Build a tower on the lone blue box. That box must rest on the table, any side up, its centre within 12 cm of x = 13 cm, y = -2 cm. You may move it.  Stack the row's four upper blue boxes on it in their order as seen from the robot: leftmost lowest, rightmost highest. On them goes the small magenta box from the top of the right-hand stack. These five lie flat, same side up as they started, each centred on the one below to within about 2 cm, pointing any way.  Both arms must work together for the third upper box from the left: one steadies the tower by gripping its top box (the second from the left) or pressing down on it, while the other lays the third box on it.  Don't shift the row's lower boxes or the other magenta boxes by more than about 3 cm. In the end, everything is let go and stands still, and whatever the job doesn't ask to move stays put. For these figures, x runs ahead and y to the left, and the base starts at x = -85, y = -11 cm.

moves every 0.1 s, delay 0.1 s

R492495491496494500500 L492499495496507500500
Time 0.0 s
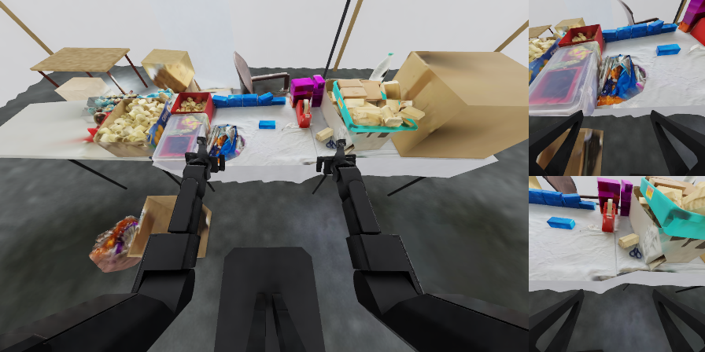C560 R572631349508555583599487499099e578606231 L440629350492554584599513501099e432605233

R484491482493489500500 L485501488492514501500
R483481480494486498500 L469496487492514505500
R484483477493486498500 L469496486492514504500
R482483478493486498500 L475498486492515503494
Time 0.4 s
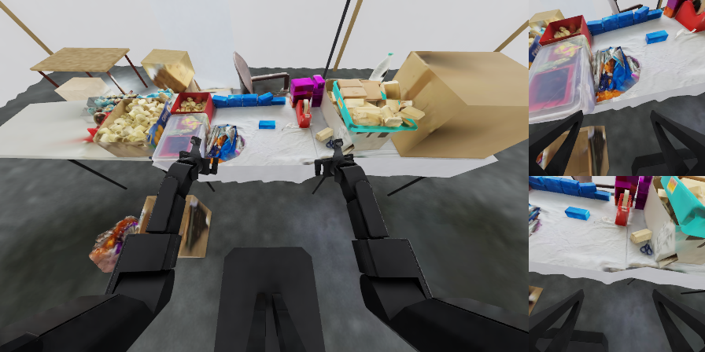C560 R566629343496563577598489514099e582605230 L436629346508563577597512480099e420601232

R481483478493486498500 L474499486491515504495
R481484477494486497495 L471499486491514505495
R482484477494486497495 L471501487491514505500
R481485476493486497500 L473500489491514505500
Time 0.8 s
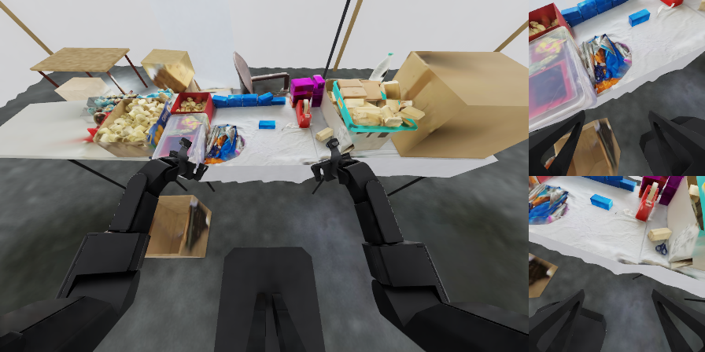C560 R558624335483572567593490535096e588603228 L428628340523572565589512456093e405593232

R482484477493486496500 L472501489491514505500
R481484477493486496500 L475502488490515506500
R481483479494486496500 L473503487490514507500
R480483479494486496500 L474501488491514506494
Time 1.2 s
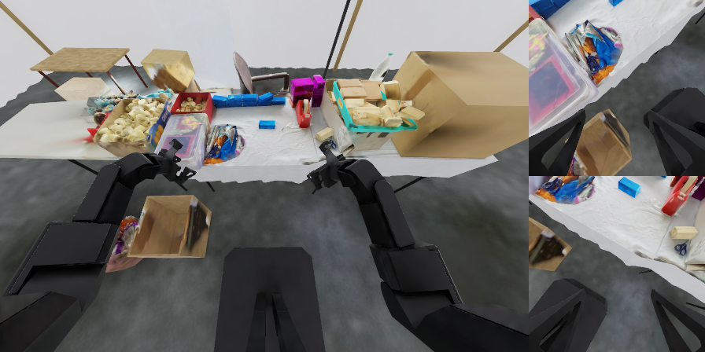C560 R550621324474581552584492553094e592601229 L419627334531581550576511436092e393582235

R481481481495486495500 L473502487491514506494
R480480482495485495495 L472503487491514507495
R480481481495485495495e520487522 L473502487492514508500
R481481481496486494495e524484525 L473501487492514508500
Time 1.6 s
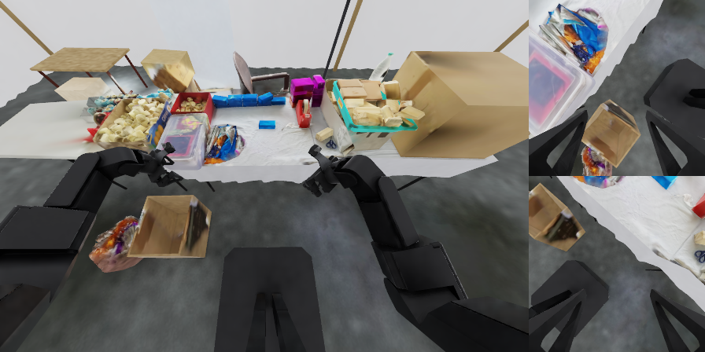C560 R541617315470588537572496570091e595599233 L410627328533589532558508419085e385572241

R484483479496485492500 L473501487492514508500
R479482479495485494500 L472501488493513509500
R477482478495485495500e540455555 L473500487494513509500
R489484481498484490500 L477500487494513508494
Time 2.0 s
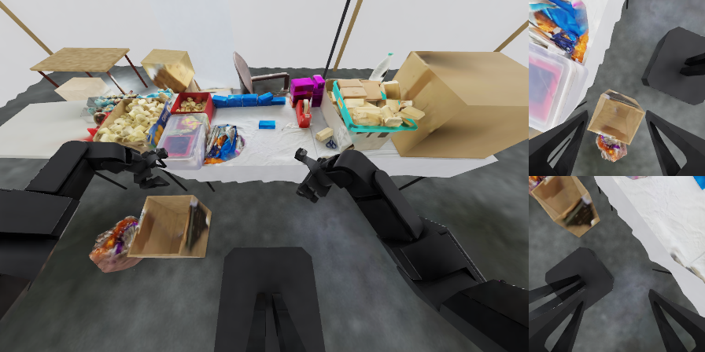C560 R532612306470593521557500582088e603592245 L401627323527595516537505407085e380564246

R490487483498487492500 L480499490495511507494e489472511
R483490482496489496500e508468541 L484499494497508505500e488471510
R491493488498493497500e507474529 L484499493497505506500
R499492495501495496500 L492499495498504503500
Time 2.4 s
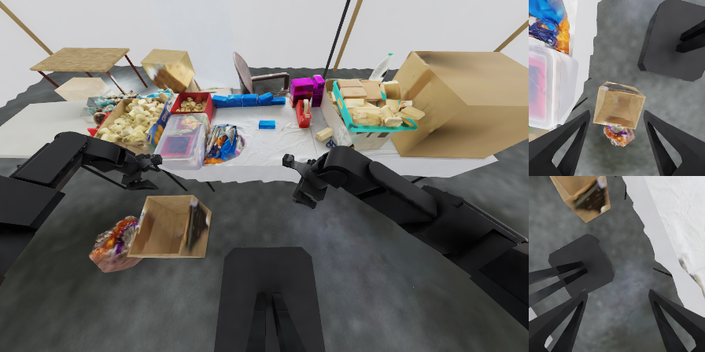C560 R527608300475596512544500590088e612578263 L394627319521598507523502403079e377556249

R496494492499495497500 L495501496499505503500
R492495488498494498500e499485519 L493500496499505504500e494482506
R494492494500495498500 L493498496499505503500e493479506
R496492495500496498500 L491496496499504504500
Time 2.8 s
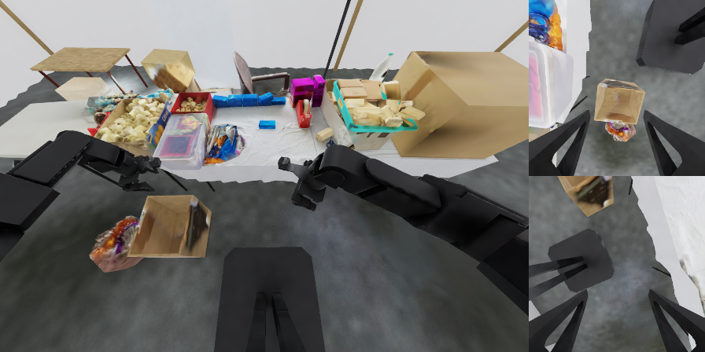C560 R526606297478597510539500592088e612572270 L392628317518598504517501401079e376552251

R496496492498496498500e500484516 L493499497499504503500
R495495493499495498500e499482519 L497500497499505502500
R498493497501497498500 L497498498499503502500e497486505
R500496496 L497498499e497487503
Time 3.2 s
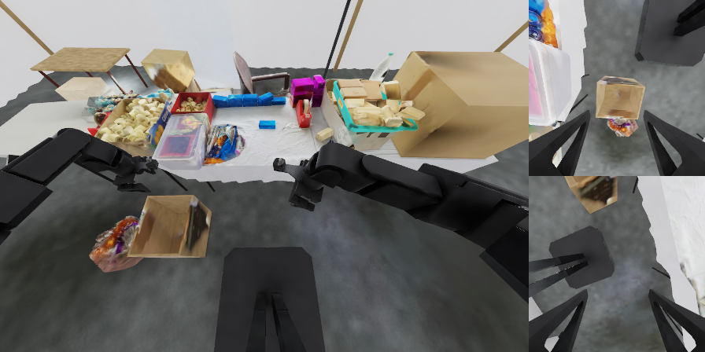C560 R524605296480598507535500594088e611567276 L389628316515599502512500401079e375548252

R501498496e502493503 L495498499
R501498497e502494503
R502497499
R502498499
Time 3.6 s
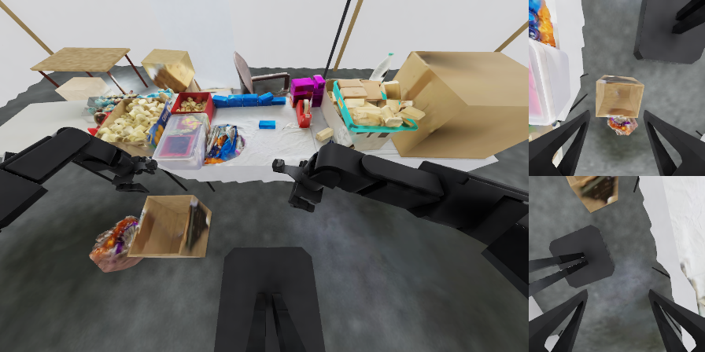C560 R524605295480598507535501594088e611566278 L389627315514599501511499401079e374546253

R502498499
R502498499
R502498499
R502498499
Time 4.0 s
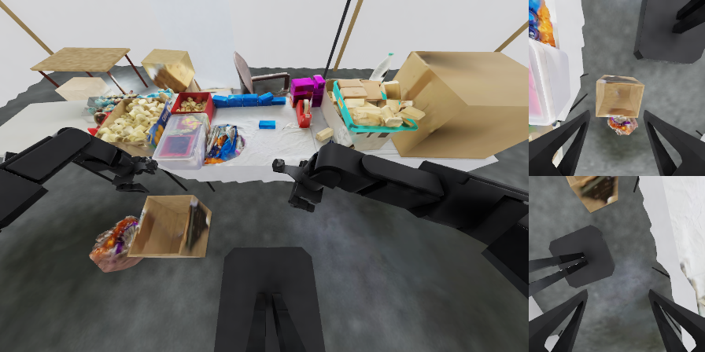C560 R524605295480598507535501594088e611565278 L389627315514599501511499401079e374546253

R501498499
R500498499
hold
hold
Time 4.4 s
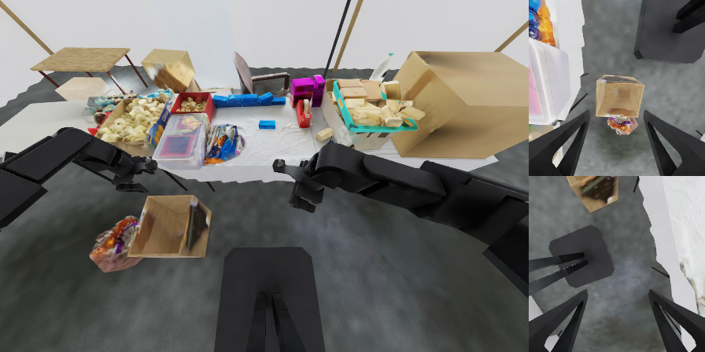C560 R524604294480598507534500594088e611565278 L388627315514599501511499401079e374546253

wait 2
B505501499
B510501497
B515502497
B519502496
B520503496
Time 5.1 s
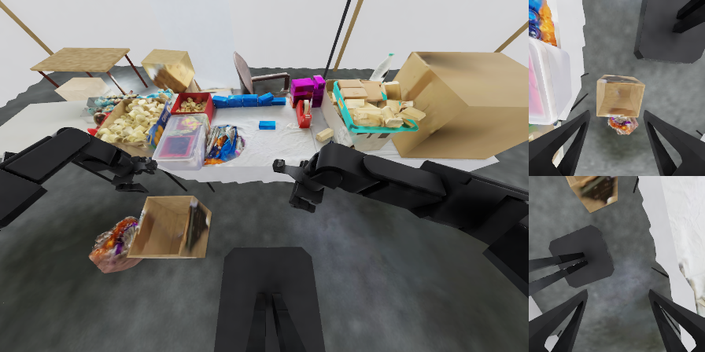C560 R524603296480598507534500594088e611564280 L388626317514599501512499401079e374544255

B520503496
B520503496
B520503495
B520503495
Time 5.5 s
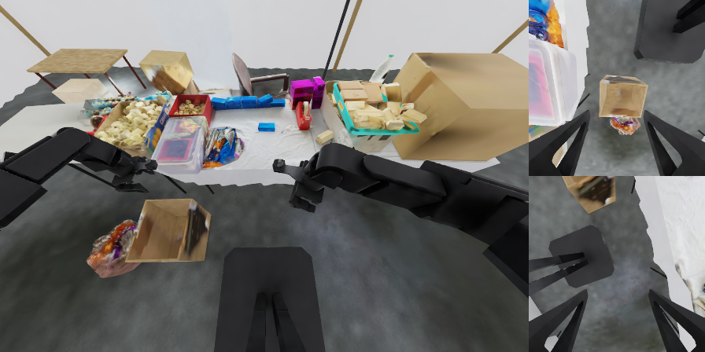C560 R525607292480598507534500594088e612568276 L389630312514599501512499401079e375548250

B521503495
B521503496
B521503496
B520503496
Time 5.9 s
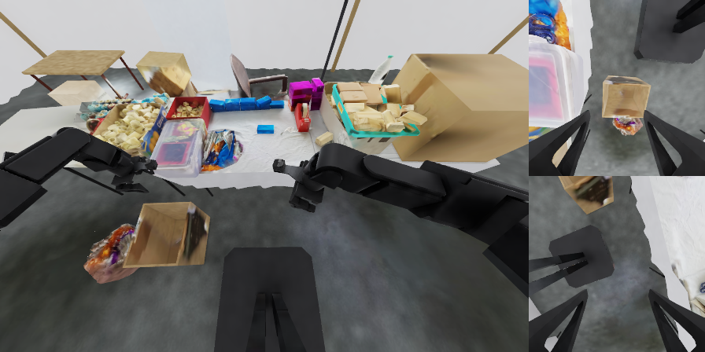C560 R524605296480598507534500594088e612566280 L389628316514599501512499401079e375546254

B520503496
B520503495
B520503495
B520503495
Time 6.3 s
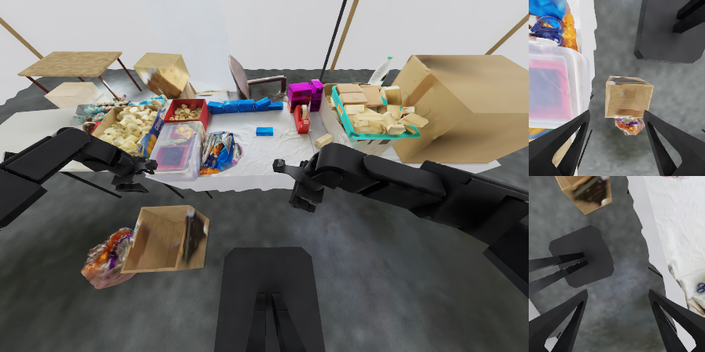C560 R523604296480598507534500594088e610565280 L388627317514599501511499401079e373545255

B520503495
B520503496
B521503496
B521503496
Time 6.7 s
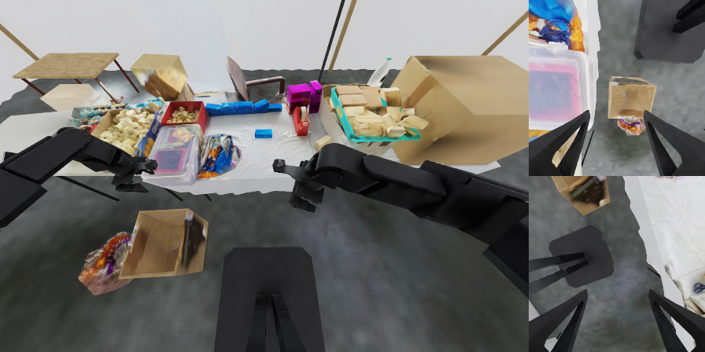C561 R523604296480598507535500594088e611565279 L388627318514599501511499401079e373545255

B521503495
B520503495
B520504495
B520504495
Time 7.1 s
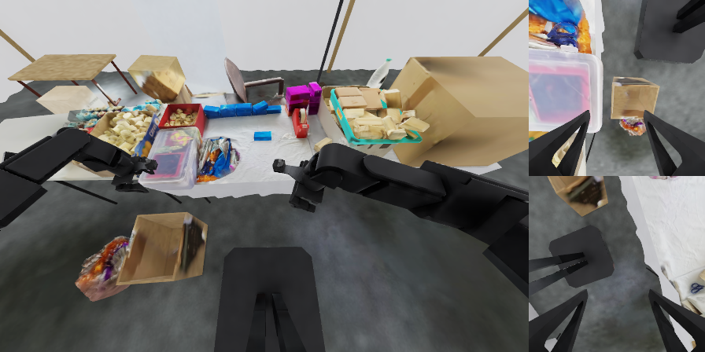C560 R523602298480598507534500594088e611563281 L388625319514599501511499401079e374543256

B520504496
B520503496
B520503496
B520503495
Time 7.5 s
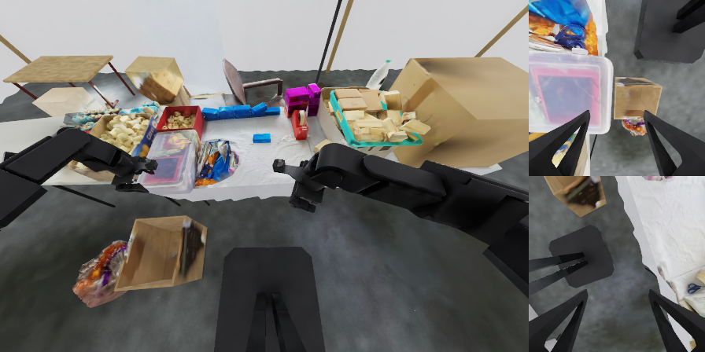C560 R530603297480598507534500594088e617564281 L394626318514599501512499401079e380545255

B521503495
B521503495
B521503495
B520503496
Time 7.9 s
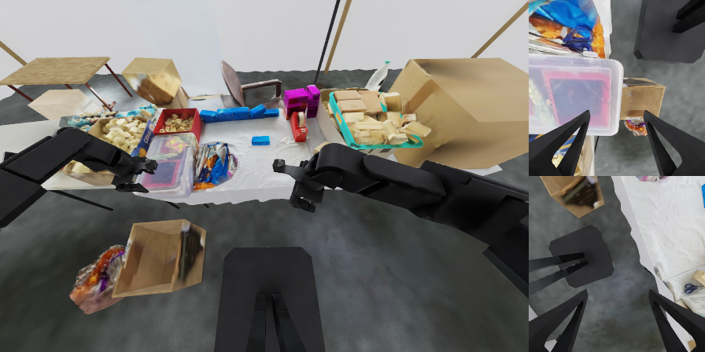C560 R523604294480598507535500594088e610565277 L388627315514599501511499401079e373545253

B520503496
B520503496
B520503496
B520503495
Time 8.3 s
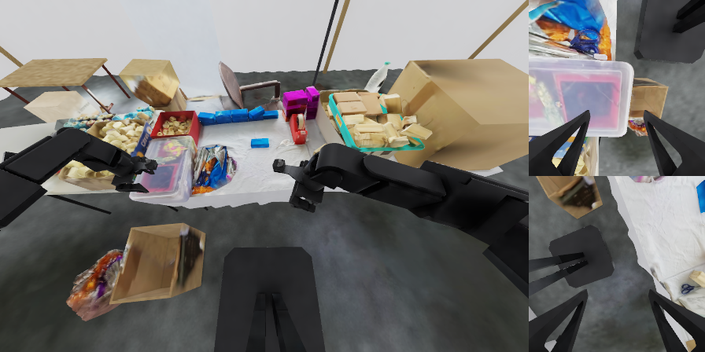C560 R524605295480598507535500594088e611566278 L389628317514599501511499401079e374546255

B520503495
B520503495
B520503495
B520504496
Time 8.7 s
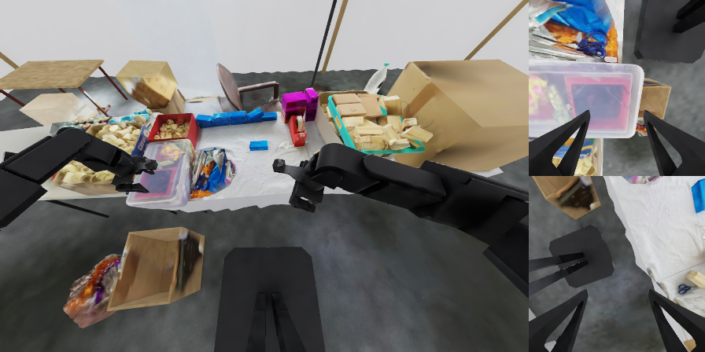C560 R527605295480598507535500594088e614566278 L391628317514599501511499401079e377546254

B520504496
B521504496
B521503495
B521503495
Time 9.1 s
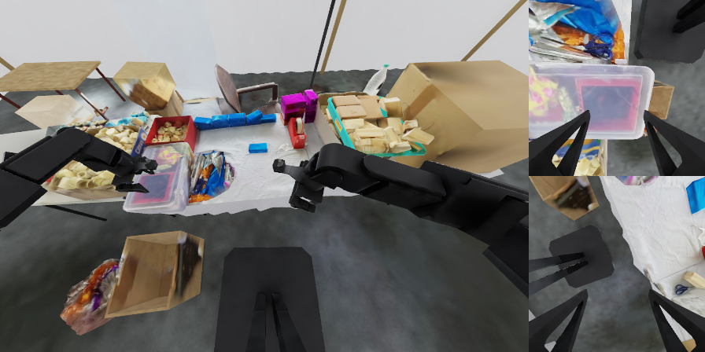C560 R524604295480598507535500594088e611565278 L388627317514599501511499401079e374546255

B520503495
B520503495
B520503496
B520503496
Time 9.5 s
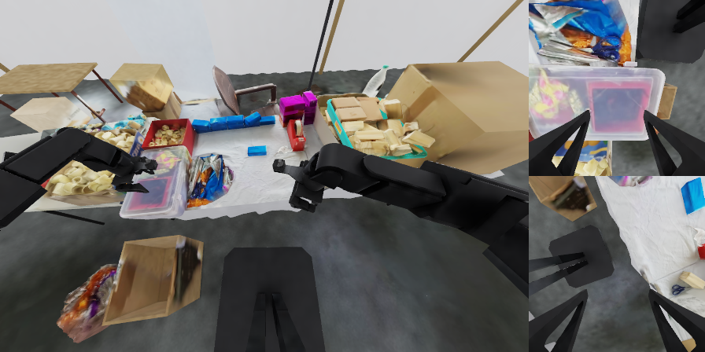C560 R525605295480598507534500594088e612566278 L389628316514599501511499401079e375546253

B520503496
B520503496
B520503495
B520503495
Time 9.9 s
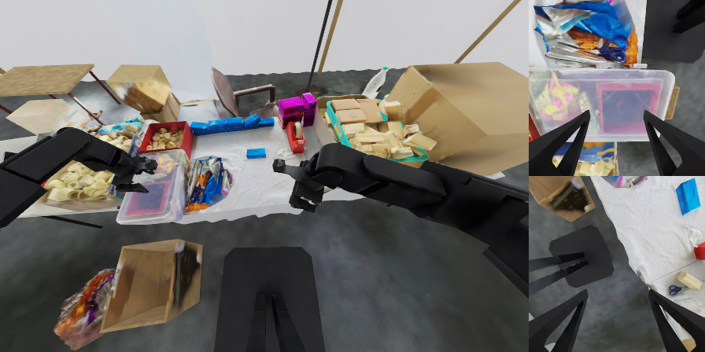C560 R523606294480598507534500594088e611567278 L388629314514599501512499401079e374547252

B520503495
B521503495
B521503496
B521503496
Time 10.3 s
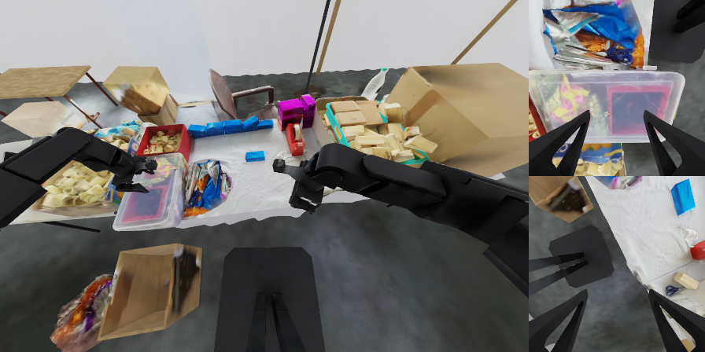C560 R525606297480598507534500594088e612567280 L389629318514599501511499401079e375547255

B520503496
B520503495
B520503495
B520503495
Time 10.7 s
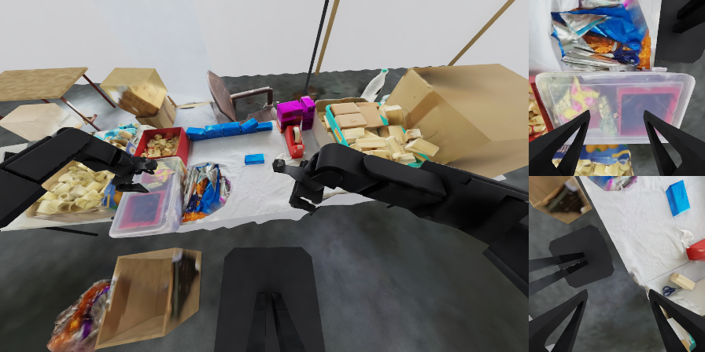C560 R523604293480598507534500594088e611565277 L388627314514599501511499401079e374546251

B520502496
B520502496
B520502496
B520502496
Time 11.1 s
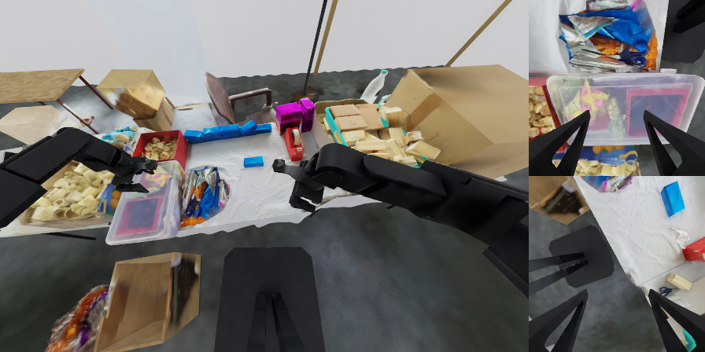C560 R521606291480598507534500594088e609567275 L385629312514599501512499401079e371548249

B521502495
B521502495
B521502495
B521502495
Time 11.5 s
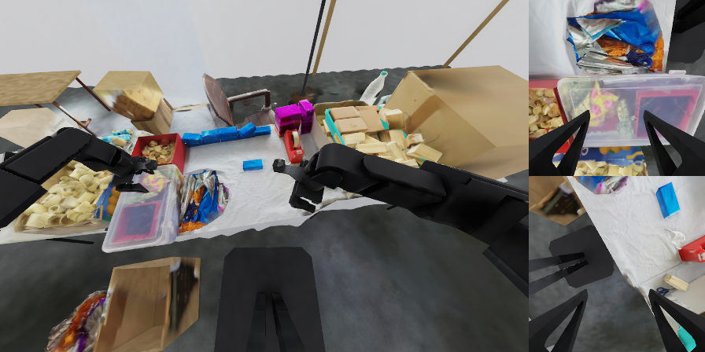C560 R529602295480598507534500594088e617563279 L394625316514599501511499401079e380544253

B520501496
B520501496
B520501496
B520501495
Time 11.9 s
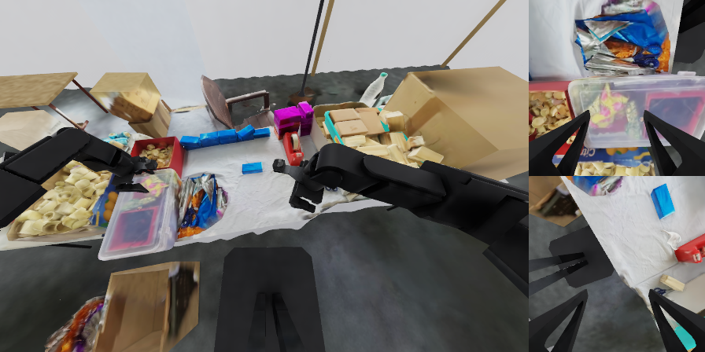C560 R524606295480598507534500594088e612567279 L388629315514599501512499401079e374548253

B521501495
B521501495
B521501495
B521501496
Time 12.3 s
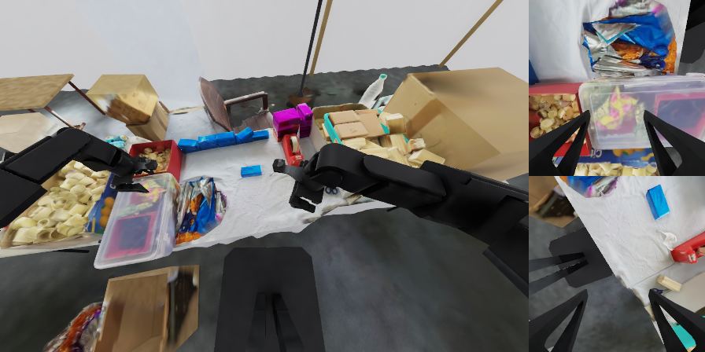C560 R524606298480598507533500594088e611567282 L388629317514599501512499401079e374547254

B520501496
B520501496
B520501496
B520501495
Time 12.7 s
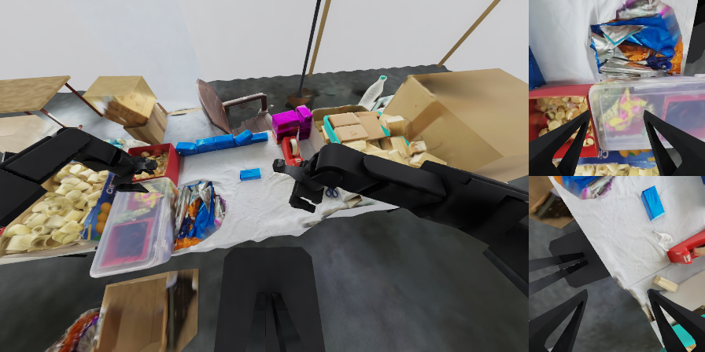C560 R523602293480598507533500594088e611563278 L387625313514599501512499401079e374543250

B521501495
B521501495
B521501495
B521502496
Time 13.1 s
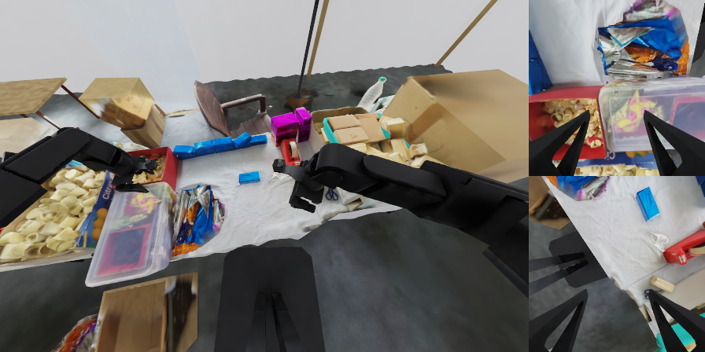C560 R524605298480598507535500594088e612565281 L389628320514599501511499401079e375546257

B520502496
B520502496
B520501496
B521501495
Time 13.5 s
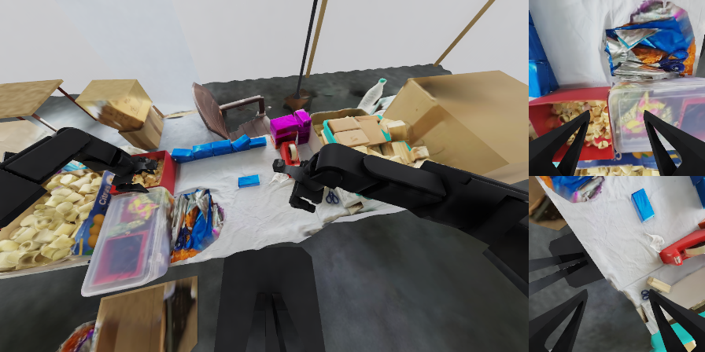C560 R524605295480598507535500594088e611566277 L389628317514599501511499401079e374546254

B521501495
B521501495
B521501495
B520501496
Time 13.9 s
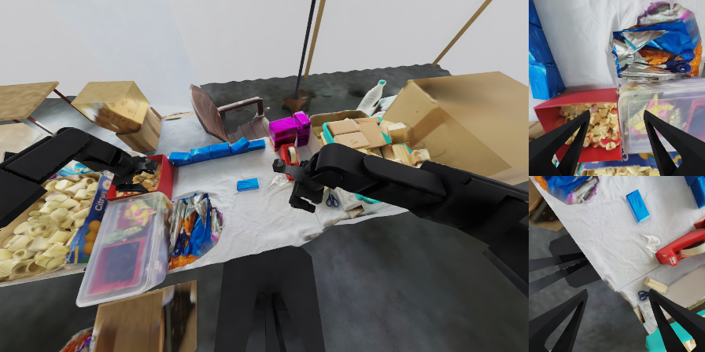C561 R524605294480598507535500594088e611566276 L389628316514599501510499401079e374547253

B520501496
B520501496
B520501495
B521501495
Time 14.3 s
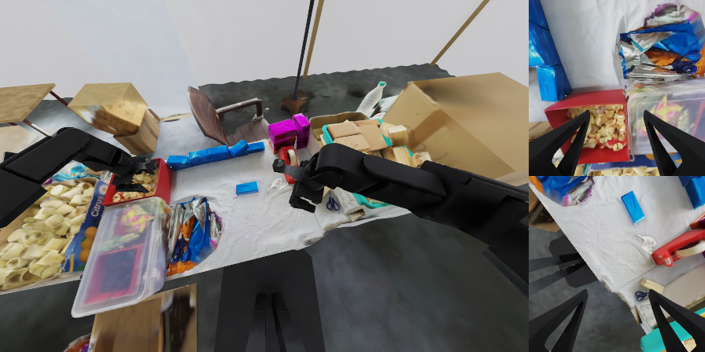C560 R524605296480598507535500594088e612566279 L389628318514599501511499401079e374546255

B521501495
B521501495
B521502496
B521502496
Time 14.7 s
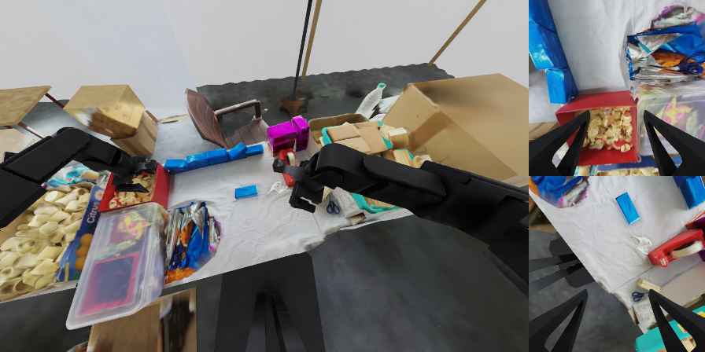C560 R524605296480598507533500595088e611566281 L388628315514599501513499401079e374546252

B520502496
B520501496
B520501495
B520501495
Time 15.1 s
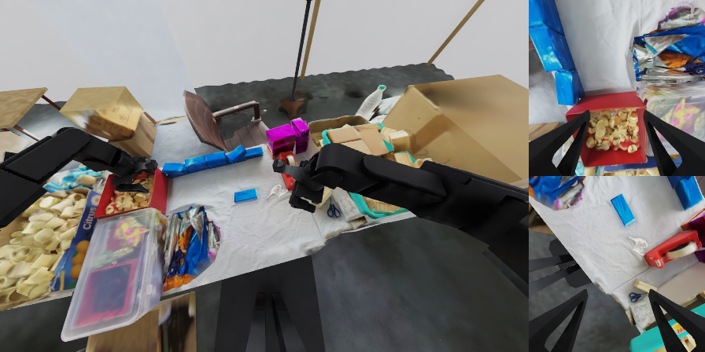C560 R525610296480598507534500594088e613571279 L390633317514599501511499401079e375551255

B521501495
B521501495
B521501496
B521501496
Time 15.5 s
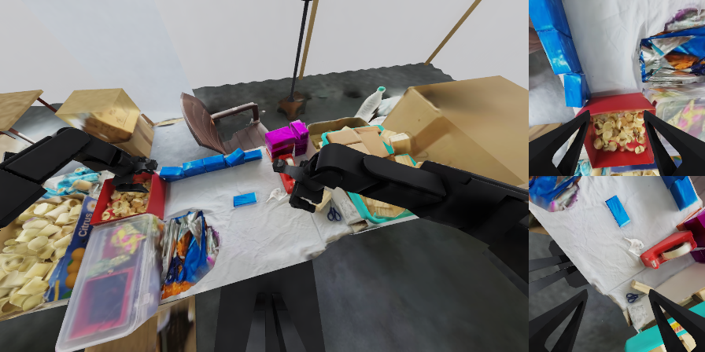C560 R524605301480598507534500594088e611566285 L388628322514599501511499401079e374547259

B521501496
B521501495
B520501495
B520501495
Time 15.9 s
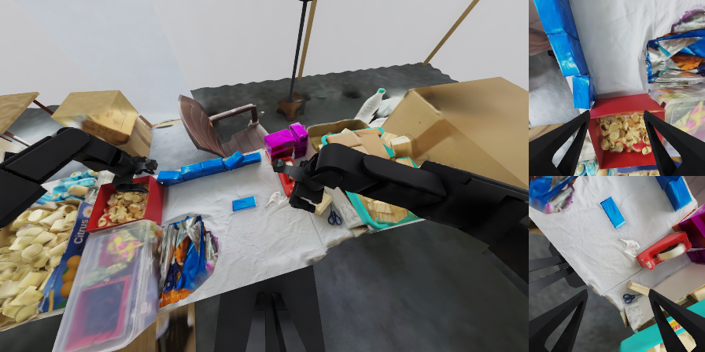C560 R524604299480598507535500594088e611565282 L388627321514599501511499401079e374546258

B520502495
B520502496
B521502496
B521501496
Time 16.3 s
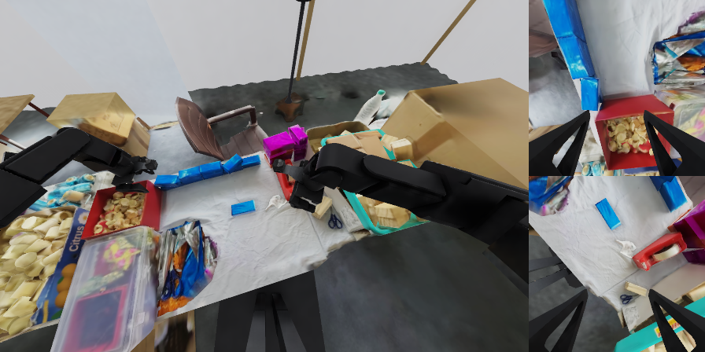C560 R522609297480598507534500594088e610570281 L387632318514599501512499401079e373550255

B521501495
B521501495
B521501495
B521501495
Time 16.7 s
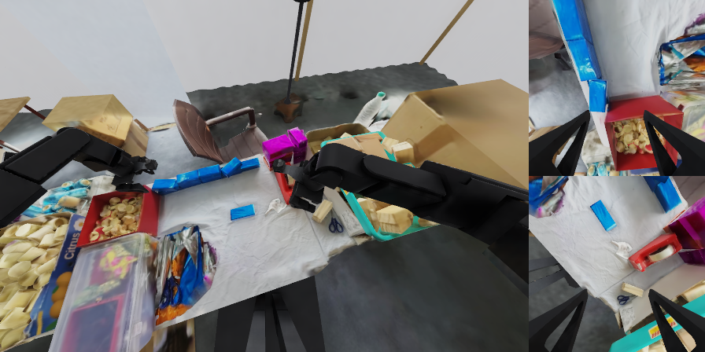C560 R525605295480598507535500594088e612566277 L390628317514599501510499401079e375546255

B520501496
B515501497
B510500498
B506500499
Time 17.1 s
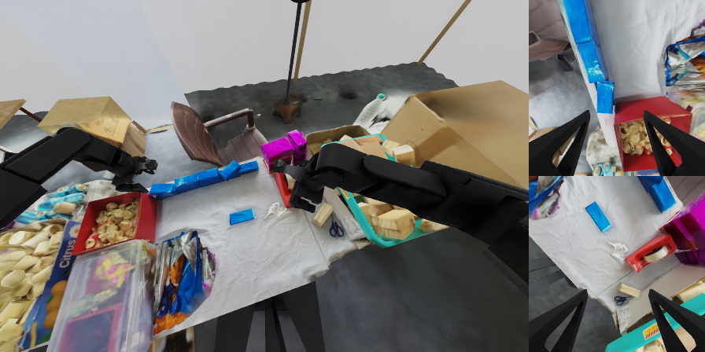C560 R527606294480598507534500594088e614567277 L391629315514599501511499401079e377548252

hold
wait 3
B505497500
B508494500
B511491500
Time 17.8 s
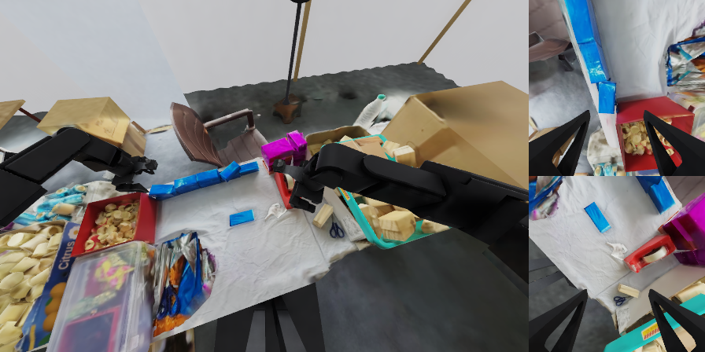C560 R527606294480598507534500594088e614567277 L391629314514599501511499401079e377548252

B513489500
B514489500
B511491500
B508494500
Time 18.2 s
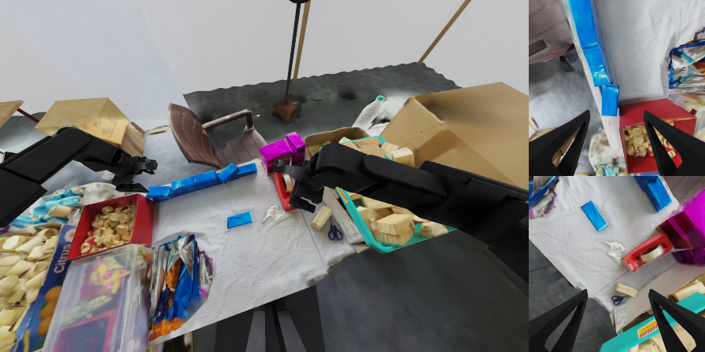C560 R525606294480598507534500594088e613566277 L390629315514599501511499401079e375547252

B504497500
hold
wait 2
L494513501500501504500
L488527503500502508500
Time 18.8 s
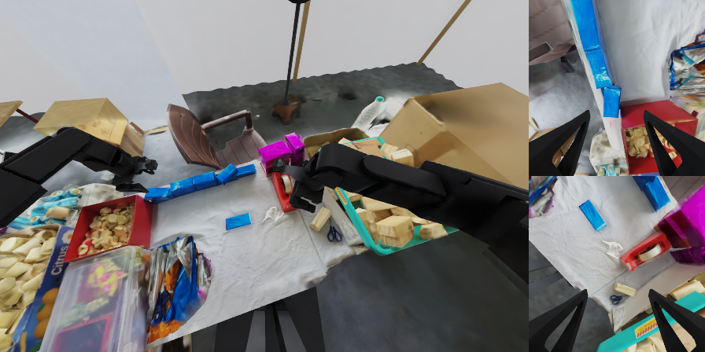C560 R523604296480598507534500594088e611565279 L387628317512599502511500401079e374546254

L490534502498502508500
L497528502498502505500
L495522502498501505500
L490519501499501506500
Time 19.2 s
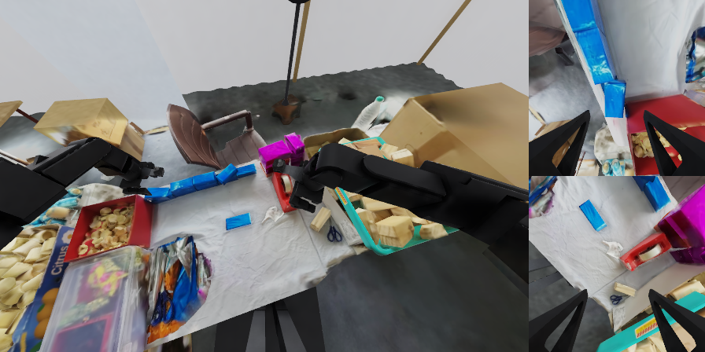C560 R523604296480598507534500594088e611565279 L383638318502600501508501400079e377549258

L493518501499500504500
L496516500498501503500
L496513501499501503500
L497510501499500503500
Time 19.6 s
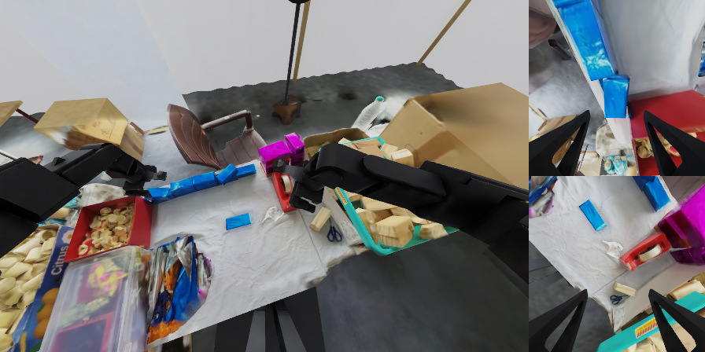C560 R523604296480598507534500594088e611565279 L379644319496600501506501400079e379551261

L497510499
L498510500499500502500
L498507500
L499507500500501502500
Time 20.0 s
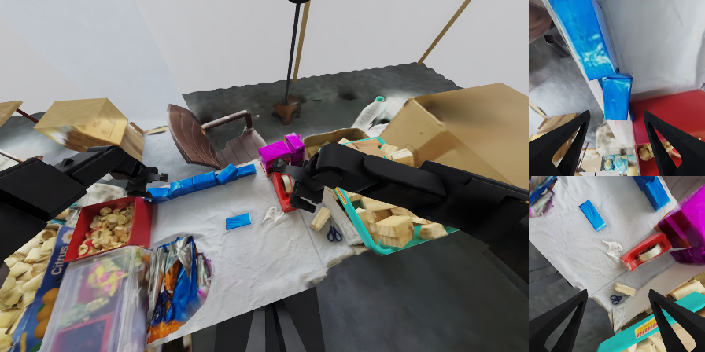C560 R523604296480598507534500594088e611565279 L378647319493600500506500400079e380553263

L498507501
L500506499
L501504499
L501502500
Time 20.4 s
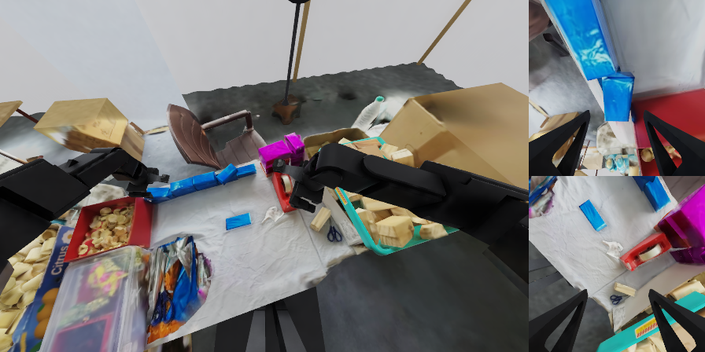C560 R523604296480598507534500594088e611565279 L377649319491600500505501400079e381553263

hold
hold
hold
hold
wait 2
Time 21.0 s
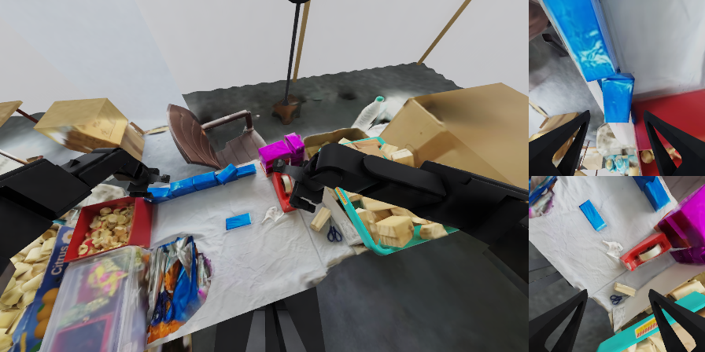C560 R523604296480598507534500594088e611565279 L378649319491600500505500400079e382554264

hold
L500511500
L501523500
L503529497
L502527496
L498518494
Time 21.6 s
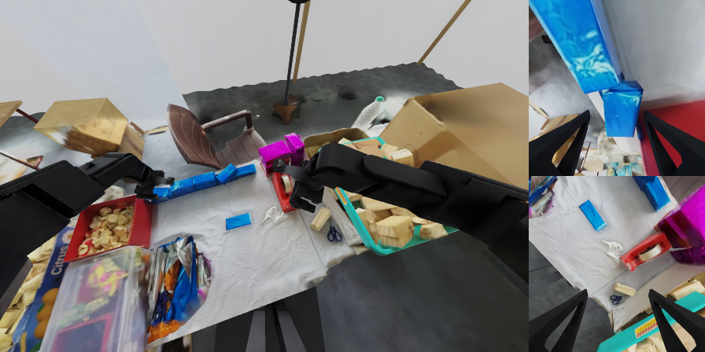C560 R523604296480598507534500594088e611565279 L379657320492600501504502400079e385557267

L496510494
L497505495499500501460
L499503496499500501460
L501502497499500500460
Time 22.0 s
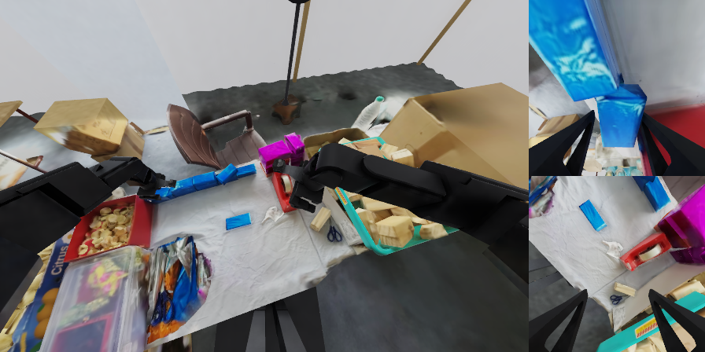C560 R523604296480598507534500594088e611565279 L378660320491600501505501400057e387559269

L502502497499500500460
L501502497499500500460
L501502497499500500460
L498495501
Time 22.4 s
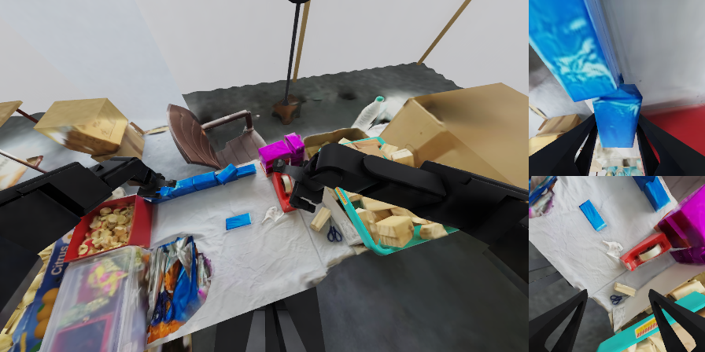C560 R523604296480598507534500594088e611565279 L378660320491600501505501400050e387559269

L494489504
L490474506
L487462504
L496450500
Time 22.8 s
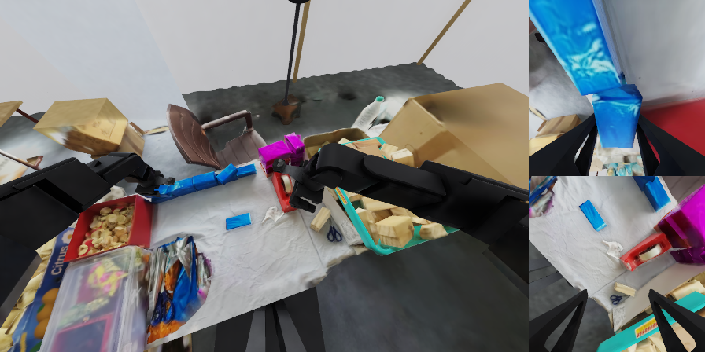C560 R523604296480598507534500594088e611565279 L377656320491600498504498400050e386556269

L506444500
L526462502504502498490
L538485498503503498490
L542498490500503498490
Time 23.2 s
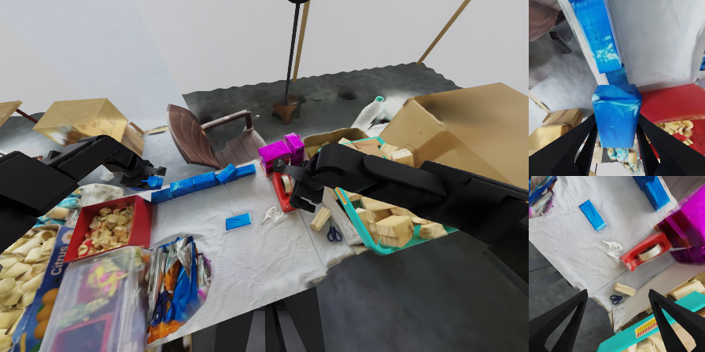C560 R523604296480598507534500594088e611565279 L380639321489599500507501400050e379551262

L531499495500502498490
L531498498501502498490
L533499494e502507495
L541503490e503509496
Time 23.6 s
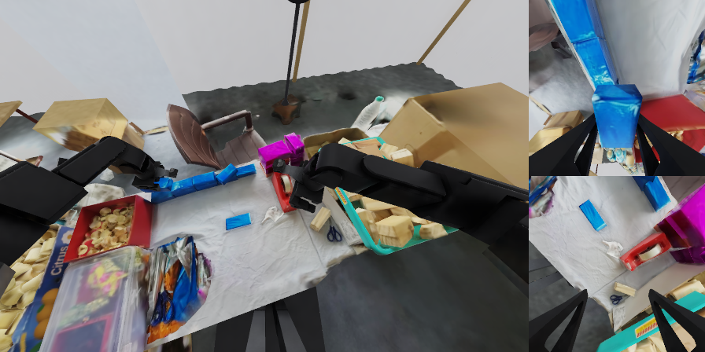C560 R523604296480598507534500594088e611565279 L392638319489599500506501400050e380556258

L529502493500503499490
L530505489499502498490
L532505486
L540508483500503499490
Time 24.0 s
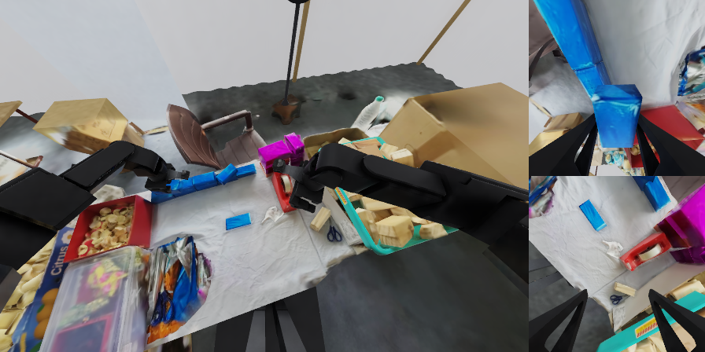C560 R523604296480598507534500594088e611565279 L403639316489599500506500400050e381559258

L531505489500503498490
L530503489500502498490
L530505486
L539509480500503498490
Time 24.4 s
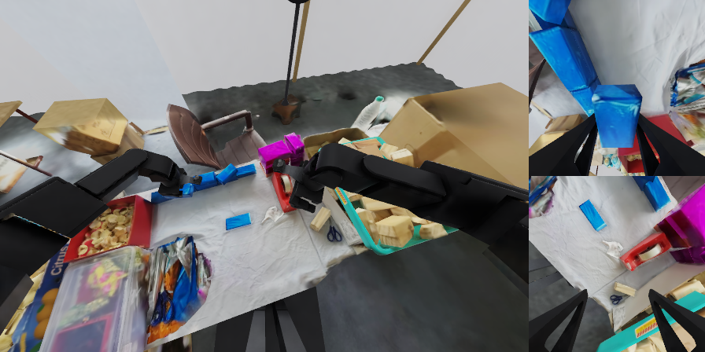C560 R523604296480598507534500594088e611565279 L414641313488599500505501400050e383563256

L532506485499503497490
L530504487499502498490
L530505486
L540508480499503498490
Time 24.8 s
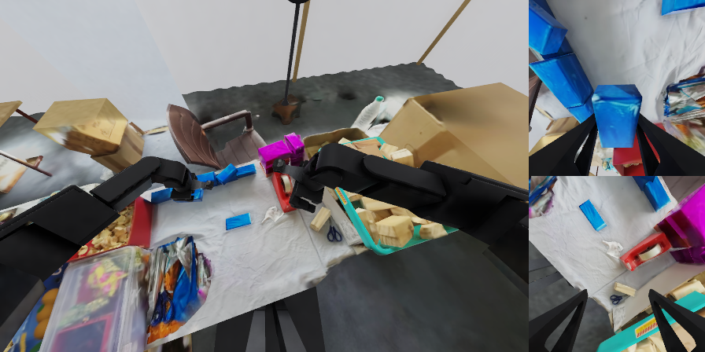C560 R523604296480598507534500594088e611565279 L424644309488599501505501400050e386568255

L532507482499504497490
L529505484500502498490
L529505484
L540508479499503498490
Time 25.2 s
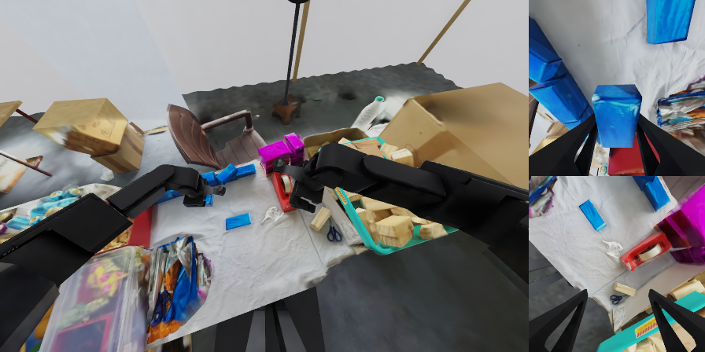C560 R523604296480598507534500594088e611565279 L435646305489599501504502400050e390573255

L533506483499504497490e509508503
L528504485e508505504
L527503484
L535502485
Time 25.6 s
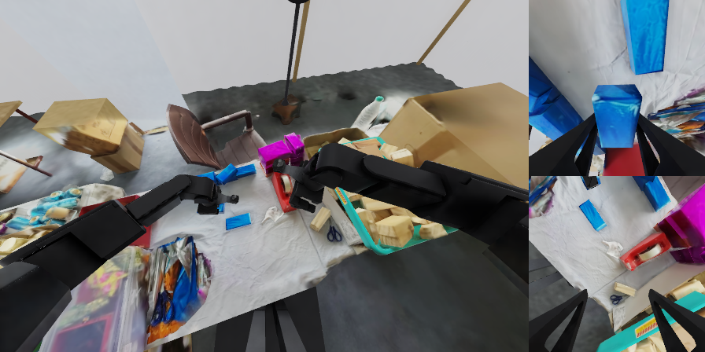C560 R523604296480598507534500594088e611565279 L447650299489599501502501400050e394578255

L533502487499502497490
L530505482498502498490e512508504
L527505484e511506505
L530504482
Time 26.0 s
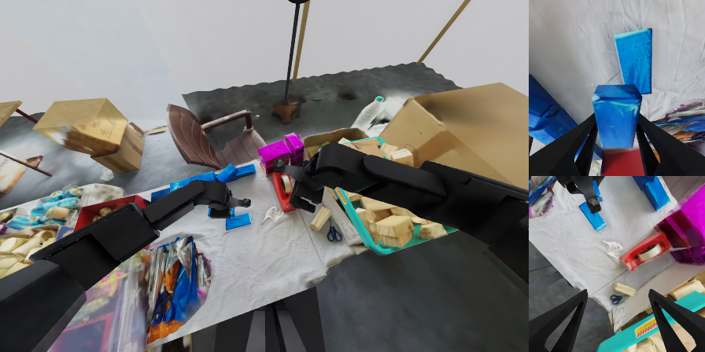C560 R523604296480598507534500594088e611565279 L458652295490599500502500400050e400583256

L530500489500502498490
L522504490
L513508491e506501505
L509511490e504499506
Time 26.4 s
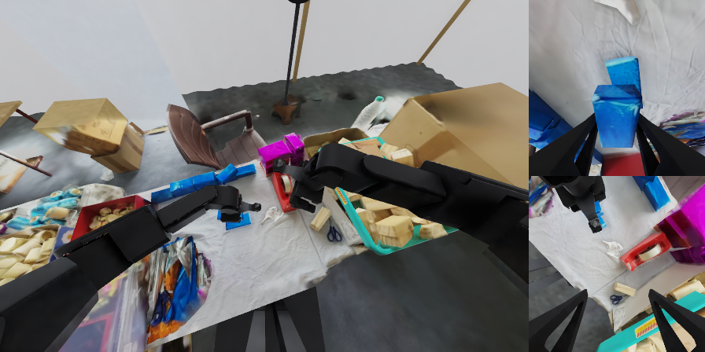C560 R523604296480598507534500594088e611565279 L468654292491600501501501400050e405586258

L505510492
L505505499
L505504500
L506505499
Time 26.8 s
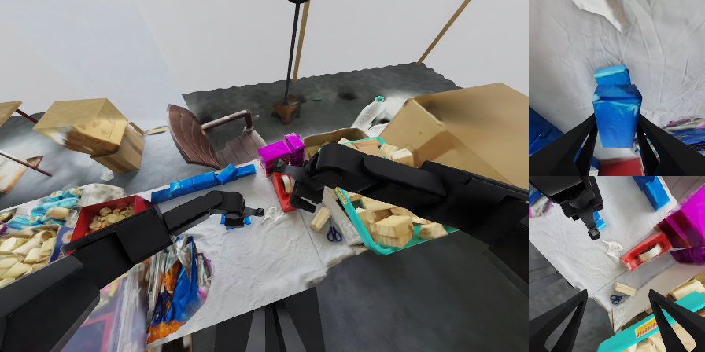C560 R523604296480598507534500594088e611565279 L470657289490600500500500400050e406586259

L503504498e501497507
L503503497e500496507
L501503498
L499502499
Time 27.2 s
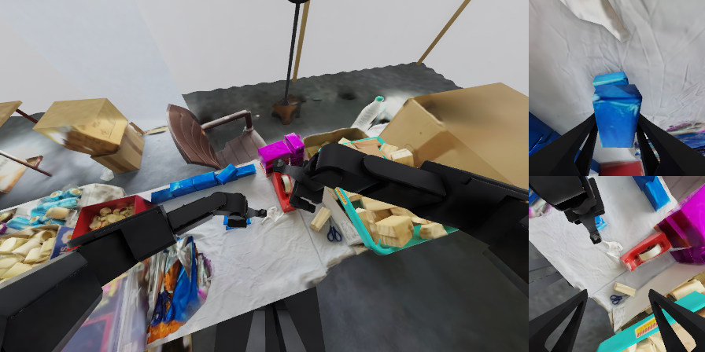C560 R523604296480598507534500594088e611565279 L472659289491600500500500400050e408586261

L499501498
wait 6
L500502499
L500504500
L500504501
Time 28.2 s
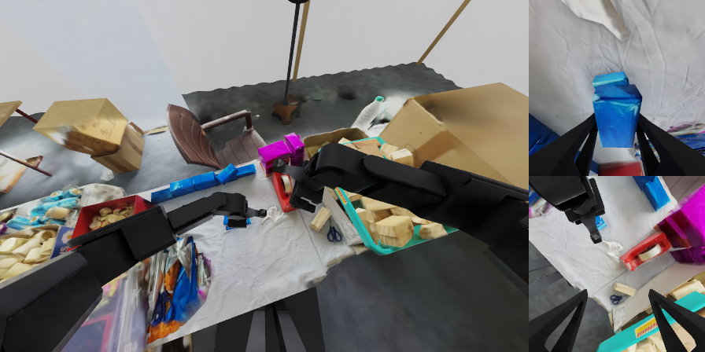C560 R523604296480598507534500594088e611565279 L472660289491600500500500400050e408586261

L500504500
L500503499500501500527
L499502499500501500527e499497504
L499502499500500501525e499497504
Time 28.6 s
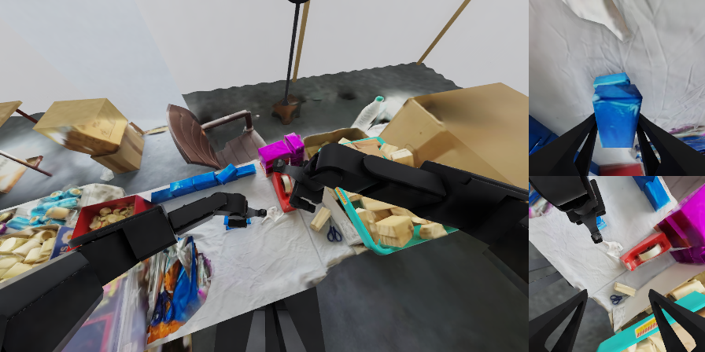C560 R523604296480598507534500594088e611565279 L472661289491600500500500400061e408587261

L497500501500500501506
L497499503
L497499502
L497500502
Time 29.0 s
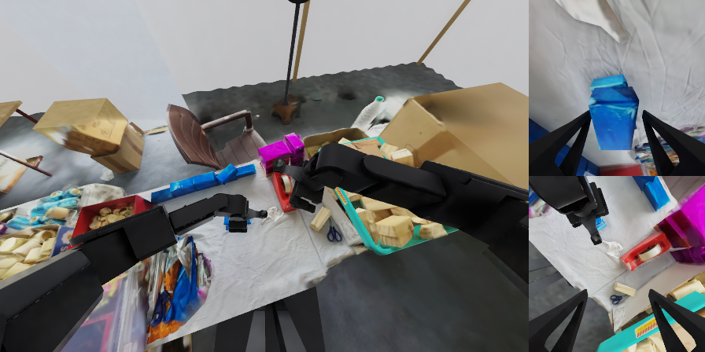C560 R523604296480598507534500594088e611565279 L473661289491600500500500400075e408586262

L497482502
L497463502
L489456512502499497500
L475459522503497496500
L461475525503495498500e466465508
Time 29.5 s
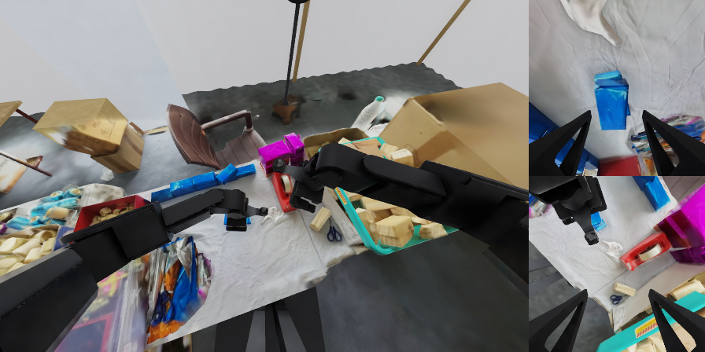C560 R523604296480598507534500594088e611565279 L472650289493600498501498400075e404583263

L461488524503496497500e470466507
L461494521501497498500
L462498517500496498500
L459499521501494499500
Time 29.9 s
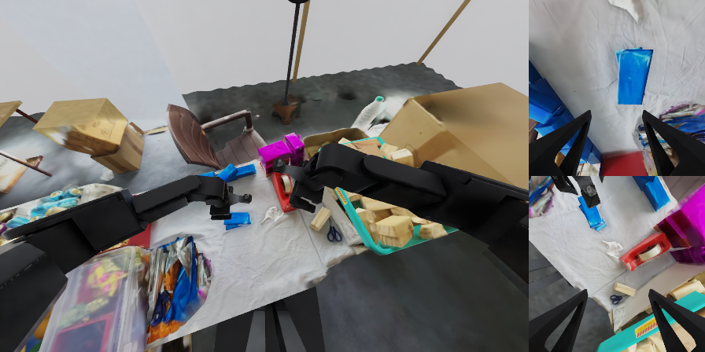C560 R523604296480598507534500594088e611565279 L460645296500600500505500400075e394572264

L457496525501493499500
L457496525501494499500
L457497524501494499500
L457497523501494499500
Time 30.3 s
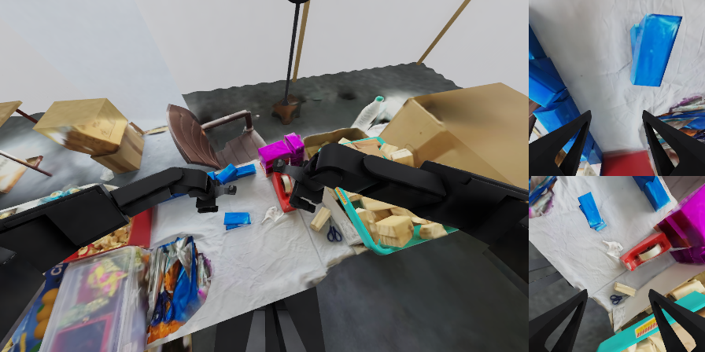C560 R523604296480598507534500594088e611565279 L447645303505600500510499401075e388566263

L456497524501493499500
L456497524501493499500
L456498524501493499500
L456500524502494499500
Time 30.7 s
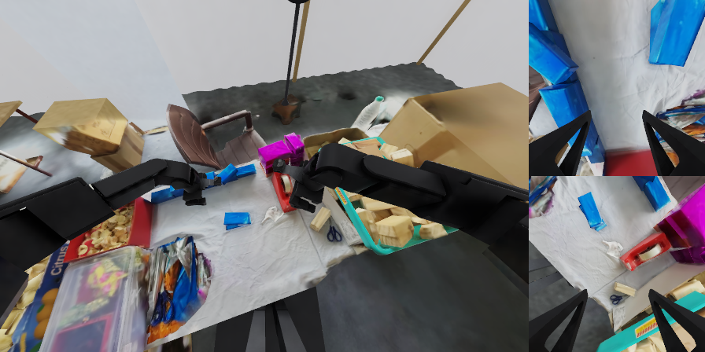C560 R523604296480598507534500594088e611565279 L435645311510599500516499401075e384560262

L455502523502493499500
L455502522501493499500
L455504522501493499500
L456504522501493499500
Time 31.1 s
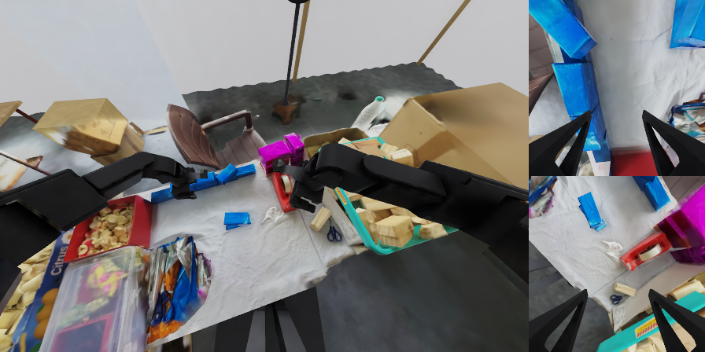C560 R523604296480598507534500594088e611565279 L422647318515599503521500402075e383557263

L459505520501493499500
L471503514500495500500
L479503511500496500500
L485504511501497499500
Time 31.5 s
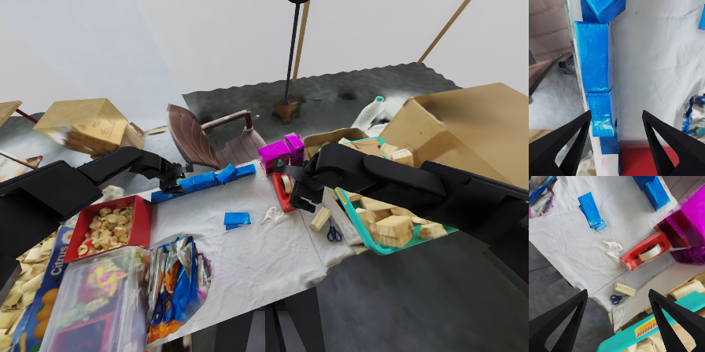C560 R523604296480598507534500594088e611565279 L409648324516598505528501404075e383555266

L484504510500497499500
L484503507
L487502506500498500500
L490501505
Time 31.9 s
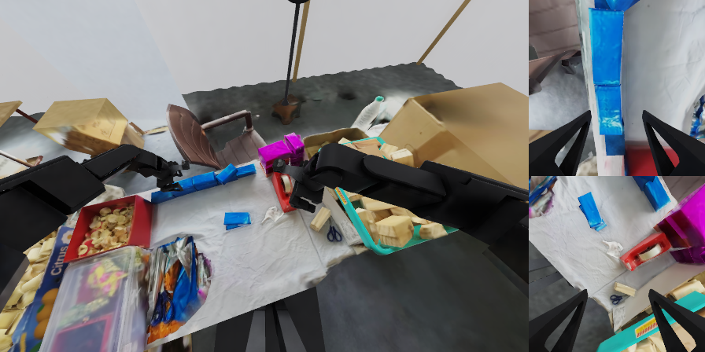C560 R523604296480598507534500594088e611565279 L404650328518598507530501405075e385555269

L490501504
L492501505500498500500
L494500504
L494501503
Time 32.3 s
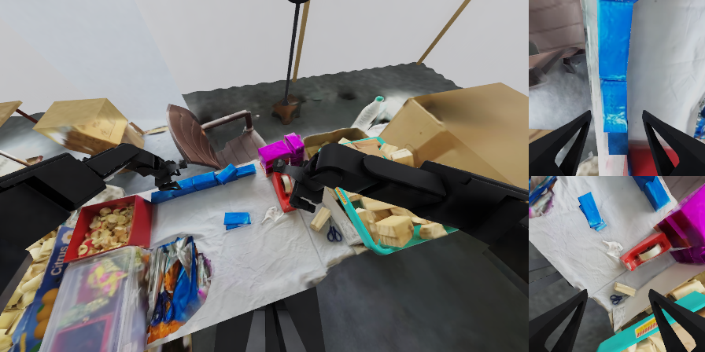C560 R523604296480598507534500594088e611565279 L401650329519598507532501405075e386555270

L493500504
L496499503
L498499501
hold
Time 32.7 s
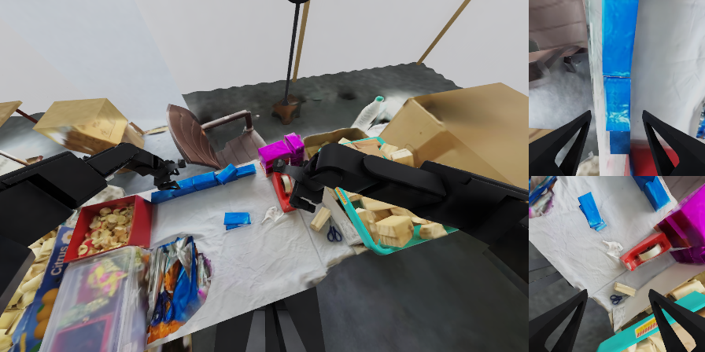C560 R523604296480598507534500594088e611565279 L400651330519598507532501405075e387555271

hold
L500510500500499499500
L501520500
L501525498
L501523497
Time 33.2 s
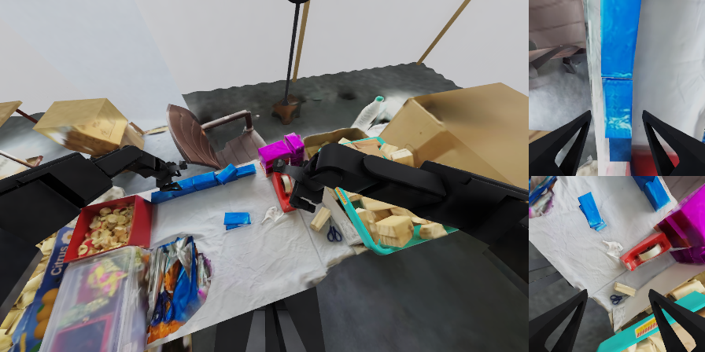C560 R523604296480598507534500594088e611565279 L401655330520598508532501405075e389556273

L497516497
L496511497499498501500
L496505498499498501460
L498502498499499501460
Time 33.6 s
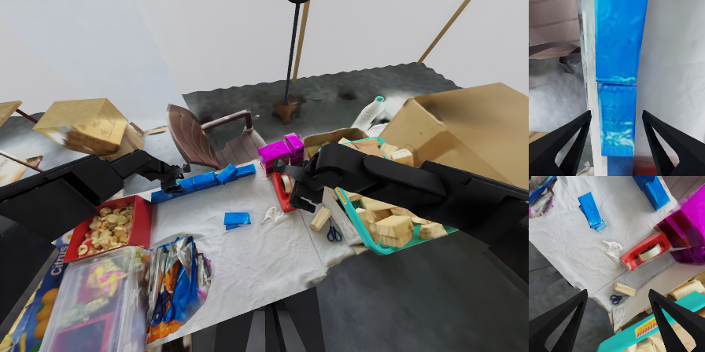C560 R523604296480598507534500594088e611565279 L401661330520598508534501406069e393559276

L500501499500500500460
L500501499500500500460
L500501498500500500460
L500501499500500500460
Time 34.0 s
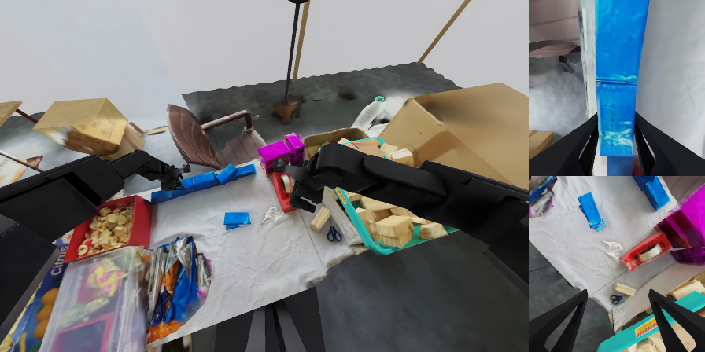C560 R523604296480598507534500594088e611565279 L401661330519598508534501406044e393559276

L496494496
L492488492
L493476487
L490467481
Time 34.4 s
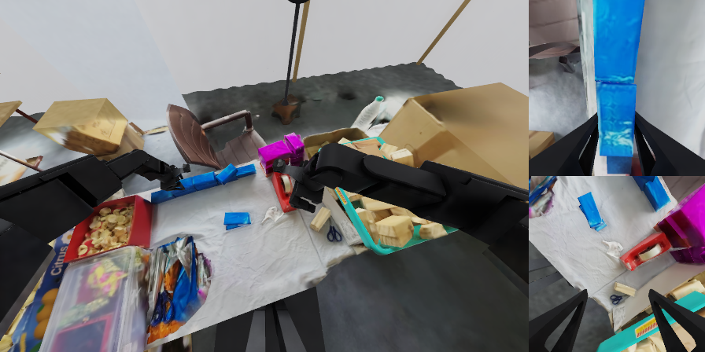C560 R523604296480598507534500594088e611565279 L401659329519598507534500406044e390558273

L502459477
L516456474
L530469475502506498490
L536482480502508498490
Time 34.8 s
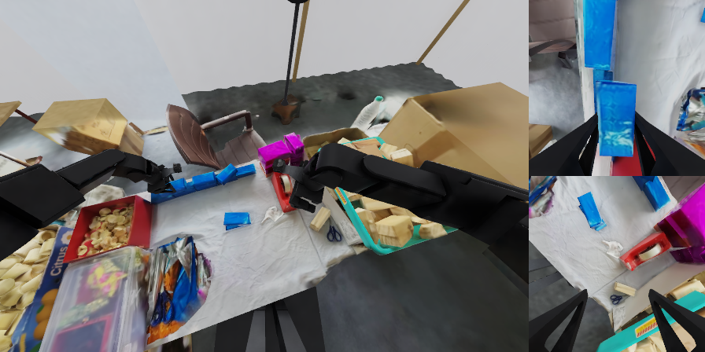C560 R523604296480598507534500594088e611565279 L401645319518598506535500406044e379552261

L537489481501507499490
L526492488501505499490
L524494489500505498490e499506492
L524496488500504500490e500508492
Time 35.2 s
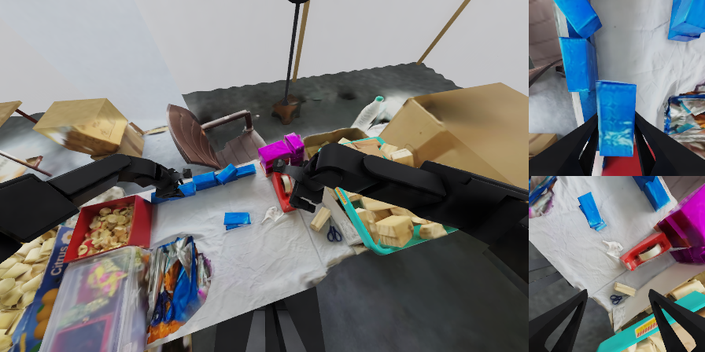C560 R523604296480598507534500594088e611565279 L414642314519598506527500404044e377552256

L537499483500506498490
L531498488501506498490
L532498489501505498490
L532499486500505499490
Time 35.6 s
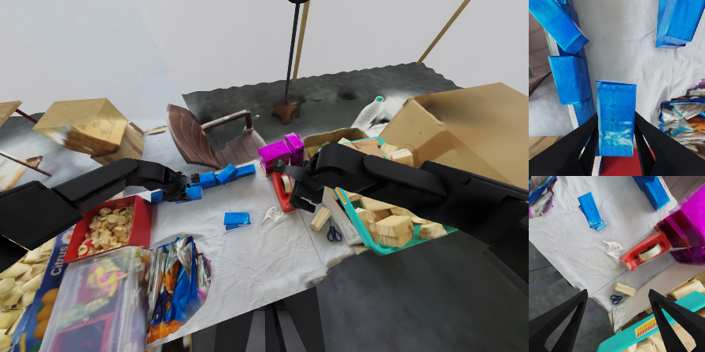C560 R523604296480598507534500594088e611565279 L422642310518598505522501402044e378555254

L541500481499507498490
L532499487500506497490
L531499485500506497490
L530500484500505500490
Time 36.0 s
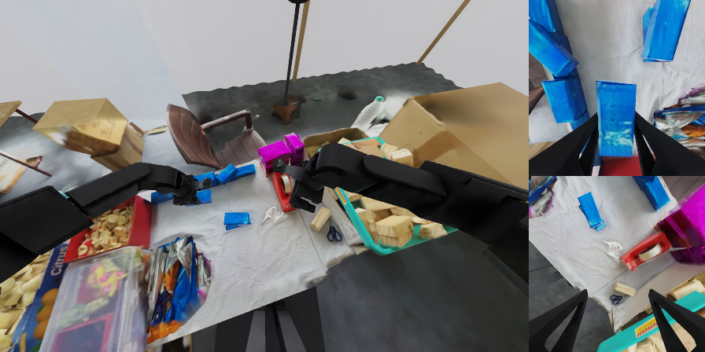C560 R523604296480598507534500594088e611565279 L433642306519598504516501401044e380558255

L540501480499507499490
L534500484499506497490
L530500486500504498490
L529501485500504500490
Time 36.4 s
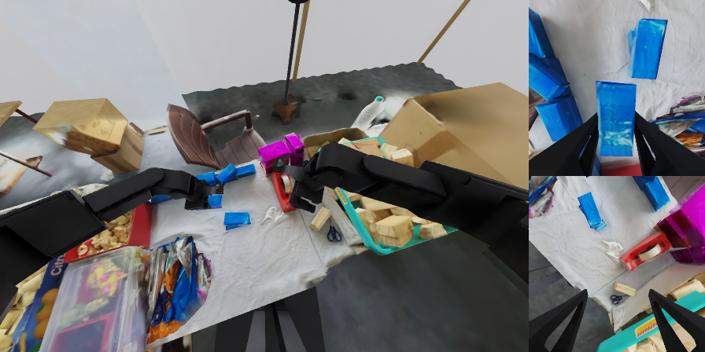C560 R523604296480598507534500594088e611565279 L444642301519598503510501400044e383563256

L539502480499506498490
L533501484499505497490
L528502485500504499490
L526504486
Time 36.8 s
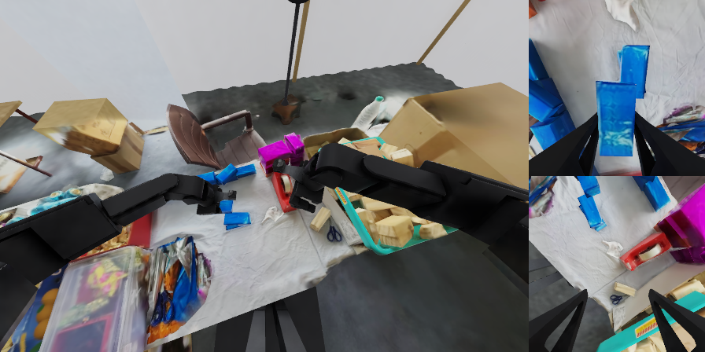C560 R523604296480598507534500594088e611565279 L456643297520598502505501400044e387568257

L533504482499503498490
L532503483499504497490
L519506489500503499490
L511509492
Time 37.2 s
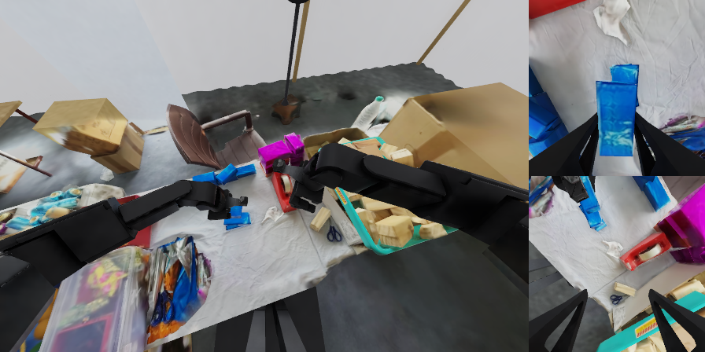C560 R523604296480598507534500594088e611565279 L465645293520598501502501400044e391573258

L510510493
L508510493
L505509494
L504508494499501500490
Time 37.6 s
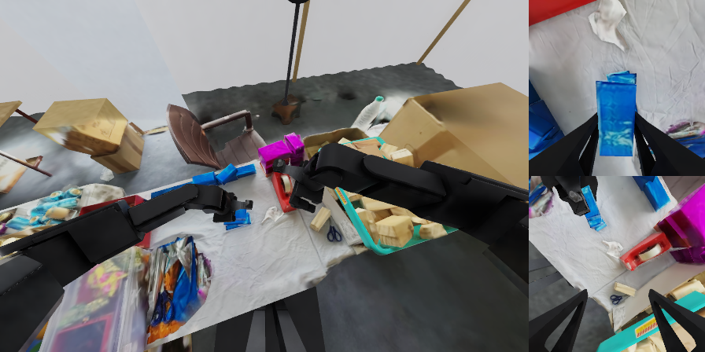C560 R523604296480598507534500594088e611565279 L469648291520598502501502400044e394576258

L505508495
L503506496e505507495
L503505496e504507495
L503506496
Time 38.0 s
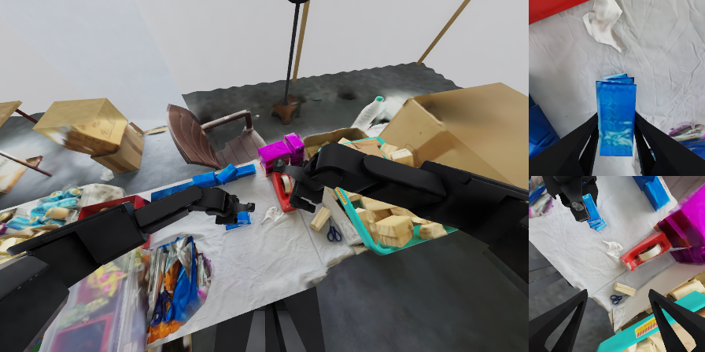C560 R523604296480598507534500594088e611565279 L471650290521598501499501400044e395577258

L502503500
hold
hold
hold
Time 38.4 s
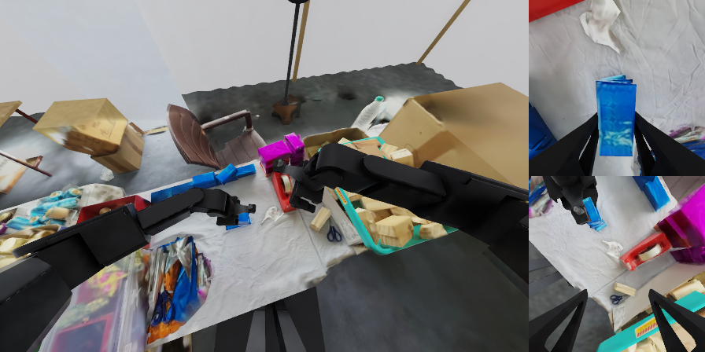C560 R523604296480598507534500594088e611565279 L471651289520598500499501400044e396579257

L500502498
L500503499
Re502484510 L501503500
Re503479514
R504498502 L500501500500500500533
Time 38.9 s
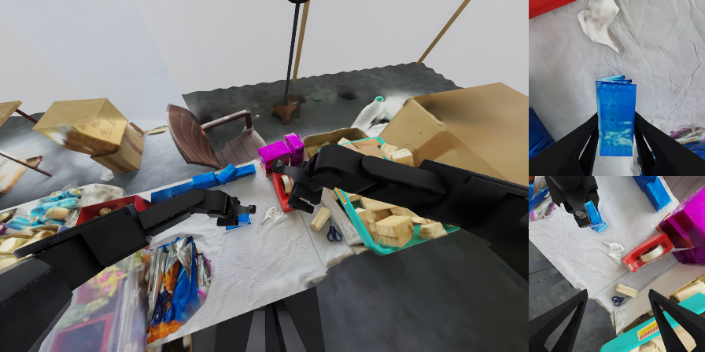C560 R523605295480598506535501594088e611564280 L471653289520598500499500400044e396579257

R504498500 L500500500500500500533
R502500497 L500500500500500500530
R502500497 L500500500500500500510
R502500497
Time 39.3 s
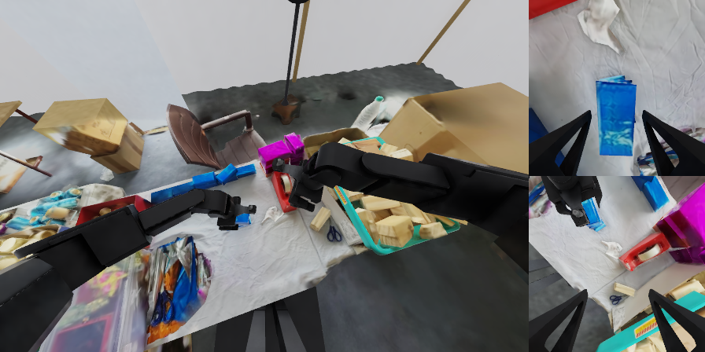C560 R523604296480598507534500594088e611560283 L471653289520598500499501400075e396579257

R502499498
R502499498
R495508497501497505500 L498485500
R488517496503495510500 L497470500
R491522495502497508500 L498463502
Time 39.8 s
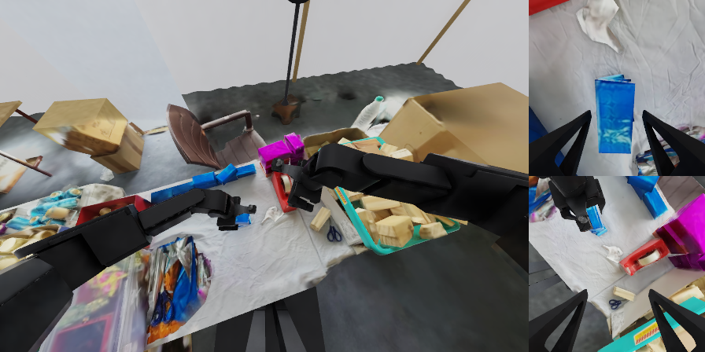C560 R520604296473596510531499595088e612560282 L471651288520598499500499400075e396579257

R493527494500497508500e504503493 L485470514502499498500
R491526498502497509500e504503494 L477475525502497496500
R497525500502497506500 L472479529503495497500
R494524499501498507500 L469489529502495498500
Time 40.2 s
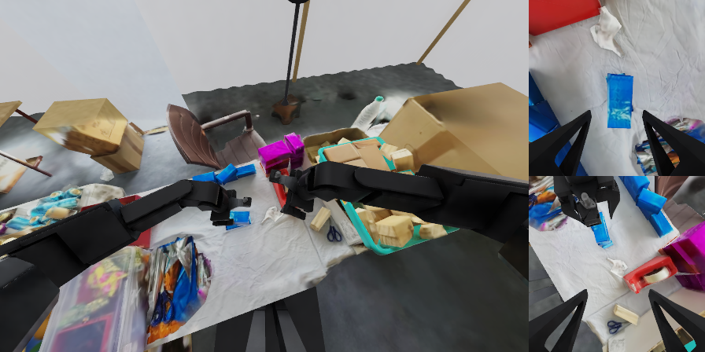C560 R514612294458590511524500597088e612563279 L468641292525597500501499400075e391574257

R494524499502498508500 L470498529501495497500
R494526497501497508500 L466502534501494498500
R499521499500499504500 L471501526501495500500
R499521500500499504500 L470501526501495500500
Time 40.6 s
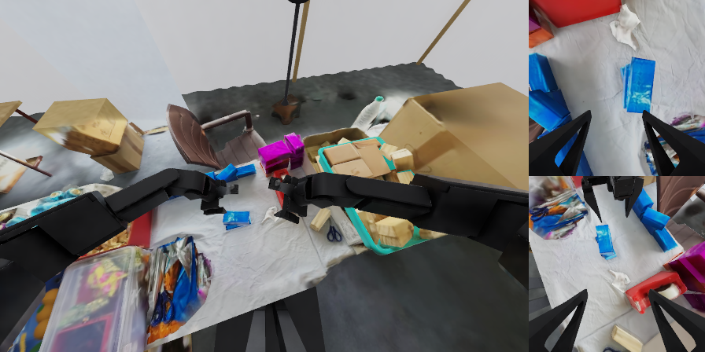C560 R510618293445583511519500598088e613566276 L460640301531595502506500400075e387568258

R493521499501497507500 L471501527501495497500
R493527497500497507500 L463502535501493498500
R496521498500499504500 L468500527501494500500
R494520499500498505500 L470502526501494500500
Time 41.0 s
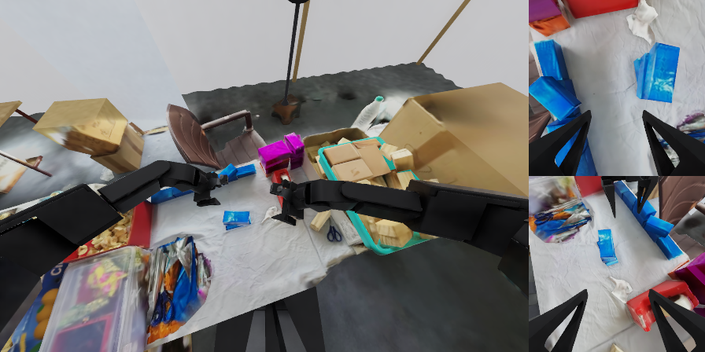C560 R507625293436576510515499599088e612568275 L452641310536593503511499401075e386566259

R487519498501496509500 L471503526501496497500
R487525497500497508500 L465504534502494498500
R491521496499498505500 L473501527501494499500
R491520497499498505500 L475503524501494498500
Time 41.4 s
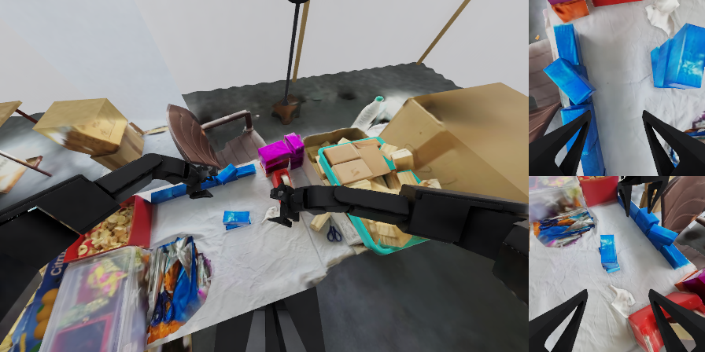C560 R503630292426567509511499599088e610571274 L442643319539592506516500401075e386564262

R488520498501496508500 L477506526501495496500
R486526496500496509500 L472508532501494497500
R491522496499498505500e488514496 L478505525501495499500
R489524497499498504500e484516496 L478507522500495498500
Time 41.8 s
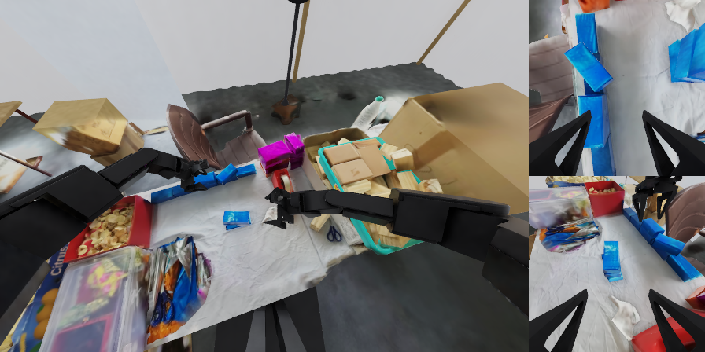C560 R499636291418557505505499600088e606575274 L433646328544589510522501402075e388563266

R482523498499497508500 L477510523501496496500
R478526501499498508500 L473511528500494497500
R478526501500499504500 L480506519500496500500
R482526498499499500500 L487503509499497501500
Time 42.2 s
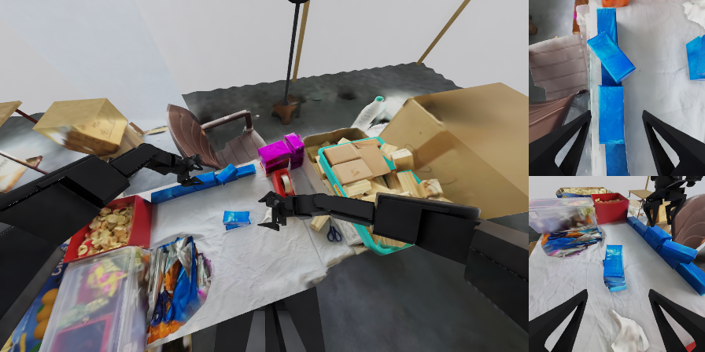C560 R492643291412547502501499600088e599581274 L426650337548586514527501404075e392561273

R482521496499499500500 L494501503
R487513497 L496500504
R490511497 L499497504
R491511497 L500496503
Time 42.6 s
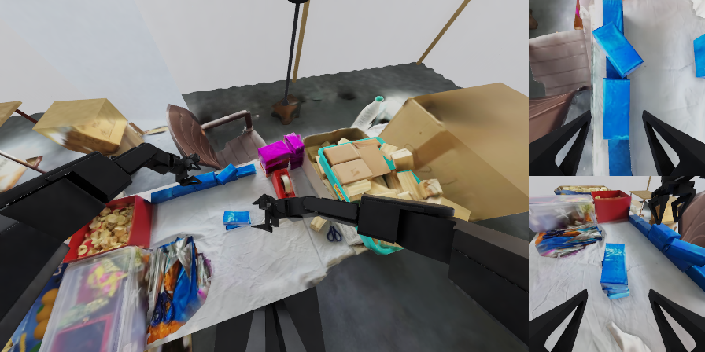C560 R486648291411546501500499600088e592584275 L424651338548587514528500404075e394561276

R489511497 L500496503
R488508497 L500496503
R490508497 L500496503
R492508497 L500496503
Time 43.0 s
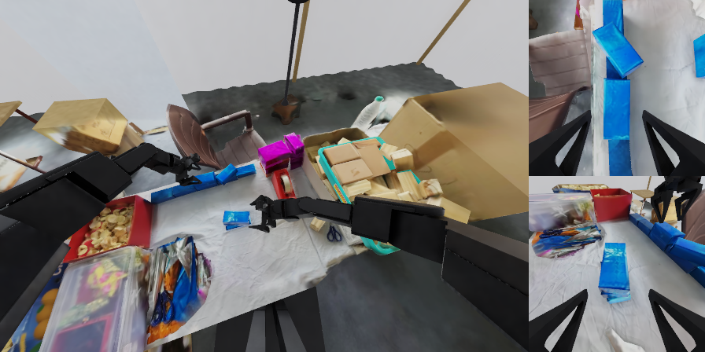C560 R483650291412547501500499600088e589586275 L424651338548587514528500404075e394561276

R494507497 L500497503
R494506496 L500496503
R493507497 L499496503
R494506496 L500496503
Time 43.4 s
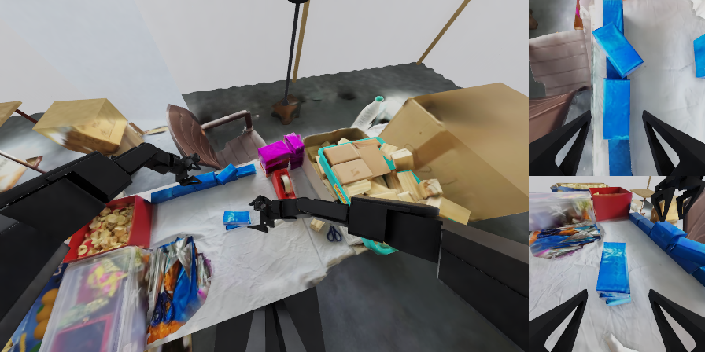C560 R482652291412547501500499600088e587586276 L424651338548587514528500404075e394561276

R495504496 L500497503
R497503497 L500496503
R498503497 L499497503
R498503497 L500496503
R498503497 L499497503
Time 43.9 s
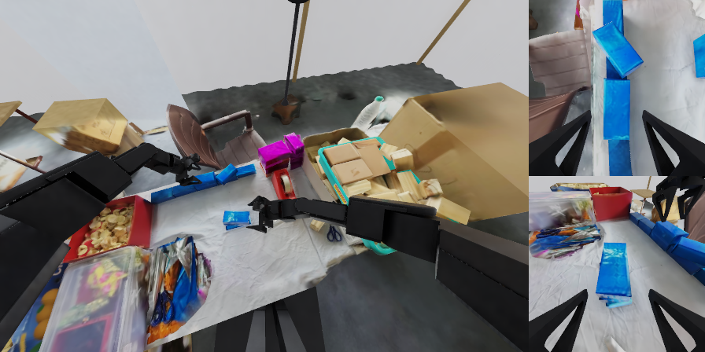C560 R481652291412547501500499600088e586587276 L424651338548586514528500404075e394561276

R498503497 L500496503
R498503497 L500496503
R497502497 L500496503
R497501498 L500496503
L500496503
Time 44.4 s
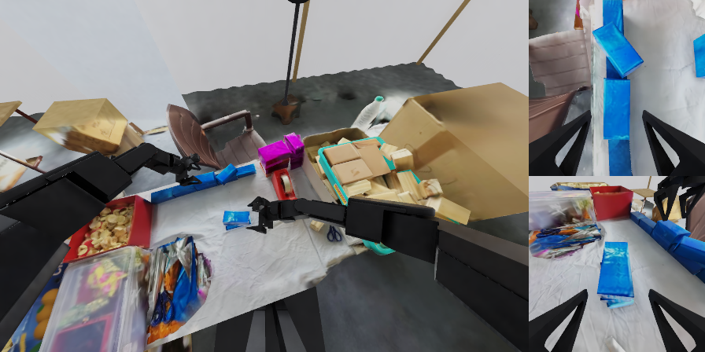C560 R481653290412547500500500600088e586587275 L424651338548586514528500404075e394561276

L500496503
L500496503
R499501499 L501507502
R498501497 L501518502501501500500
R498500497 L502523500
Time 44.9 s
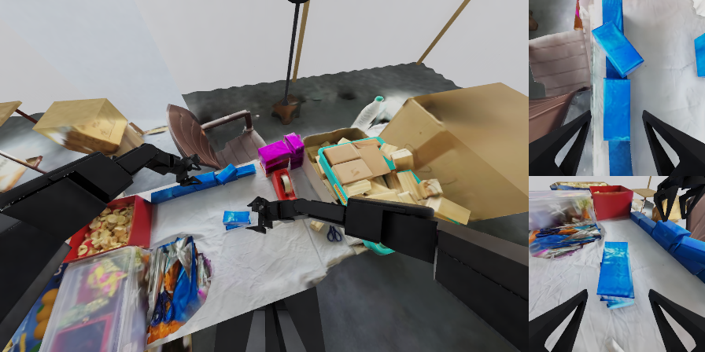C560 R480653290412547501500499600088e585587275 L424653337549586514527500404075e395562277

R498500497 L501520500499501501500
R499498499 L497512502
R499498499 L495506503
R499498499500499501460 L495500504501500502460
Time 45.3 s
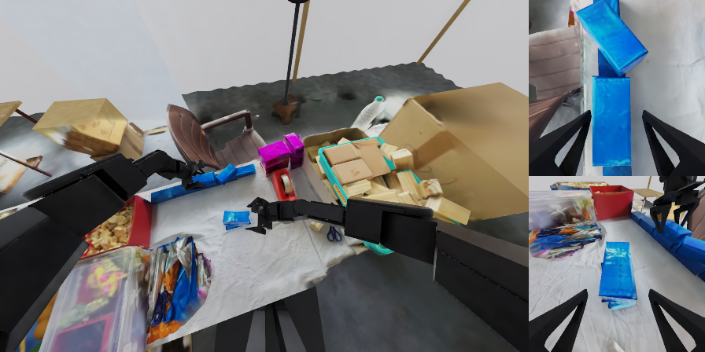C560 R480653289412547500500500600088e585588275 L425661336549586512526499403075e401564281

R499498499500499501460 L497498504501500501460
R500499500500500500460 L499497504501500500460
R500499501500500500460 L498497503501501501460
R499499500500500500460 L498497503500501501460
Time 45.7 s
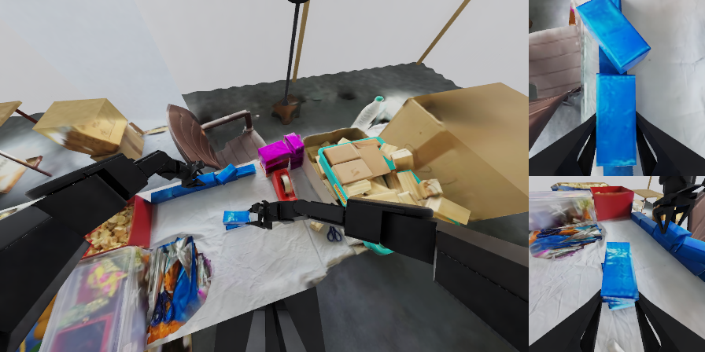C560 R480653289412547500500499600044e585588275 L425662337549586513527499404046e402564281

R499499500500500500460 L499497503500501501460
R499499500500500500460 L499497504
L495492500
L492486497
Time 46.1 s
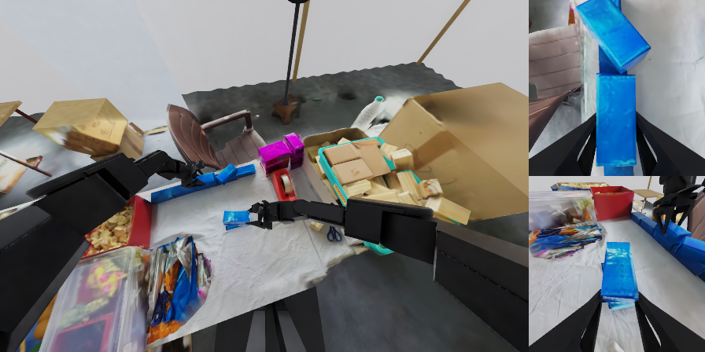C560 R480653289412547500500499600044e585588275 L425662337548587512526499403046e401564281

L491475491
L490466488
L498463484
L509463483503501498490
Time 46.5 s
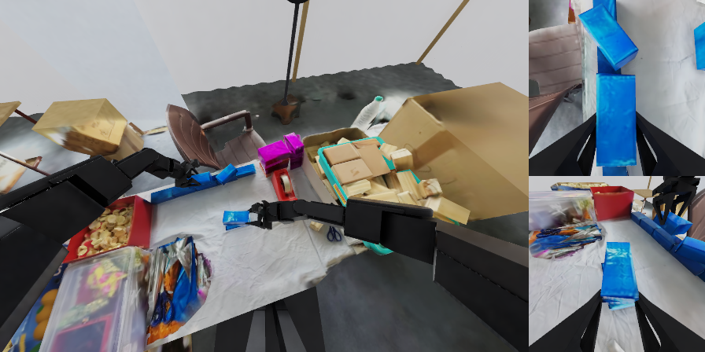C560 R480653289412547500500499600044e585588275 L422654333546588512527499404046e393562274

L515466484503503498490
L518472480502505499490
L521474479502506499490
L523477475502506499490
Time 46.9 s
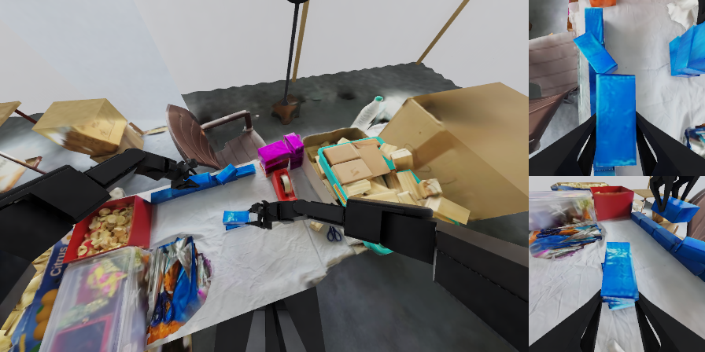C560 R480653289412547500500499600044e585588275 L427644325547587511525499403046e384559263

L525481474501507499490
L526483474501508499490
L527485475502508499490e495502486
L527487473501508499490e496503486
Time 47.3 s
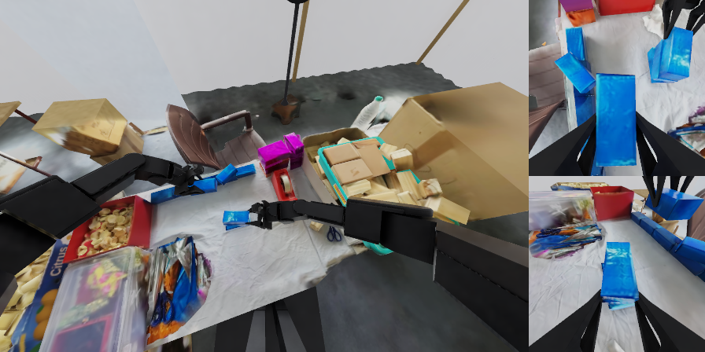C560 R480653289412547500500499600044e585588275 L437639316548587507516499401046e381559257

L527487473501507499490
L527486476501507499490
L528490475501506499490
L529495474501505499490
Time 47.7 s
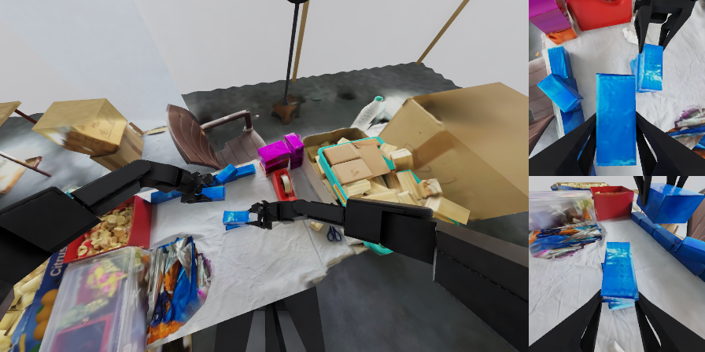C560 R480653289412547500500499600044e585588275 L447636307549587504508500400046e381562253

L532497471500506499490
L533499472499505499490
L536499474500504497490
L532500476500504497490
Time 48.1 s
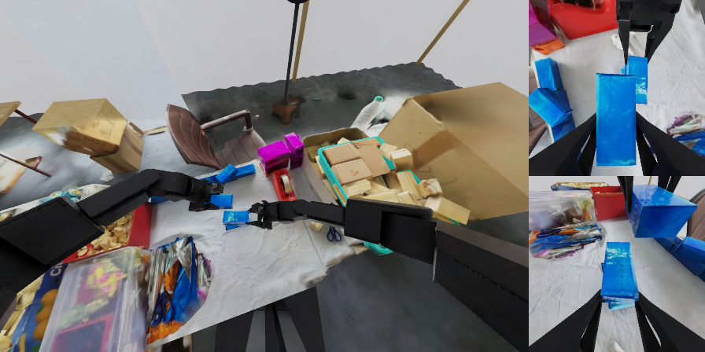C560 R480653289412547500500499600044e585588275 L457636298548588503504501400046e382564251

L523500480499504499490
L516504488
L513506491
L510509490
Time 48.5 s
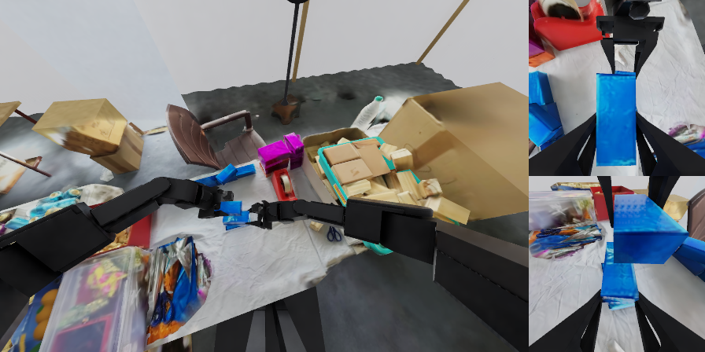C560 R480653289412547500500499600044e585588275 L465638293549587501501501400046e384569251

L508508492
L507506494
L505505495
L504506494
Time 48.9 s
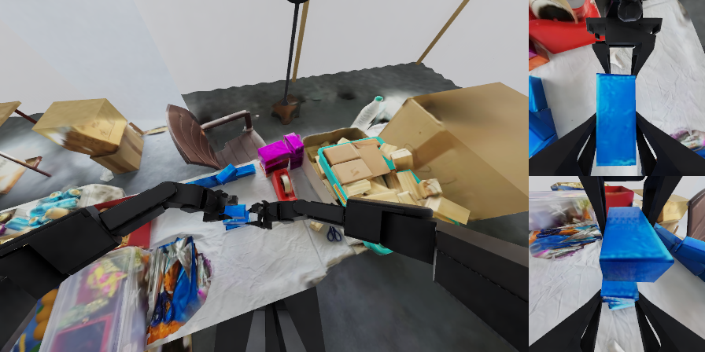C560 R480653289412547500500499600044e585588275 L468641291549587501500501400046e386571250

L504506495
L505506495
L503503496
L501502496
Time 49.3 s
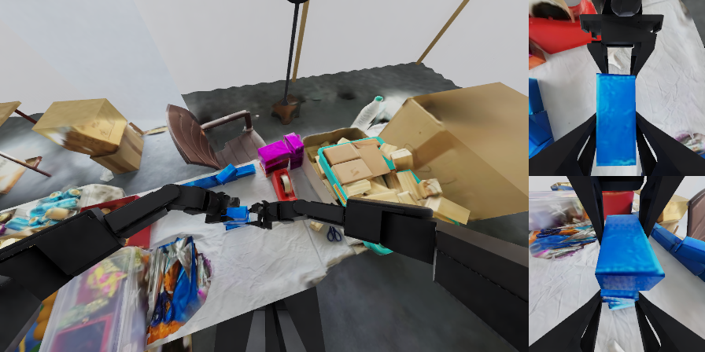C560 R480653289412547500500499600044e585588275 L469643290549587501500501400046e387572250

L500500497
L500500497
L500500498
L500500498
L500500498
L500500498
L500500498
L500500498
hold
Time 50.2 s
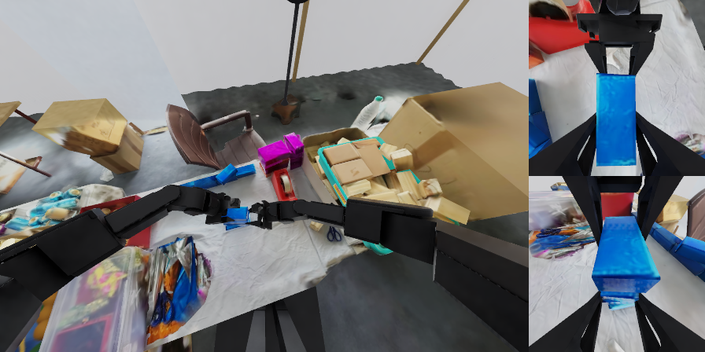C560 R480653289412547500500499600044e585588275 L469643290550587501500501400046e387573250

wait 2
L500503499
L501507498
L501509498
L502507498
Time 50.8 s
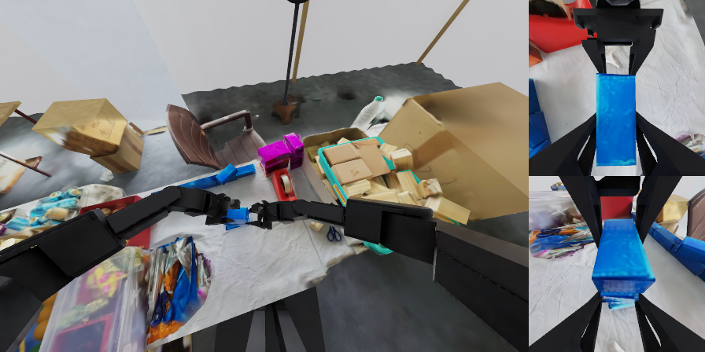C560 R480653289412547500500499600044e585588275 L469644289549587501500501400046e387573250

L502503499500501500531
L501501500500501500531
L501501500500500500528
L501500501500500500509
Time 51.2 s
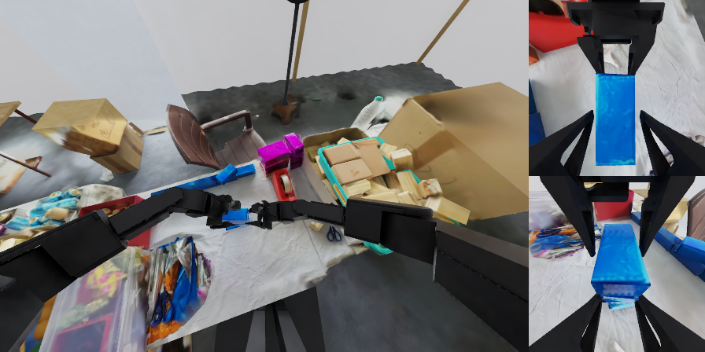C560 R480653289412547500500499600044e585588275 L469646289549587500500501400071e388573250

L501500501
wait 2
L499486501
L496471502
L495466502
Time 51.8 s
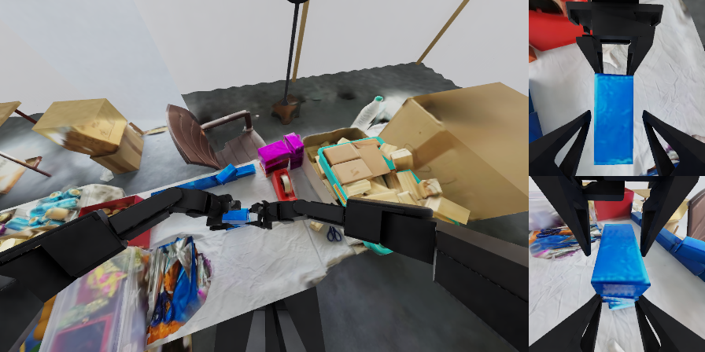C560 R480653289412547500500500600044e585588275 L470644287549587498500498400076e387573250

L487470519504495502500
L486473532503489504500
L489479529503491503500
R500499500500500500532 L489489532503490503500
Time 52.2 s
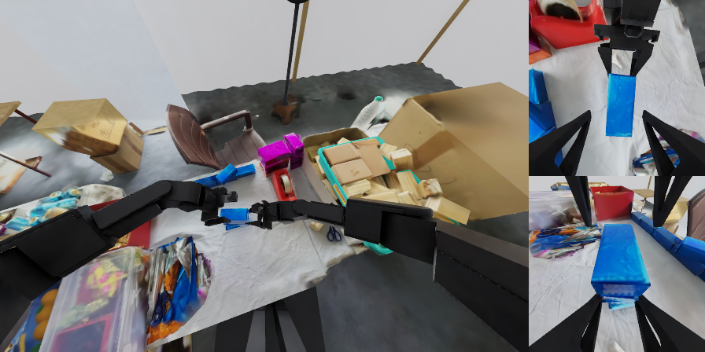C560 R480653289412547500500500600044e585588275 L467635292547588502508498400076e385569250

R500499500500500500532 L487498535501486505500
R500500500500500500529 L490499534501488504500
R500499501500500501509 L493501535501488503500
R500499500 L493502538500486504500
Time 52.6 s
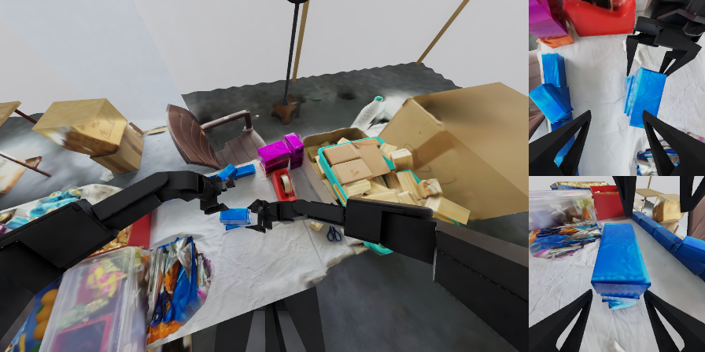C560 R480653289412547500500500600074e585588275 L462635303540591509524500403076e385569252

L493501533500488503500
L493501535500488503500
L490504537499485504500
L493502534499488503500
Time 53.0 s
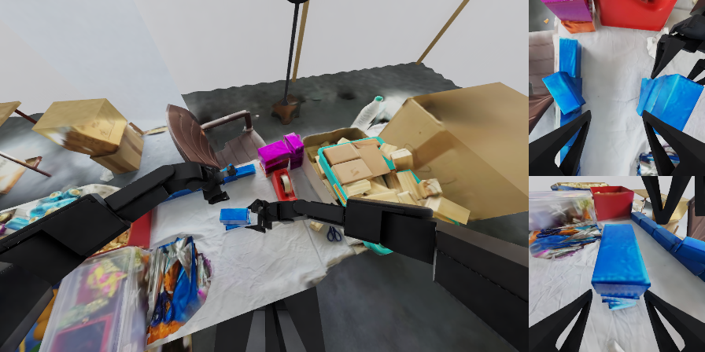C560 R480653289411547500500500600074e585588275 L459637314532594514540500409076e389572256

R512491501 L494502531499489502500
R524481501 L492506532499488503500
R533474503 L492508534499487503500
R533474513500504498500 L491510535499486503500e519510514
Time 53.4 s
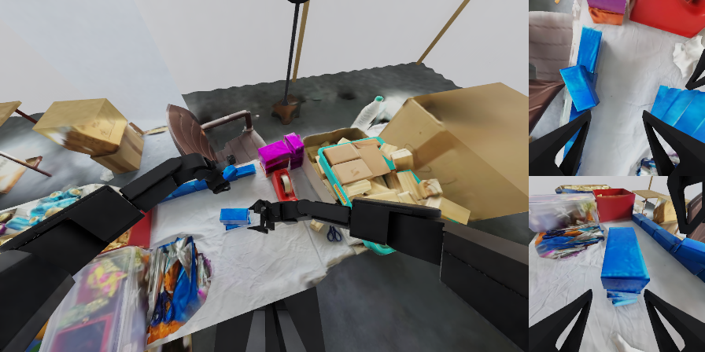C560 R484650288412547499499501600074e590586274 L457641325526595516554500416076e394575261

R525471521501506497500 L490512535498486504500
R519467525502506499500 L491514534498486503500
R517469529502508498500 L491513534498488503500
R518474533501510496500 L489513532498488503500
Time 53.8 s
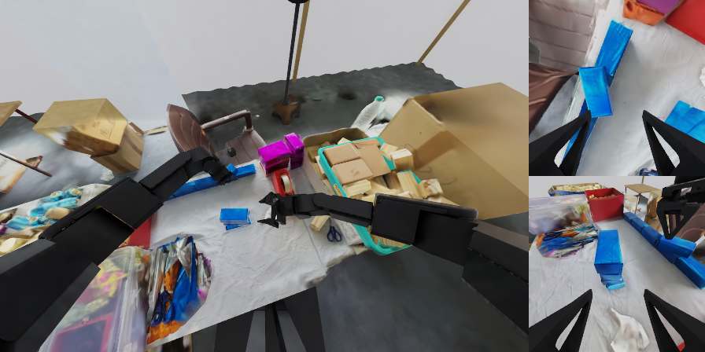C560 R494642294414551506508502600074e600580273 L454647336518597517568500427076e402578267

R515474533501510496500 L489513531498487503500
R514473535501510496500 L493508521498492502500
R515473535501510496500 L495503513499496501500
R515474535501510496500e510492499 L495499509
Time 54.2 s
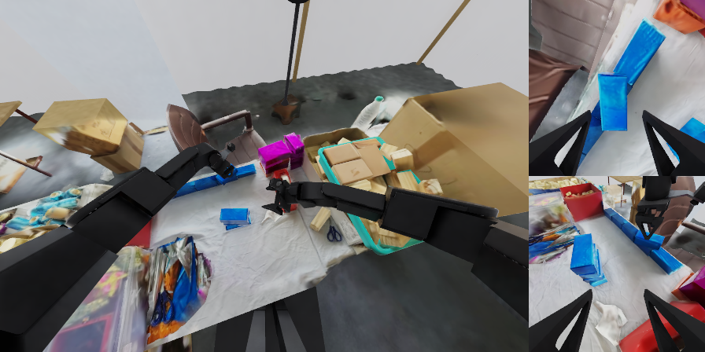C560 R499635306420557517522502597074e605577274 L452652344513598515577500436076e408579273

R516474534500510496500e509492499 L497498507
R515474533500511497500 L500496506
R516476531500510496500 L501495506
R516474534500510496500 L501495505
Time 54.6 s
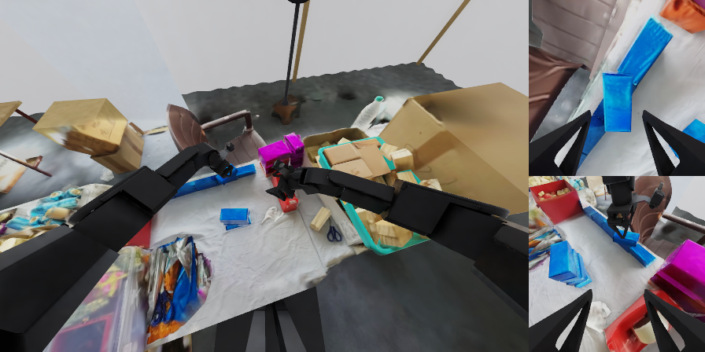C560 R504628318428563527536502593074e607574274 L451653345512598515578500437076e409579274

R515473536500510496500 L501495505
R515474535500510496500 L501495505
R515477535500510496500 L501495506
R514480536499510497500 L501495505
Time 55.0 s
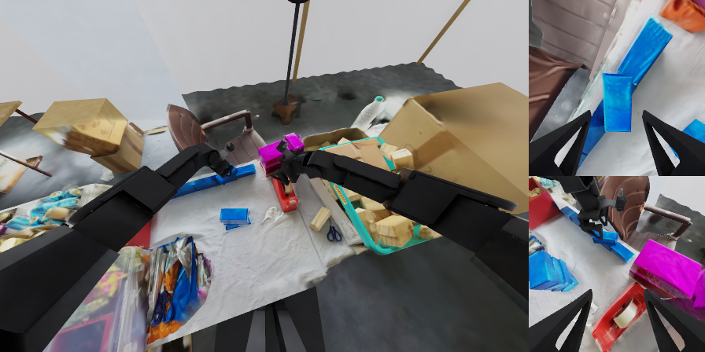C560 R510621331437569535550501587074e607571277 L451652345512598515578500437076e409578274

R514483536498511497500 L501496505
R515491539498512496500 L500497504
R513496539498512496500 L500497504
R513499537497512496500e487501510 L500496504
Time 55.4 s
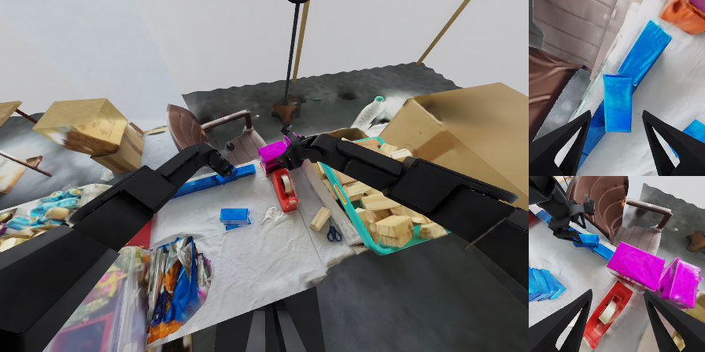C560 R516617343447574541562501579074e606568281 L451652345513598515578500437076e409578274

R515501538497512496500e486501510 L500496504
R515503539497512497500 L500497503
R516504539497512496500 L500498502
R517503540496513496500 L500498502
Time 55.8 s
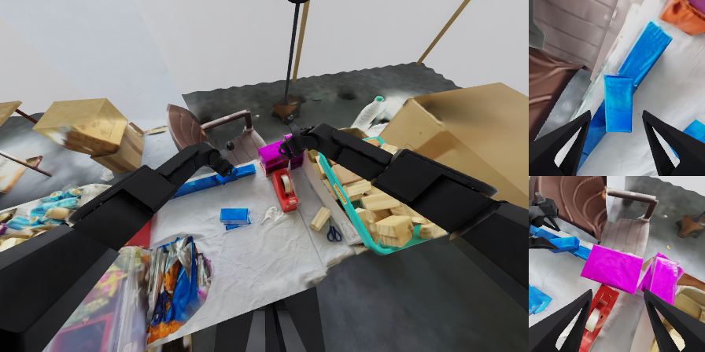C560 R521619356458579545573501568074e601569285 L451652346512598515577500437076e409578274

R516503539496512497500 L500497502
R515504536496511497500 L500498502
R512502524497508498500 L500498502
R510501520498507499500 L500498502
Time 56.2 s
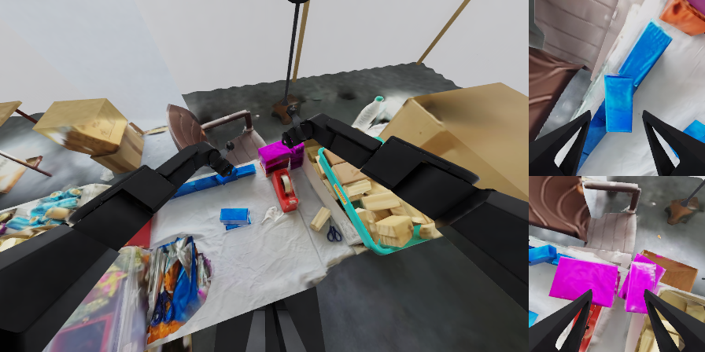C560 R526621369468583546582500557074e595567291 L451652346513598516578500437076e409578274

R509501519498507499500 L500498502
R507499520498506499500 L500498502
R505497518498505499500 L500498501
R506498515498505499500
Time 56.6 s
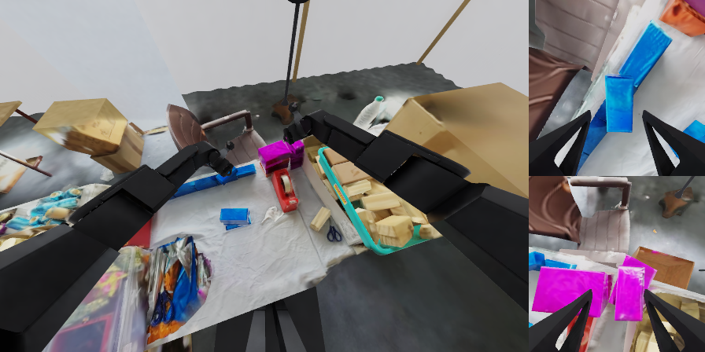C560 R529623374473585546586500551074e591566294 L451652346513598516578500437076e409578274

R505498512499504500500
R504497511499503500500
R504497511499503500500
R502495509e495500503
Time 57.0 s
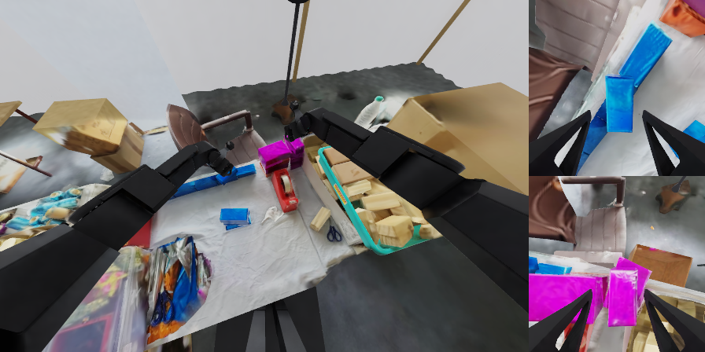C560 R531624378476586545588500547074e589565295 L451651346513598516578500437076e409578274

R501496508500502500500
R501498508500503500500
R501500505
R501498503
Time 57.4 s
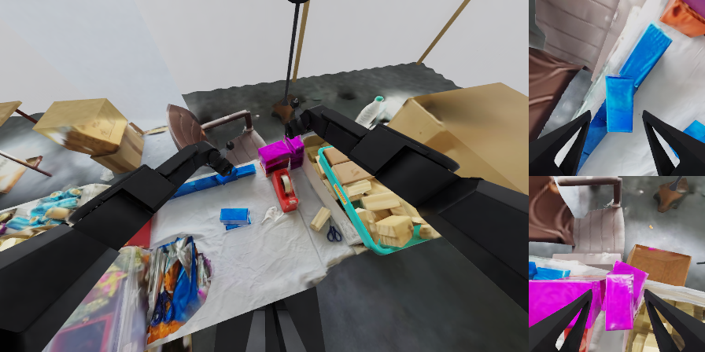C560 R531623380477586545589500545074e587565296 L451651346513598516578500437076e409578274

R501497503
R501497503
R502497503
R501497503
R501497503
R501497503
R501497503
R501497503
R501496503
R500496502
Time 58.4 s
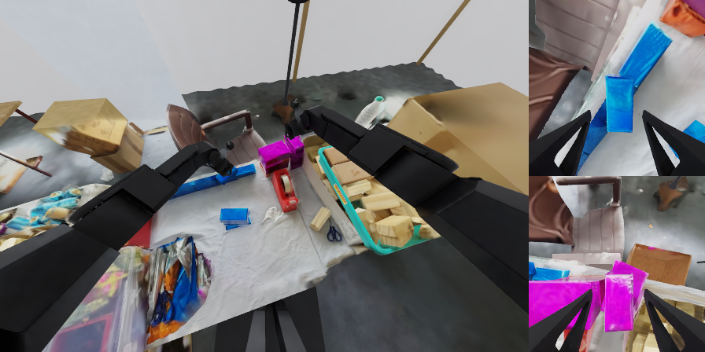C560 R532624380477587545590500545074e587565296 L451651346513598516578500437076e409578274

R500497502
R499498501
R499498501
R499498501
R499498501
R500498501
R500498500
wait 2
R503501495 L502510500
R505504490500499500500 L503520499
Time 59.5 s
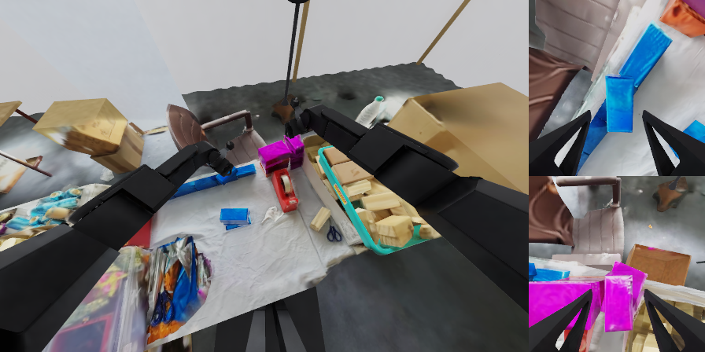C560 R532623380478586545590500544074e586565296 L451652347513598517578501437076e409578274

R504505491 L504526496
R506506493 L505525495
R506509495 L504519495
R505509496 L502513495
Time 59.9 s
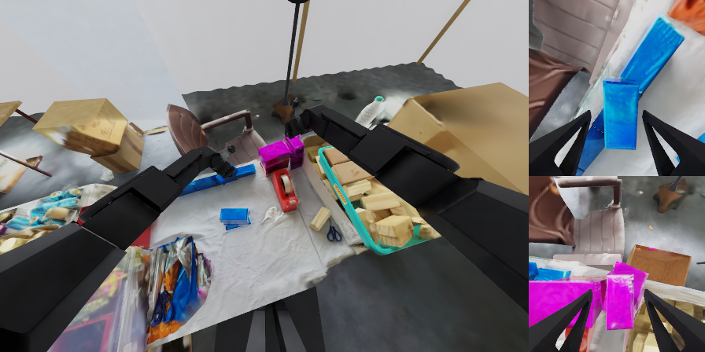C560 R531623380477586545589500545074e587565296 L451659347513598518578501438076e412580275

R506511496 L502507497499501501460
R504513495 L503504497499501500460
R505515495 L501496494499501500460
R506516495 L496490491500500500460
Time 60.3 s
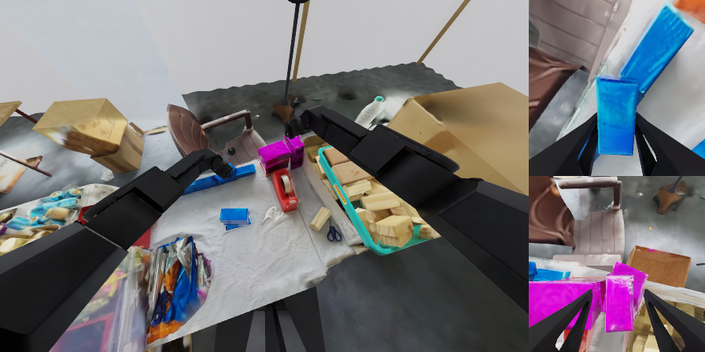C560 R532623380477586546589500545074e587565296 L451661346512598517578501437046e412580275

R505515495 L498476489501501499460
R503515494 L493468485500501500460
R501513494 L497473492
R500510494 L506471495502501498490
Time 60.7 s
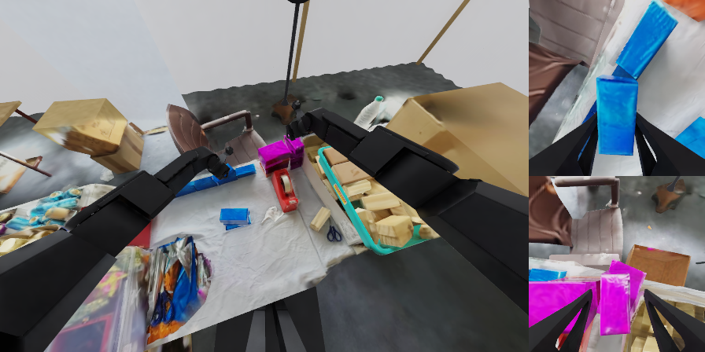C560 R533626380477586546590500544074e587566296 L449653342511598515578501437046e407579271

R499508494 L508468491
R499508494 L508462489
R499508494 L506460490502502499490
R499508494 L508461489502503498490
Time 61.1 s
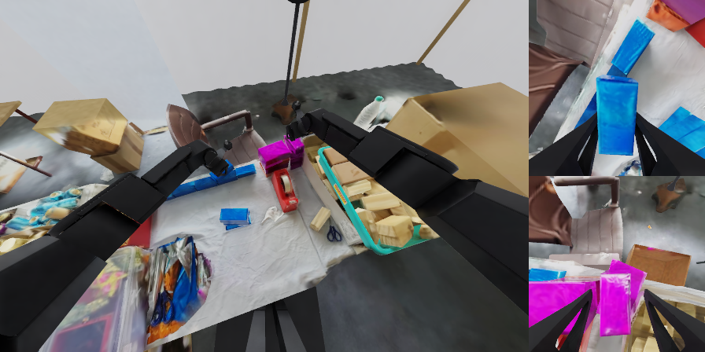C560 R533626380477586546590500544074e587566295 L451641339511598515578501437046e402578267

R499508494 L510461488502503498490
R499506495 L506473491
R499502498 L509479484501510499490
L511482473499518499490e482482499
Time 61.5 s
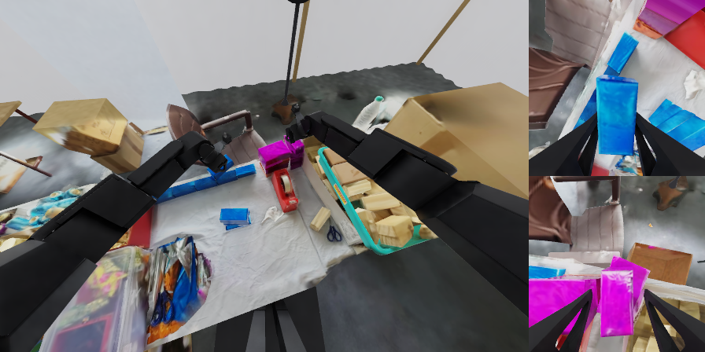C560 R533628379478586545590500544074e587566295 L454629335513598516575501434046e398576265

L510487470500521500490e480478500
L506494473501521502490
L510495478501521500490
L511498476500521500490
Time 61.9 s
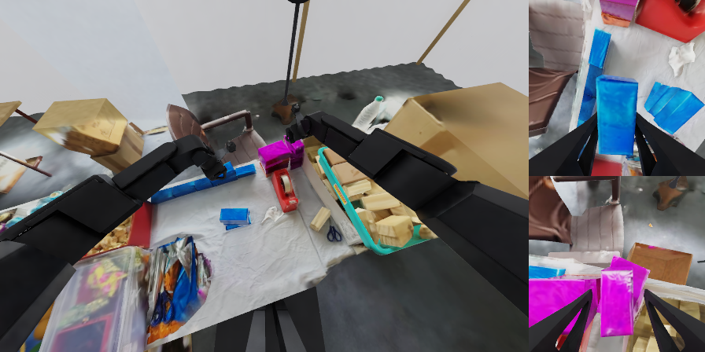C560 R533628379478586545590500544074e587566295 L457626324517598511554500416046e393571264

L509500475501520500490e491484505
L509500473501520500490e491484505
L508500468500520502490
L512501465500518501490
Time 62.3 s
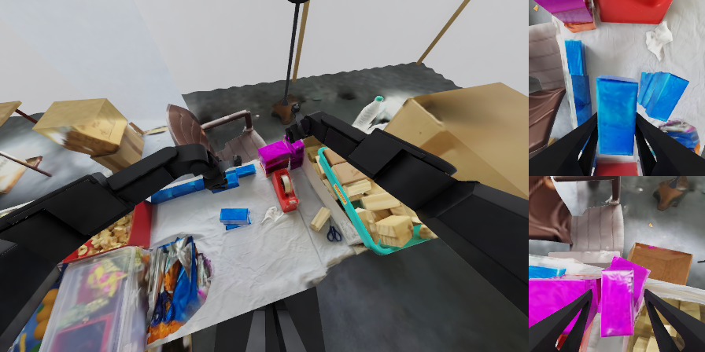C560 R533628379478586545590500544074e587566295 L461627314520598506529500404046e390567265

L512501472500514499490
L510503470499510499490
L509507465499508501490
L511507461499509500490
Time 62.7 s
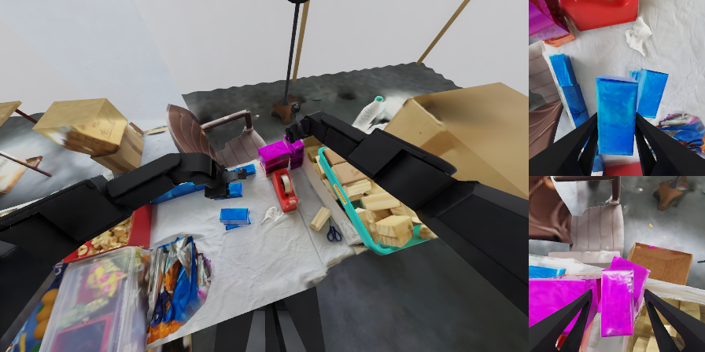C560 R533628379478586545590500544074e587566295 L466627305520598505512502401046e390567264

L511504467498508499490e498499497
L506506477499505500490e499498500
L502510483499504501490
L502509488
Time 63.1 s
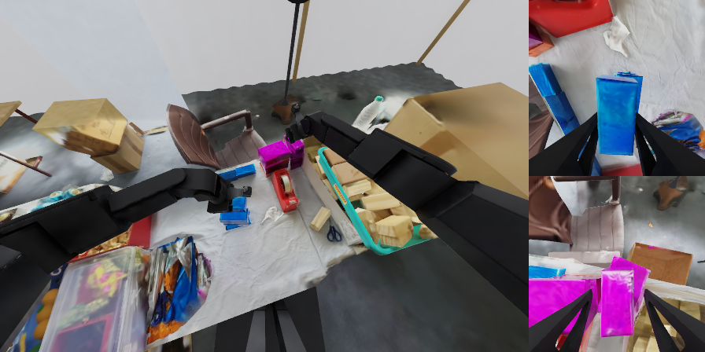C560 R533628379478586545590500544074e587566295 L469630295521598502504501400046e389568262

L502509489
L503509488499502500490
L503508489
L503507489
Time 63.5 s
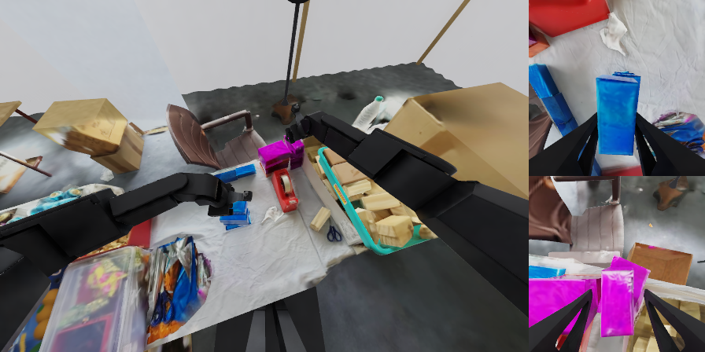C560 R533628379478586545590500544074e587566295 L469633293520598503502502400045e390569262

L503506490498502500490
L504506490498502499490
L504506492
L504505493
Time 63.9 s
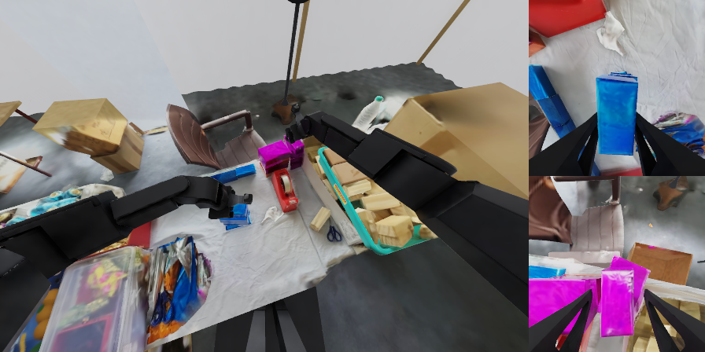C560 R533628379478586545590500544074e587566295 L469634291520598502501502400045e390569261

L504503493
L503502495
L503502495
L503502495
L503502495
L503502495
L503502496
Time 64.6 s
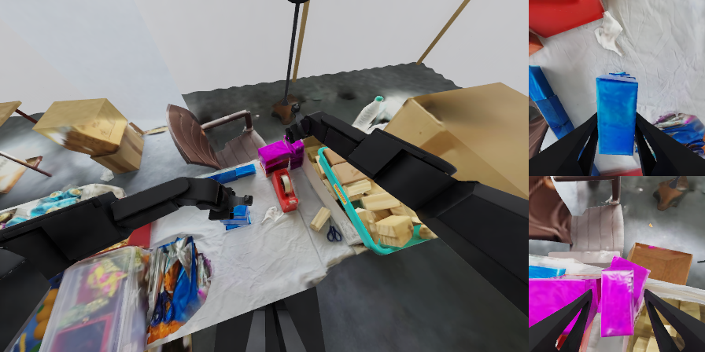C560 R533628379478586545590500544074e587566295 L470635290520598502501502400045e390570261

L502501497
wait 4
R500501500
R500503500 L499500500
R500506500 L499501500
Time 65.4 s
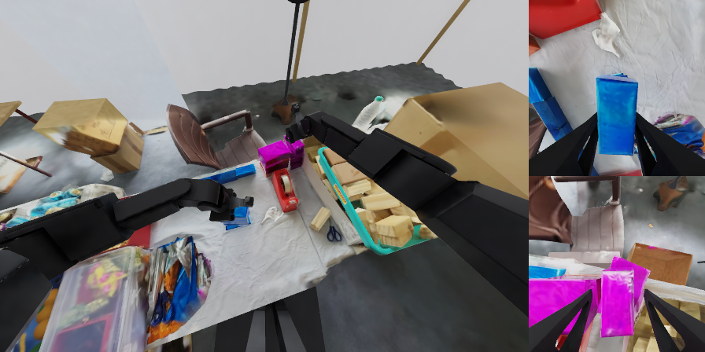C560 R533628379477586545589500545074e587567295 L470635289521598501500501400045e390570261

R501508500
R503511499 L498501500
R504512499 L498502500
R504514498 L498502501
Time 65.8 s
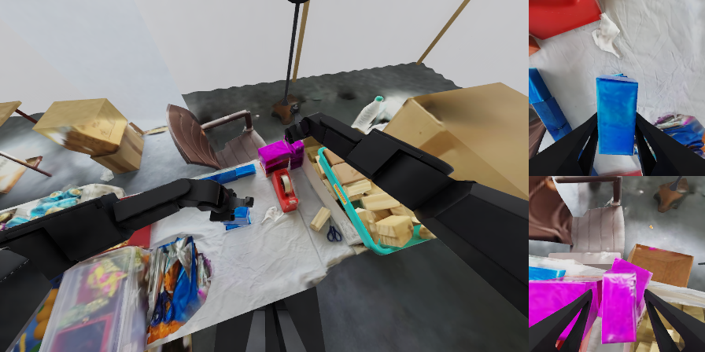C560 R532630379477586546589500545074e586567295 L470636289521598501500501400045e390570261

R503516497 L497502500
R503514497 L497502500
R503512496 L497502500
R504507497499501500460 L497502500500500501532
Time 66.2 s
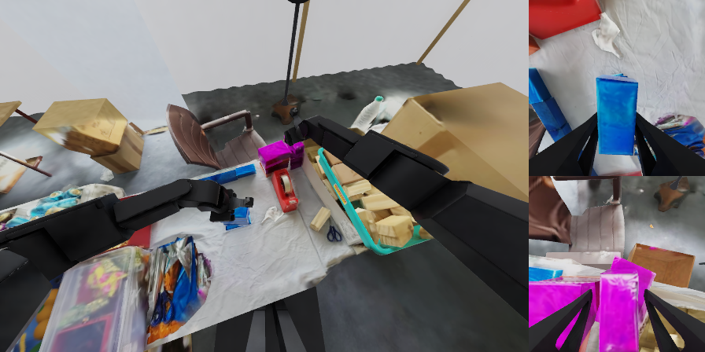C560 R532633379477586546589500545074e584567296 L470636289521598501500501400045e390570260

R503506497499500500460 L497501501500500501532
R503505497499500500460 L498501500500500501529
R504505498499501499460 L498501500500500501509
R504505497499501499460 L498501500
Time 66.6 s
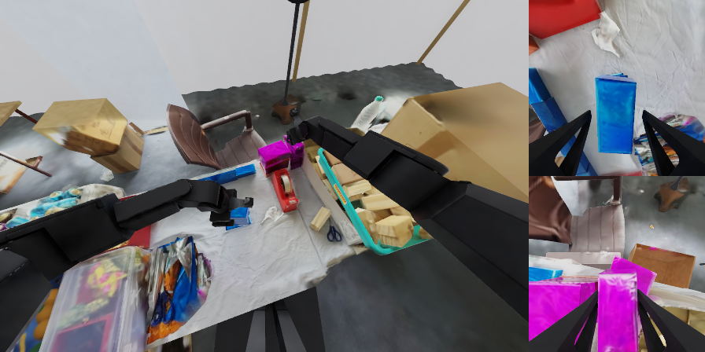C560 R532633379476585546589500546051e584567295 L470636289521598501500501400075e390570260

R503505497499501500460 L498501501
R503505497 L498500501
R505497499 L496484501
R507488501 L495467500
R508472502 L487457504
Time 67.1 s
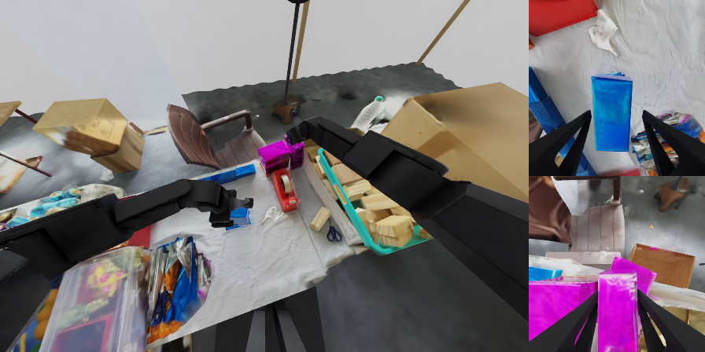C560 R532633379477586545589500546051e585567295 L470635287520598498500498400075e389569260

R507458504 L474456511504500499500
R505450504502499501490 L463471513503499501500
R500446504503498502490 L462483510
R495448501503498502490 L464489509
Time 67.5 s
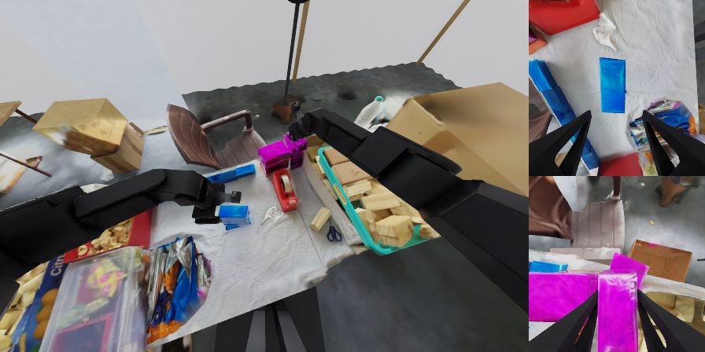C560 R533624377478588542589500546051e589565295 L461623288521598498499499400075e382560258

R488464490503494502490 L462491510
R482478480503491502490e510506490 L461492512502498501500
R480488472502490501490e509510488 L459494512502498502500
R487494480501494502490 L470495512502498503500
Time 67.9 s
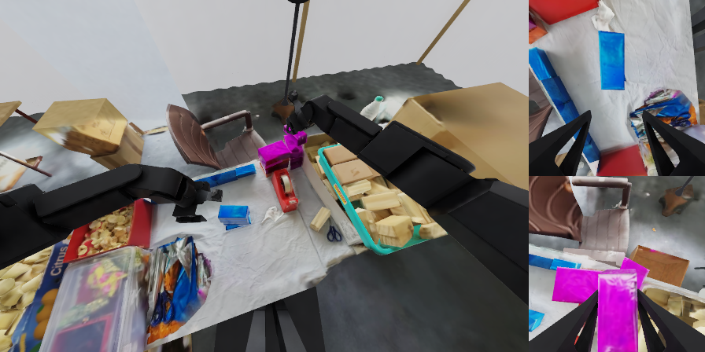C560 R527612373474587542584499554051e592564294 L450621288523597498498498400075e376551253

R488498479500493501490 L471494511502498502500
R488499476500492500490 L469493511
R482497470501490500490 L457493512502497503500
R488496479501493500490 L467494512502497503500
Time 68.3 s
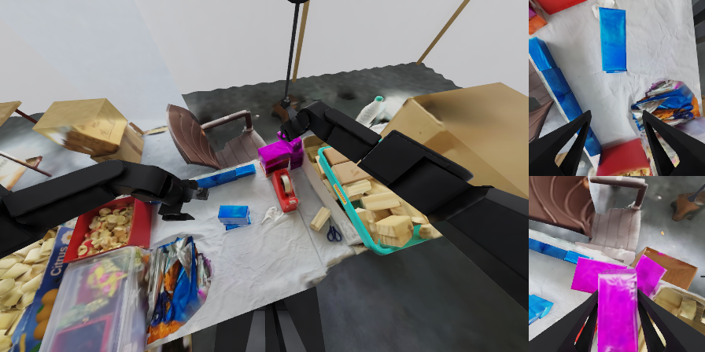C560 R520612364468586539578500562051e593567292 L440620289523597498497498400075e372545250

R488500477500492500490 L471494511502498502500
R487499476500491500490 L468493510
R482498471501490500490 L457493511502497503500
R488499479501493500490 L467493511502497503500
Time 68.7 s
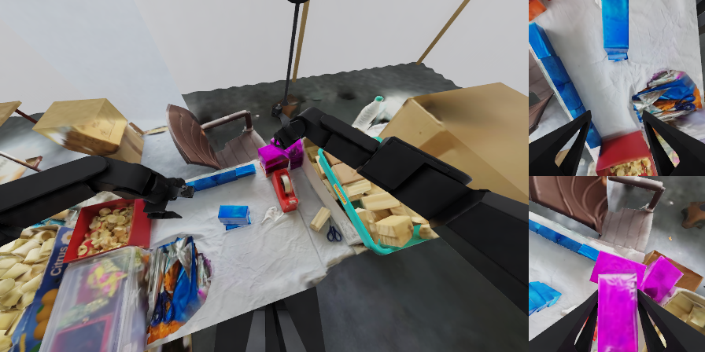C560 R513612354464586535570500571051e593568290 L430619291523597498497498400075e370540247

R487499477500493501490 L484494509502498502500
R485498475500492500490 L495495508
R479497469501489500490 L497495507
R485499478500492501490e497509494 L496495507
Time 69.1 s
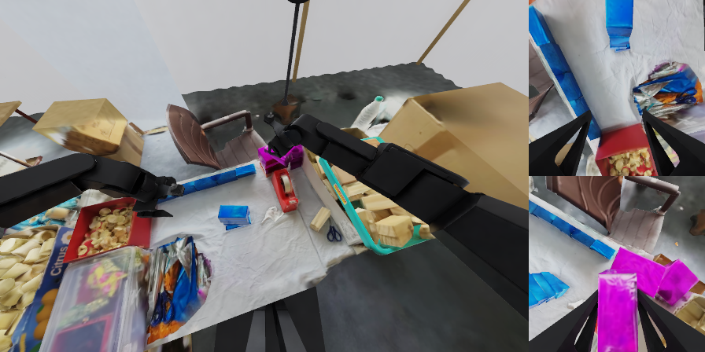C560 R507613345461587531562500578051e593570289 L424619291521598498499498400075e368537245

R485499478500493501490e496510494 L496495507
R480497476500492502490 L497495507
R472495468501489502490 L497495507
R479496477501492501490 L497495507
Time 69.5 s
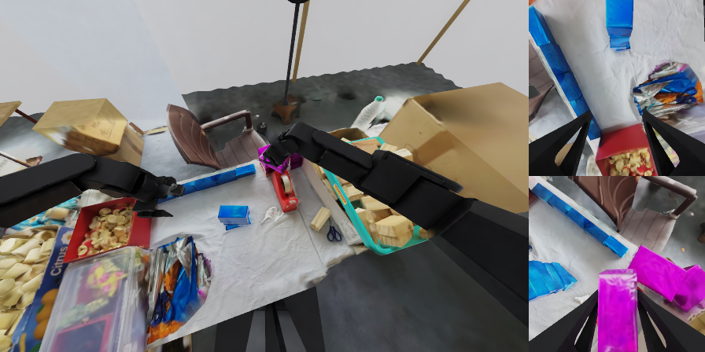C560 R501614336458587527553500585051e591573287 L424619291521598498499499400075e368537245

R480498475500492501490 L496495506
R480498474500491501490 L496494506
R474497468500488502490 L497496505
R480497475500491501490 L497496505
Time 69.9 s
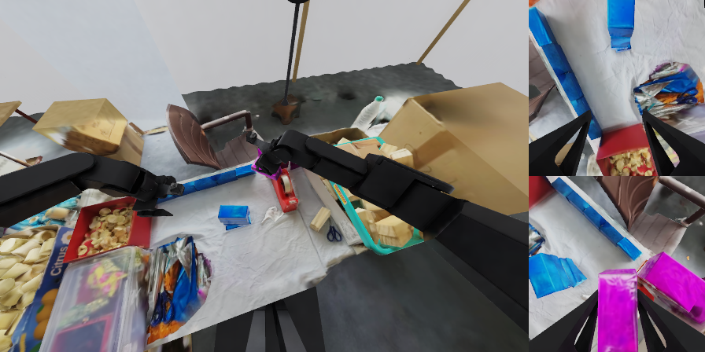C560 R494615327455587522543499590051e589575287 L424619292521598499499499400075e368537245

R481497477500493501490 L497496505
R480498474500491501490 L497496504
R474498467500489501490 L498497504
R480498475500492501490 L497497504
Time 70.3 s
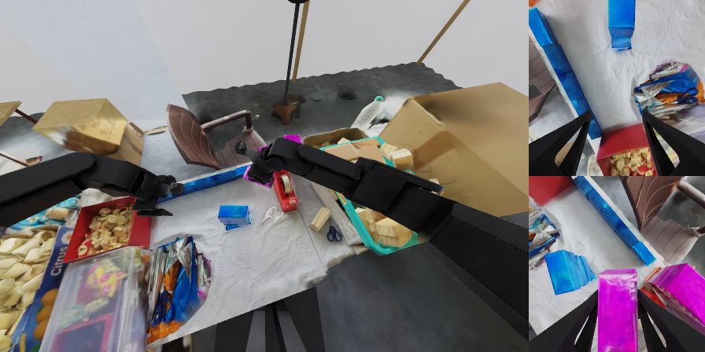C560 R487616318454587516532499595051e585576288 L424619292521598499499499400075e368537245

R481497476500492502490 L498497504
R481499474500491501490 L497497504
R475500467500489501490 L498497503
R479499474500492502490e486509496 L498497504
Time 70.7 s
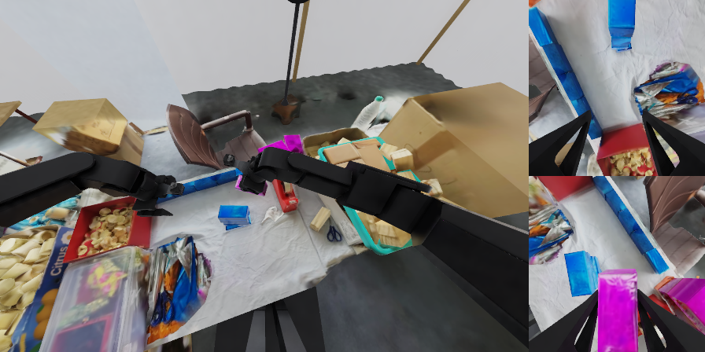C560 R480617308452587511521499598051e580578288 L424619292521598499499499400075e368537245

R482499476500493502490e486509496 L498497503
R483501476499493501490 L498497503
R479500474499492501490 L498497503
R480500476500493501490 L498497503
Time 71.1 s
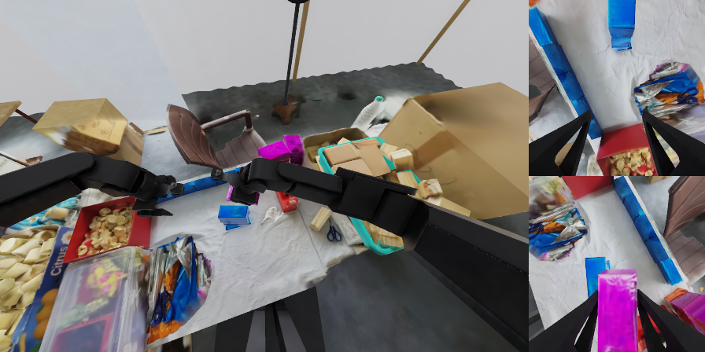C560 R473618299451587505510500599051e575581287 L424619292521598499499499400075e368537245

R488506484500495500490 L498497503
R494510489499497500490 L498497503
R495510493 L498497502
R495509494499499500490 L498498501
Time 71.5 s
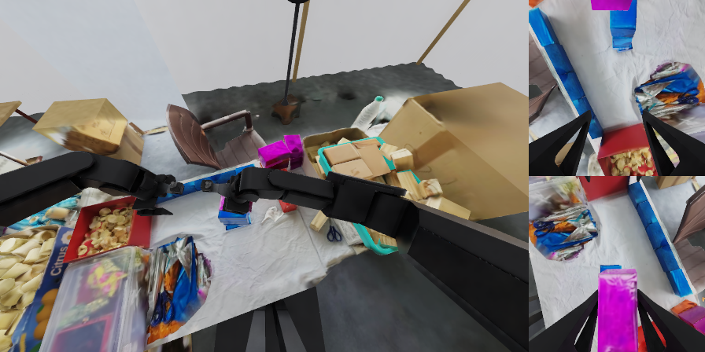C560 R468620293450586502503499600051e571583287 L424618293521598500499500400075e368537245

R495507495 L498499500
R496506496500499500490
R497507496
R497505496 L498499500
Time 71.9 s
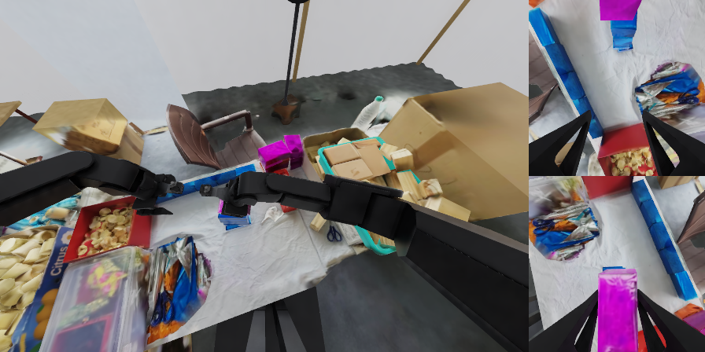C560 R467622291450586502502499600051e570583286 L424618293521598500499500400075e368537245

R497504497499499500490
R497504497
R497503498
R498501499
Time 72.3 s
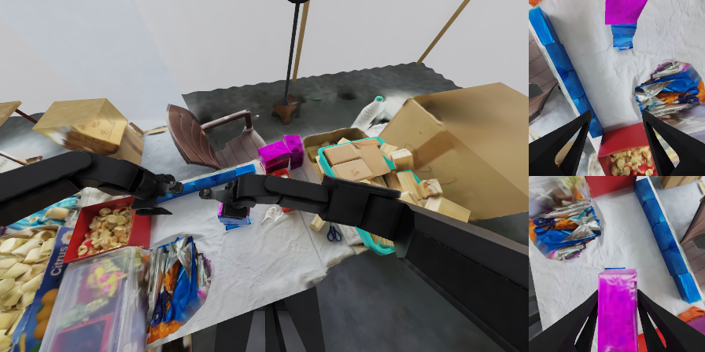C560 R466624290450587501500500600051e569584286 L423618293520598500499500400075e368536245

hold
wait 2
R497501499
R495503499
R493504498
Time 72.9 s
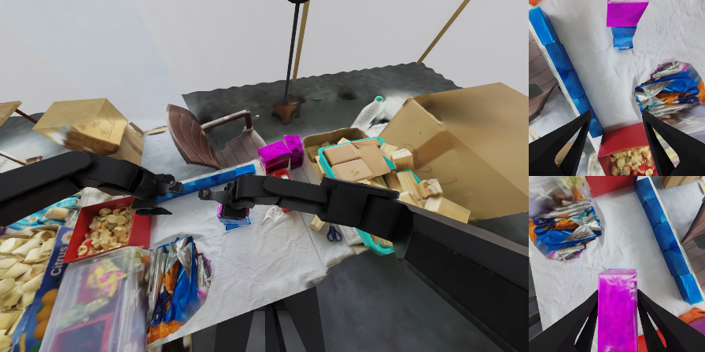C560 R465625290450587500500500600051e568584286 L423618293520598500499500400075e368536245

R495503499
R499501499
hold
hold
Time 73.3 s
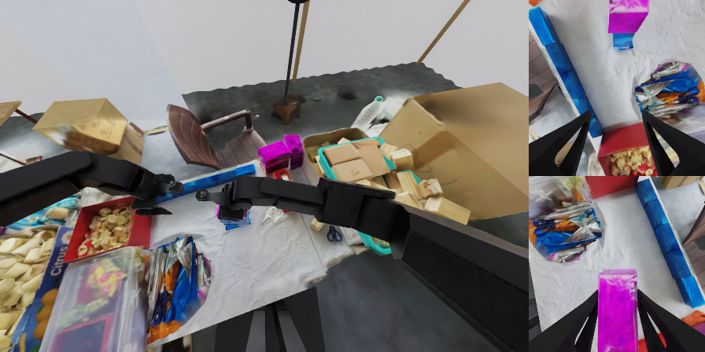C560 R463626289450586500500500600051e566585286 L423618293520598500499500400075e368536245

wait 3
R501502501
R501505501
R501505501
R502506500
R503505500500500499529
R503505500500500499529
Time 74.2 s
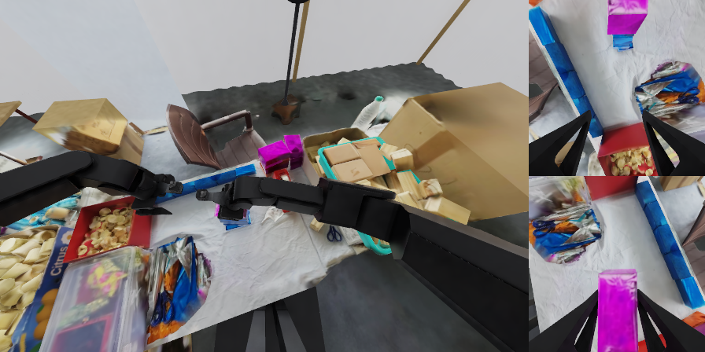C560 R463626289449586500500500600052e566585286 L423618293520598500499500400075e368536245

R503505500500500499527
R503505500500500499507
R503505500
R503505500
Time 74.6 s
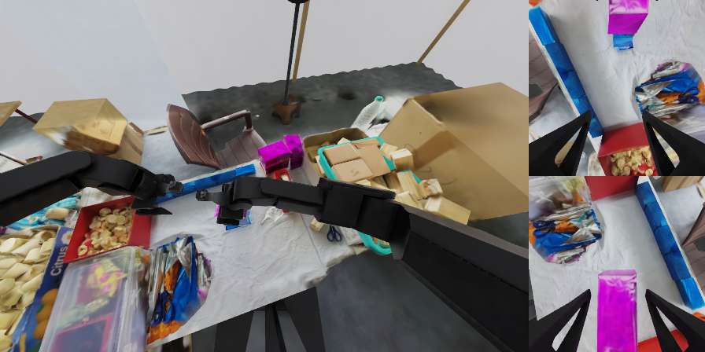C560 R463626289448586500500499600079e566585286 L423618293520598500499500400075e368536245

R503505500
R506488500
R508470499
R514456499
R521453503
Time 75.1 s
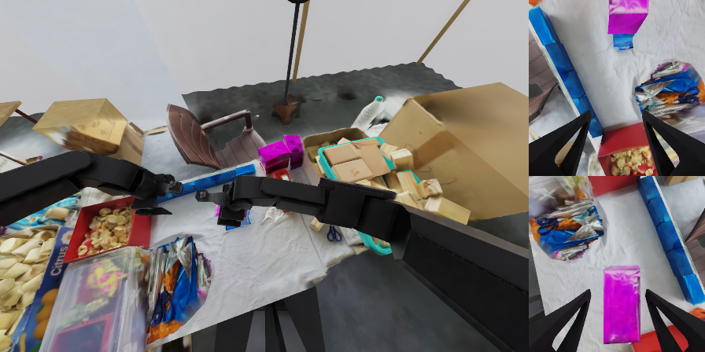C560 R465622287451587498500502600079e568584286 L423618293520598500499500400075e368536245

R532464507
R533473505
R531481502
R518485502
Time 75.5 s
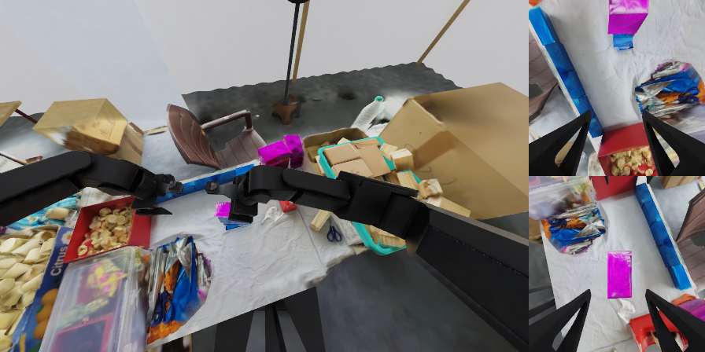C560 R476612288450587499500501600079e578581286 L423618293520598500499500400075e368536245

R514487502e516485507
R515487502e517483508
R520490504
R516492501
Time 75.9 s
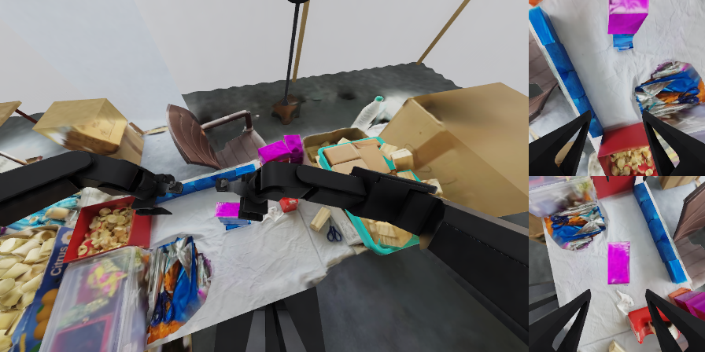C560 R482609289450587500500501600079e584578287 L423618293520598500499500400075e368536245

R511491499
R509491500
R509492501e510487505
R509491502e511486506
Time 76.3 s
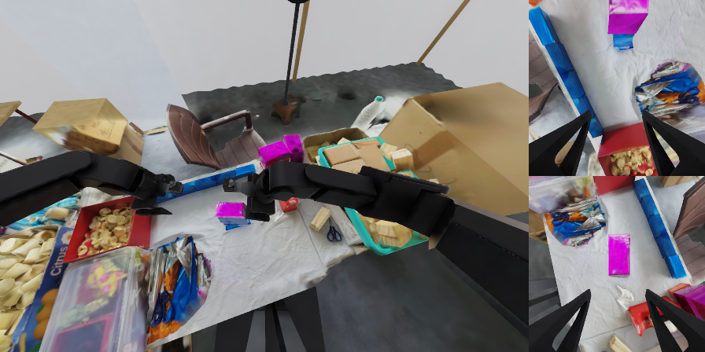C560 R486608288450586499500501600079e588576287 L423618293520598500499500400075e368536245

R511492503
R508493501
R505494500
R503494500
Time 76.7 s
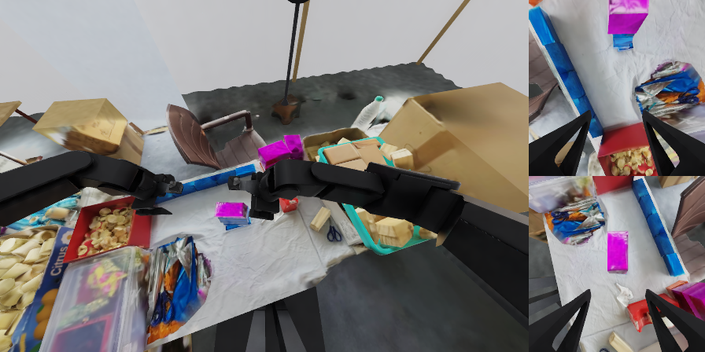C560 R488607289450587500500501600079e591573288 L423618293520598500499500400075e368536245

R502494501
R502495501
R502496502
R501496501
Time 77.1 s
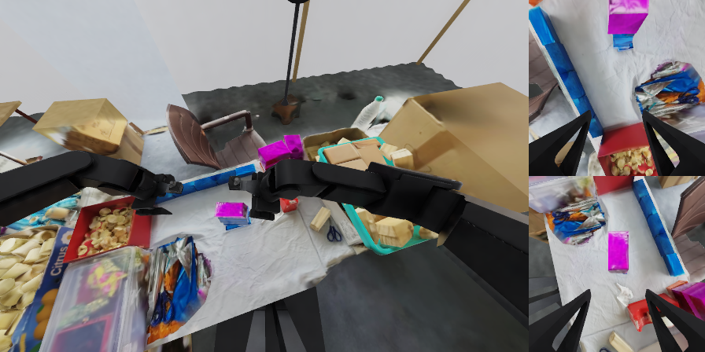C560 R489607288450586500500500600079e591573288 L423618293520598500499500400075e368536245

R501496502
R501496501
R501496502
R501496501
R501496502
R501496501
R501496501
R501496501
R501496501
R501496501
R501497502
R501498501
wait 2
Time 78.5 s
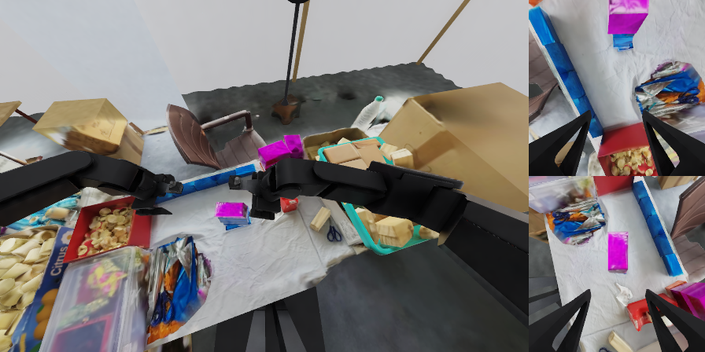C560 R489606289449586500500500600079e592573288 L423618293520598500499500400075e368536245

hold
hold
hold
hold
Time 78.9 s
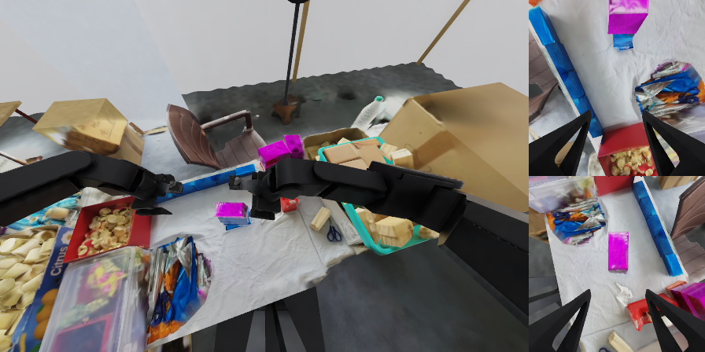C560 R489606289449586500500500600079e592572288 L423618293520598500499500400075e368536245

done
